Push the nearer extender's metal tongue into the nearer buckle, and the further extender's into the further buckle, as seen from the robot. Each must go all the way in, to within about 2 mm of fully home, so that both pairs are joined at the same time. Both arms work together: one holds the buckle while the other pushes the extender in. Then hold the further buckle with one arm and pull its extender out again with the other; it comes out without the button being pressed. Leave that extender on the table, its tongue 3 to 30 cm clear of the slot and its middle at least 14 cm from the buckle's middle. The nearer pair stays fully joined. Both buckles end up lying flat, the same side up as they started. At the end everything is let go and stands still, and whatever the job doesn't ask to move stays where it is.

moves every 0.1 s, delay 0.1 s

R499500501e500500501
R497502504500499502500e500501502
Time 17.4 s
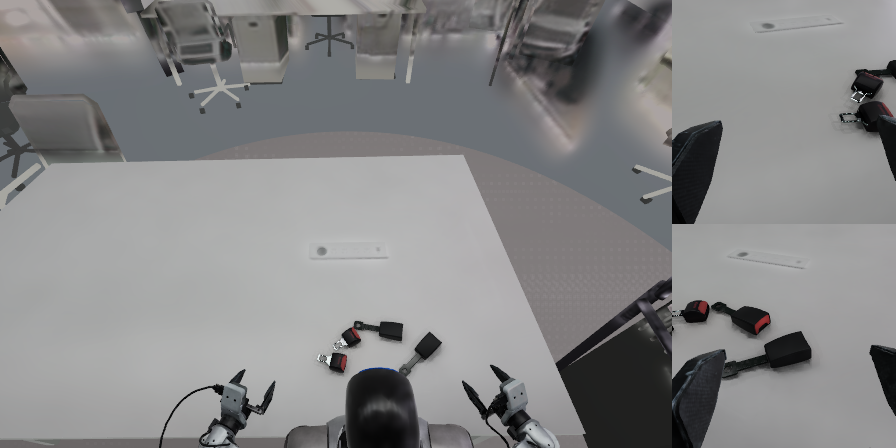C550 R581721313459525588591505541082e570730249 L444728314535528589593497464082e462734250

R495504510500499504500e500503505
R491506515500498506500e500504508
R487508520500498508500e499505511
R482510524499497509500e499506513
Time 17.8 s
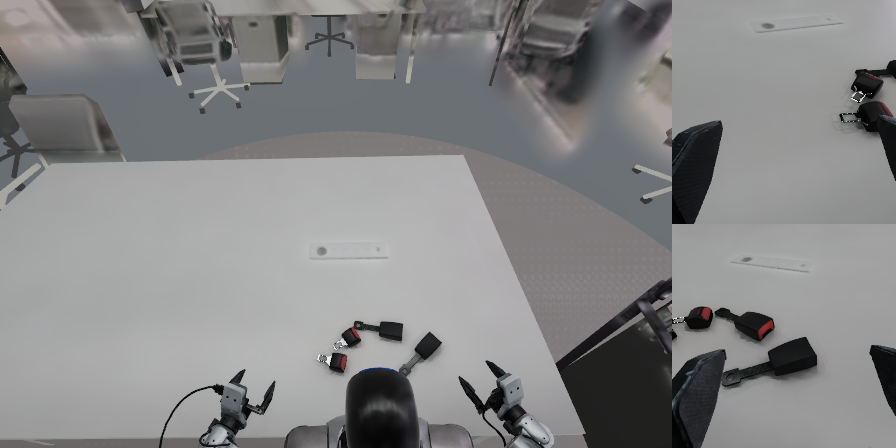C550 R580722317457523587590510542082e570731251 L444728314535528589593497464082e462734250

R477512528498495510500e498507516
R471513530497494511500e498507519
R465515532496493510500e497507520
R458516532495492510500e496507521
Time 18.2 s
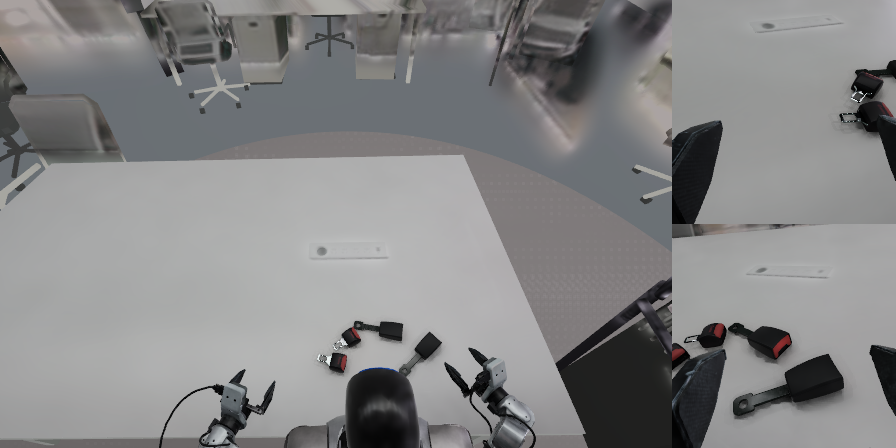C550 R572726327450518584586521547082e570733257 L444728314535528589593497464082e462734250

R451516532494490508500e496506523
R445516530493489507500e495506525
R439516526493487504500e494505526
R434517521492486502500e493504526
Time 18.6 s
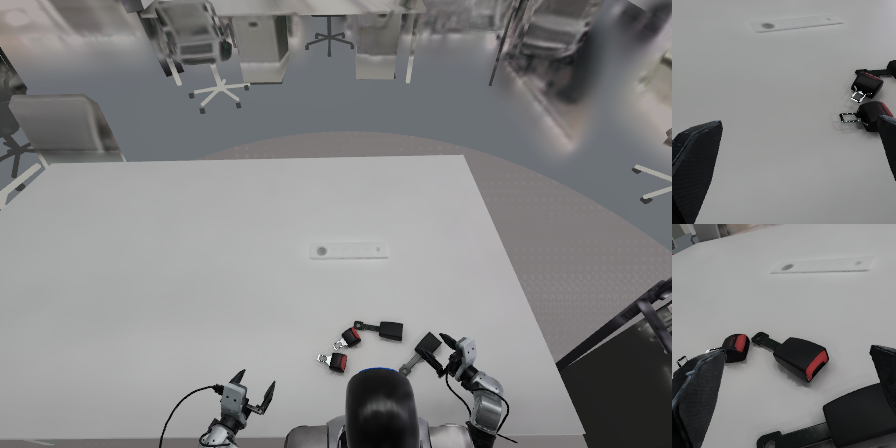C550 R556731339439518577578532554082e569735265 L444728314535528589593497464082e462734250

R431517516492485499500e492503527
R429517510492485496500e491501527
R429517504493485493500e491500527
R431517498495484491500e490499526
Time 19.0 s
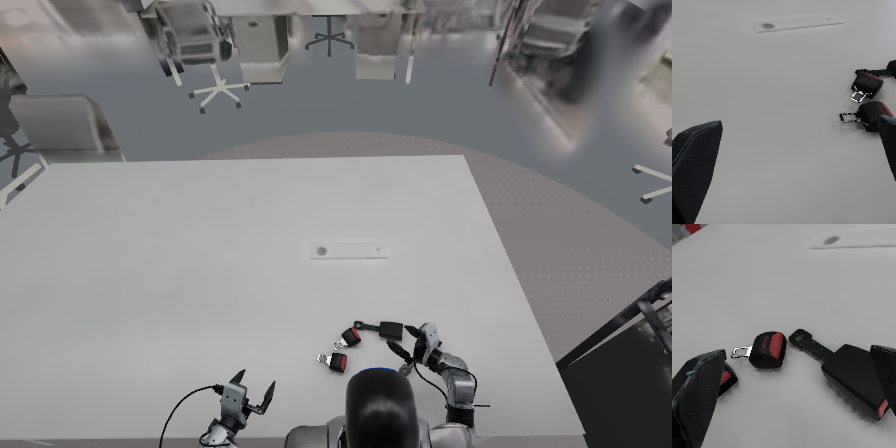C550 R534737345428526564569537562082e567736275 L444728314535528589593497464082e462734250

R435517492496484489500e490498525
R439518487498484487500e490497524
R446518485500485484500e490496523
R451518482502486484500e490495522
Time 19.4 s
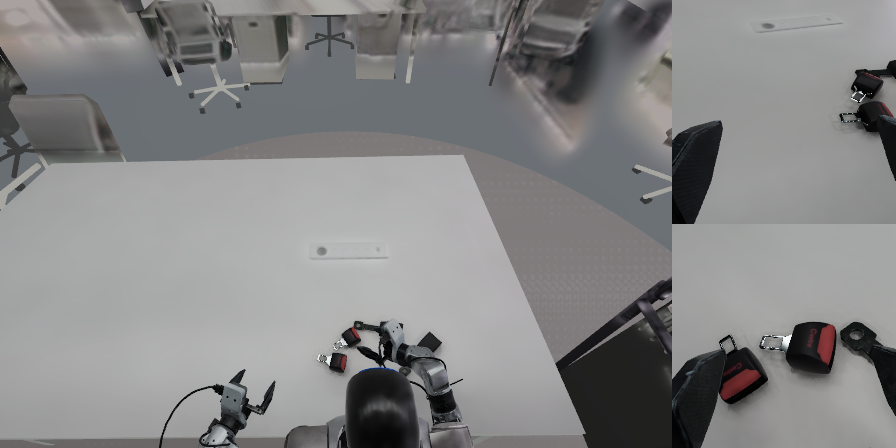C550 R513744344423540549562531572082e564735283 L444728314535528589593497464082e462734250

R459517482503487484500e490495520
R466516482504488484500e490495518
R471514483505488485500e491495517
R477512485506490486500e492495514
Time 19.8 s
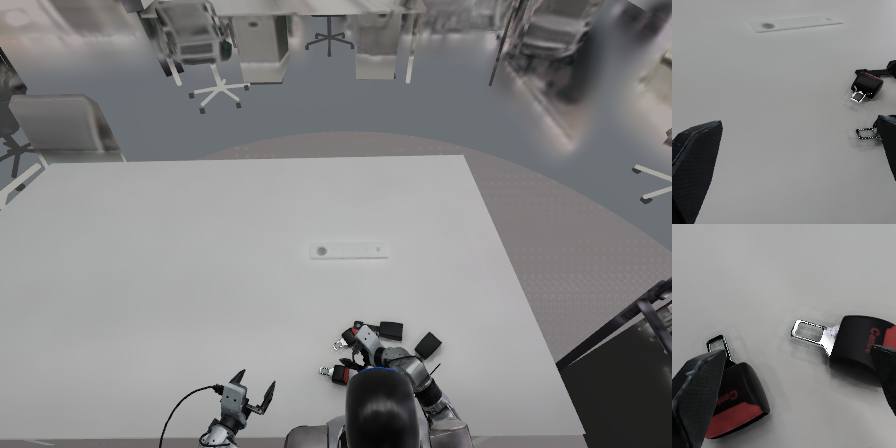C550 R500751338426555540556517581082e561734290 L444728314535528589593497464082e462734250

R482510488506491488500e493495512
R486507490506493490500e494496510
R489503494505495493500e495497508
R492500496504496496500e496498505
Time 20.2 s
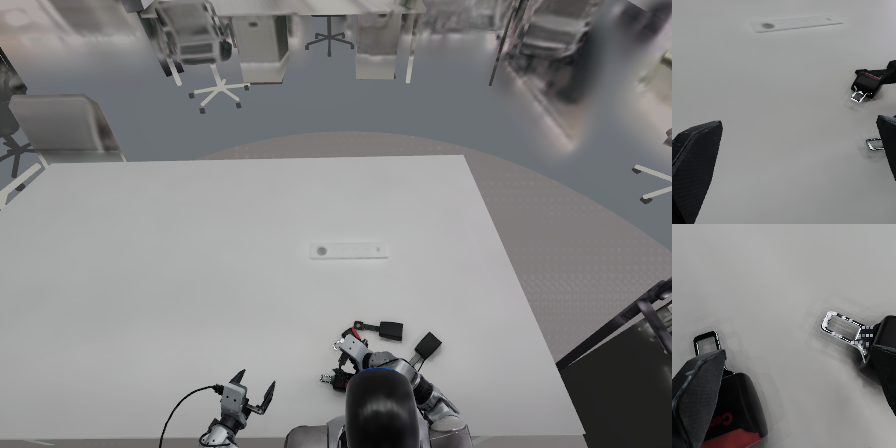C550 R495756334432564536550504586082e560732293 L444728314535528589593497464082e462734250

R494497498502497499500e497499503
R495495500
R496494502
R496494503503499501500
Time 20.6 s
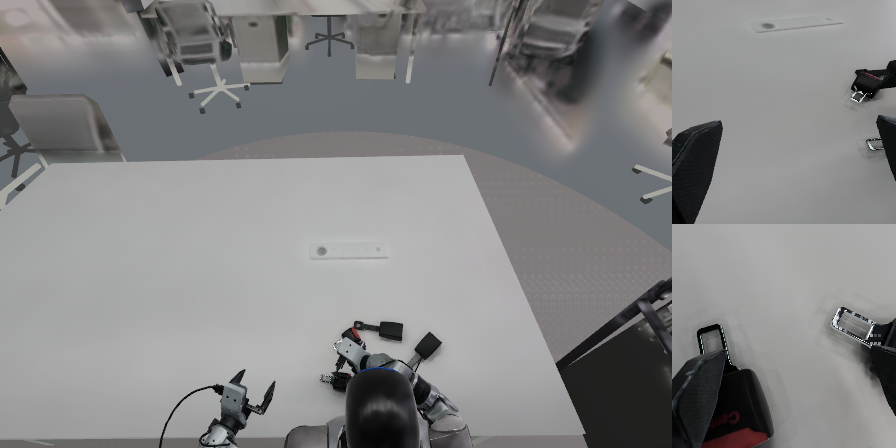C550 R495757333433566535548503588082e559732294 L444728314535528589593497464082e462734250

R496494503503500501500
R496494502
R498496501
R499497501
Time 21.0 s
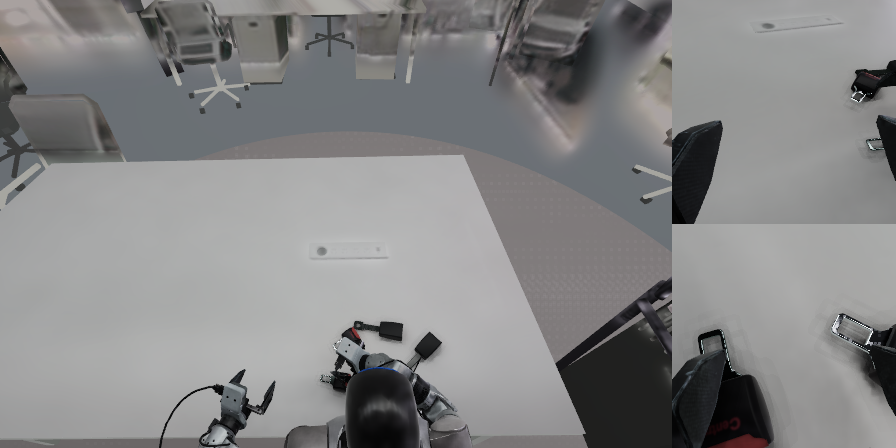C550 R494756333433565536548502588082e559732294 L444728314535528589593497464082e462734250

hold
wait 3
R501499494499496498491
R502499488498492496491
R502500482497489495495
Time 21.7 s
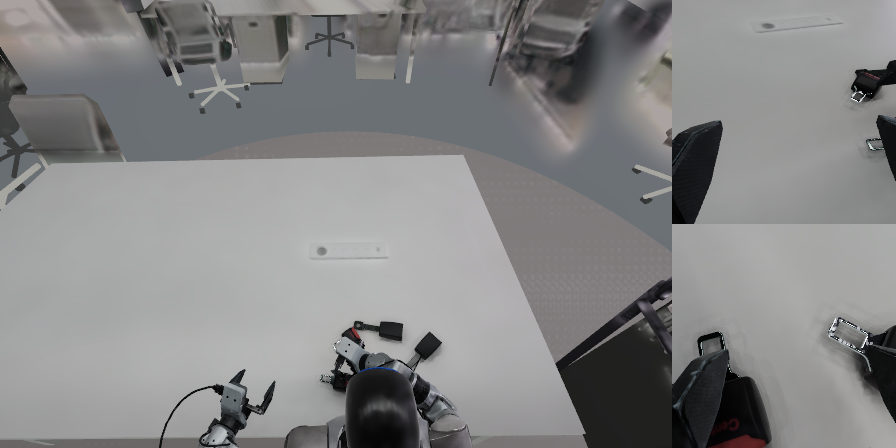C550 R494755334433565536548500588079e559732295 L444728314535528589593497464082e462734250

R501501478496489495500
R502500478496489495500
R502500478496489495500
R503501478496489495500
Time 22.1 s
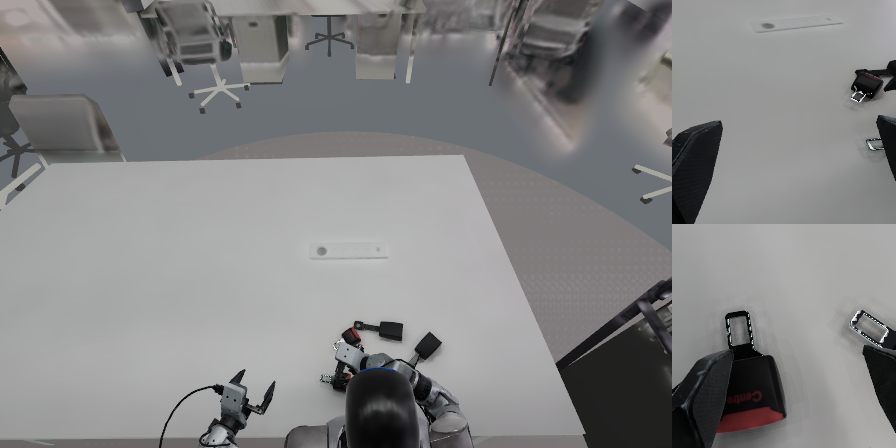C550 R495754328434570526536499593074e560730298 L444728314535528589593497464082e462734250

R502501479496489495500
R502501485497492496500
R502502487497493496500
R503503486497494496500
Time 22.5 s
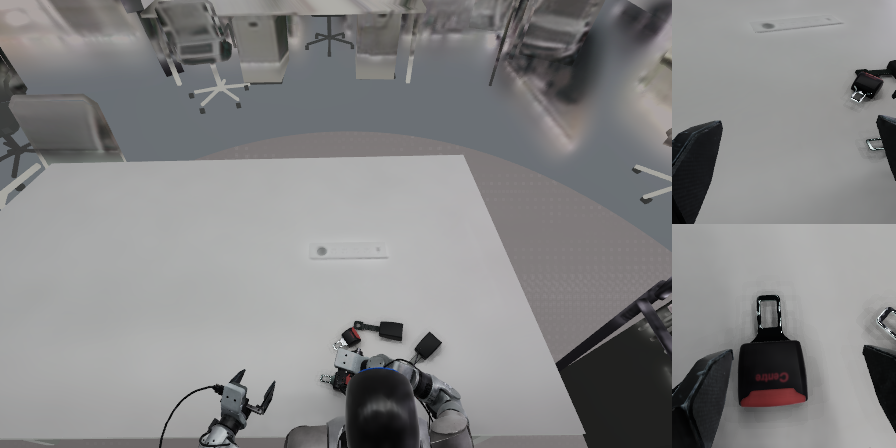C550 R495754323435574518525499597074e561728300 L444728314535528589593497464082e462734250

R502503489497495497500
R501506492498497499500
R501509495
R500510496498499500500e507496502
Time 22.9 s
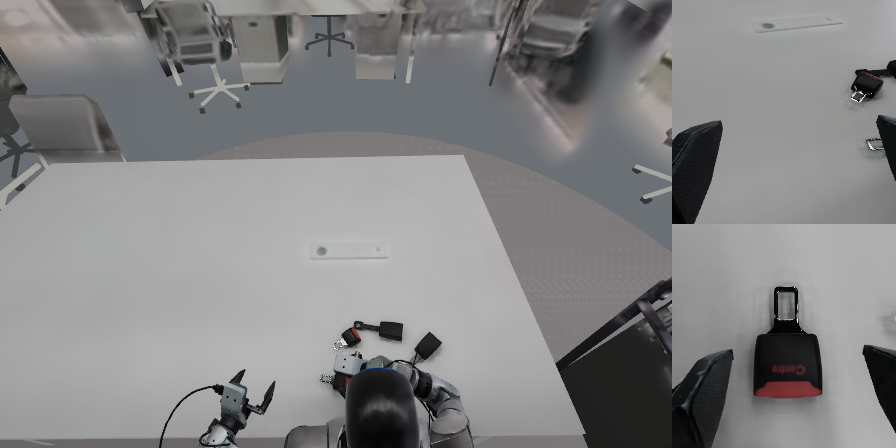C550 R495755320436576513520500598074e561727301 L444728314535528589593497464082e462734250

R501510498e506496503
R500509496497499499500
R500508497
R500508499
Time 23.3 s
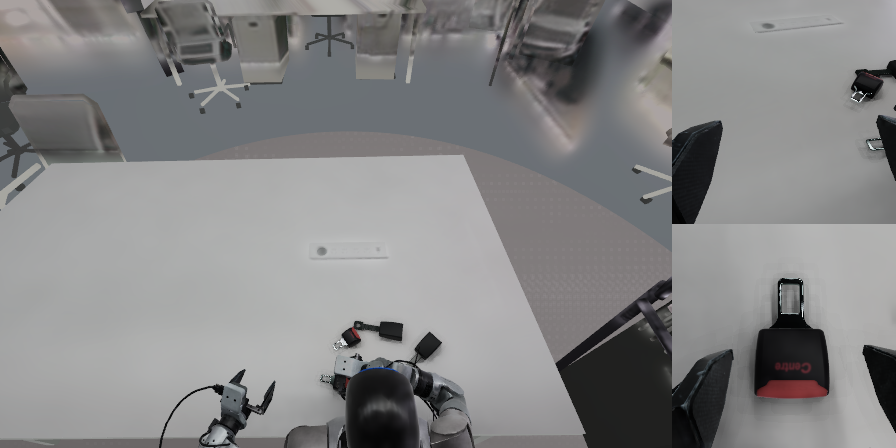C550 R496758319437576513519500598074e563726301 L444728314535528589593497464082e462734250

R500507500
R501508500
R501507500
R502508501
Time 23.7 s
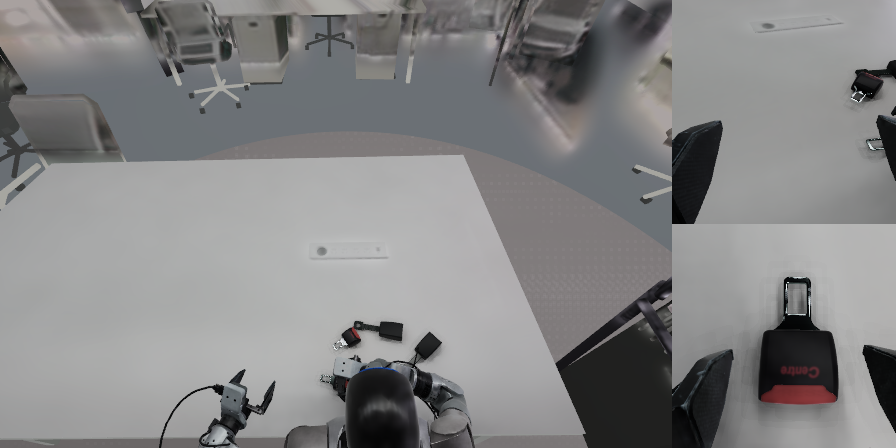C550 R495759318436576511518501598074e563726301 L444728314535528589593497464082e462734250

R502508501
R502508501
R502508501
R502508501
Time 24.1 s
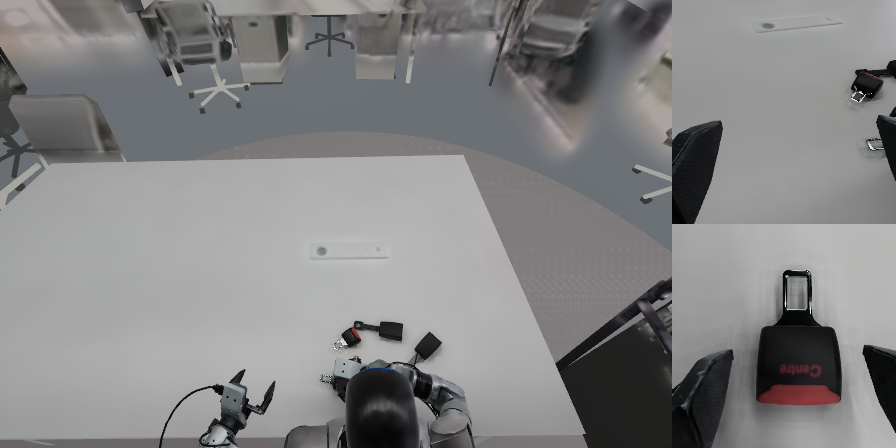C550 R495761318436576512518500598074e563727300 L444728314535528589593497464082e462734250

R502507501
R502506500
R502504500
R502503501
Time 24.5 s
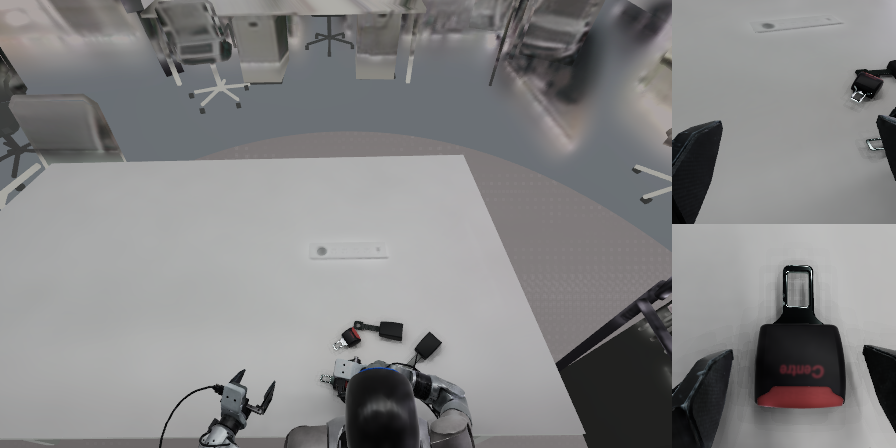C550 R495763318436576512518500598074e564727300 L444728314535528589593497464082e462734250

R502503501
R502503501
R501502501
R501502501
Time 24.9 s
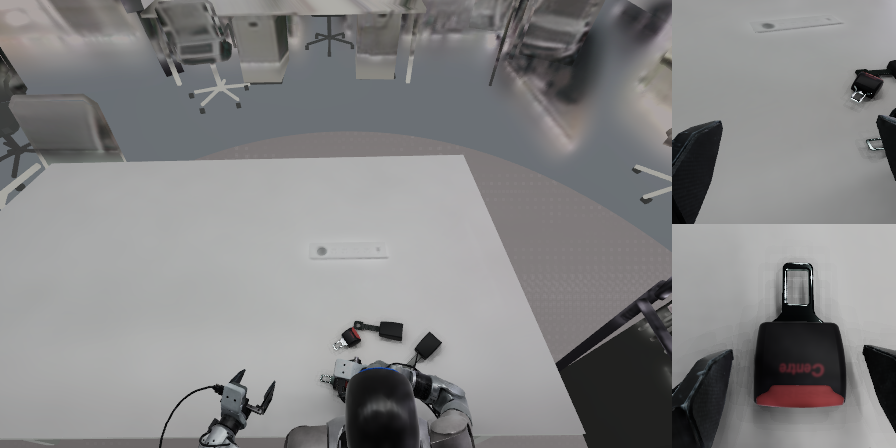C550 R495763319436576512519501598074e564727300 L444728314535528589593497464082e462734250

hold
hold
hold
hold
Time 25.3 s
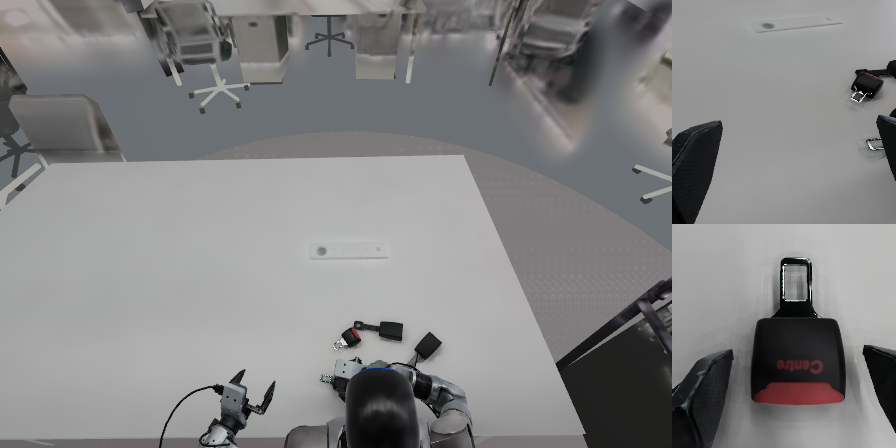C550 R496764319437577511519501598074e564727300 L444728314535528589593497464082e462734250

R500500500500500501460
R500500500500500501460
R500499500500500501460
R500500500500500500460
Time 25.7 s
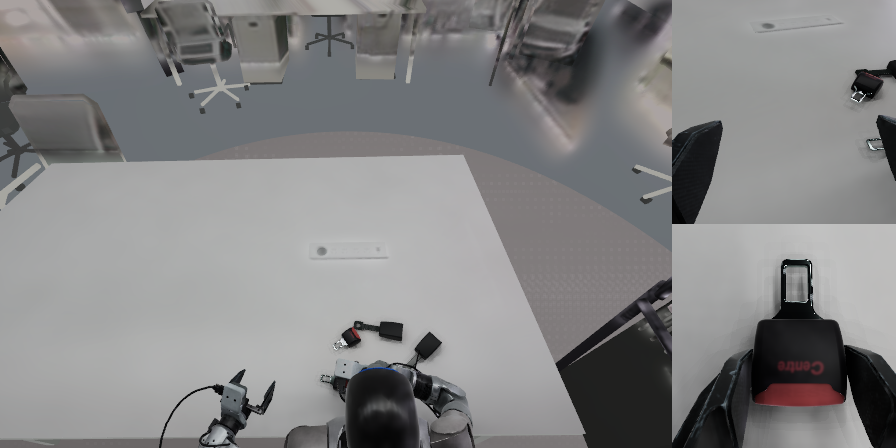C550 R496764319436576511519502598050e564727299 L444728314535528589593497464082e462734250

R500500500500500500460
R500500500500500500460
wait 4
R500494500
R500488500
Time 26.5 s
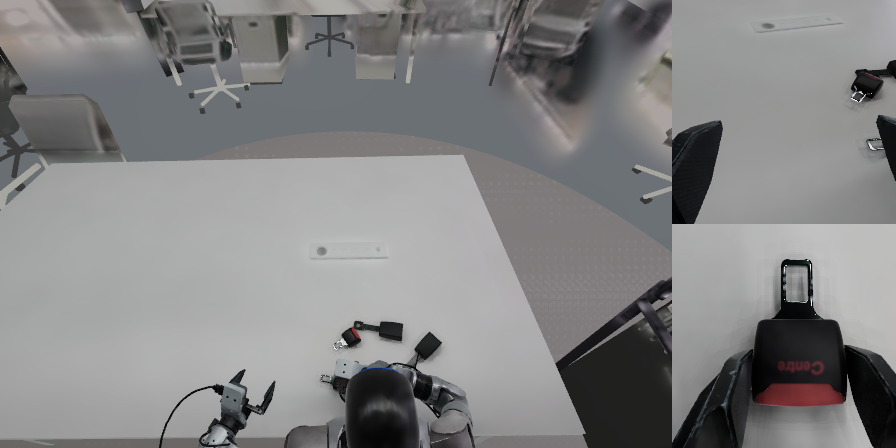C550 R496764319436576511519501598050e564727300 L444728314535528589593497464082e462734250

R500482500
R498480498
R498480497
R498480497
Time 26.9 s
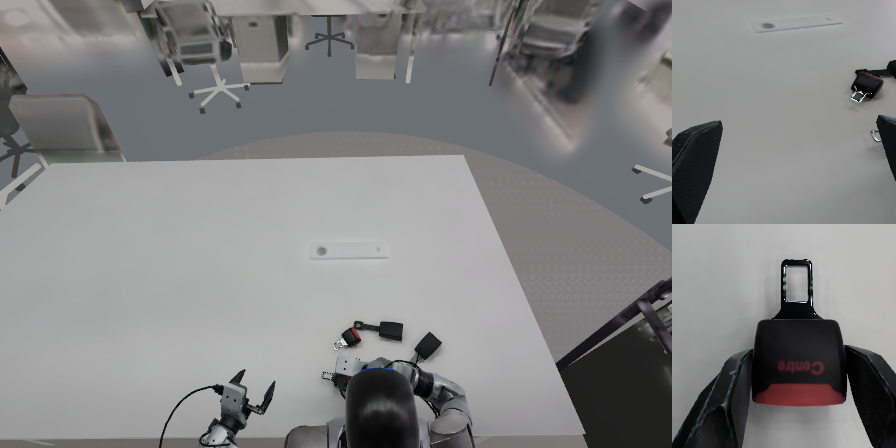C550 R497759319437577512520501598050e563726301 L444728314535528589593497464082e462734250

R498480498
R498481498
R498481498
R498481498
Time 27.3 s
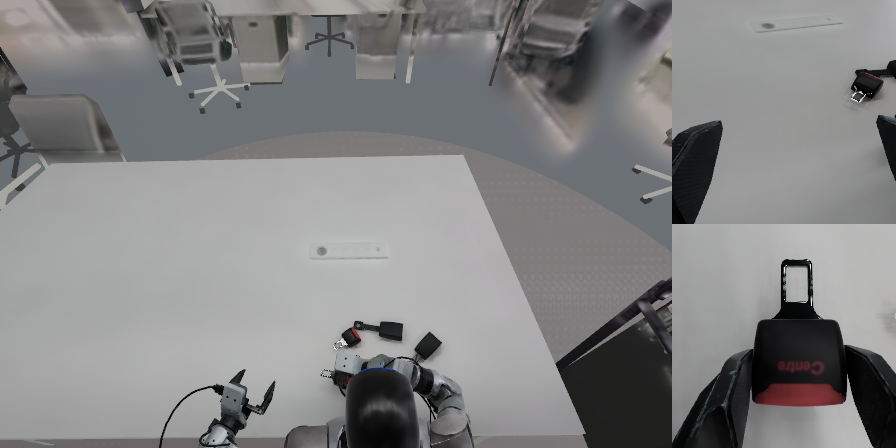C550 R496753319437576512520501598050e561725303 L444728314535528589593497464082e462734250

R499481498
R500482498e496490511
R500488498e499491510
R499494494
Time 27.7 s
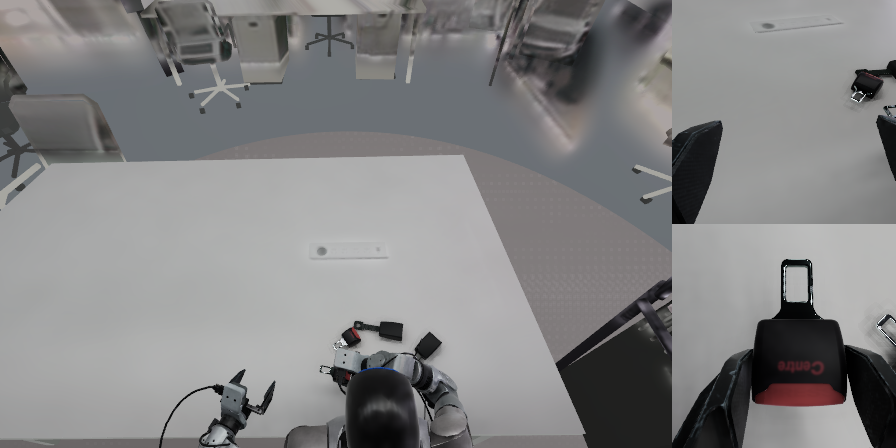C550 R496746320436576513520500598050e559724305 L444728314535528589593497464082e462734250

R499499497
R499500498
hold
hold
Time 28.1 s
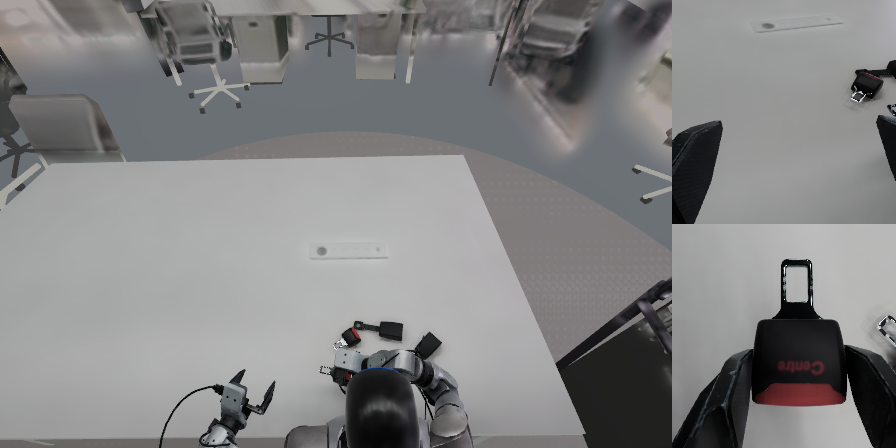C550 R496746319436576512520501598050e559723306 L444728314535528589593497464082e462734250

hold
hold
hold
R500500500e499500500
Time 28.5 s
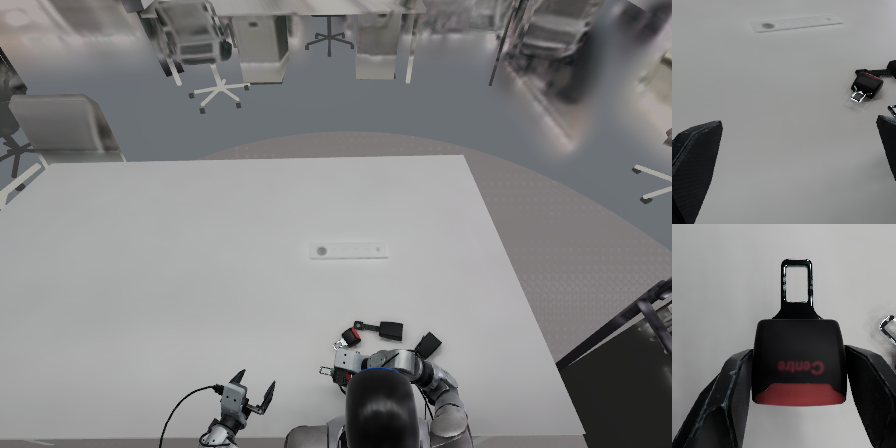C550 R496746319436576511519501598050e559723306 L444728314535528589593497464082e462734250

R501500501498501501490e502501499
R501502503496503502490e505501498
R503503507494505504490e510501496
R504504509492506506490e514501494
R506503511491507508490e518501493
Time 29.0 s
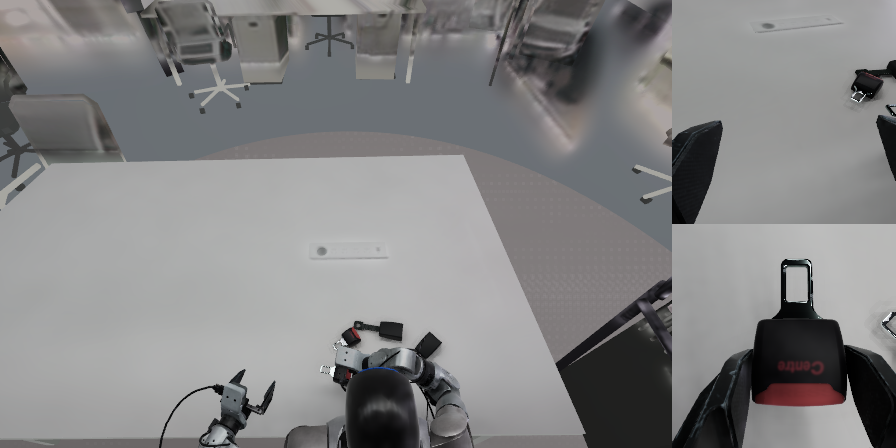C550 R496747320435575509522507597050e561723305 L444728314535528589593497464082e462734250

R507503515491509510490e520501491
R511503520492510511490e522500490
R514502521492509513490e523499488
R519501525495510513490e525497487
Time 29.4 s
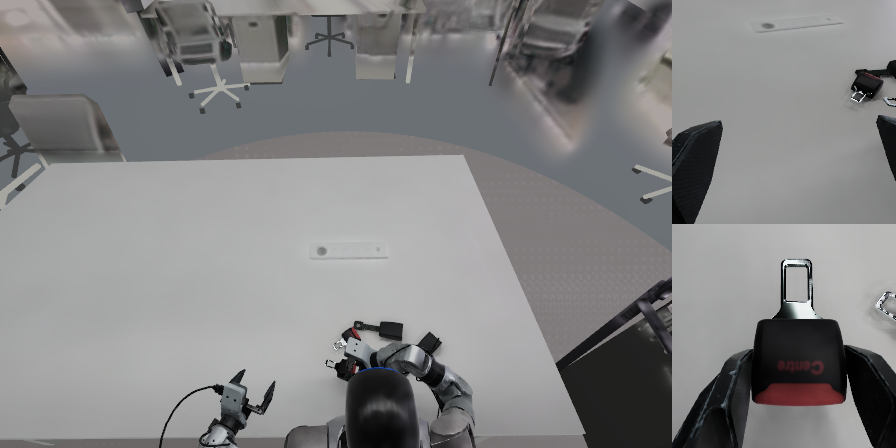C550 R500749324428569507530521593050e568723302 L444728314535528589593497464082e462734250

R525501528497510512490e526496486
R531501528499509512490e526494485
R536500527501508511490e525492483
R542499526504507510490e526490482
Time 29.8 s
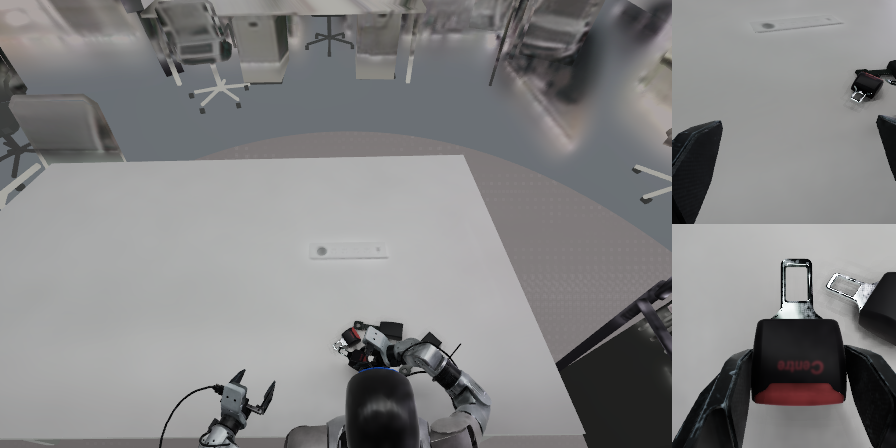C550 R510751332420559513537531588050e577721297 L444728314535528589593497464082e462734250

R548498522506506507490e525488482
R553497518509504505490e524485481
R556496512510501502490e523484481
R558494508512499500490e521482482
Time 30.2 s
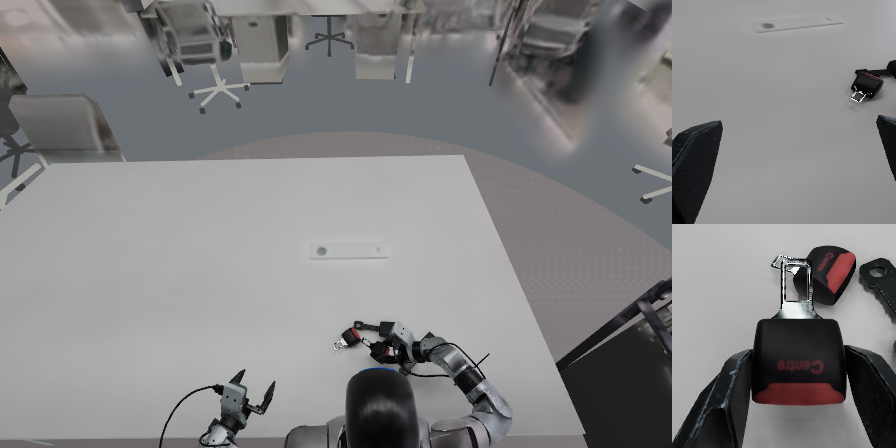C550 R527752338417552521541530586050e586717290 L444728314535528589593497464082e462734250

R559493501512496497490e519480482
R559492495512494495490e517479483
R557492490511492492490e515478484
R555491486510490490490e513477486
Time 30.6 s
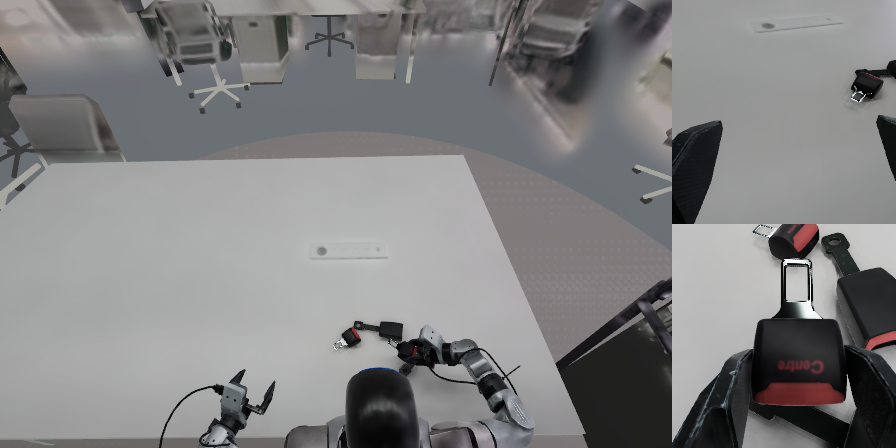C550 R545751337418552523538520590050e592711284 L444728314535528589593497464082e462734250

R552491482509489488490e511477487
R550491480507488487490e509478488
R546491478505488487490e507479490
R543491478504488487490e505480492
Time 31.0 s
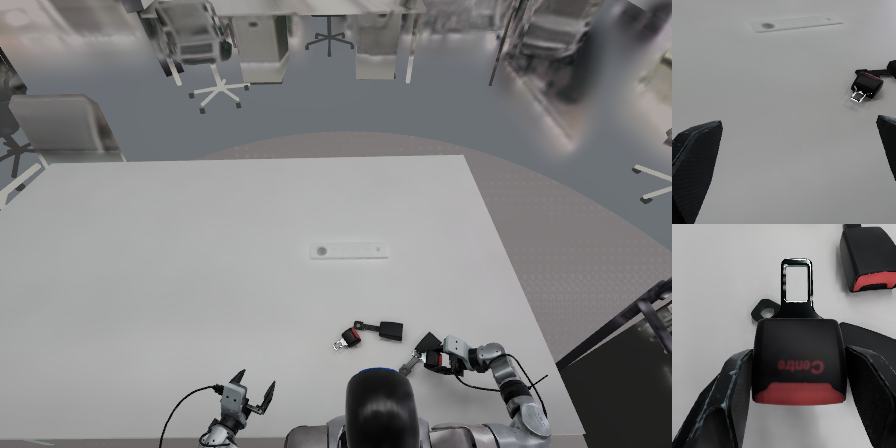C550 R562749329422560518528508596050e595704279 L444728314535528589593497464082e462734250

R538492479503489488490e504482493
R533492481502490488490e503485494
R528494484500492490490e502487495
R523494488500494491490e502489497
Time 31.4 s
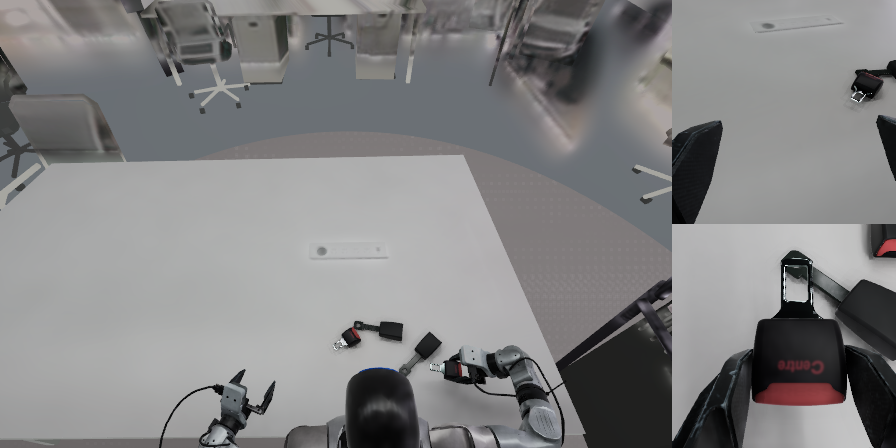C550 R574747320429570507513502599050e597698277 L444728314535528589593497464082e462734250

R517496493500497494490e501492498
R511498495500499496490e501495498
R508498499
R507498499
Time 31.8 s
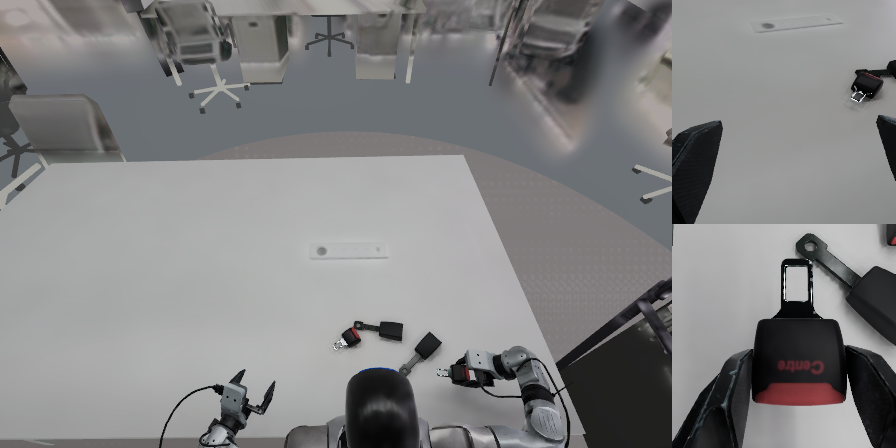C550 R578746318432573504508501600050e597696276 L444728314535528589593497464082e462734250

R507498500
R507498500
R505499500
R503500499
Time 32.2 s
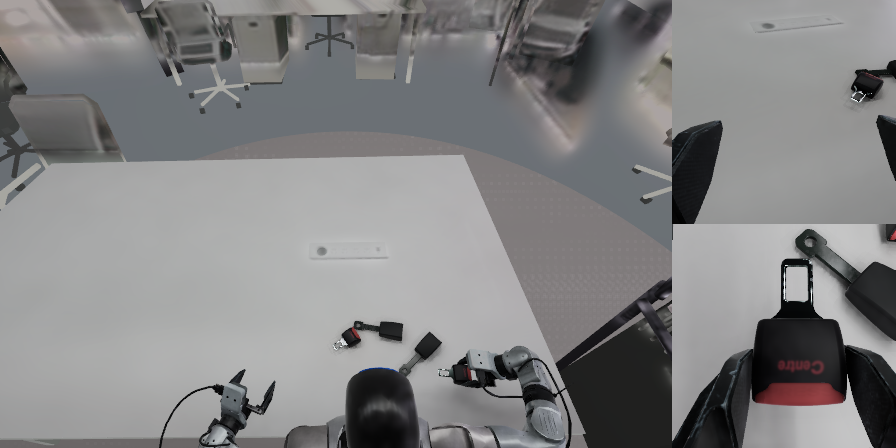C550 R579745318433574505508501600050e597695276 L444728314535528589593497464082e462734250

hold
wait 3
L500500501e500501501
L502501505501500497500e501502503
L504502512503501493500e501504507
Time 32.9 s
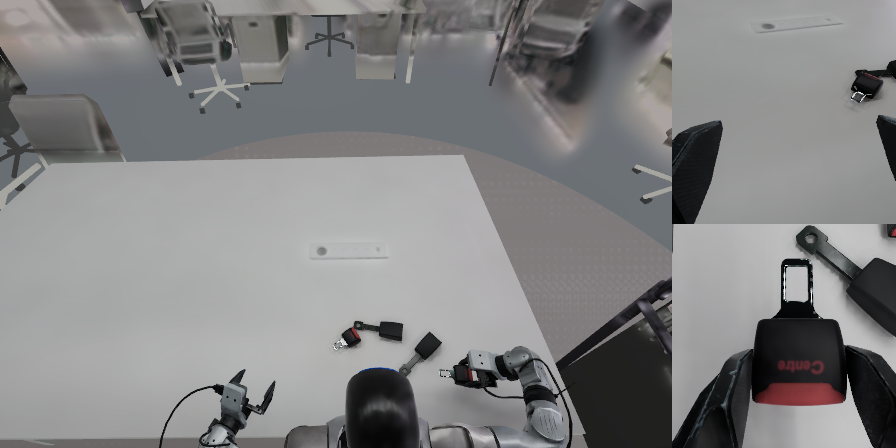C550 R579745318434575505508501600050e597695276 L444728314535528589593497464082e462734250

L507504519504501489500e502506512
L511505525505502485500e503508516
L516506531505504482500e505509520
L522507537505505479500e505510524
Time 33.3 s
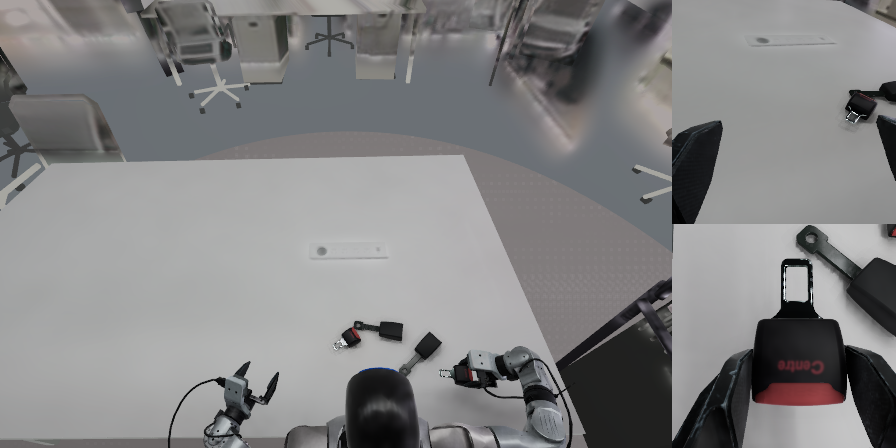C550 R579745318434575505508501600050e597695276 L447729321539519590592486463082e463737254

L529507543505507477500e506510527
L537507547503509476500e508509530
L546505551501512476500e508507534
L557503552499515476500e510506537
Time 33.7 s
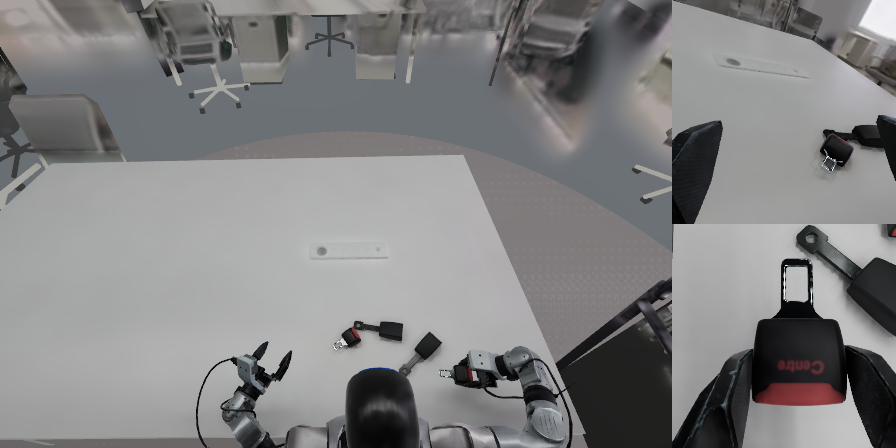C550 R579745318434575505508501600050e597695276 L455732334546504589585468458082e465740263

L569501552497518478500e512503539
L581498548495520481500e514501540
L593495543493523484500e516497542
L601492534492526489500e517494542
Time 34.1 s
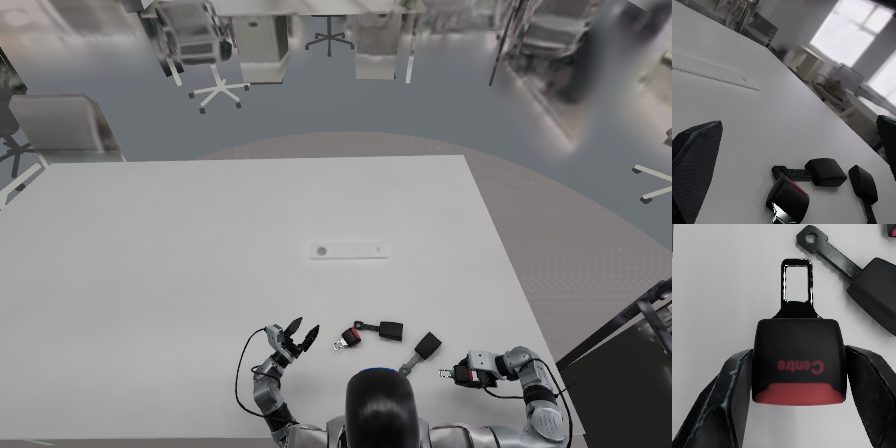C550 R579745318434575505508501600050e597695276 L480732354562492578562444445082e470741278

L609491523491528495500e518490542
L613492510490529501500e519487541
L613494497491529507500e520483539
L608497486493529513500e521480537
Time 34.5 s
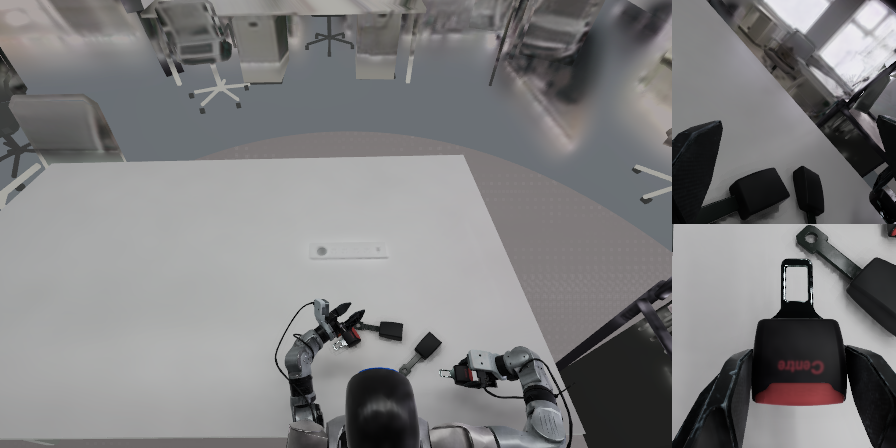C550 R579745318434575505508501600050e597695276 L516730362582497557542435437082e476738292

L601503475495528518500e522478534
L591510467497526523500e522476531
L577516464500523527500e522475527
L563521463503520529500e522474524
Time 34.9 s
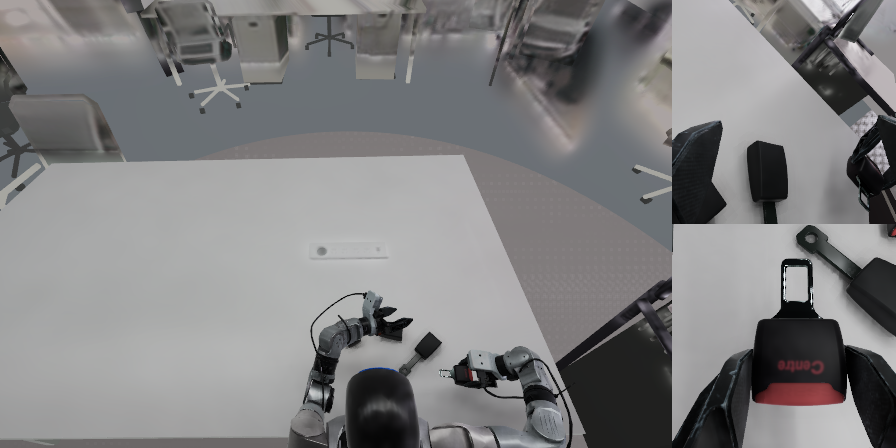C550 R579745318434575505508501600050e597695276 L547732355593520530536440429082e483730304

L548526467506516531500e521474520
L534527472509513531500e519474517
L523526478511511531500e519474514
L513525485512509529500e518476511
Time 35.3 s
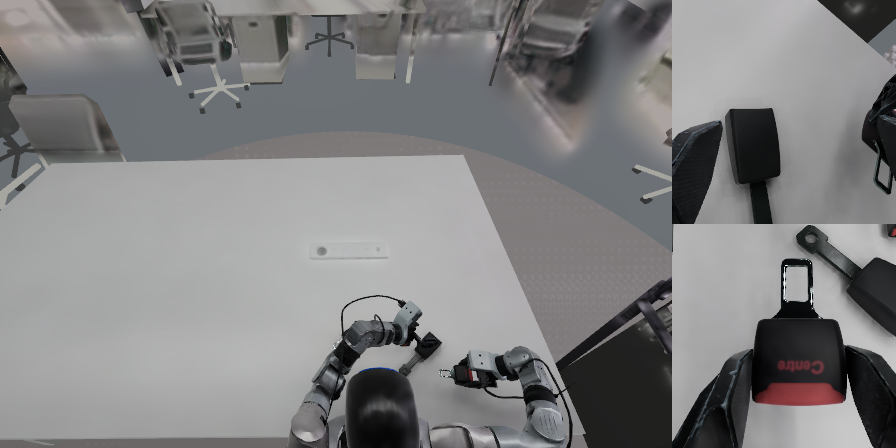C550 R579745318434575505508501600050e597695276 L561741345584552517542460418082e490722310

L506522492513506527500e516478509
L499518498513504524500e514480507
L497512501512503520500e512482505
L496507504511502516500e510485504
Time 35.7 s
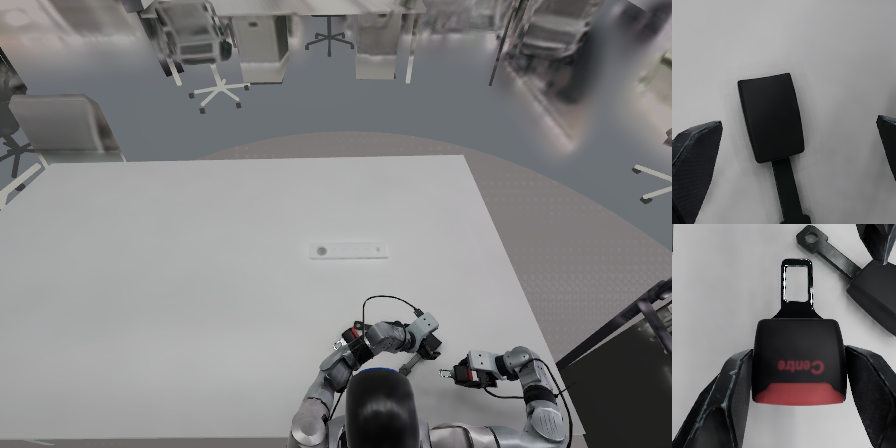C550 R579745318434575505508501600050e597695276 L562749343565573522545487412082e495715313

L498502505509502512500e508488503
L500499503507502507500e506491502
L501496502504501503500e504494501
L503493502503501500500
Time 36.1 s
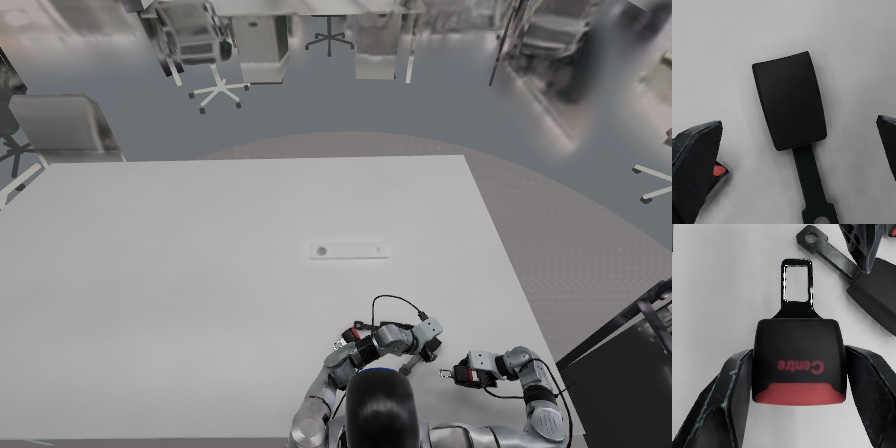C550 R579745318434575505508501600050e597695276 L560752344555579527544500410082e497712314

L504491503
L504491503
L504491503
L503493502
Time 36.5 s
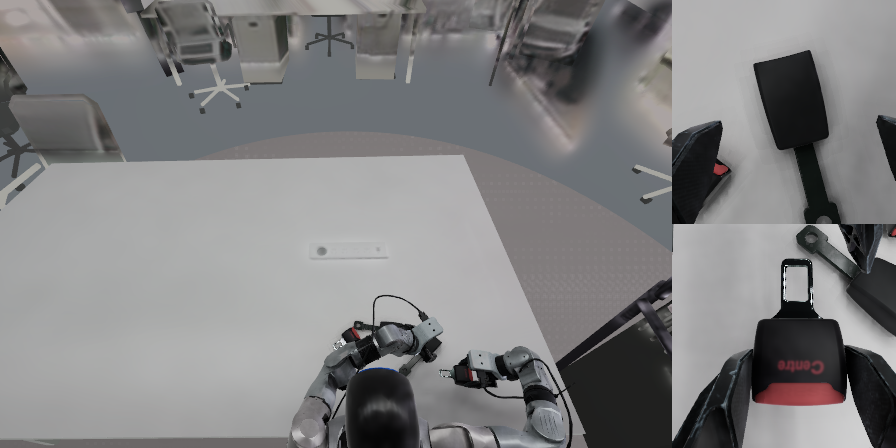C550 R579745318434575505508501600050e597695276 L560752344554579528544501410082e497712314

L502496501
L501497500
L501498500
hold
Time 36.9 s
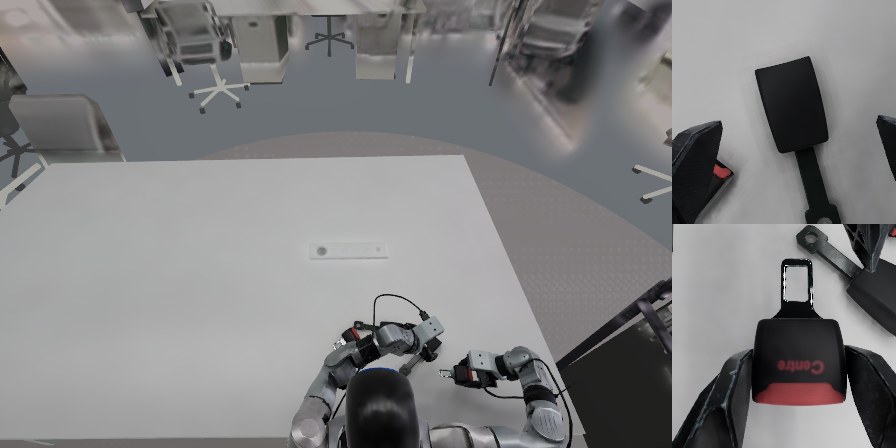C550 R579745318434575505508501600050e597695276 L560751344555578528543502410082e497711314

hold
hold
L500506501
L501512501
L501517500
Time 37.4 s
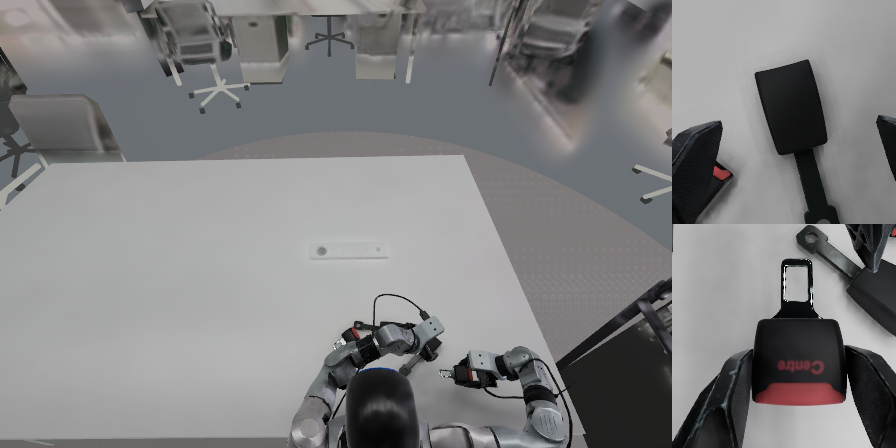C550 R579745318434575505508501600050e597695276 L561751344556578528544501410082e497711314

L500519499
L500517498
L501516498
L500515498
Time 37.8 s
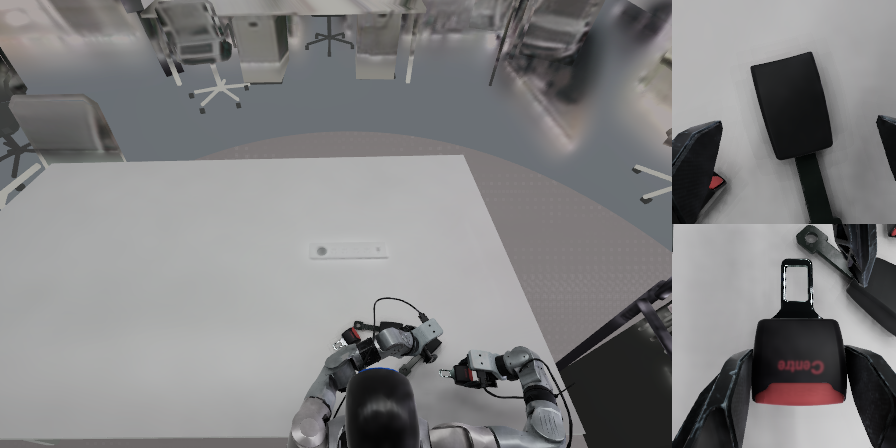C550 R579745318434575505508501600050e597695276 L561755344556578528544501410082e497713313

L501514498
L500513499
L500512499
L500511498
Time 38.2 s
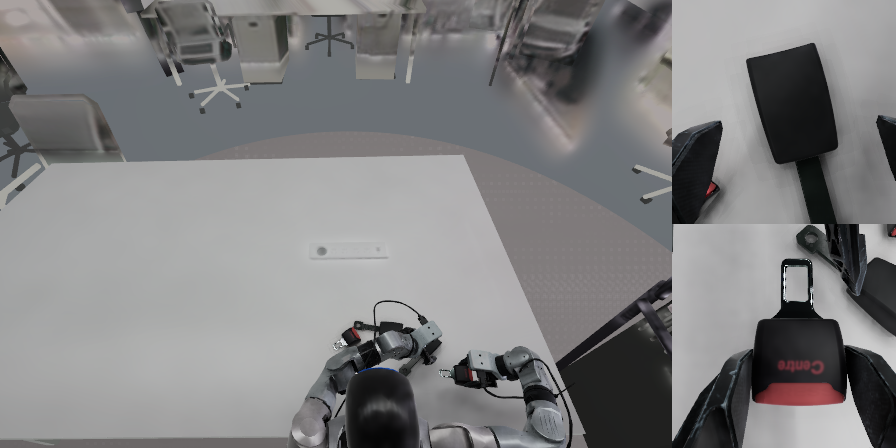C550 R579745318434575505508501600050e597695276 L561759345556578529544501410082e498714313

L501510497
L500509497
L500509497
L500509497
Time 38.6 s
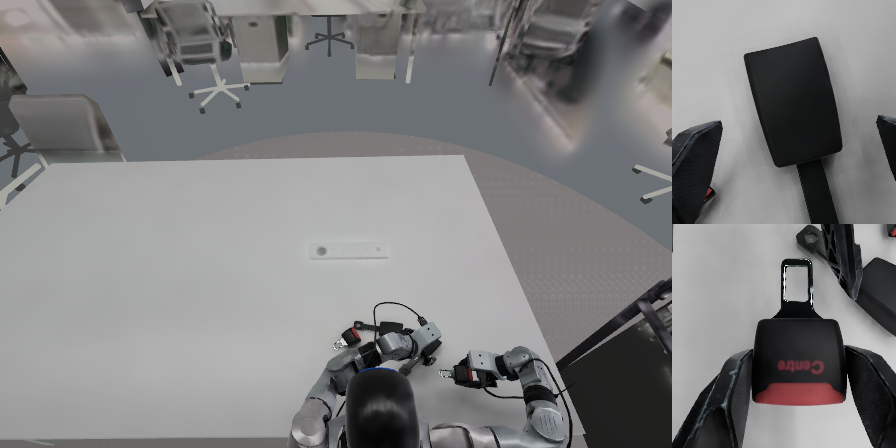C550 R579745318434575505508501600050e597695276 L561761344556578529544501410082e498715312

L500510498
L501510497
L501510497499501500500
L500510497
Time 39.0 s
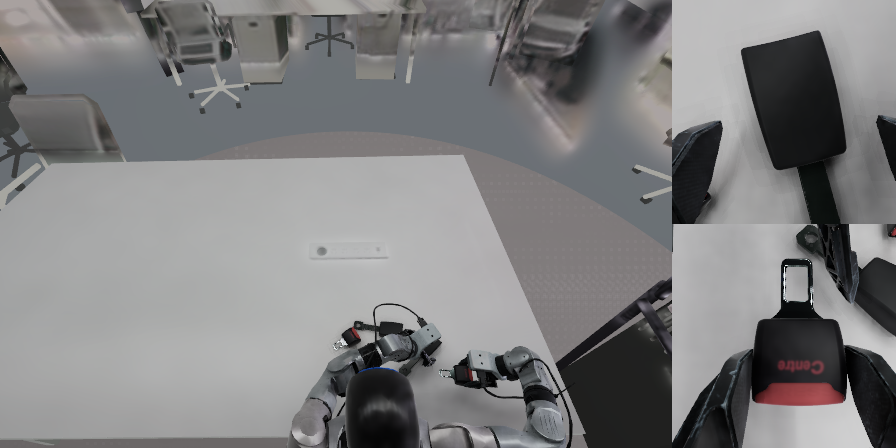C550 R579745318434575505508501600050e597695276 L561763345556578529544501410082e498716312

L500509498
L500509498
L500510497
L500508497
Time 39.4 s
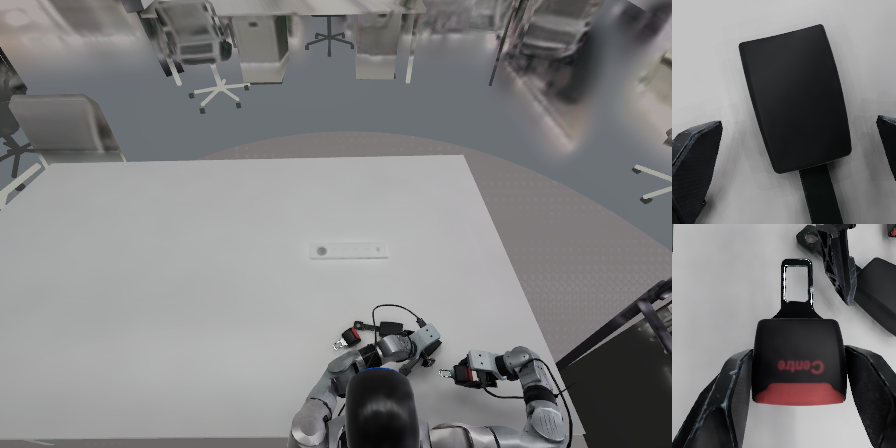C550 R579745318434575505508501600050e597695276 L561765345557577528544500410082e498716311

L500506497
L500505497
L500504496
L500504496
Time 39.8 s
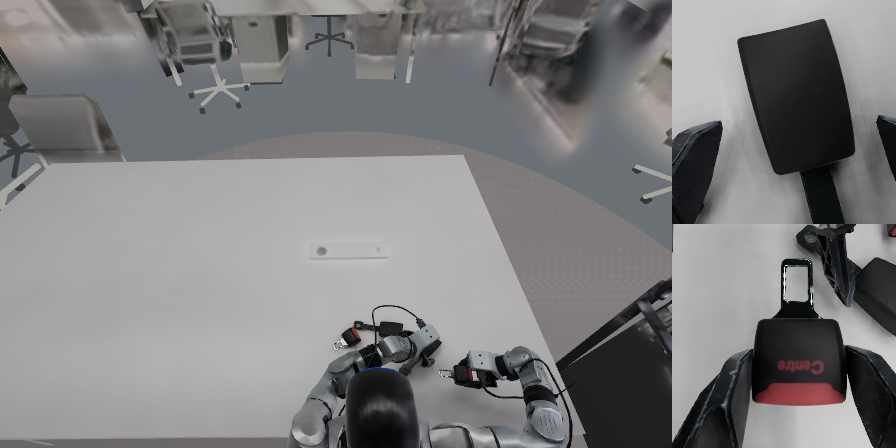C550 R579745318434575505508501600050e597695276 L561766345557578528544500410082e499717311

L500503497
L500501499
hold
hold
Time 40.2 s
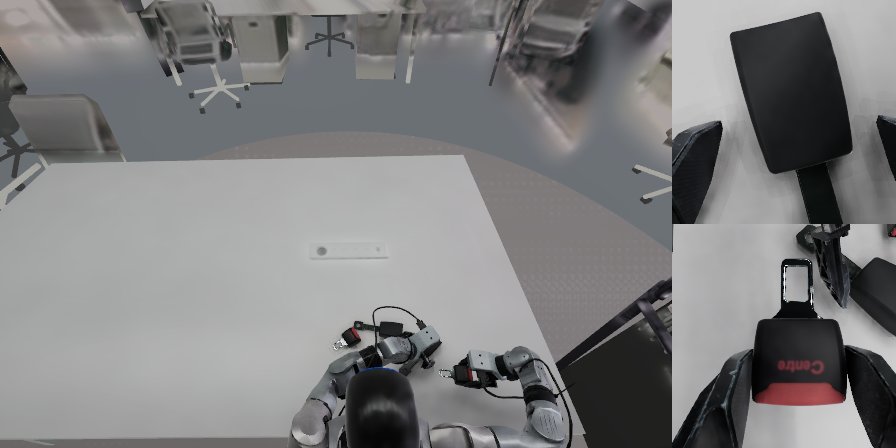C550 R579745318434575505508501600050e597695276 L561766344556578528544500410082e499717311

hold
L500500500500500500460
L500500500500500500460
L500500500500500500460
L500501500500499500460
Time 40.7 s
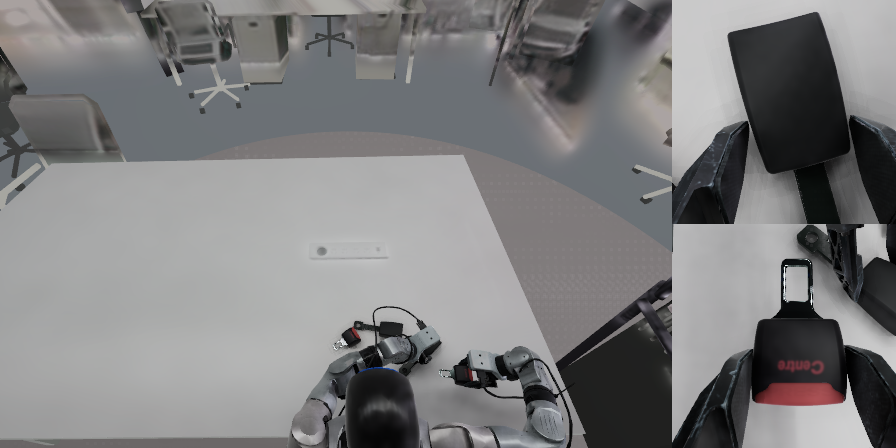C550 R579745318434575505508501600050e597695276 L561766344556578527543500410052e499717311

L500500500500499500460
L500500500500500500460
hold
hold
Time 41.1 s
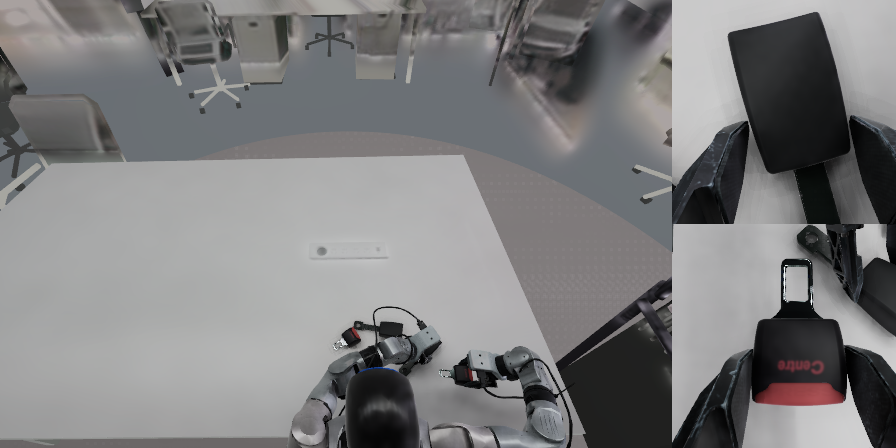C550 R579745318434575505508501600050e597695276 L562766344556578528544501410052e499717311

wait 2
R501502500 L499497499
R502505500 L499494498500502500490
R503510500 L496494492500508500490
R504513499 L495494489500512499490
R504514499 L497494486501515498490
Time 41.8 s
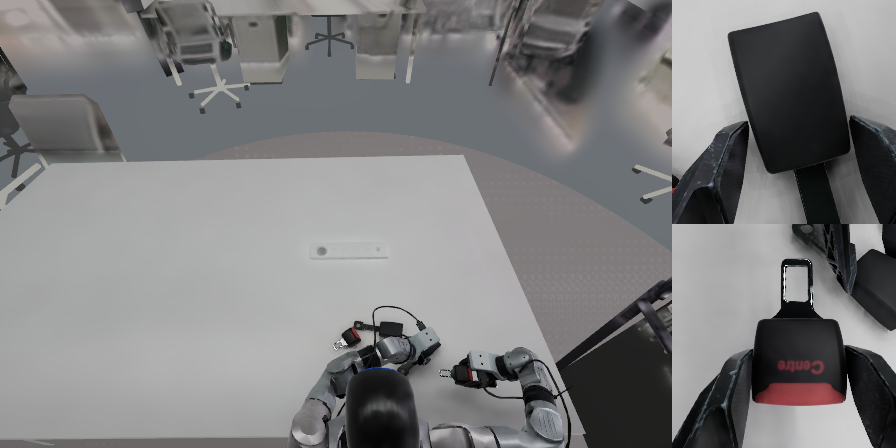C550 R580747318433574506509501600050e597697277 L560766343556579525539501408052e497717311

R505514499 L497496484500516498490
R505514498e498506507 L497496483501517498490
R504514498498499499490e498505507 L497496485501516498490
R504514497 L497495486501516498490
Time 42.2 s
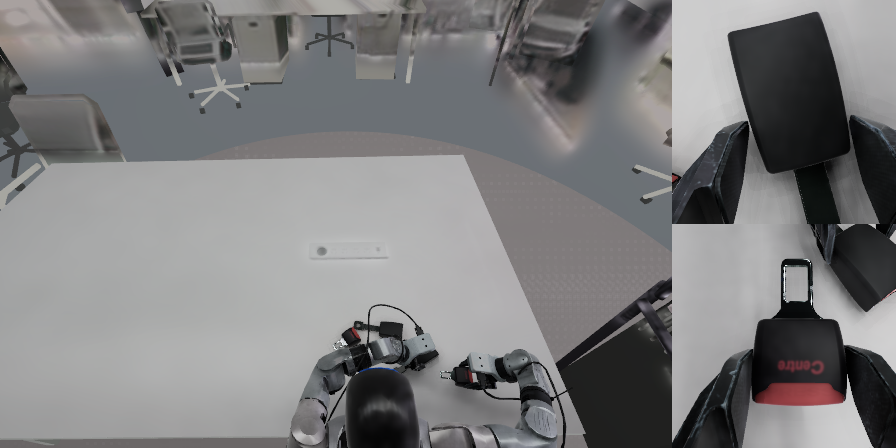C550 R581752318434575505508501600050e596701278 L557766337560579513522499402052e491717313

R503514498 L497495486501516498490
R504514497 L496494487502516499490
R504514497 L496494488502515498490
R504512498 L497494489501514498490
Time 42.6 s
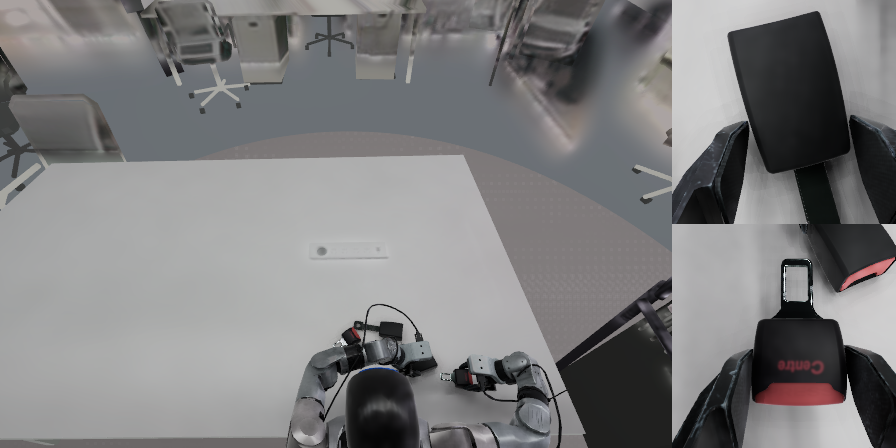C550 R582756318433574505509501600050e595704280 L555766332561579501504499400052e487716315

R503511498 L498494491501512498490
R503511498499499498490 L498494494502511498490
R502508497e499500505 L500494497502508498490
R500507497 L501494497501507498490
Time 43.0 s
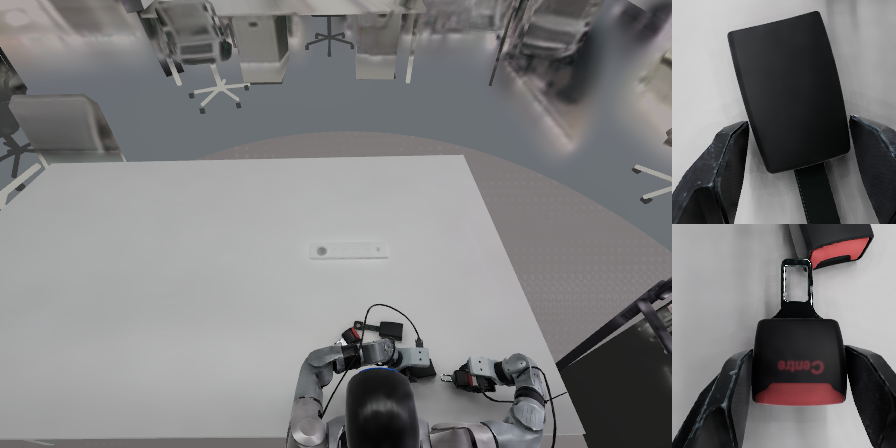C550 R584759318434575505508501600050e594707282 L553766328561579492489498401052e485715316

R498506498 L499494499502506498490
R497507499 L499494497501507498490
R496506500 L499494498502507498490
R496505500 L500494499502506498490
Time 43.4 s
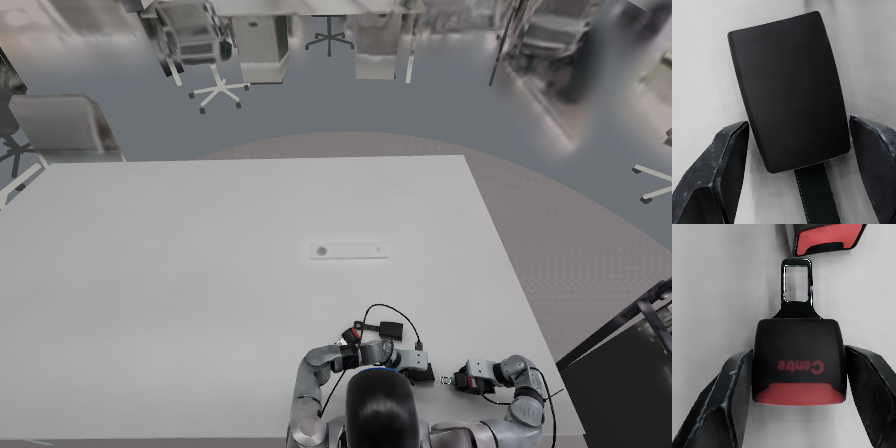C550 R583761317435576504508502600050e594707283 L552766326560579487481498402052e483715316

R496504500 L500494498501506497490
R495504499 L500495500501505498490
R494504499 L500495500501505498490
R494504498 L500495500502505498490
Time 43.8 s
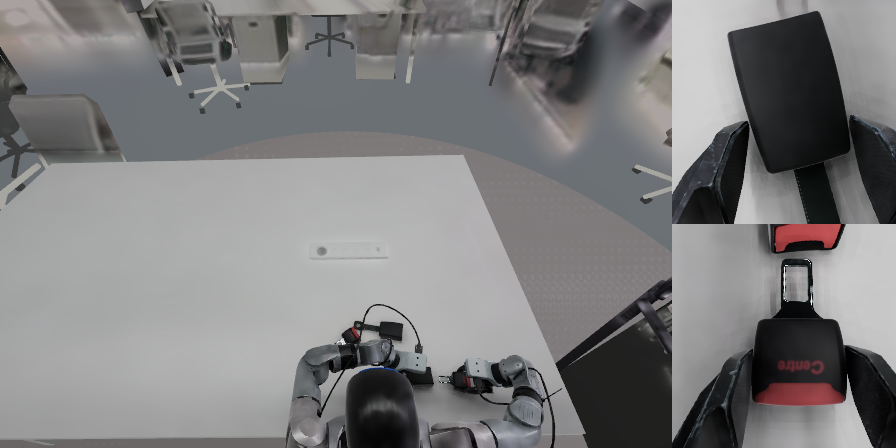C550 R582762318435576505509501600050e593707283 L551766324560578483474498403052e483714316

R496504498 L500495500502505498490
R496504497 L500495500502505498490
R496504498 L500495499501505498490
R495504498e501495503 L500497501501503498490
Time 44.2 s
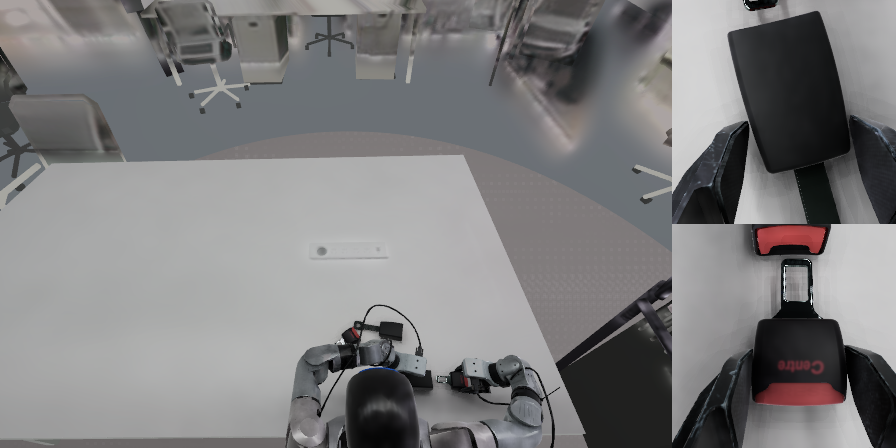C550 R581763318435575505509501600050e594707283 L551766322559578479468499405052e482714316

R495504498e501494503 L500498502
R493503497 L500500502501502499490
R494502498 L500500502
R496501499 L500500503
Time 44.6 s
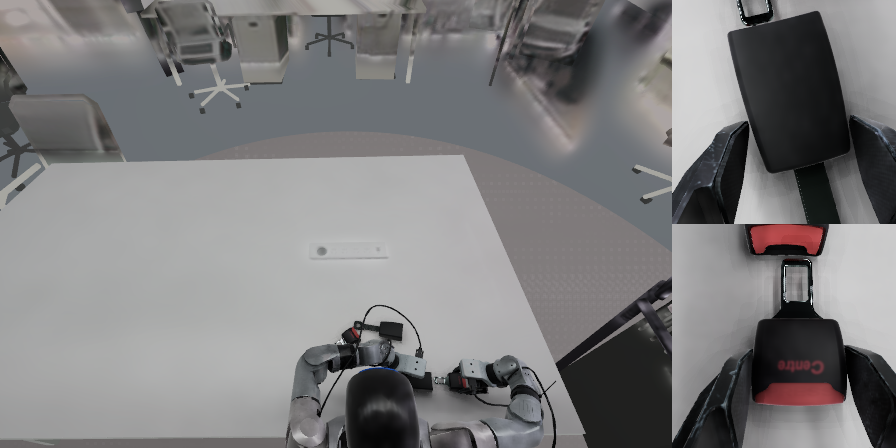C550 R580764318435576504508501600050e594706283 L551766321559577477465499406052e482714316

R498501499 L499500504
L499500505
L499500505
L499500505
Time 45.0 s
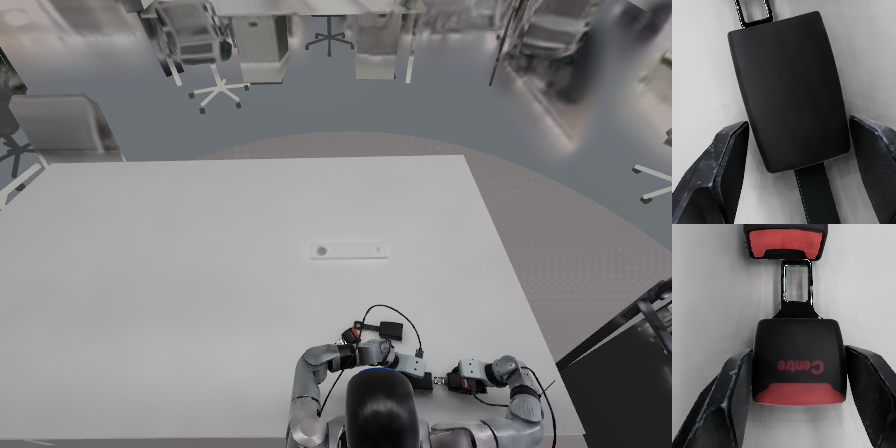C550 R579764318435576504508501600050e594705283 L551766321559577477464499407052e482714316

L499500504
L499500504
L499500503
L500500502
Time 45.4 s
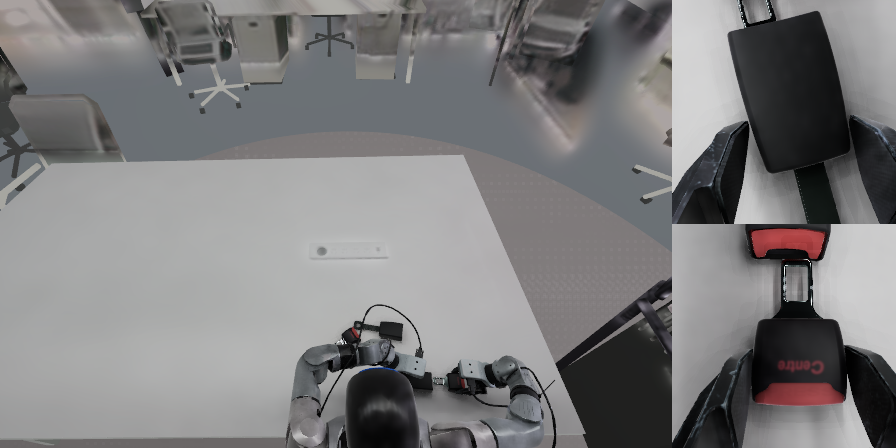C550 R579764318435576504508502600050e594705283 L551766321559577476464499407052e482714316

hold
hold
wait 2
R500500497500501500490
R499500493499502500490
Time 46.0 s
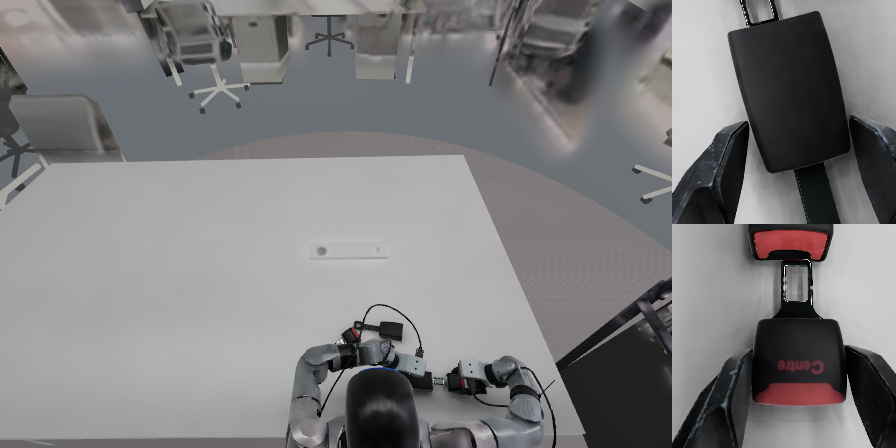C550 R579764318435576504508502600050e594705283 L551766322559577477464500407052e482714316

R494500494
R488501497
R487501499
R489502497
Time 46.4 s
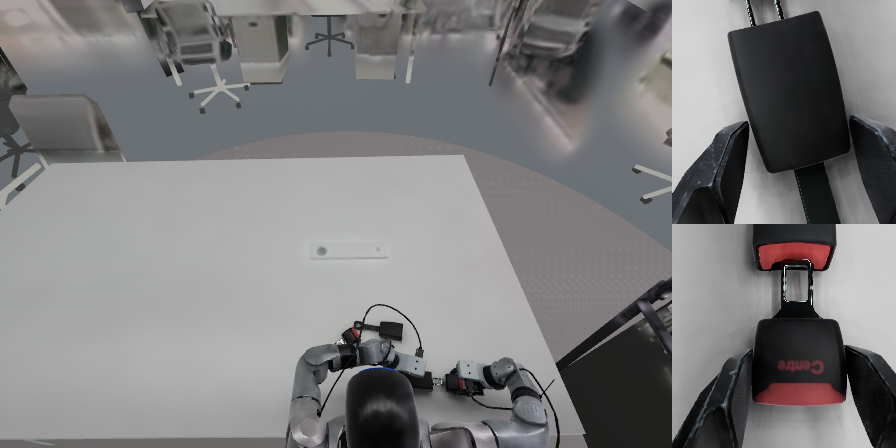C550 R577763317435576505510502599050e595703281 L551766322559577477464500407052e482714316

R488502497
R490501498
R491501498
R492501498
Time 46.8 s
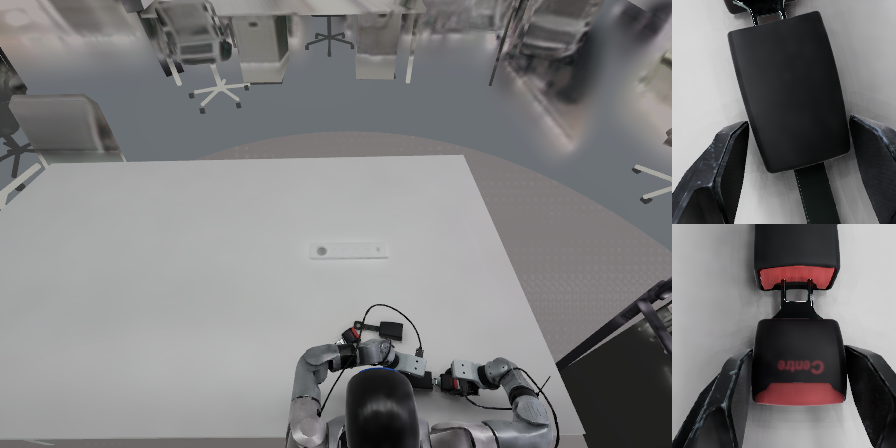C550 R573763317435576505511502599050e596701281 L551766322559577477465500407052e482714316

R492501498
R495501498
R495501499
R494501499
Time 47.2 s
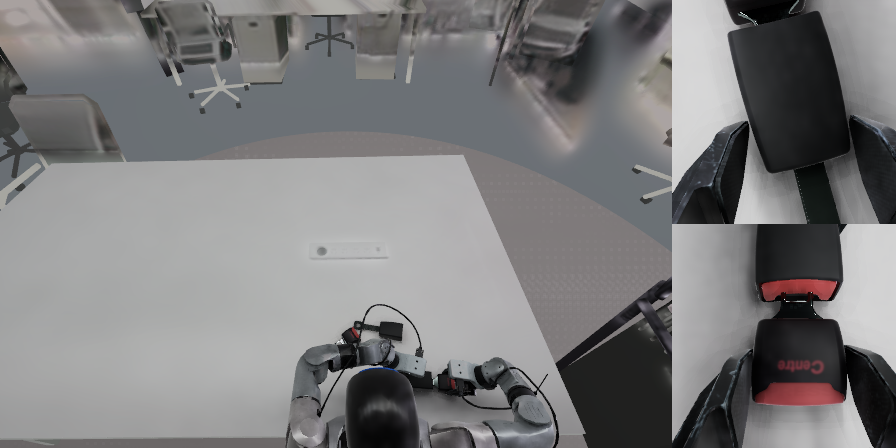C550 R571763317435576505511503599050e596700281 L551766322559577477465500407052e482714316

R493500499
R493499499
R492500499501497501490
R491500499501497501490
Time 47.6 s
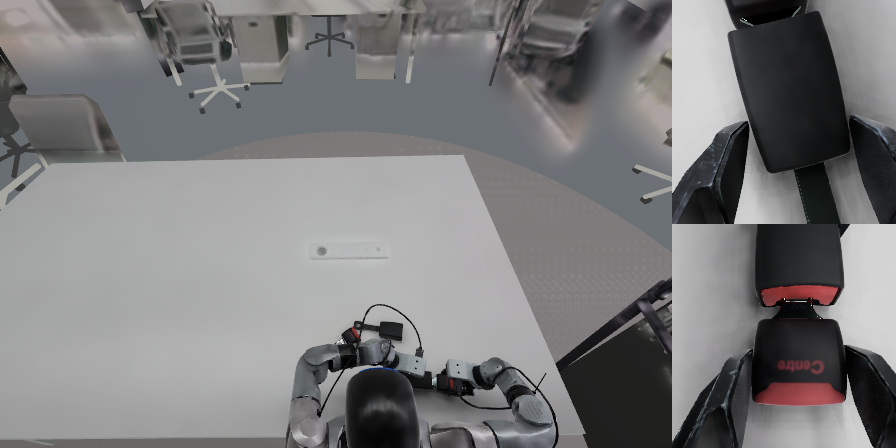C550 R571763317436577505512503599050e596700281 L551766322559577477465500407052e482714317

R490500499501497502490
R488499499501497502490
R489499500501496502490
R489498500501496502490
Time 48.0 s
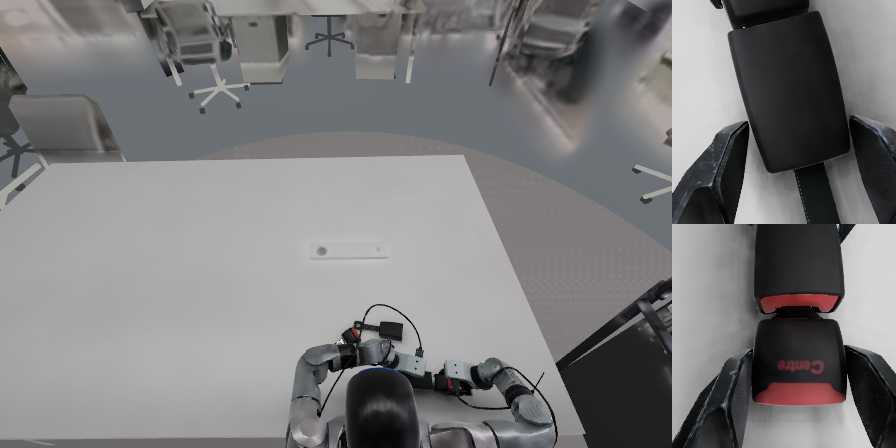C550 R569763317436577505512503599050e596700281 L551766322559577477464500407052e482714317

R489499500501496503490
R489499499501497503490
R490499499501497503490
R490499499501497503490
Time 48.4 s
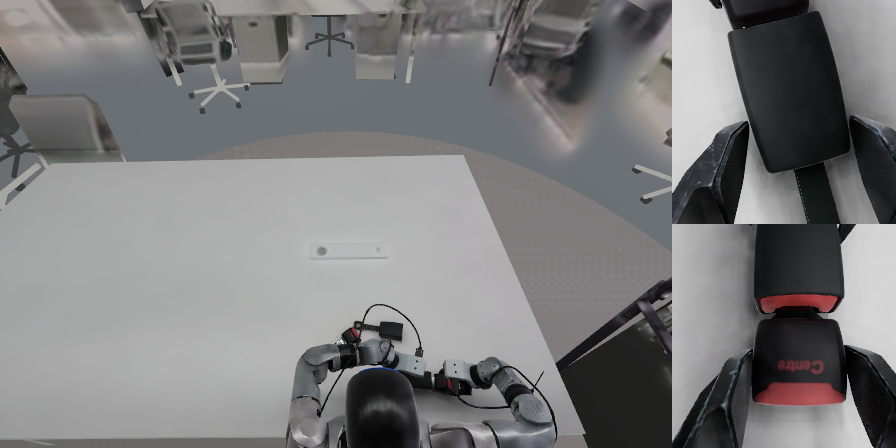C550 R569763317437577505511503599050e596699281 L551766322559577477464499407052e482714317

R490499499501497503490
R490499499501497503490
R491499499501497503490
R491499499501497503490
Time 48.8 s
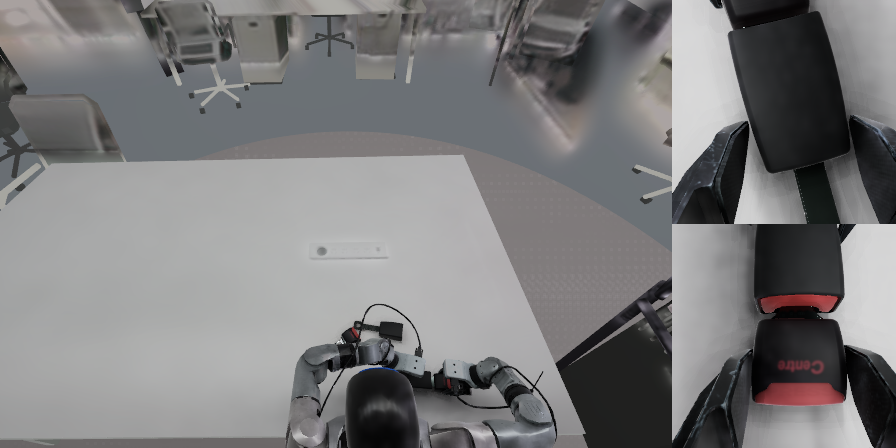C550 R569764317436577505511503599050e596699281 L550766322559578477464499407052e482714317

R492499499501497503490
R492498499501497503490
R492498499500497503490
R492498499500497503490
R492498499500497503490
R492498499501497503490
R492498499501497503490
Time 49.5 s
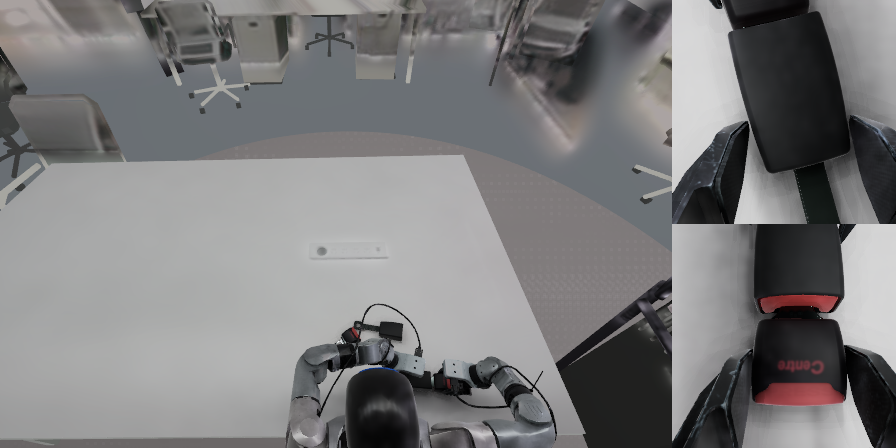C550 R569764317436577505511503599050e596700281 L550766322559578477465499407052e482714317

R492498499501497503490
R492499499501497503490
R498500499501498502516 L500500501500499499528
R504501499501500501516 L500500501500499499528
R505501500500500500514 L501499499500500499524
R512503501499503497500 L501498498500501500506
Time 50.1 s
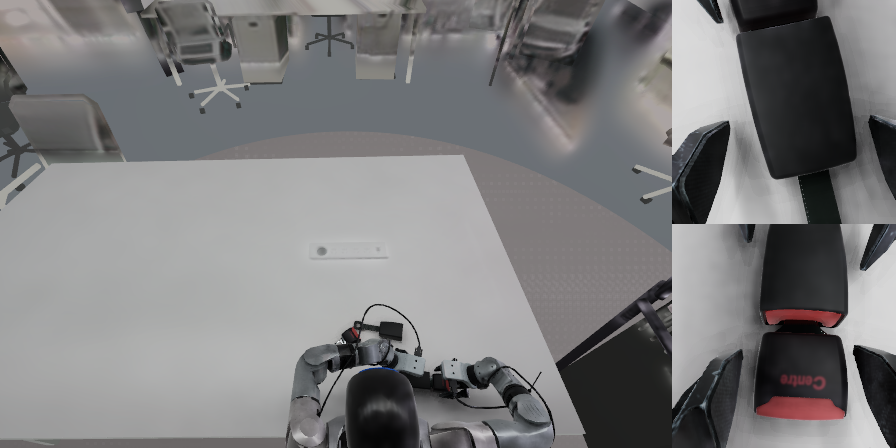C550 R567763317433574504507502600063e596701281 L550767323559578478466500406076e482714316

R508501501499502498500 L501499498
R507495501500502498500 L500495500
R507489501499503498500 L500491500
R505485501 L501487500
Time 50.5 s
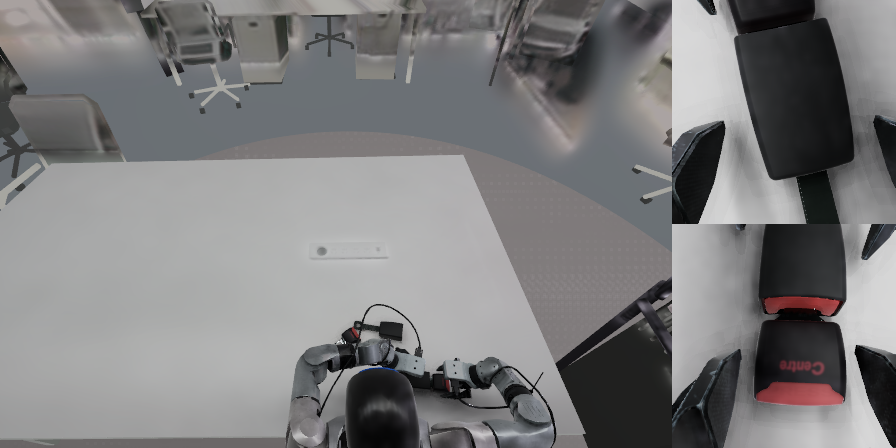C550 R568762317434575504508502600065e596700281 L551766322559578478465500406079e482713317

R505484501499503499500 L500486501
R504484500 L500486501
R505484501 L500486500
R504484501 L500486500
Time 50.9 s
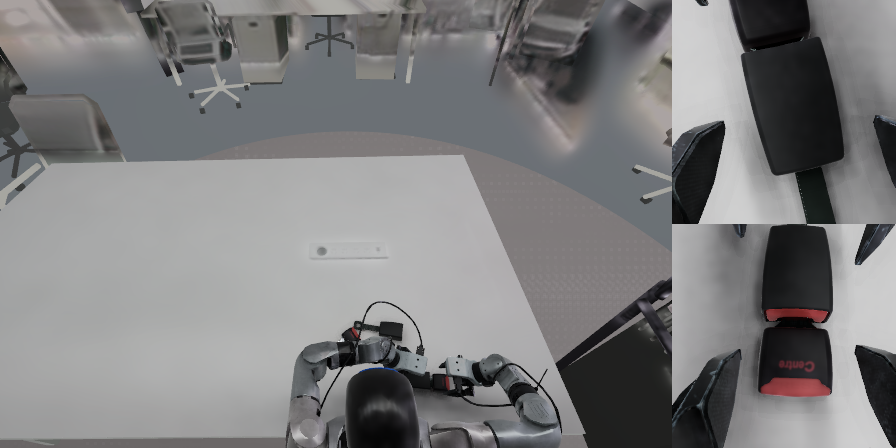C550 R568757317434575504509502600065e597695280 L551762322559578478465501407079e481712317

R505483501 L500486500
R505487501 L500489501
R504491501 L500492501
R504496501 L500495501
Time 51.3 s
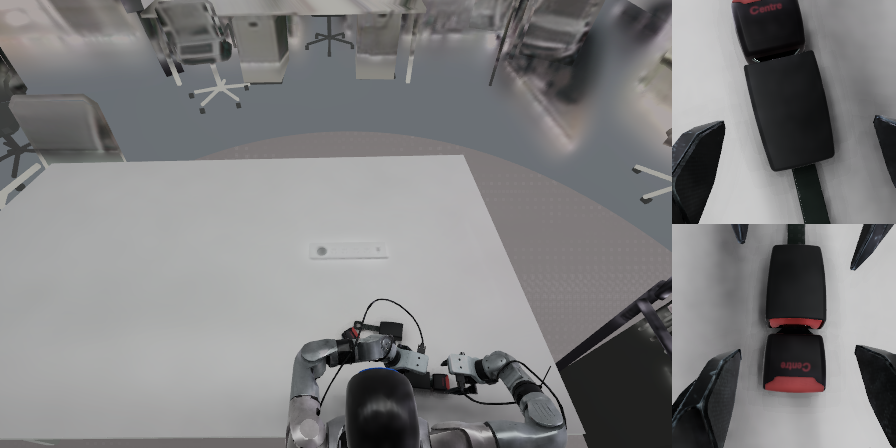C550 R568751317434575504509502600065e597691279 L551758322559578478464500407079e481709318

R506499501 L500497502
R506500502 L500498502
R506500502500502498500 L500498502
R506500502500502498500 L500498502
R506500502500502498500 L500498502
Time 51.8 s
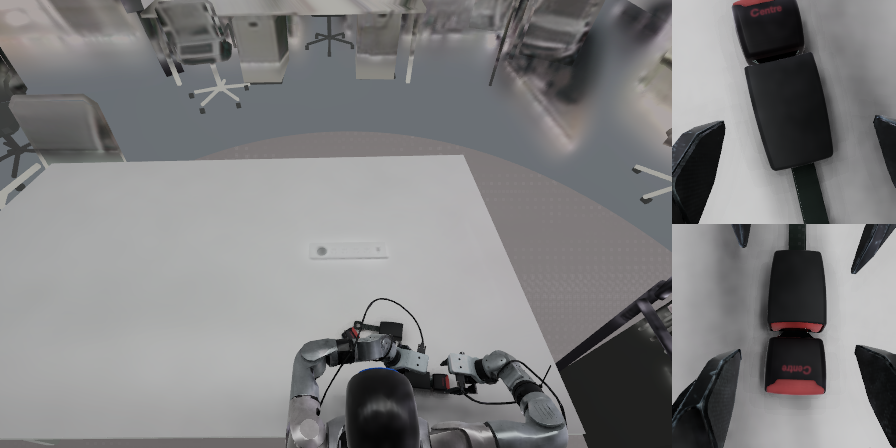C550 R568751317434575504508502600065e597690279 L551758322559578478464500407079e481709318

R505501501
R504501501
R503501501
hold
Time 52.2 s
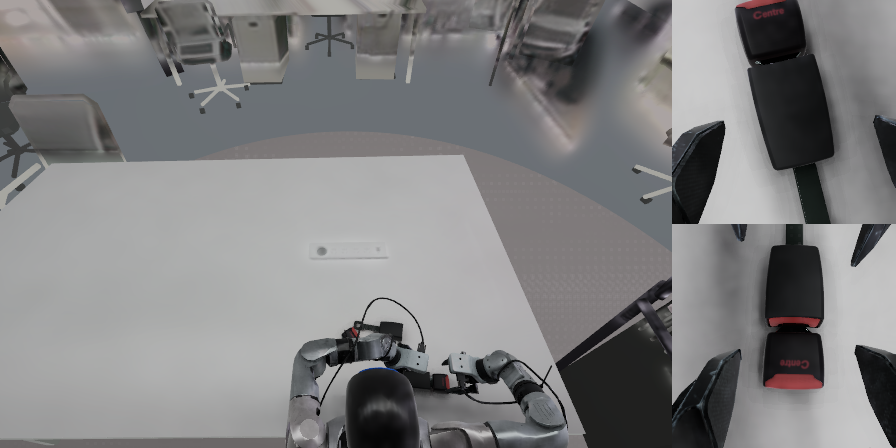C550 R569751317435576505510502600065e597690279 L551757322559578478465501406079e481709319

hold
hold
hold
L501498506501499499500e500501500
L501494523503495497500e499503499
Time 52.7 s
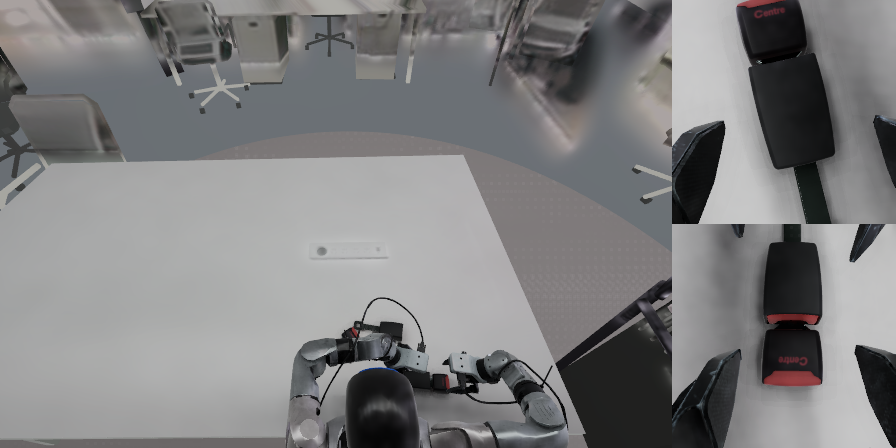C550 R569751317435576505510502599065e597690279 L551757322559578478465500406079e481709318

L498490547506489495500e498506498
L491489566509483494500e497509497
L479492573508480496500e496510496
L466497572507479499500e496510496
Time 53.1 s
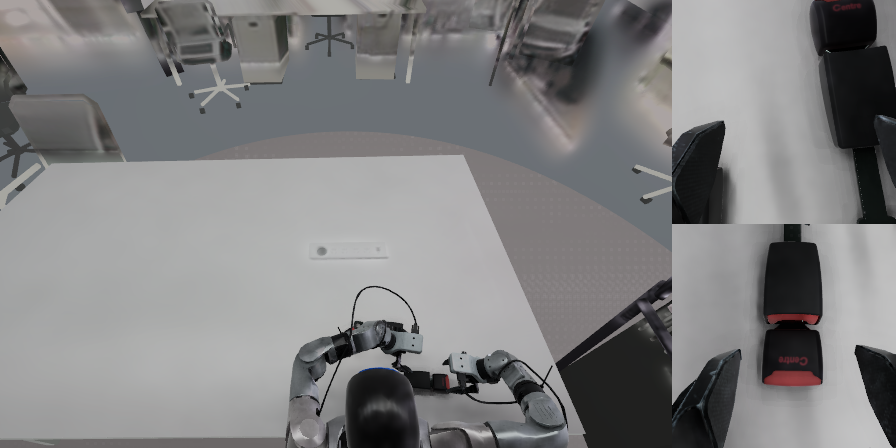C550 R569751317435576505510502599065e597690279 L549754338565575491479507402079e480711318

L458504563504480502500e496509496
L459508546501483503500e497508496
L470509527500489503500e498505497
L485505512500496502500e499503499
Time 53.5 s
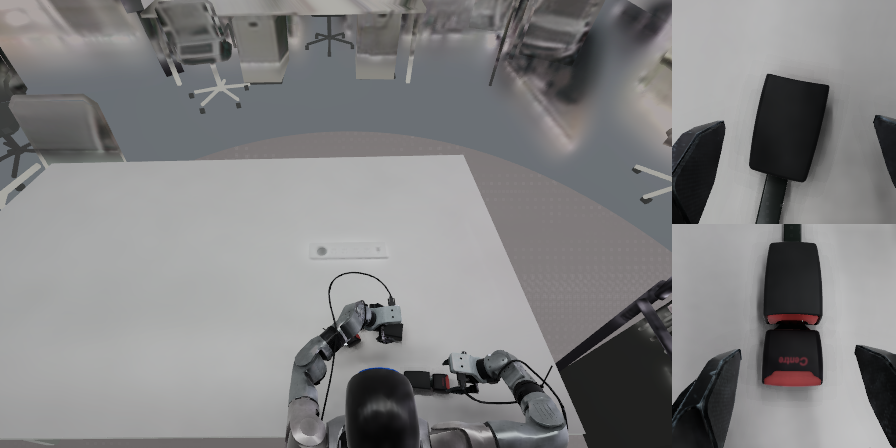C550 R569751317435576505510502599065e597690279 L538755358565576508501510401079e479713317

L496503503
L499503500
L502502498
L502502497
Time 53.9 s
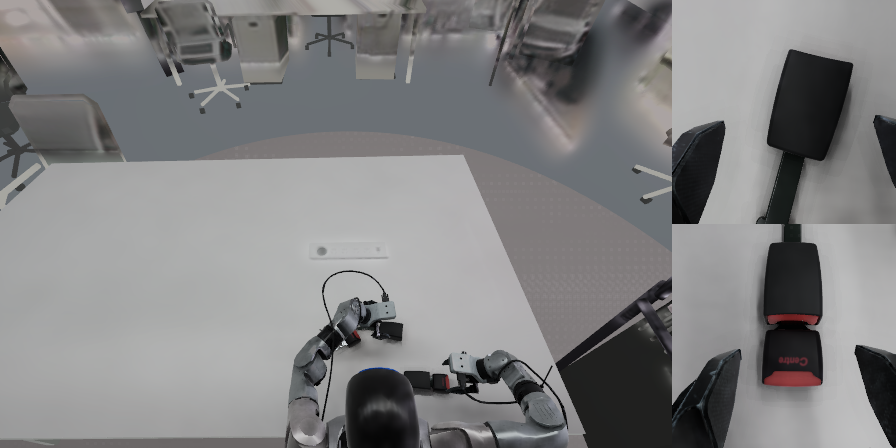C550 R569751317435576505510502599065e597690279 L533755361564576511506509401079e479714316

L502502498
L502502498
L502501498
hold
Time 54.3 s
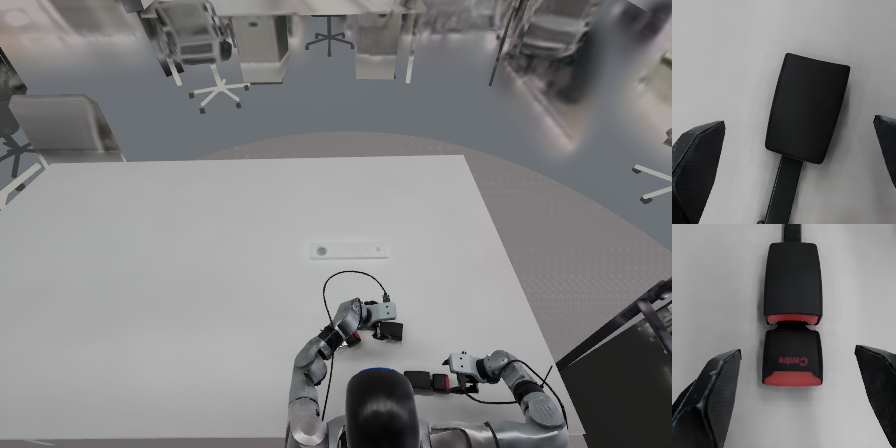C550 R569751317435576505510502599065e597690279 L534756361564576510504510401079e479714316

hold
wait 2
L500504500
L500507500
L499510501
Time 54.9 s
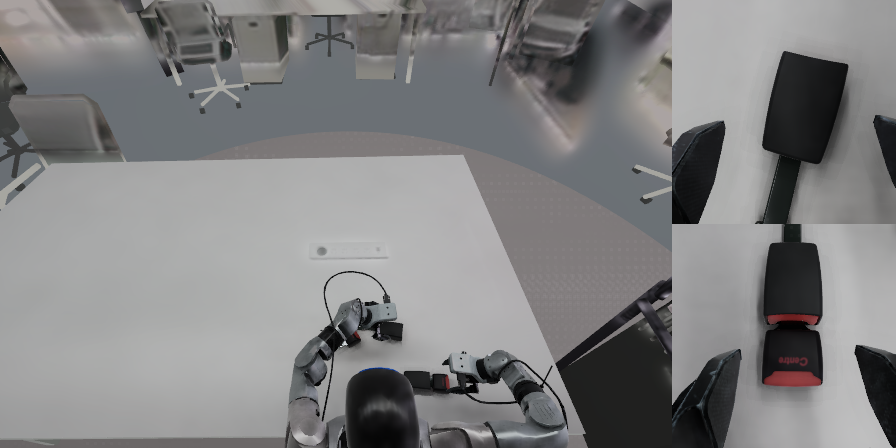C550 R569751317435576505510502599065e597690279 L534756361563577510504510401079e479714316

L499510501
L499509501
L499508501
L499507501
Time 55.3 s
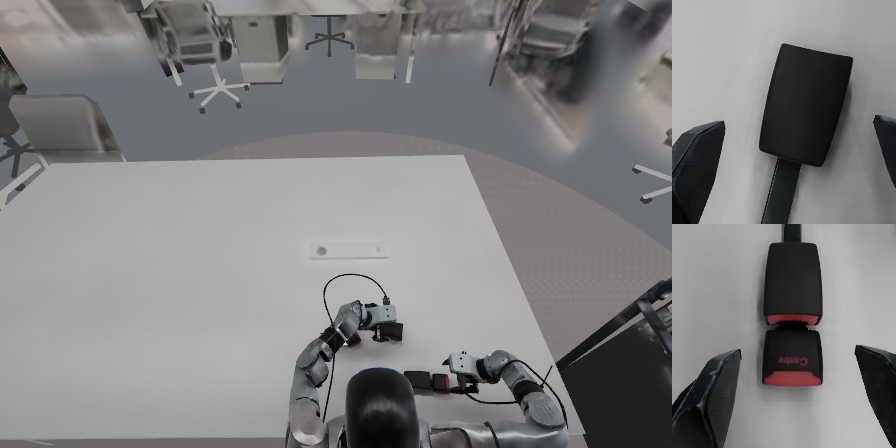C550 R569751317435576505510502599065e597690279 L534759361564577510504510401079e480715316

L499507501
L499507501
L499507500
L499507500
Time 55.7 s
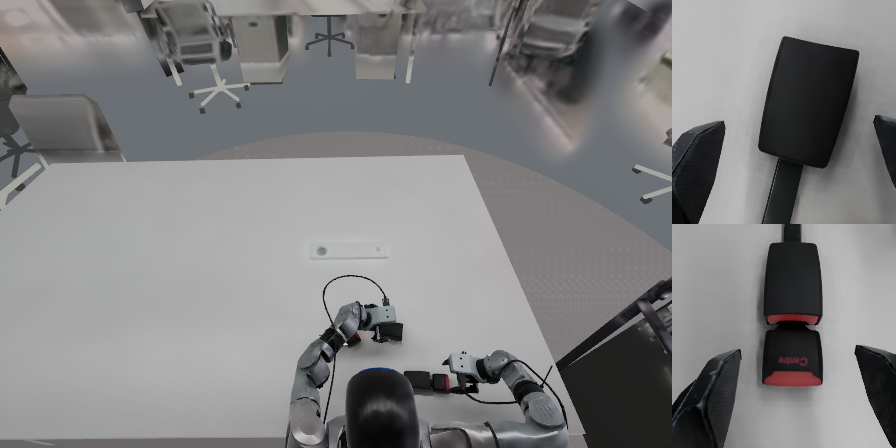C550 R569751317435576505510502599065e597690279 L534761361564577510504510401079e481716316

L500507500
L500507501
L499507501
L499507500
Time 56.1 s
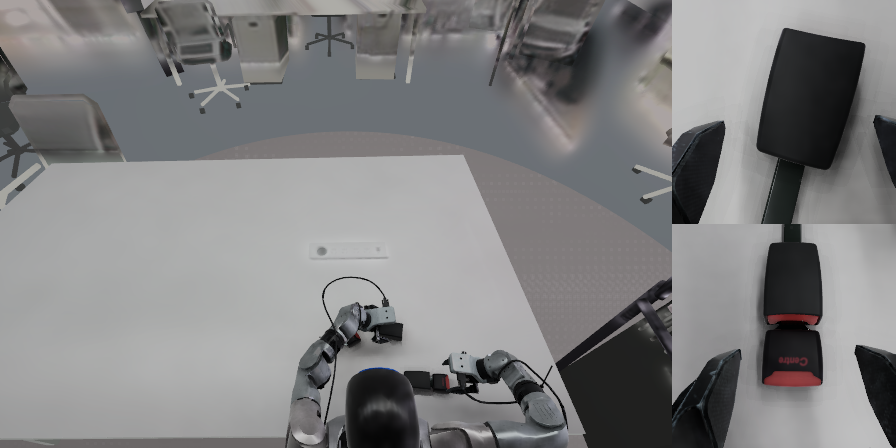C550 R569751317435576505510502599065e597690279 L534763361564577510504510401079e481716315

L499507500
L499506500
L499504500
L500502500
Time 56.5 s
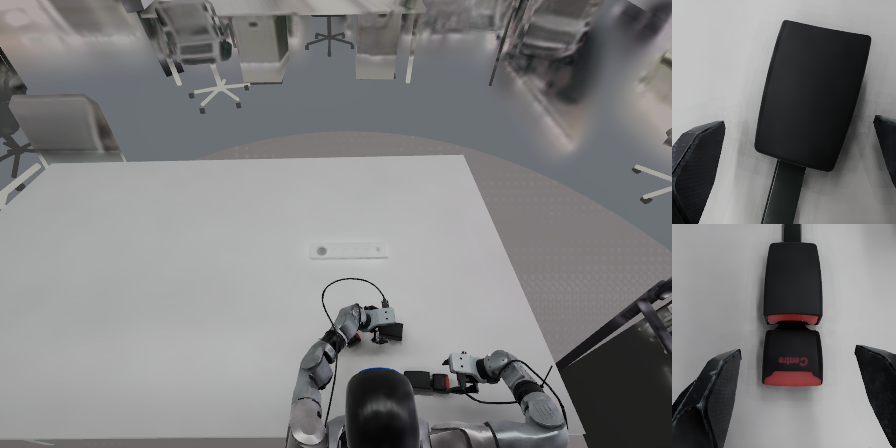C550 R569751317435576505510502599065e597690279 L534765361564577510504510401079e482716315

L500502500
L499502500
hold
hold
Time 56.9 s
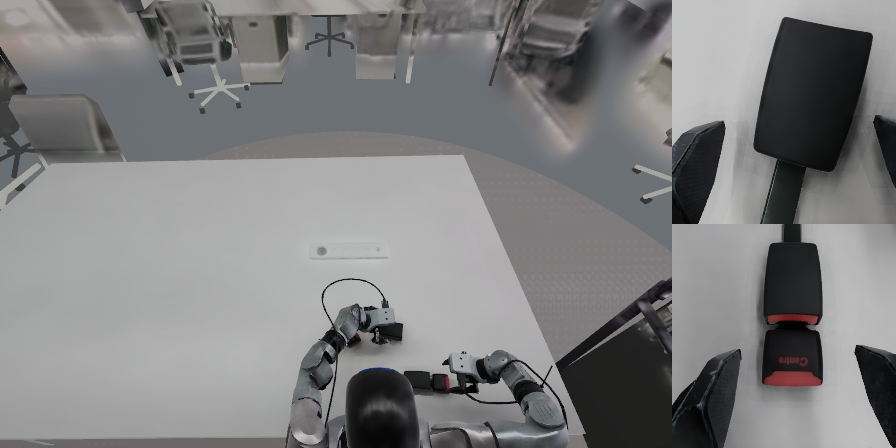C550 R569751317435576505510502599065e597690279 L534765361564577510504510401079e483716315

hold
L500500500501500500460
L500500500501499500460
L500500499500500500460
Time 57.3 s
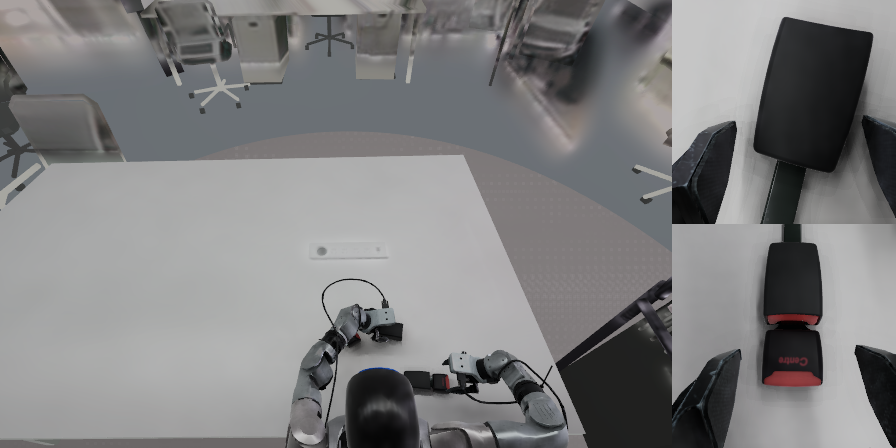C550 R569751317435576505510502599065e597690279 L534765361564576511504511401059e482717315

L498500500500499500460
L498500501500499500460
L499500501500499500460
hold
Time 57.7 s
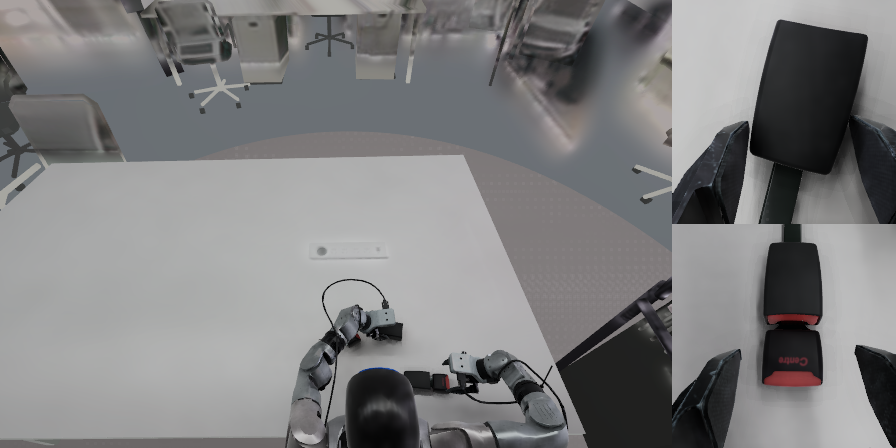C550 R569751317435576505510502599065e597690279 L534765361564576511504511401052e482717315

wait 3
R494500502 L500495501
R489500505500499499500 L499489500
R485500507501498498500 L499484500
R484501507 L502480500
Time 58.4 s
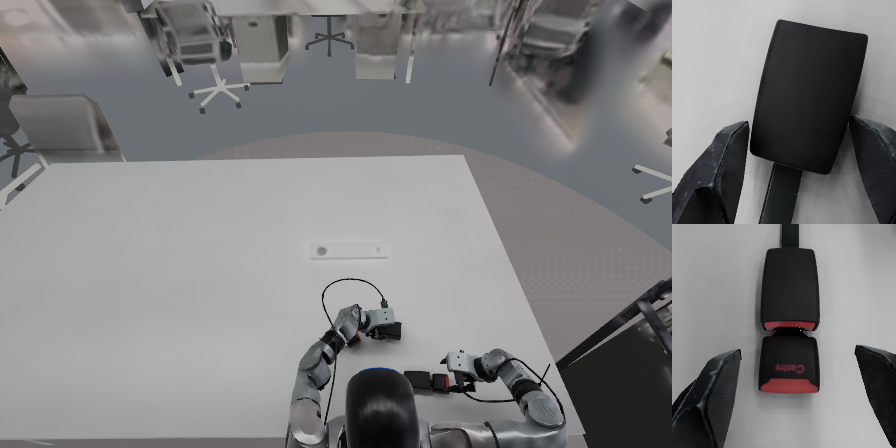C550 R567751319435576505510502600065e597690279 L532765361562578512506510401052e481717315

R484501507 L506478499501502498490
R484501508501499499500 L506476500501502498490
R486501507 L505478500501502498490
R489500506501498499500 L504481499
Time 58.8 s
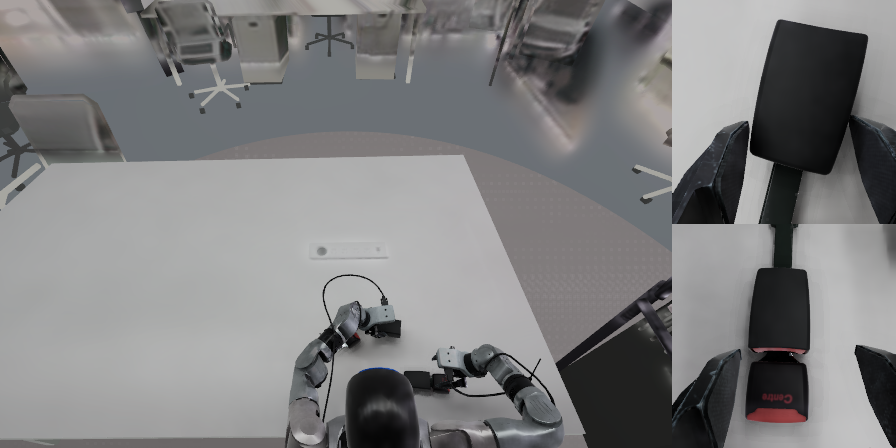C550 R562751321436577504508501600065e597691281 L532760361561578512506510401052e479715316

R490500505 L501483498501500498490
R488500506501498499500 L497485497501498498490
R485500507 L494487495501497497490
R486500506501498498500 L493491495501497497490
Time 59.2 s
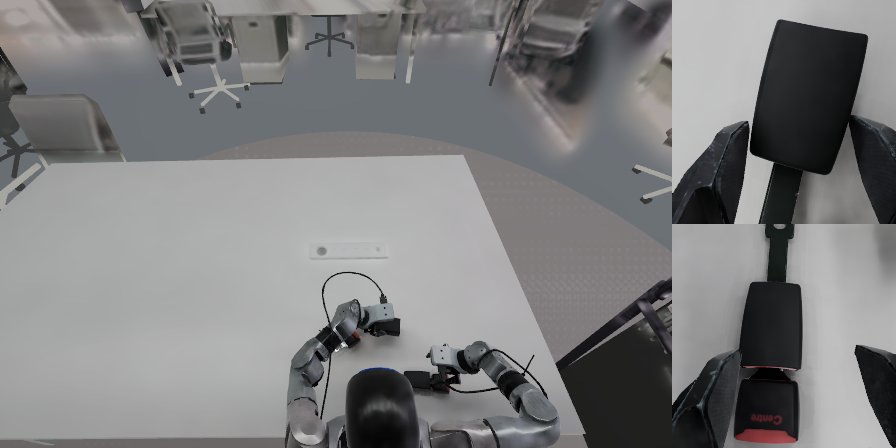C550 R558751323437577504506500600065e596693283 L530757360560579513508510401052e476715316

R487500506 L493492495501497497490
R486501506 L494492494502497497490
R484501507501498499500 L491493494501496498490
R484501506 L491492494502496498490
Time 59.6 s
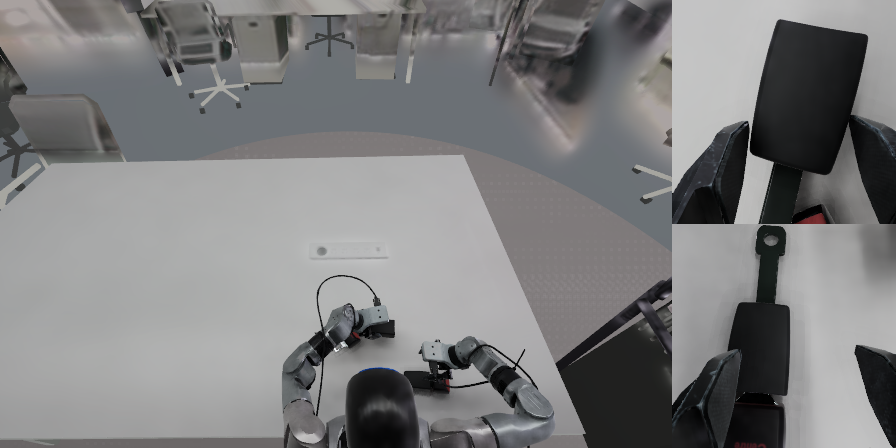C550 R553751326437578503505500600065e595695286 L526757358560579516514510401052e471717314

R485501507501498498500 L491492494502496497490
R485501507 L490492494502495497490
R484501507501498498500 L490491495501495497490
R485500507501498498500 L491491495502496498490
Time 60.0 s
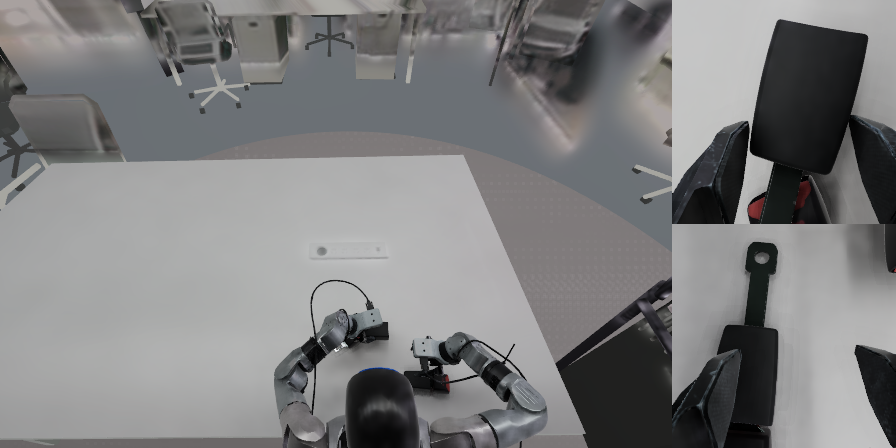C550 R548752328438579503503499600065e594697289 L521757356559578520521510403052e466719311

R485500507501498498500 L490492496502496498490
R485500507501498498500 L490493495502496498490
R484501507502498498500 L489493495502495497490
R484500507502498498500 L489492495502495497490
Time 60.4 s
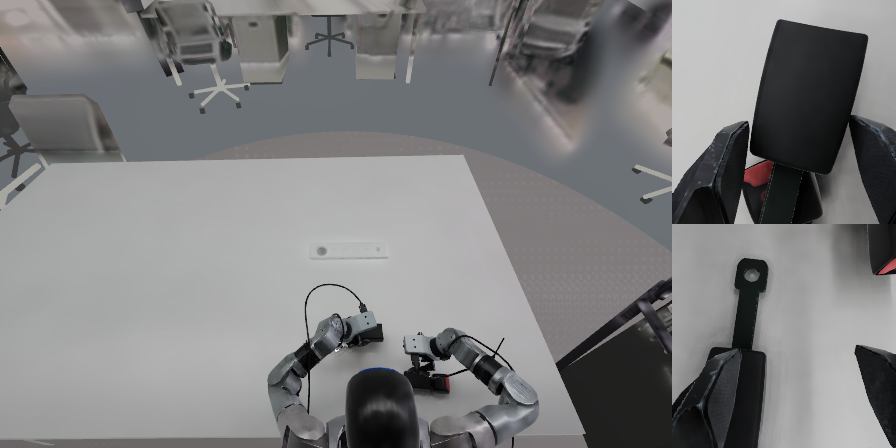C550 R543752331440580502501498600065e592699293 L516756354557579524527510404052e462720308

R485500507502498498500 L489492496502495497490
R484500508502498499500 L489492496502496498490
R484500508502498499500 L488493496502495498490
R485500509 L489493496502495498490
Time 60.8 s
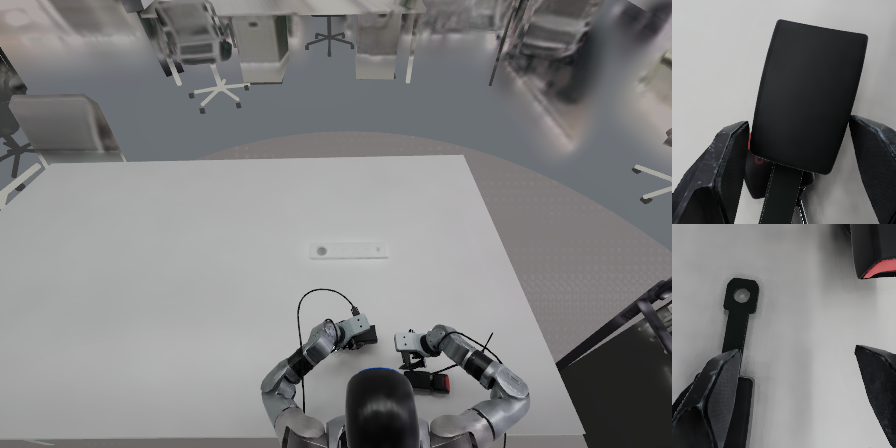C550 R538752333440580501499497600065e590701296 L511756352556578528533510406052e459722305

R487499510502498498500 L489493496502495498490
R486499509502498498500 L488493496502496498490
R485499509502498498500 L487493496502495498490
R485500509 L488493496502495498490
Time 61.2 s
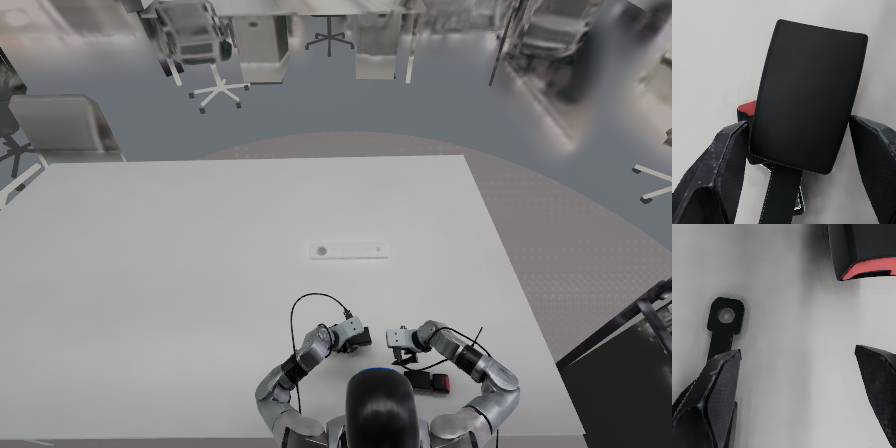C550 R533753336441581501497496600065e586703301 L505756349554578532540510409052e455723301

R485500510502498498500 L488493496502495499490
R485499510502498498500 L487493496502495499490
R485499509502498498500 L487494495502495499490
R486499509502498498500 L488494495503495498490
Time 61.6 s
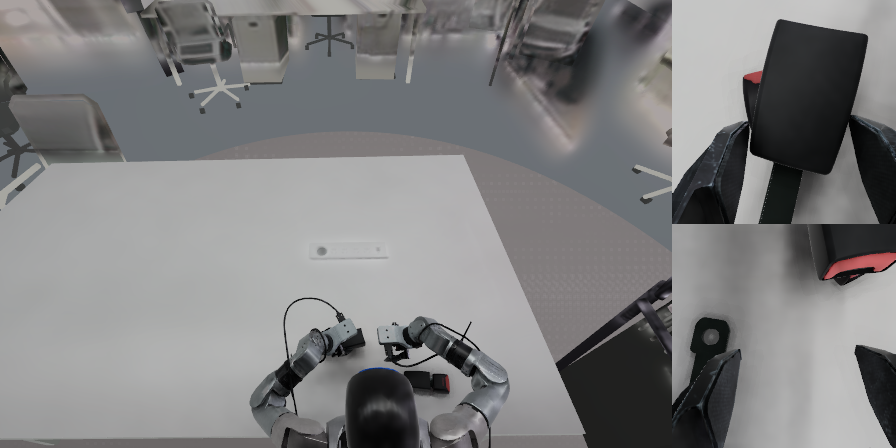C550 R527753339442582501495496600065e582704305 L500756347551578535546510412052e452724298

R486499509502498498500 L487494496503495498490
R485498509502498498500 L487494496503495499490
R485498510502498498500 L486494497502495499490
R485498510502498498500 L487494496502495499490
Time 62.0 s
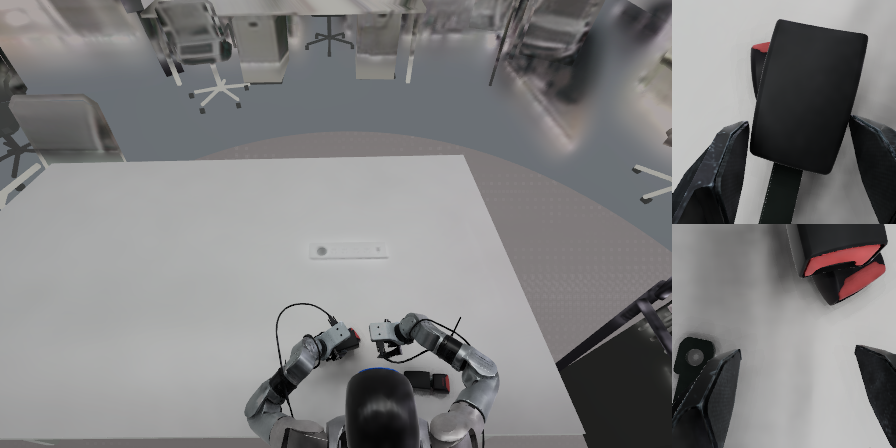C550 R522754341444583500493495600065e577705309 L495756345549578539552510415052e450725293

R485498510502498498500 L486495496502495499490
R484498510502498498500 L486495495502495499490
R484498510503498499500 L486495495502495499490
R485498510503498499500 L487495496502495499490
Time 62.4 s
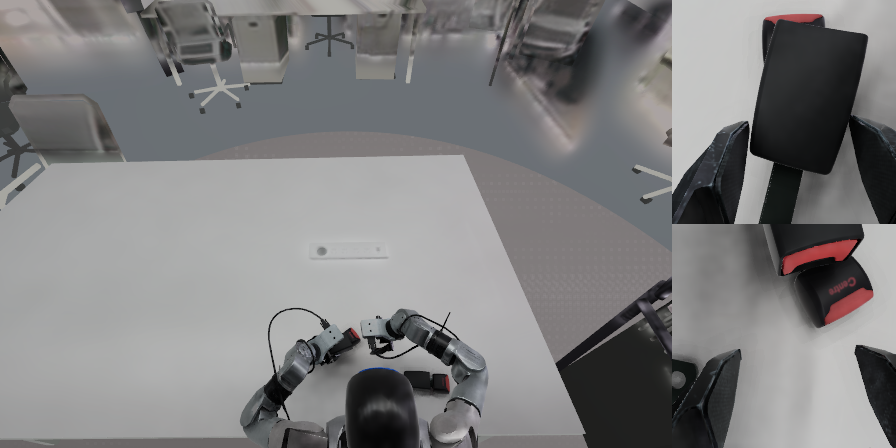C550 R517754344445583499491495599065e572705312 L490756343546578542558509419052e448725289

R490497507503498499500 L491495498503497500490
R491496507502498499500 L492495498503498500490
R489496507502498499500 L491496498502498500490
R487497508503498499500 L490496497502497499490
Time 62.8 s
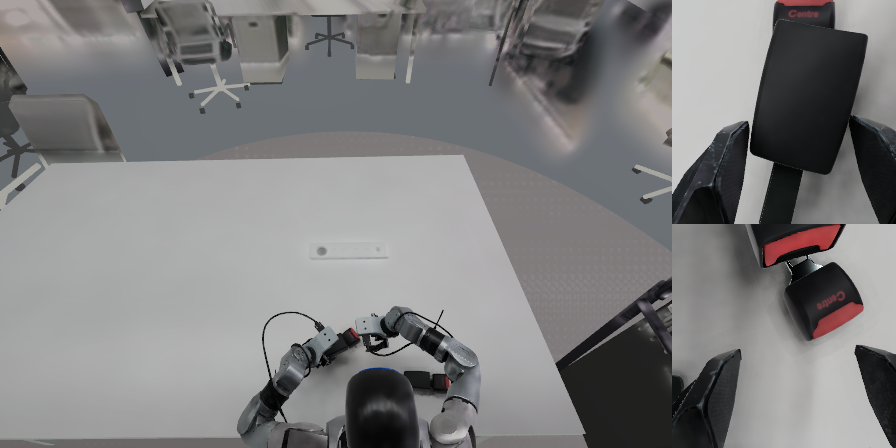C550 R514755346446584499490494599065e568706314 L487755341544578545561510422052e447726286

R488497507503498499500 L491496497502497499490
R489497506503498499500 L492495497502497499490
R490496506502498499500 L493495498502498500490
R491496506502498499500 L493496498502498500490
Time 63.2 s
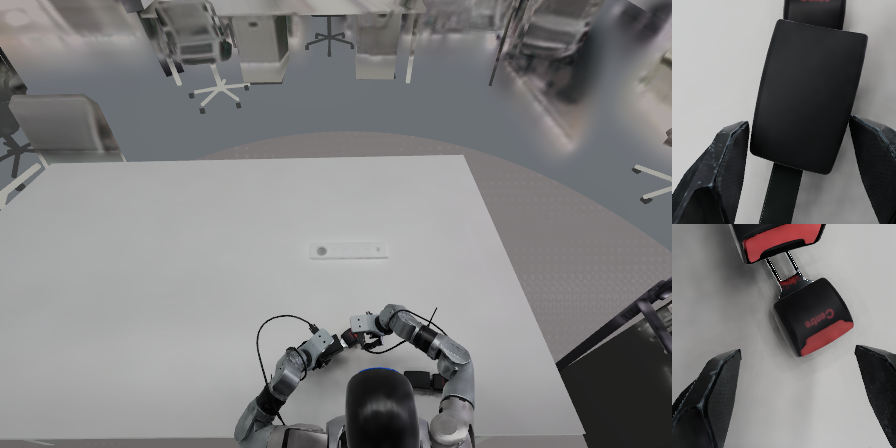C550 R511755348446584500489494599065e565706315 L484755340543577546565510424052e446726283

R491495506502498499500 L493497498e494494494
R491496505503498500500 L494497498502498500490e493494494
R492496504503498500500 L496496499
R492496504503498500500 L497497499501499499490
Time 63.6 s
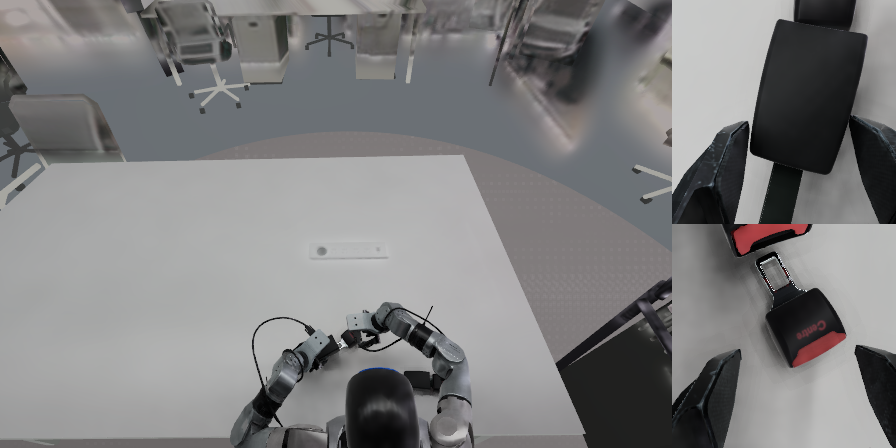C550 R509755349447585499489494599065e562705316 L481755339541578548567510427052e444724281

R492495504502498499500 L496497499
R492495505503498499500 L496497499502499500490
R492495505502497499500 L496497498
R492496504502497500500 L496497498502499499490
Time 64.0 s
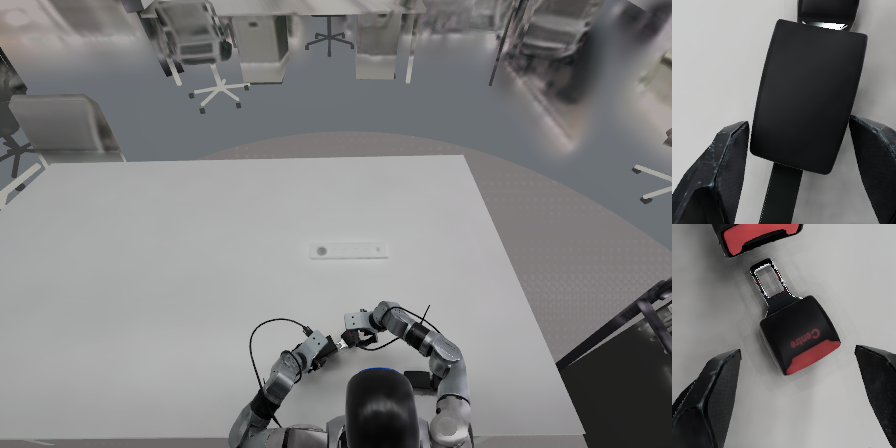C550 R507755350447585499488493599065e560705317 L479755339540578549568510428052e443724280

R492496504502497500500 L496497498501499499490
R493496504503498499500 L496496499502499499490
R492495504503498499500 L496496499502499500490
R492495504503498499500 L496497498
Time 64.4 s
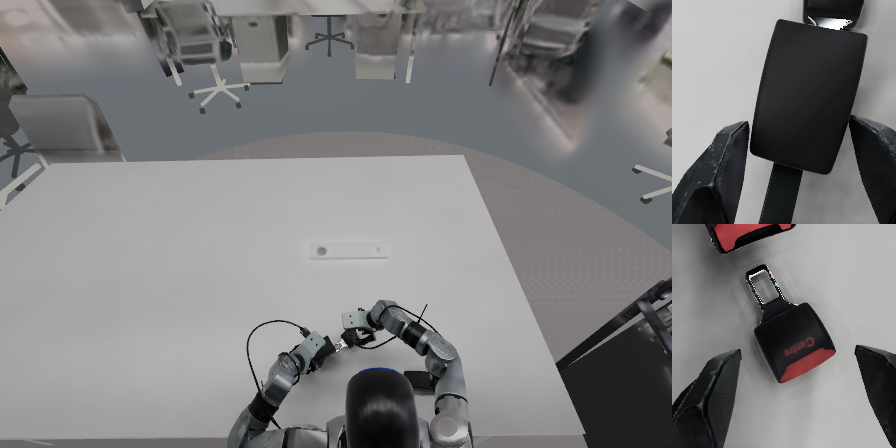C550 R506755351447585499487493599065e558705317 L478755338539577550570510430052e443724279

R493496504 L497496500
R495496503 L498497500
R496495502 L499498500
R497495501
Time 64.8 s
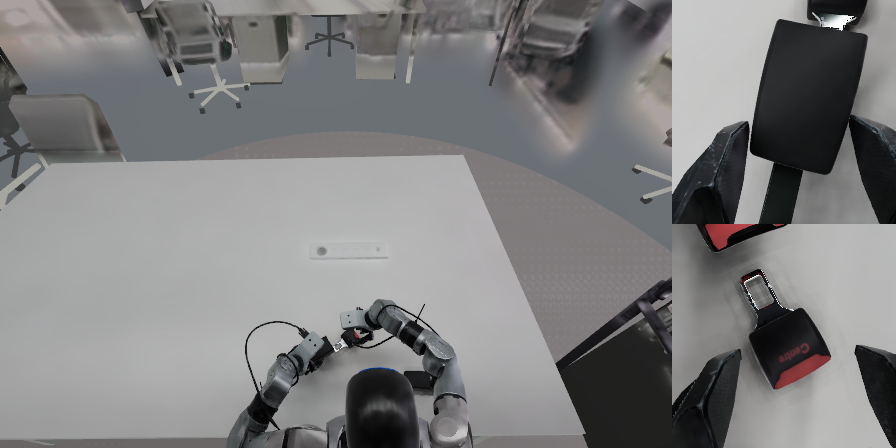C550 R505755351448585499487493599065e556705317 L477755338538577551571510430052e443724278

R497495501 L500498500
R496495501 L500498500
R497496501
R498498500
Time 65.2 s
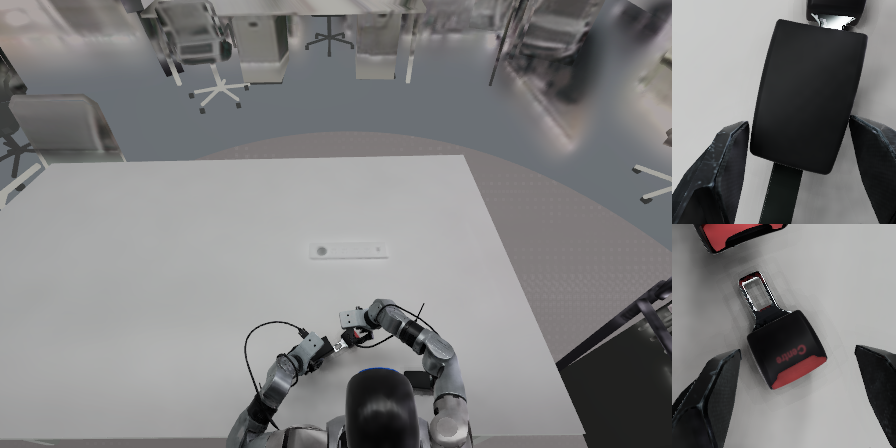C550 R504755352448585500486492599065e556705318 L477755338539577551571511430052e443724277

R498499499
hold
hold
hold
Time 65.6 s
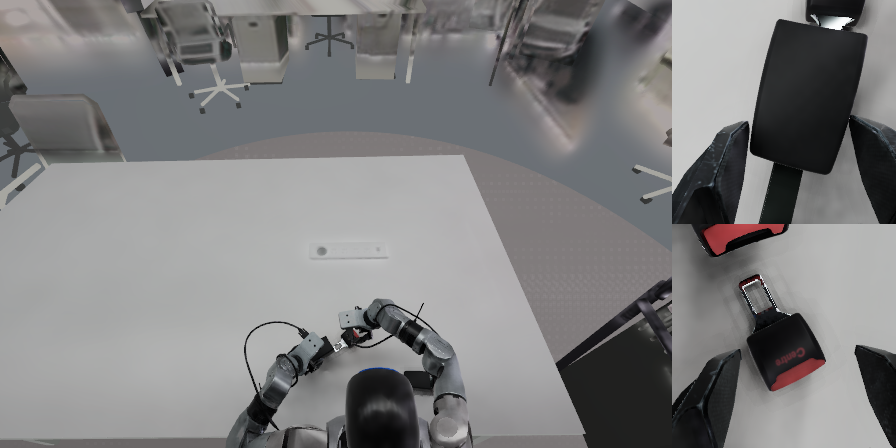C550 R504754352448585500485491599065e556704318 L477754338539577551570511430052e442724277

hold
R500504500500499500517 L500504500
R500507500500498500517 L500508500
R500509500500498500509 L500511500
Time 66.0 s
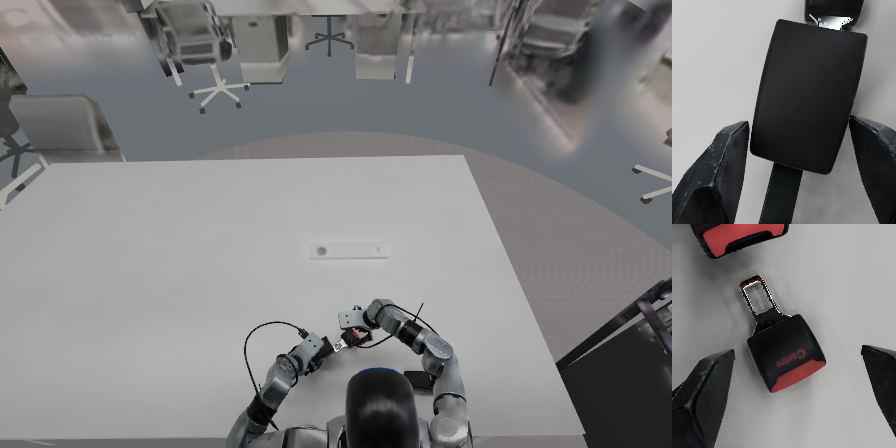C550 R503754352448585500485491598076e555705318 L477755338540576551570510429052e442724277

R503511500 L499512500
R503511500499499500500 L500511501
R502510500 L501510501
R502509500 L501509501
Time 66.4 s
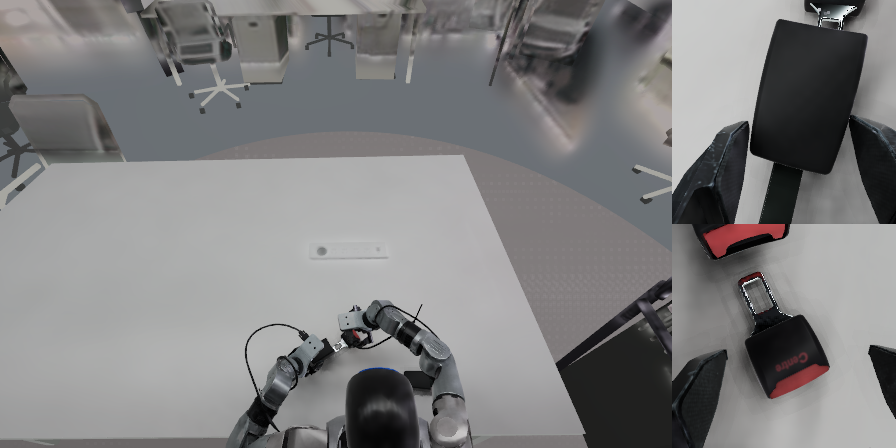C550 R503757352448585499482490598081e554706317 L477758338540577551570511430052e443724275

R503508499500499500500 L500509500
R502508499 L500509500
R502507499 L501508500
R502507500499499500500 L501507500
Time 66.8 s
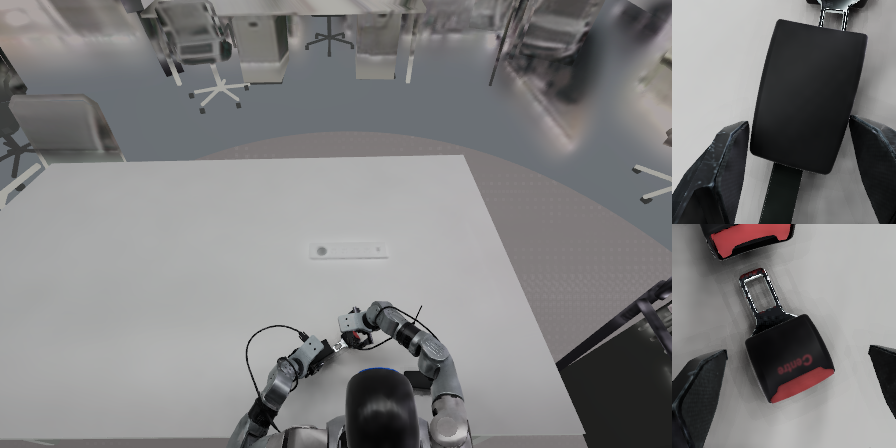C550 R503759351448585498481490598081e553707317 L477760338539577551570511430052e443725274

R502507500 L501507500
R502508499 L501508500
R503508499 L501508500
R502508499 L501508499
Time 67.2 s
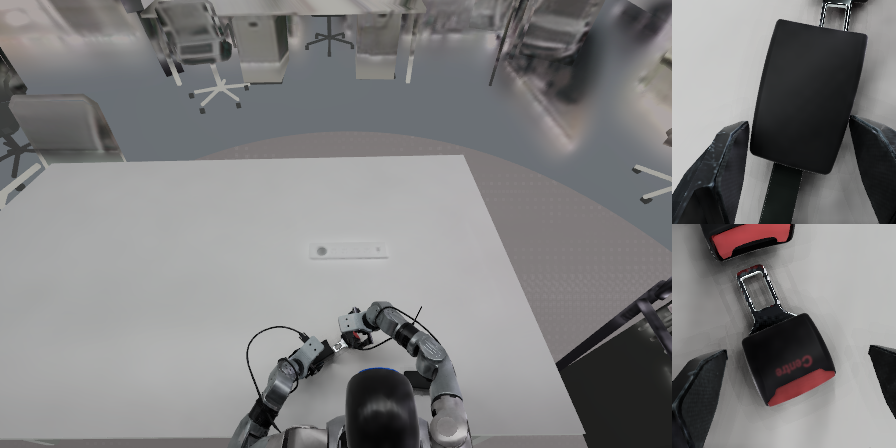C550 R503760352447585498480490597081e552707317 L477762338539576551570511430052e443725274

R502508499500499499500 L501507499
R502508499 L501507500
R503508499 L501507500
R502506499 L501506499
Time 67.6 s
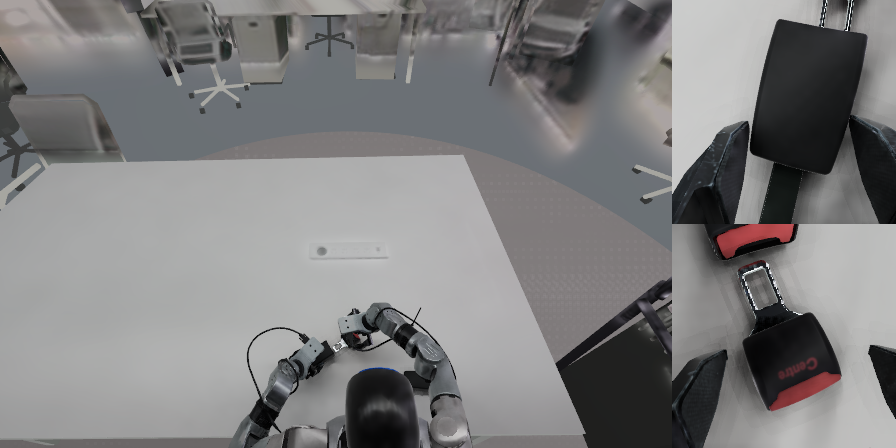C550 R503762351448585497478490597081e551708317 L477764338539576551570511430052e443725273

R502505500 L501505499
R502504500 L501503500
R502503499 L501503500
R502503499 L502502499
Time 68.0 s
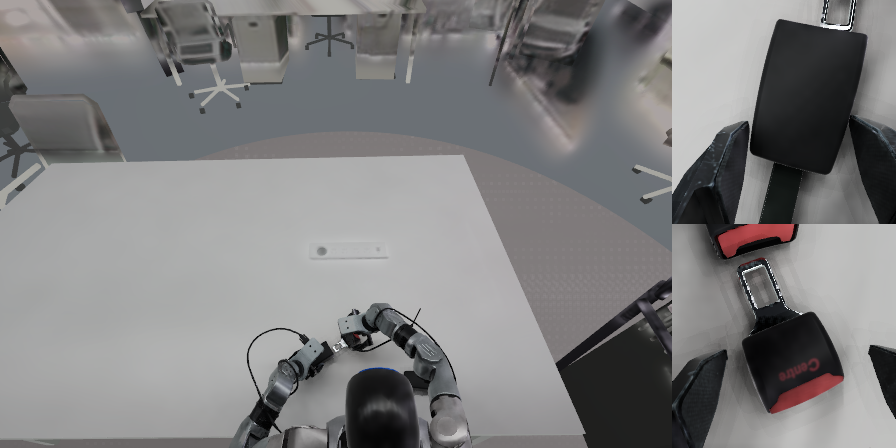C550 R503763351448585497478490597081e551708317 L477765338539577551570511430052e444726273

R502503499 L502502499
R502502500
R502501500
hold
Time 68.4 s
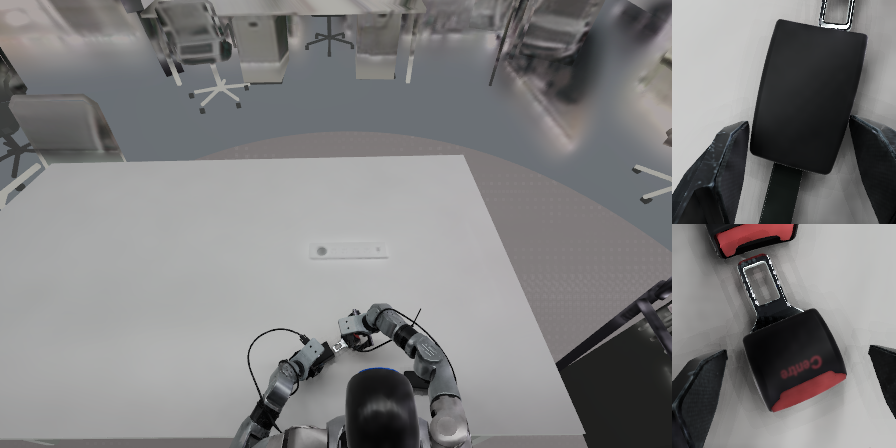C550 R504763351448586497479490597081e551709317 L477765338539577551570511430052e444726273

hold
hold
hold
R500500500500499501460
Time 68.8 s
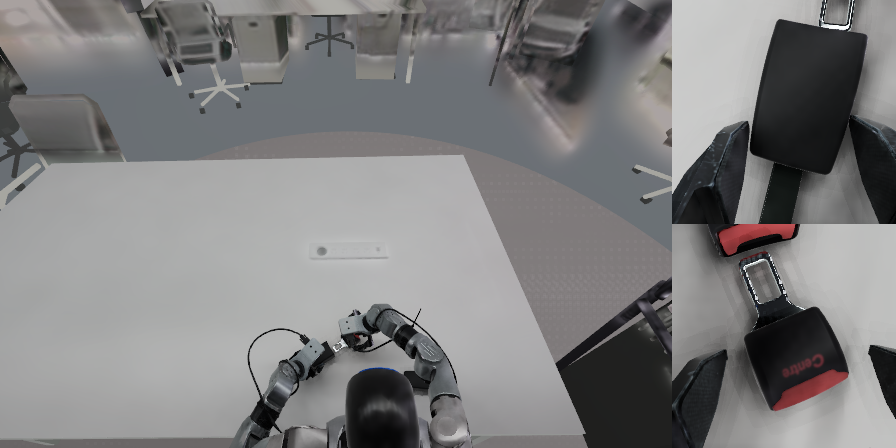C550 R504763351448586497479491597081e551709316 L477765338539576551570511430052e444726273

R500500500500499500460
R500500500500500500460
R500501500499500500460
R500500500499500500460
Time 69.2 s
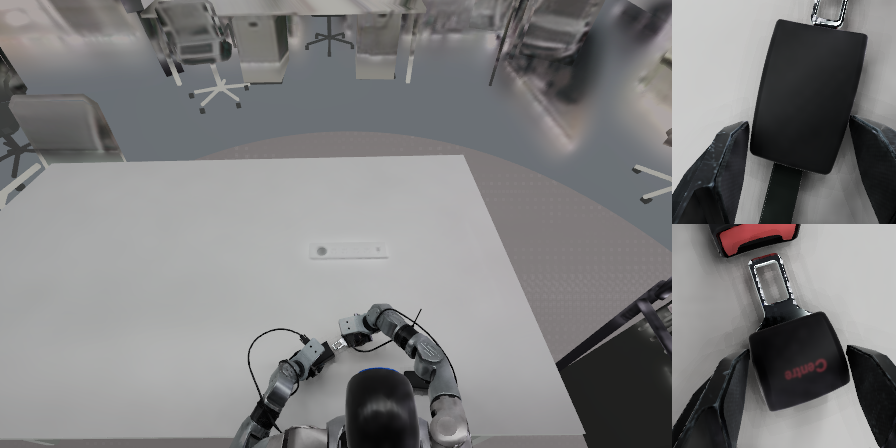C550 R504763351448585497478490597054e551709316 L477765338539576551570511430052e444726273

R501500500500500500460
R500500500
hold
hold
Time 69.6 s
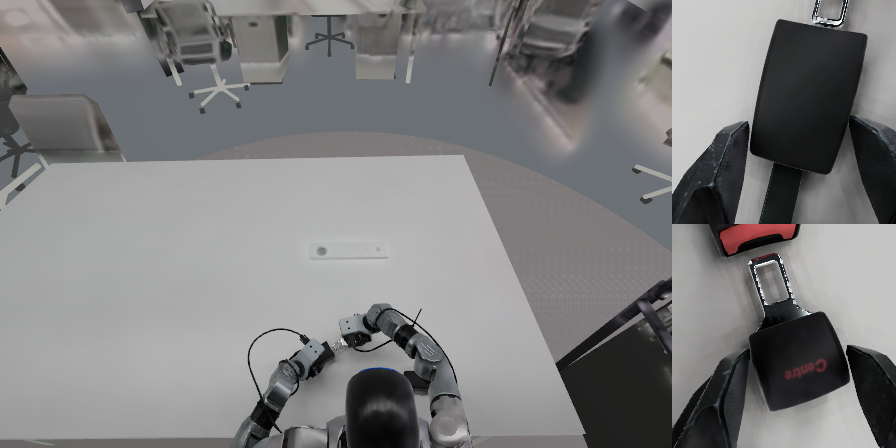C550 R504763351448585497478490597054e551709316 L477765338539576551570511430052e444726273

hold
R495500497
R491500494500501500490
R488500491
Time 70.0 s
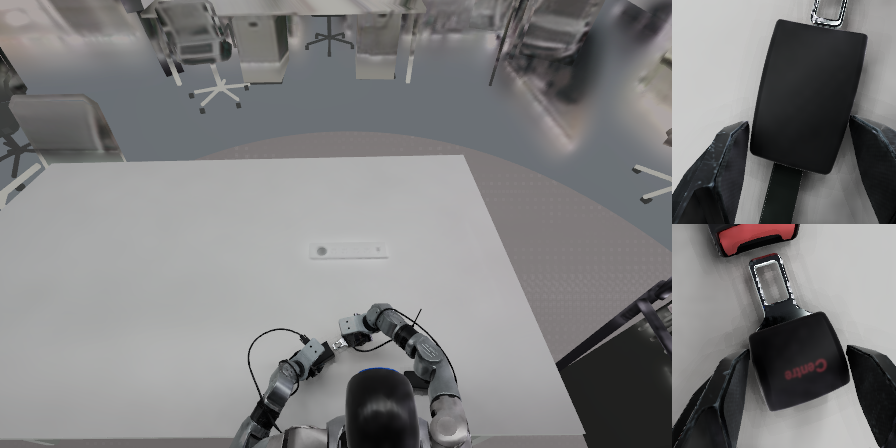C550 R503763351448585497479490597054e551709316 L477765338539576551570511430052e444726273

R489499491500501500490
R490499492
R491499493
R491499493
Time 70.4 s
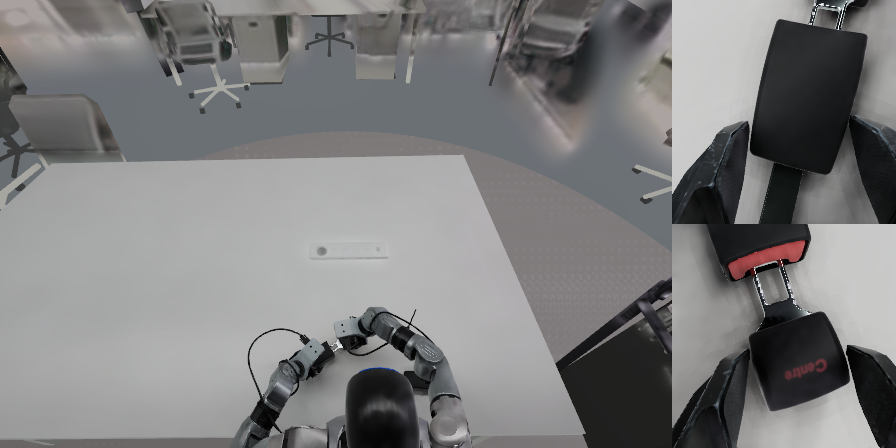C550 R500763349449586498480490597054e551709316 L477765338539576551570511430052e444726273

R490499493
R490498493
R491498494
R493498495
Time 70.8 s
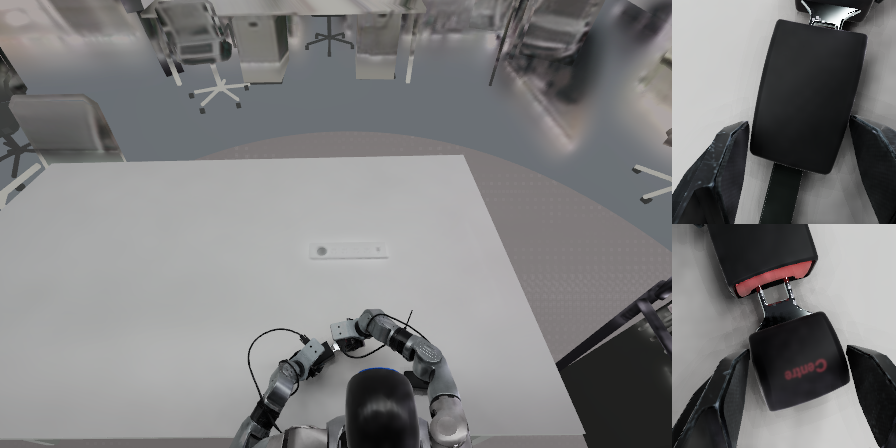C550 R498763347449586498480490598054e550709316 L477765338539576551570511430052e444726273

R493498495
R493498496
R493498495499499502490
R493498495
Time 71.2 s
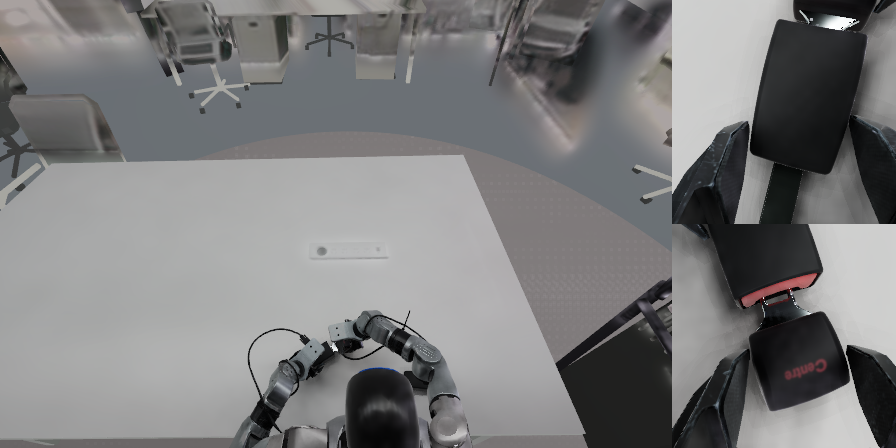C550 R497763347449586498480490598054e550709316 L477765338539576551570511430052e444726273

R492497495499498502490
R491497494499498502490
R491497494499498502490
R491497494499498502490
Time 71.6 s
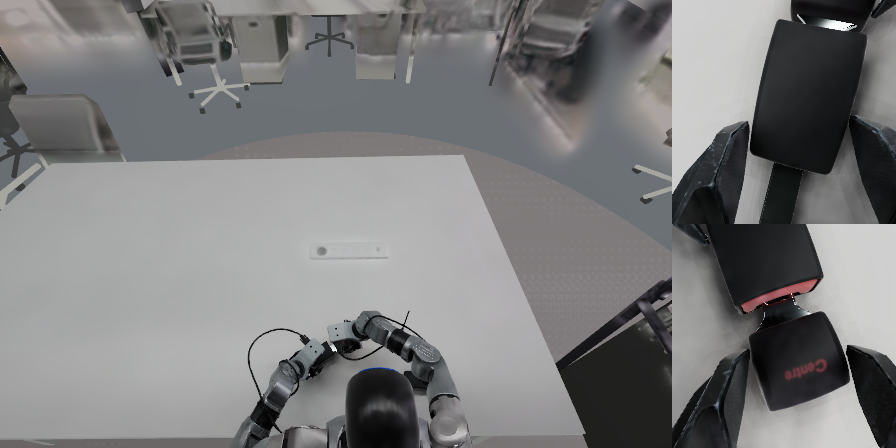C550 R496763346449586498480490598054e549709316 L477765338539576551570511430052e444726273

R490497493499498502490
R488497492499497503490
R489497492499497503490
R489497492499497503490
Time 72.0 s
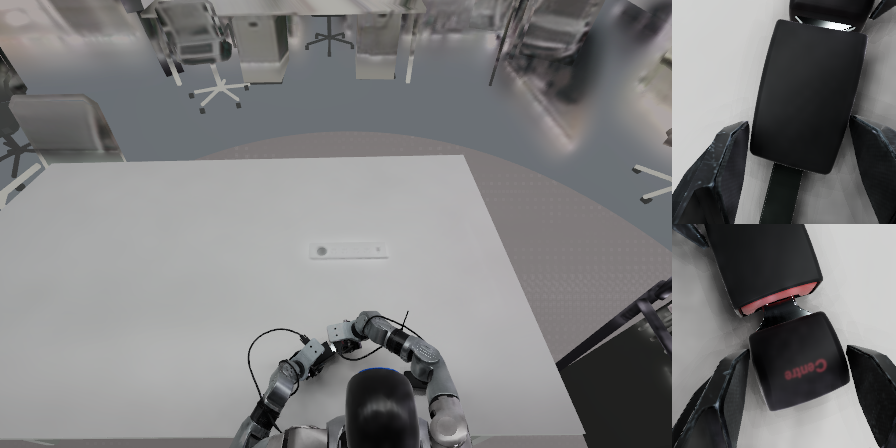C550 R496763346449586499481490598054e549709316 L477765338539576551570511430052e444726273

R490497493499497503490
R492497494499498502490
R493497495499498502490
R493497494499498502490
R493497495499497502490
R493497495499497502490
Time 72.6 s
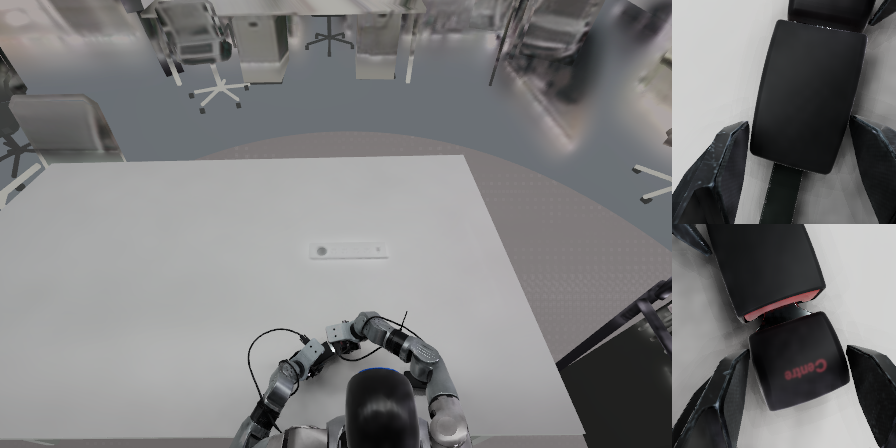C550 R495763346449586498480490598054e549709316 L477765338539576551570511430052e444726273

R493497495499497502490
R494497495499498502490
R494497495
R494497496
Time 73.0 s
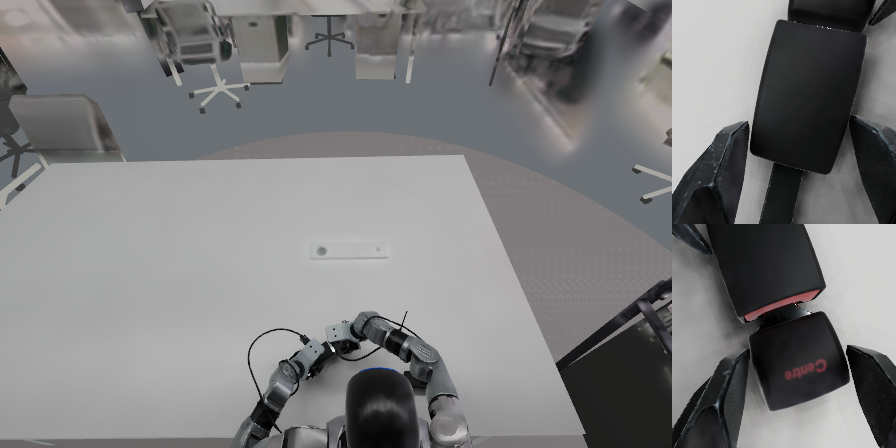C550 R495763346449586498481490598054e549709316 L477765338539576551570511430052e444726273

R494497496
R494497496499498502490
R494497496499498502490
R494497496499498502490
R494497496499498502490
R494497496500498502490
R494497496500498502490
R499498499
R504499503500499501490
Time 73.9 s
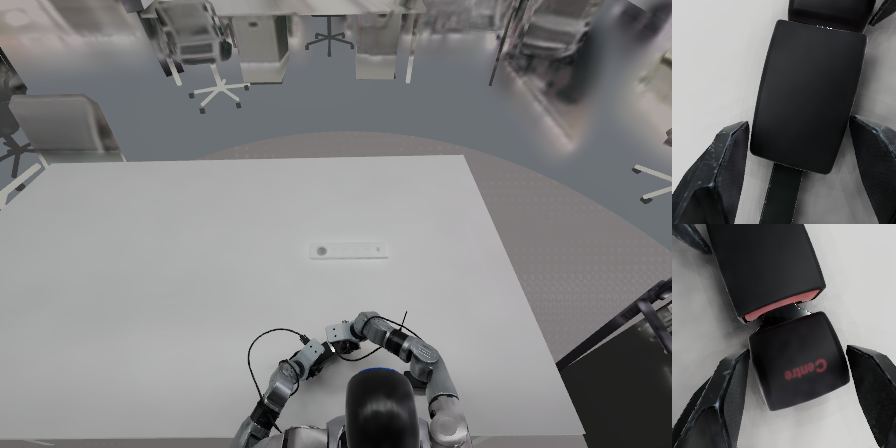C550 R495763346449586498481490598054e549709316 L477765338539576551570511430052e444726273

R508500506500500501490
R508500506
R512500509
R516500512
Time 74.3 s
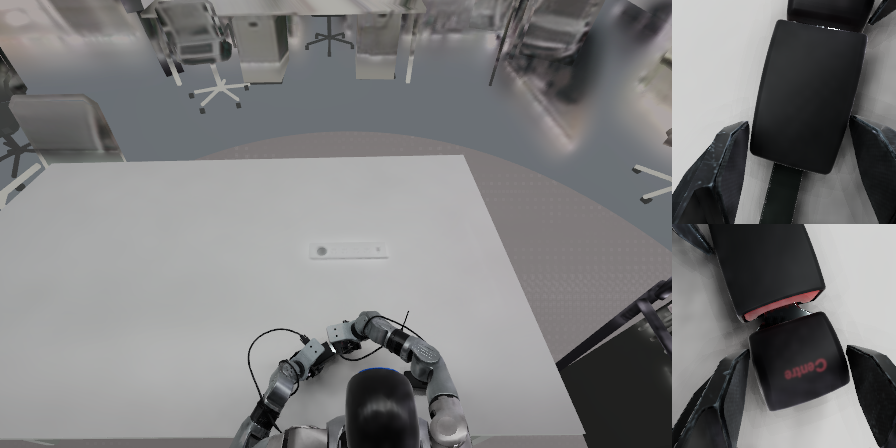C550 R495763346447585497479490597054e549710316 L477765338540576551570511430052e444726273

R520500514
R523500517501503498490 L498500501
R525501519501504497490 L497500501
R526502521502505497490 L496500501
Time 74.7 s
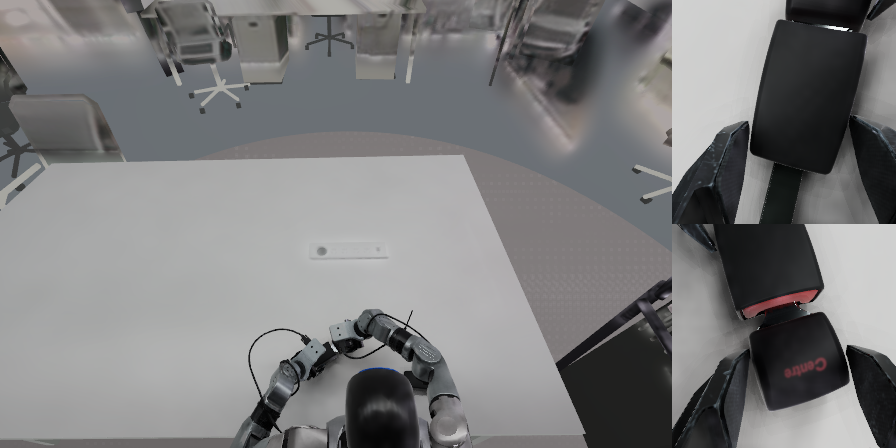C550 R497763346446584494475491597054e550709316 L478765337541576551570510429052e444726273

R526501521502506497490 L496500501
R522501517502504497490 L498500501
R521501516502504497490
R521501516502504496490
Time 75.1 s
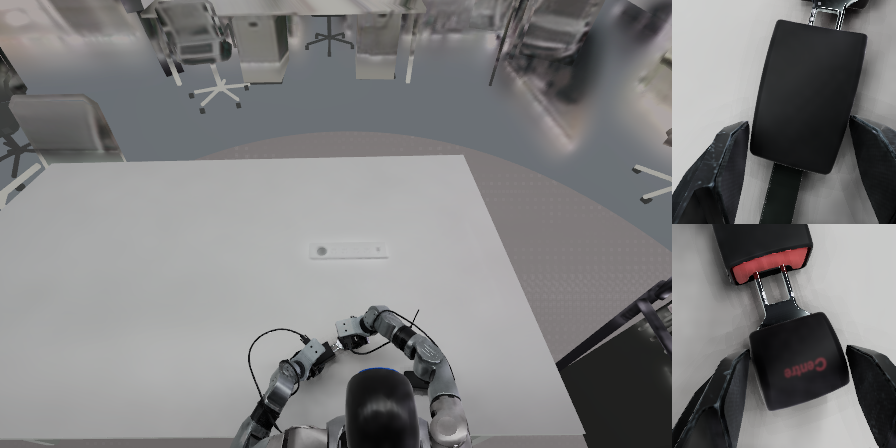C550 R501763349445584494477491597054e551709316 L478765338540576551570510430052e444726273

R520500516502504497490
R519501515502504496490
R518501514502504497490
R517501513503503496490
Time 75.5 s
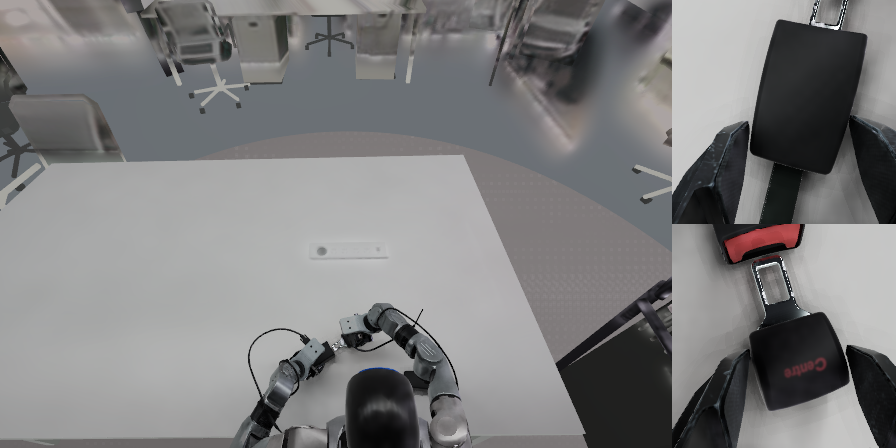C550 R504763351445584494477492597054e551709316 L477765338540576551570511430052e444726273

R517501514503504497490
R518501514502504496490
R519501514502504496490
R518501513502504496490
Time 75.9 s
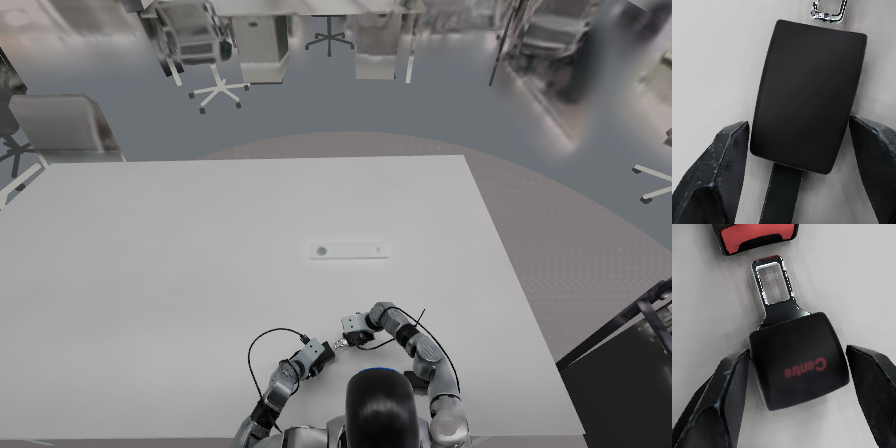C550 R505763352445583495477491597054e550709316 L477765338540576551570511430052e444726273

R518501513502503496490
R518501513502504496490
R519501513502504496490
R519501512502504496490
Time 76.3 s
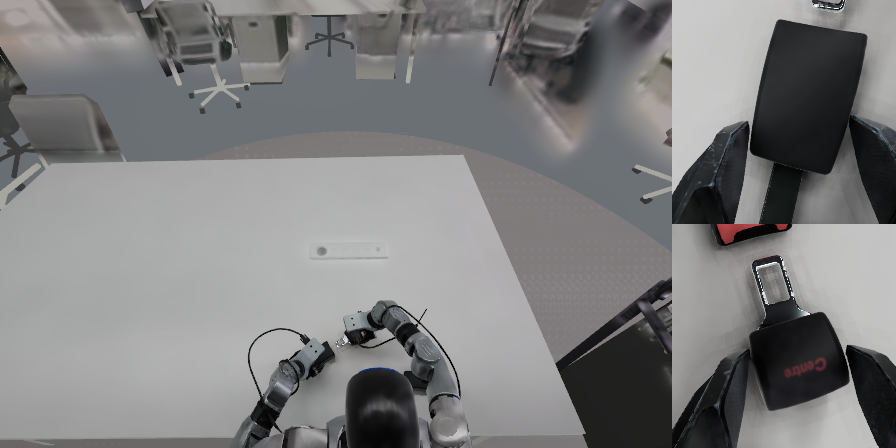C550 R506763353445583494477491597054e549708317 L477765338540576551570511430052e444726273

R519502513502504496490
R518501512502503496490
R516501511502503496490
R516502510502504496490
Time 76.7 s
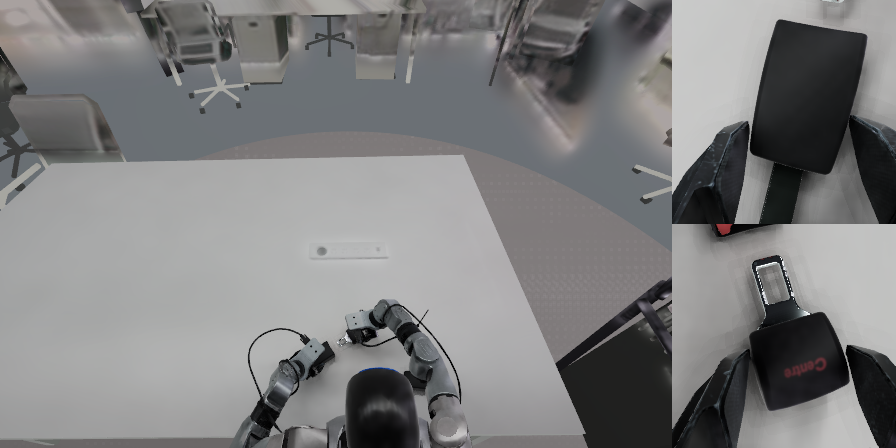C550 R508763354445583494477491597054e548708317 L477765338540576551570511430052e444726273

R514502509502504496490
R514502509502504496490
R514502509502504495490
R511502507501503496490
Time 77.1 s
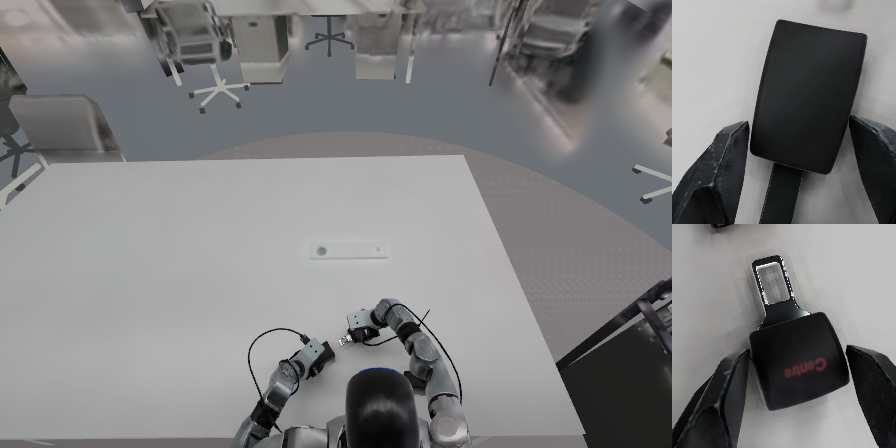C550 R509763355445584496478491597054e548708317 L477765338540576551570511430052e444726273

R507501504501502497490
R505500502
R502500500
R499502498
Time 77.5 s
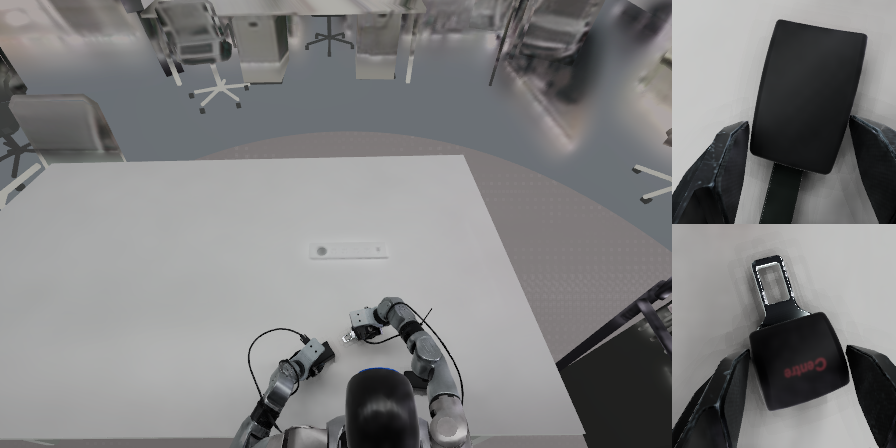C550 R512763356448585498480490598054e549707317 L477765338540576551570511430052e444726273

hold
hold
hold
hold
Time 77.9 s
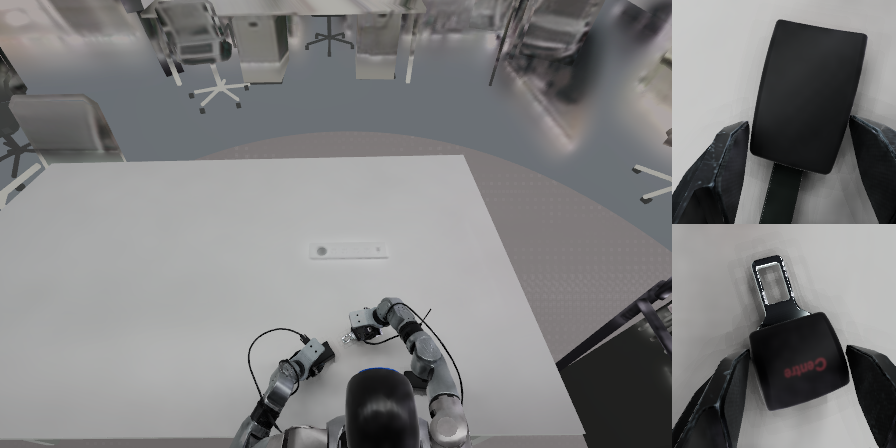C550 R511763356448585498480490598054e549708317 L477765338540576551570511430052e444726273

hold
R500500500500500500524 L500500500499500500524
R500500500500500500524 L500500500499500500524
R500500500500500500520 L501499499500500500520
L504497500
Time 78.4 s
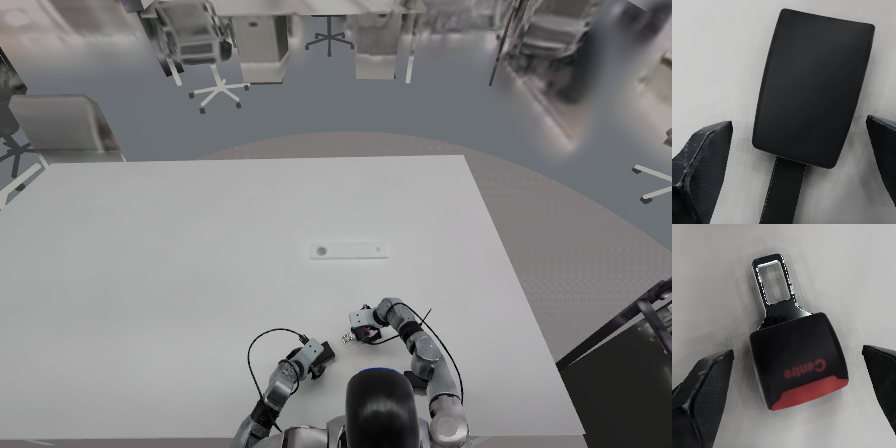C550 R511763356448585498480490598075e549708317 L476766338538578550571510430072e444726273

L504497501
L502498501
hold
R500494499 L501493500
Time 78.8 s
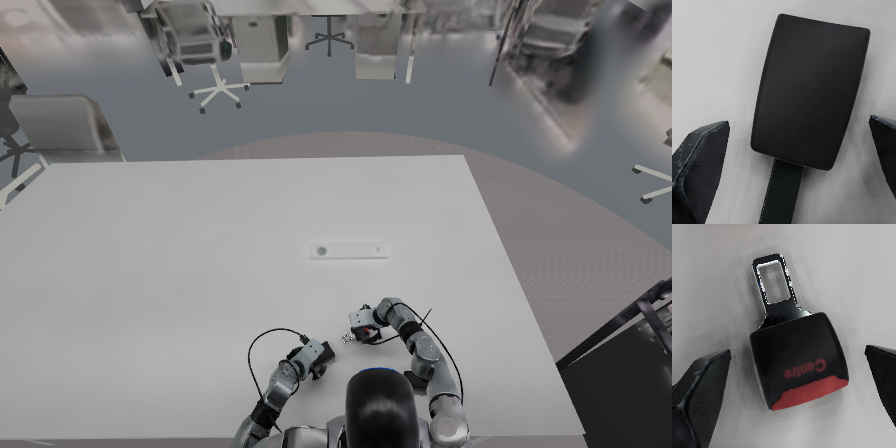C550 R511763356448585498480490598077e550707317 L477765338539577551571511430074e444726273

R501488499 L499488499
R500484497 L497484498
R499484496 L497483498
R498482497 L497482498
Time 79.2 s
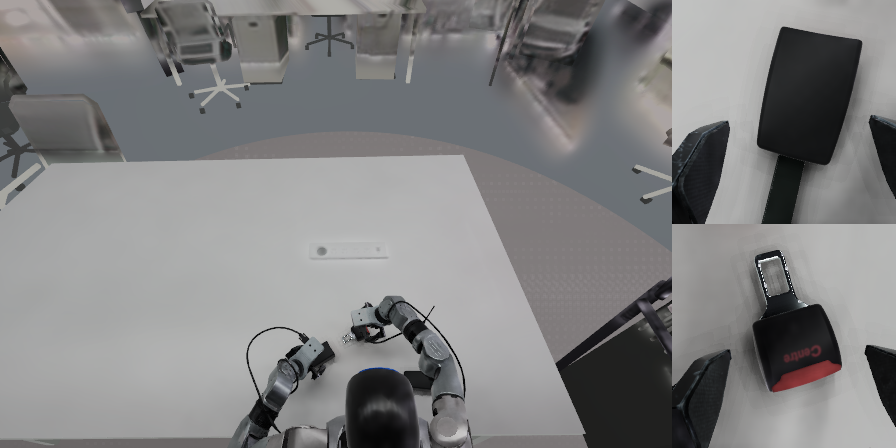C550 R513760356449586498480490597077e554706317 L476761337539577551570511430074e443725274

R496481496 L497482499
R498479498 L497483498
R497479497 L497483498
R497481499 L496486498
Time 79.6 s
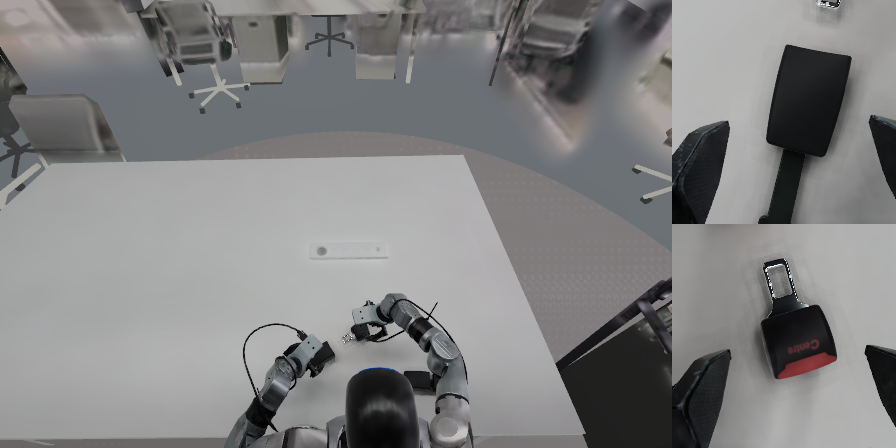C550 R514755355450587498480490597077e559704317 L476755337539576551570511430074e442723275

R496483499 L496488499
R496488500 L497493499
R496492501 L498497499
R496494501
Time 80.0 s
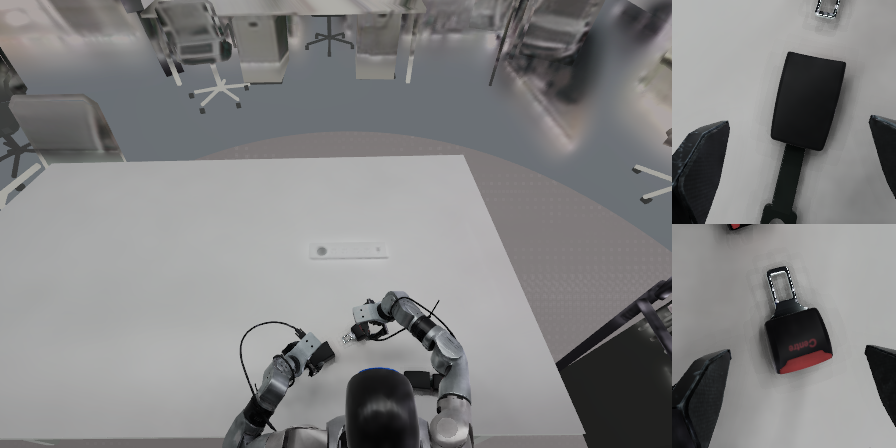C550 R514751354450586498479491597077e561702318 L475752337539577551570511430074e441722276

R496494501
R496494502
R497494502
R498496501
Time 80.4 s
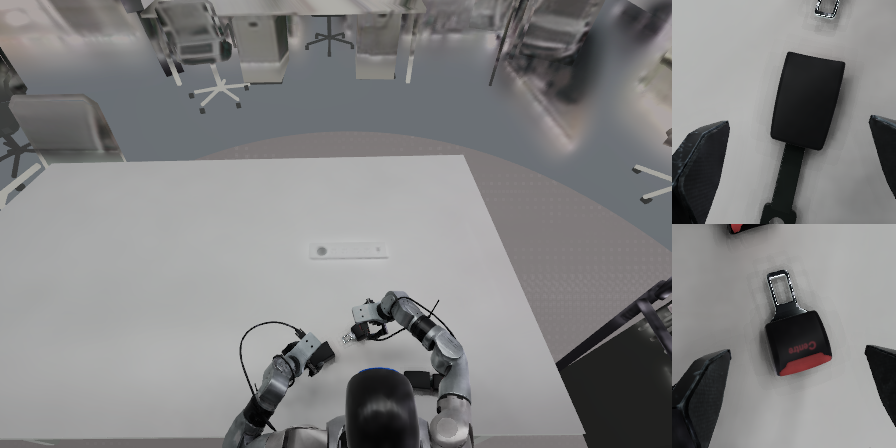C550 R514751355449586498480491597077e561702318 L475751336539577551570511430074e441722276

R499498501
hold
hold
hold
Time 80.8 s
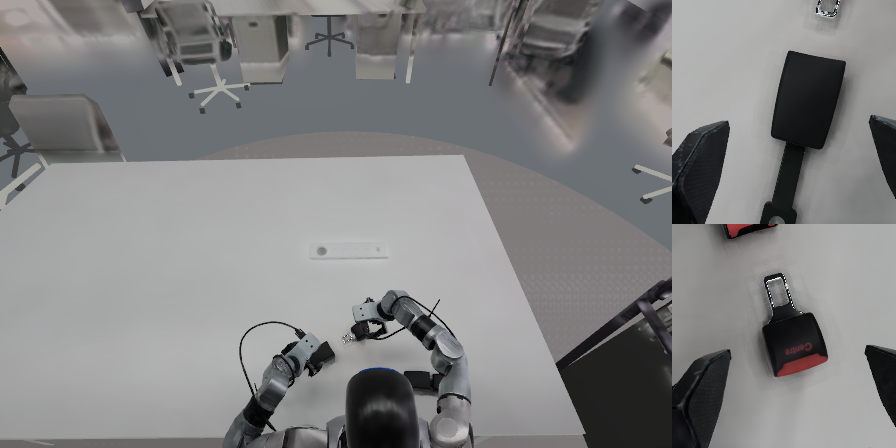C550 R513750355448586498480490598077e561702318 L475751336539577551570511430074e441722276

hold
hold
hold
hold
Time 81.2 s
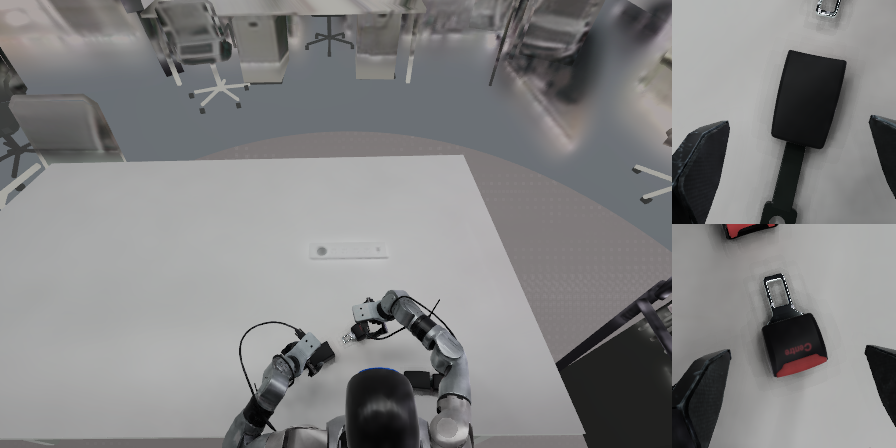C550 R513750355448585498480490598077e561702318 L475752336539577551570511430074e441722276

hold
hold
hold
hold
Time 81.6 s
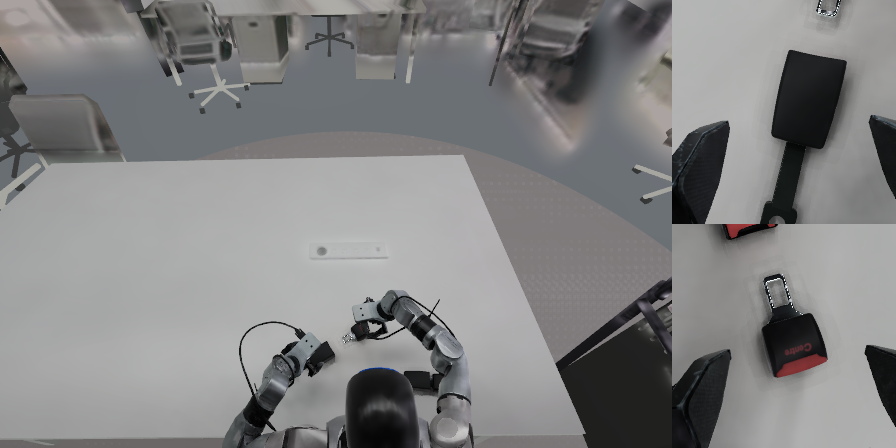C550 R513750355448585498480490598077e561702318 L475752336539577551571511430074e441722276

hold
hold
hold
hold
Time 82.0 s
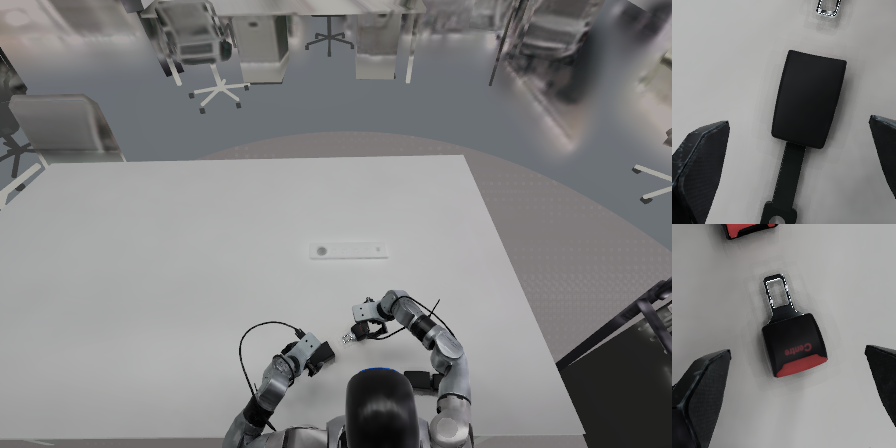C550 R513750355448585498480490598077e561702318 L475752336539577551571511430074e441722276

done
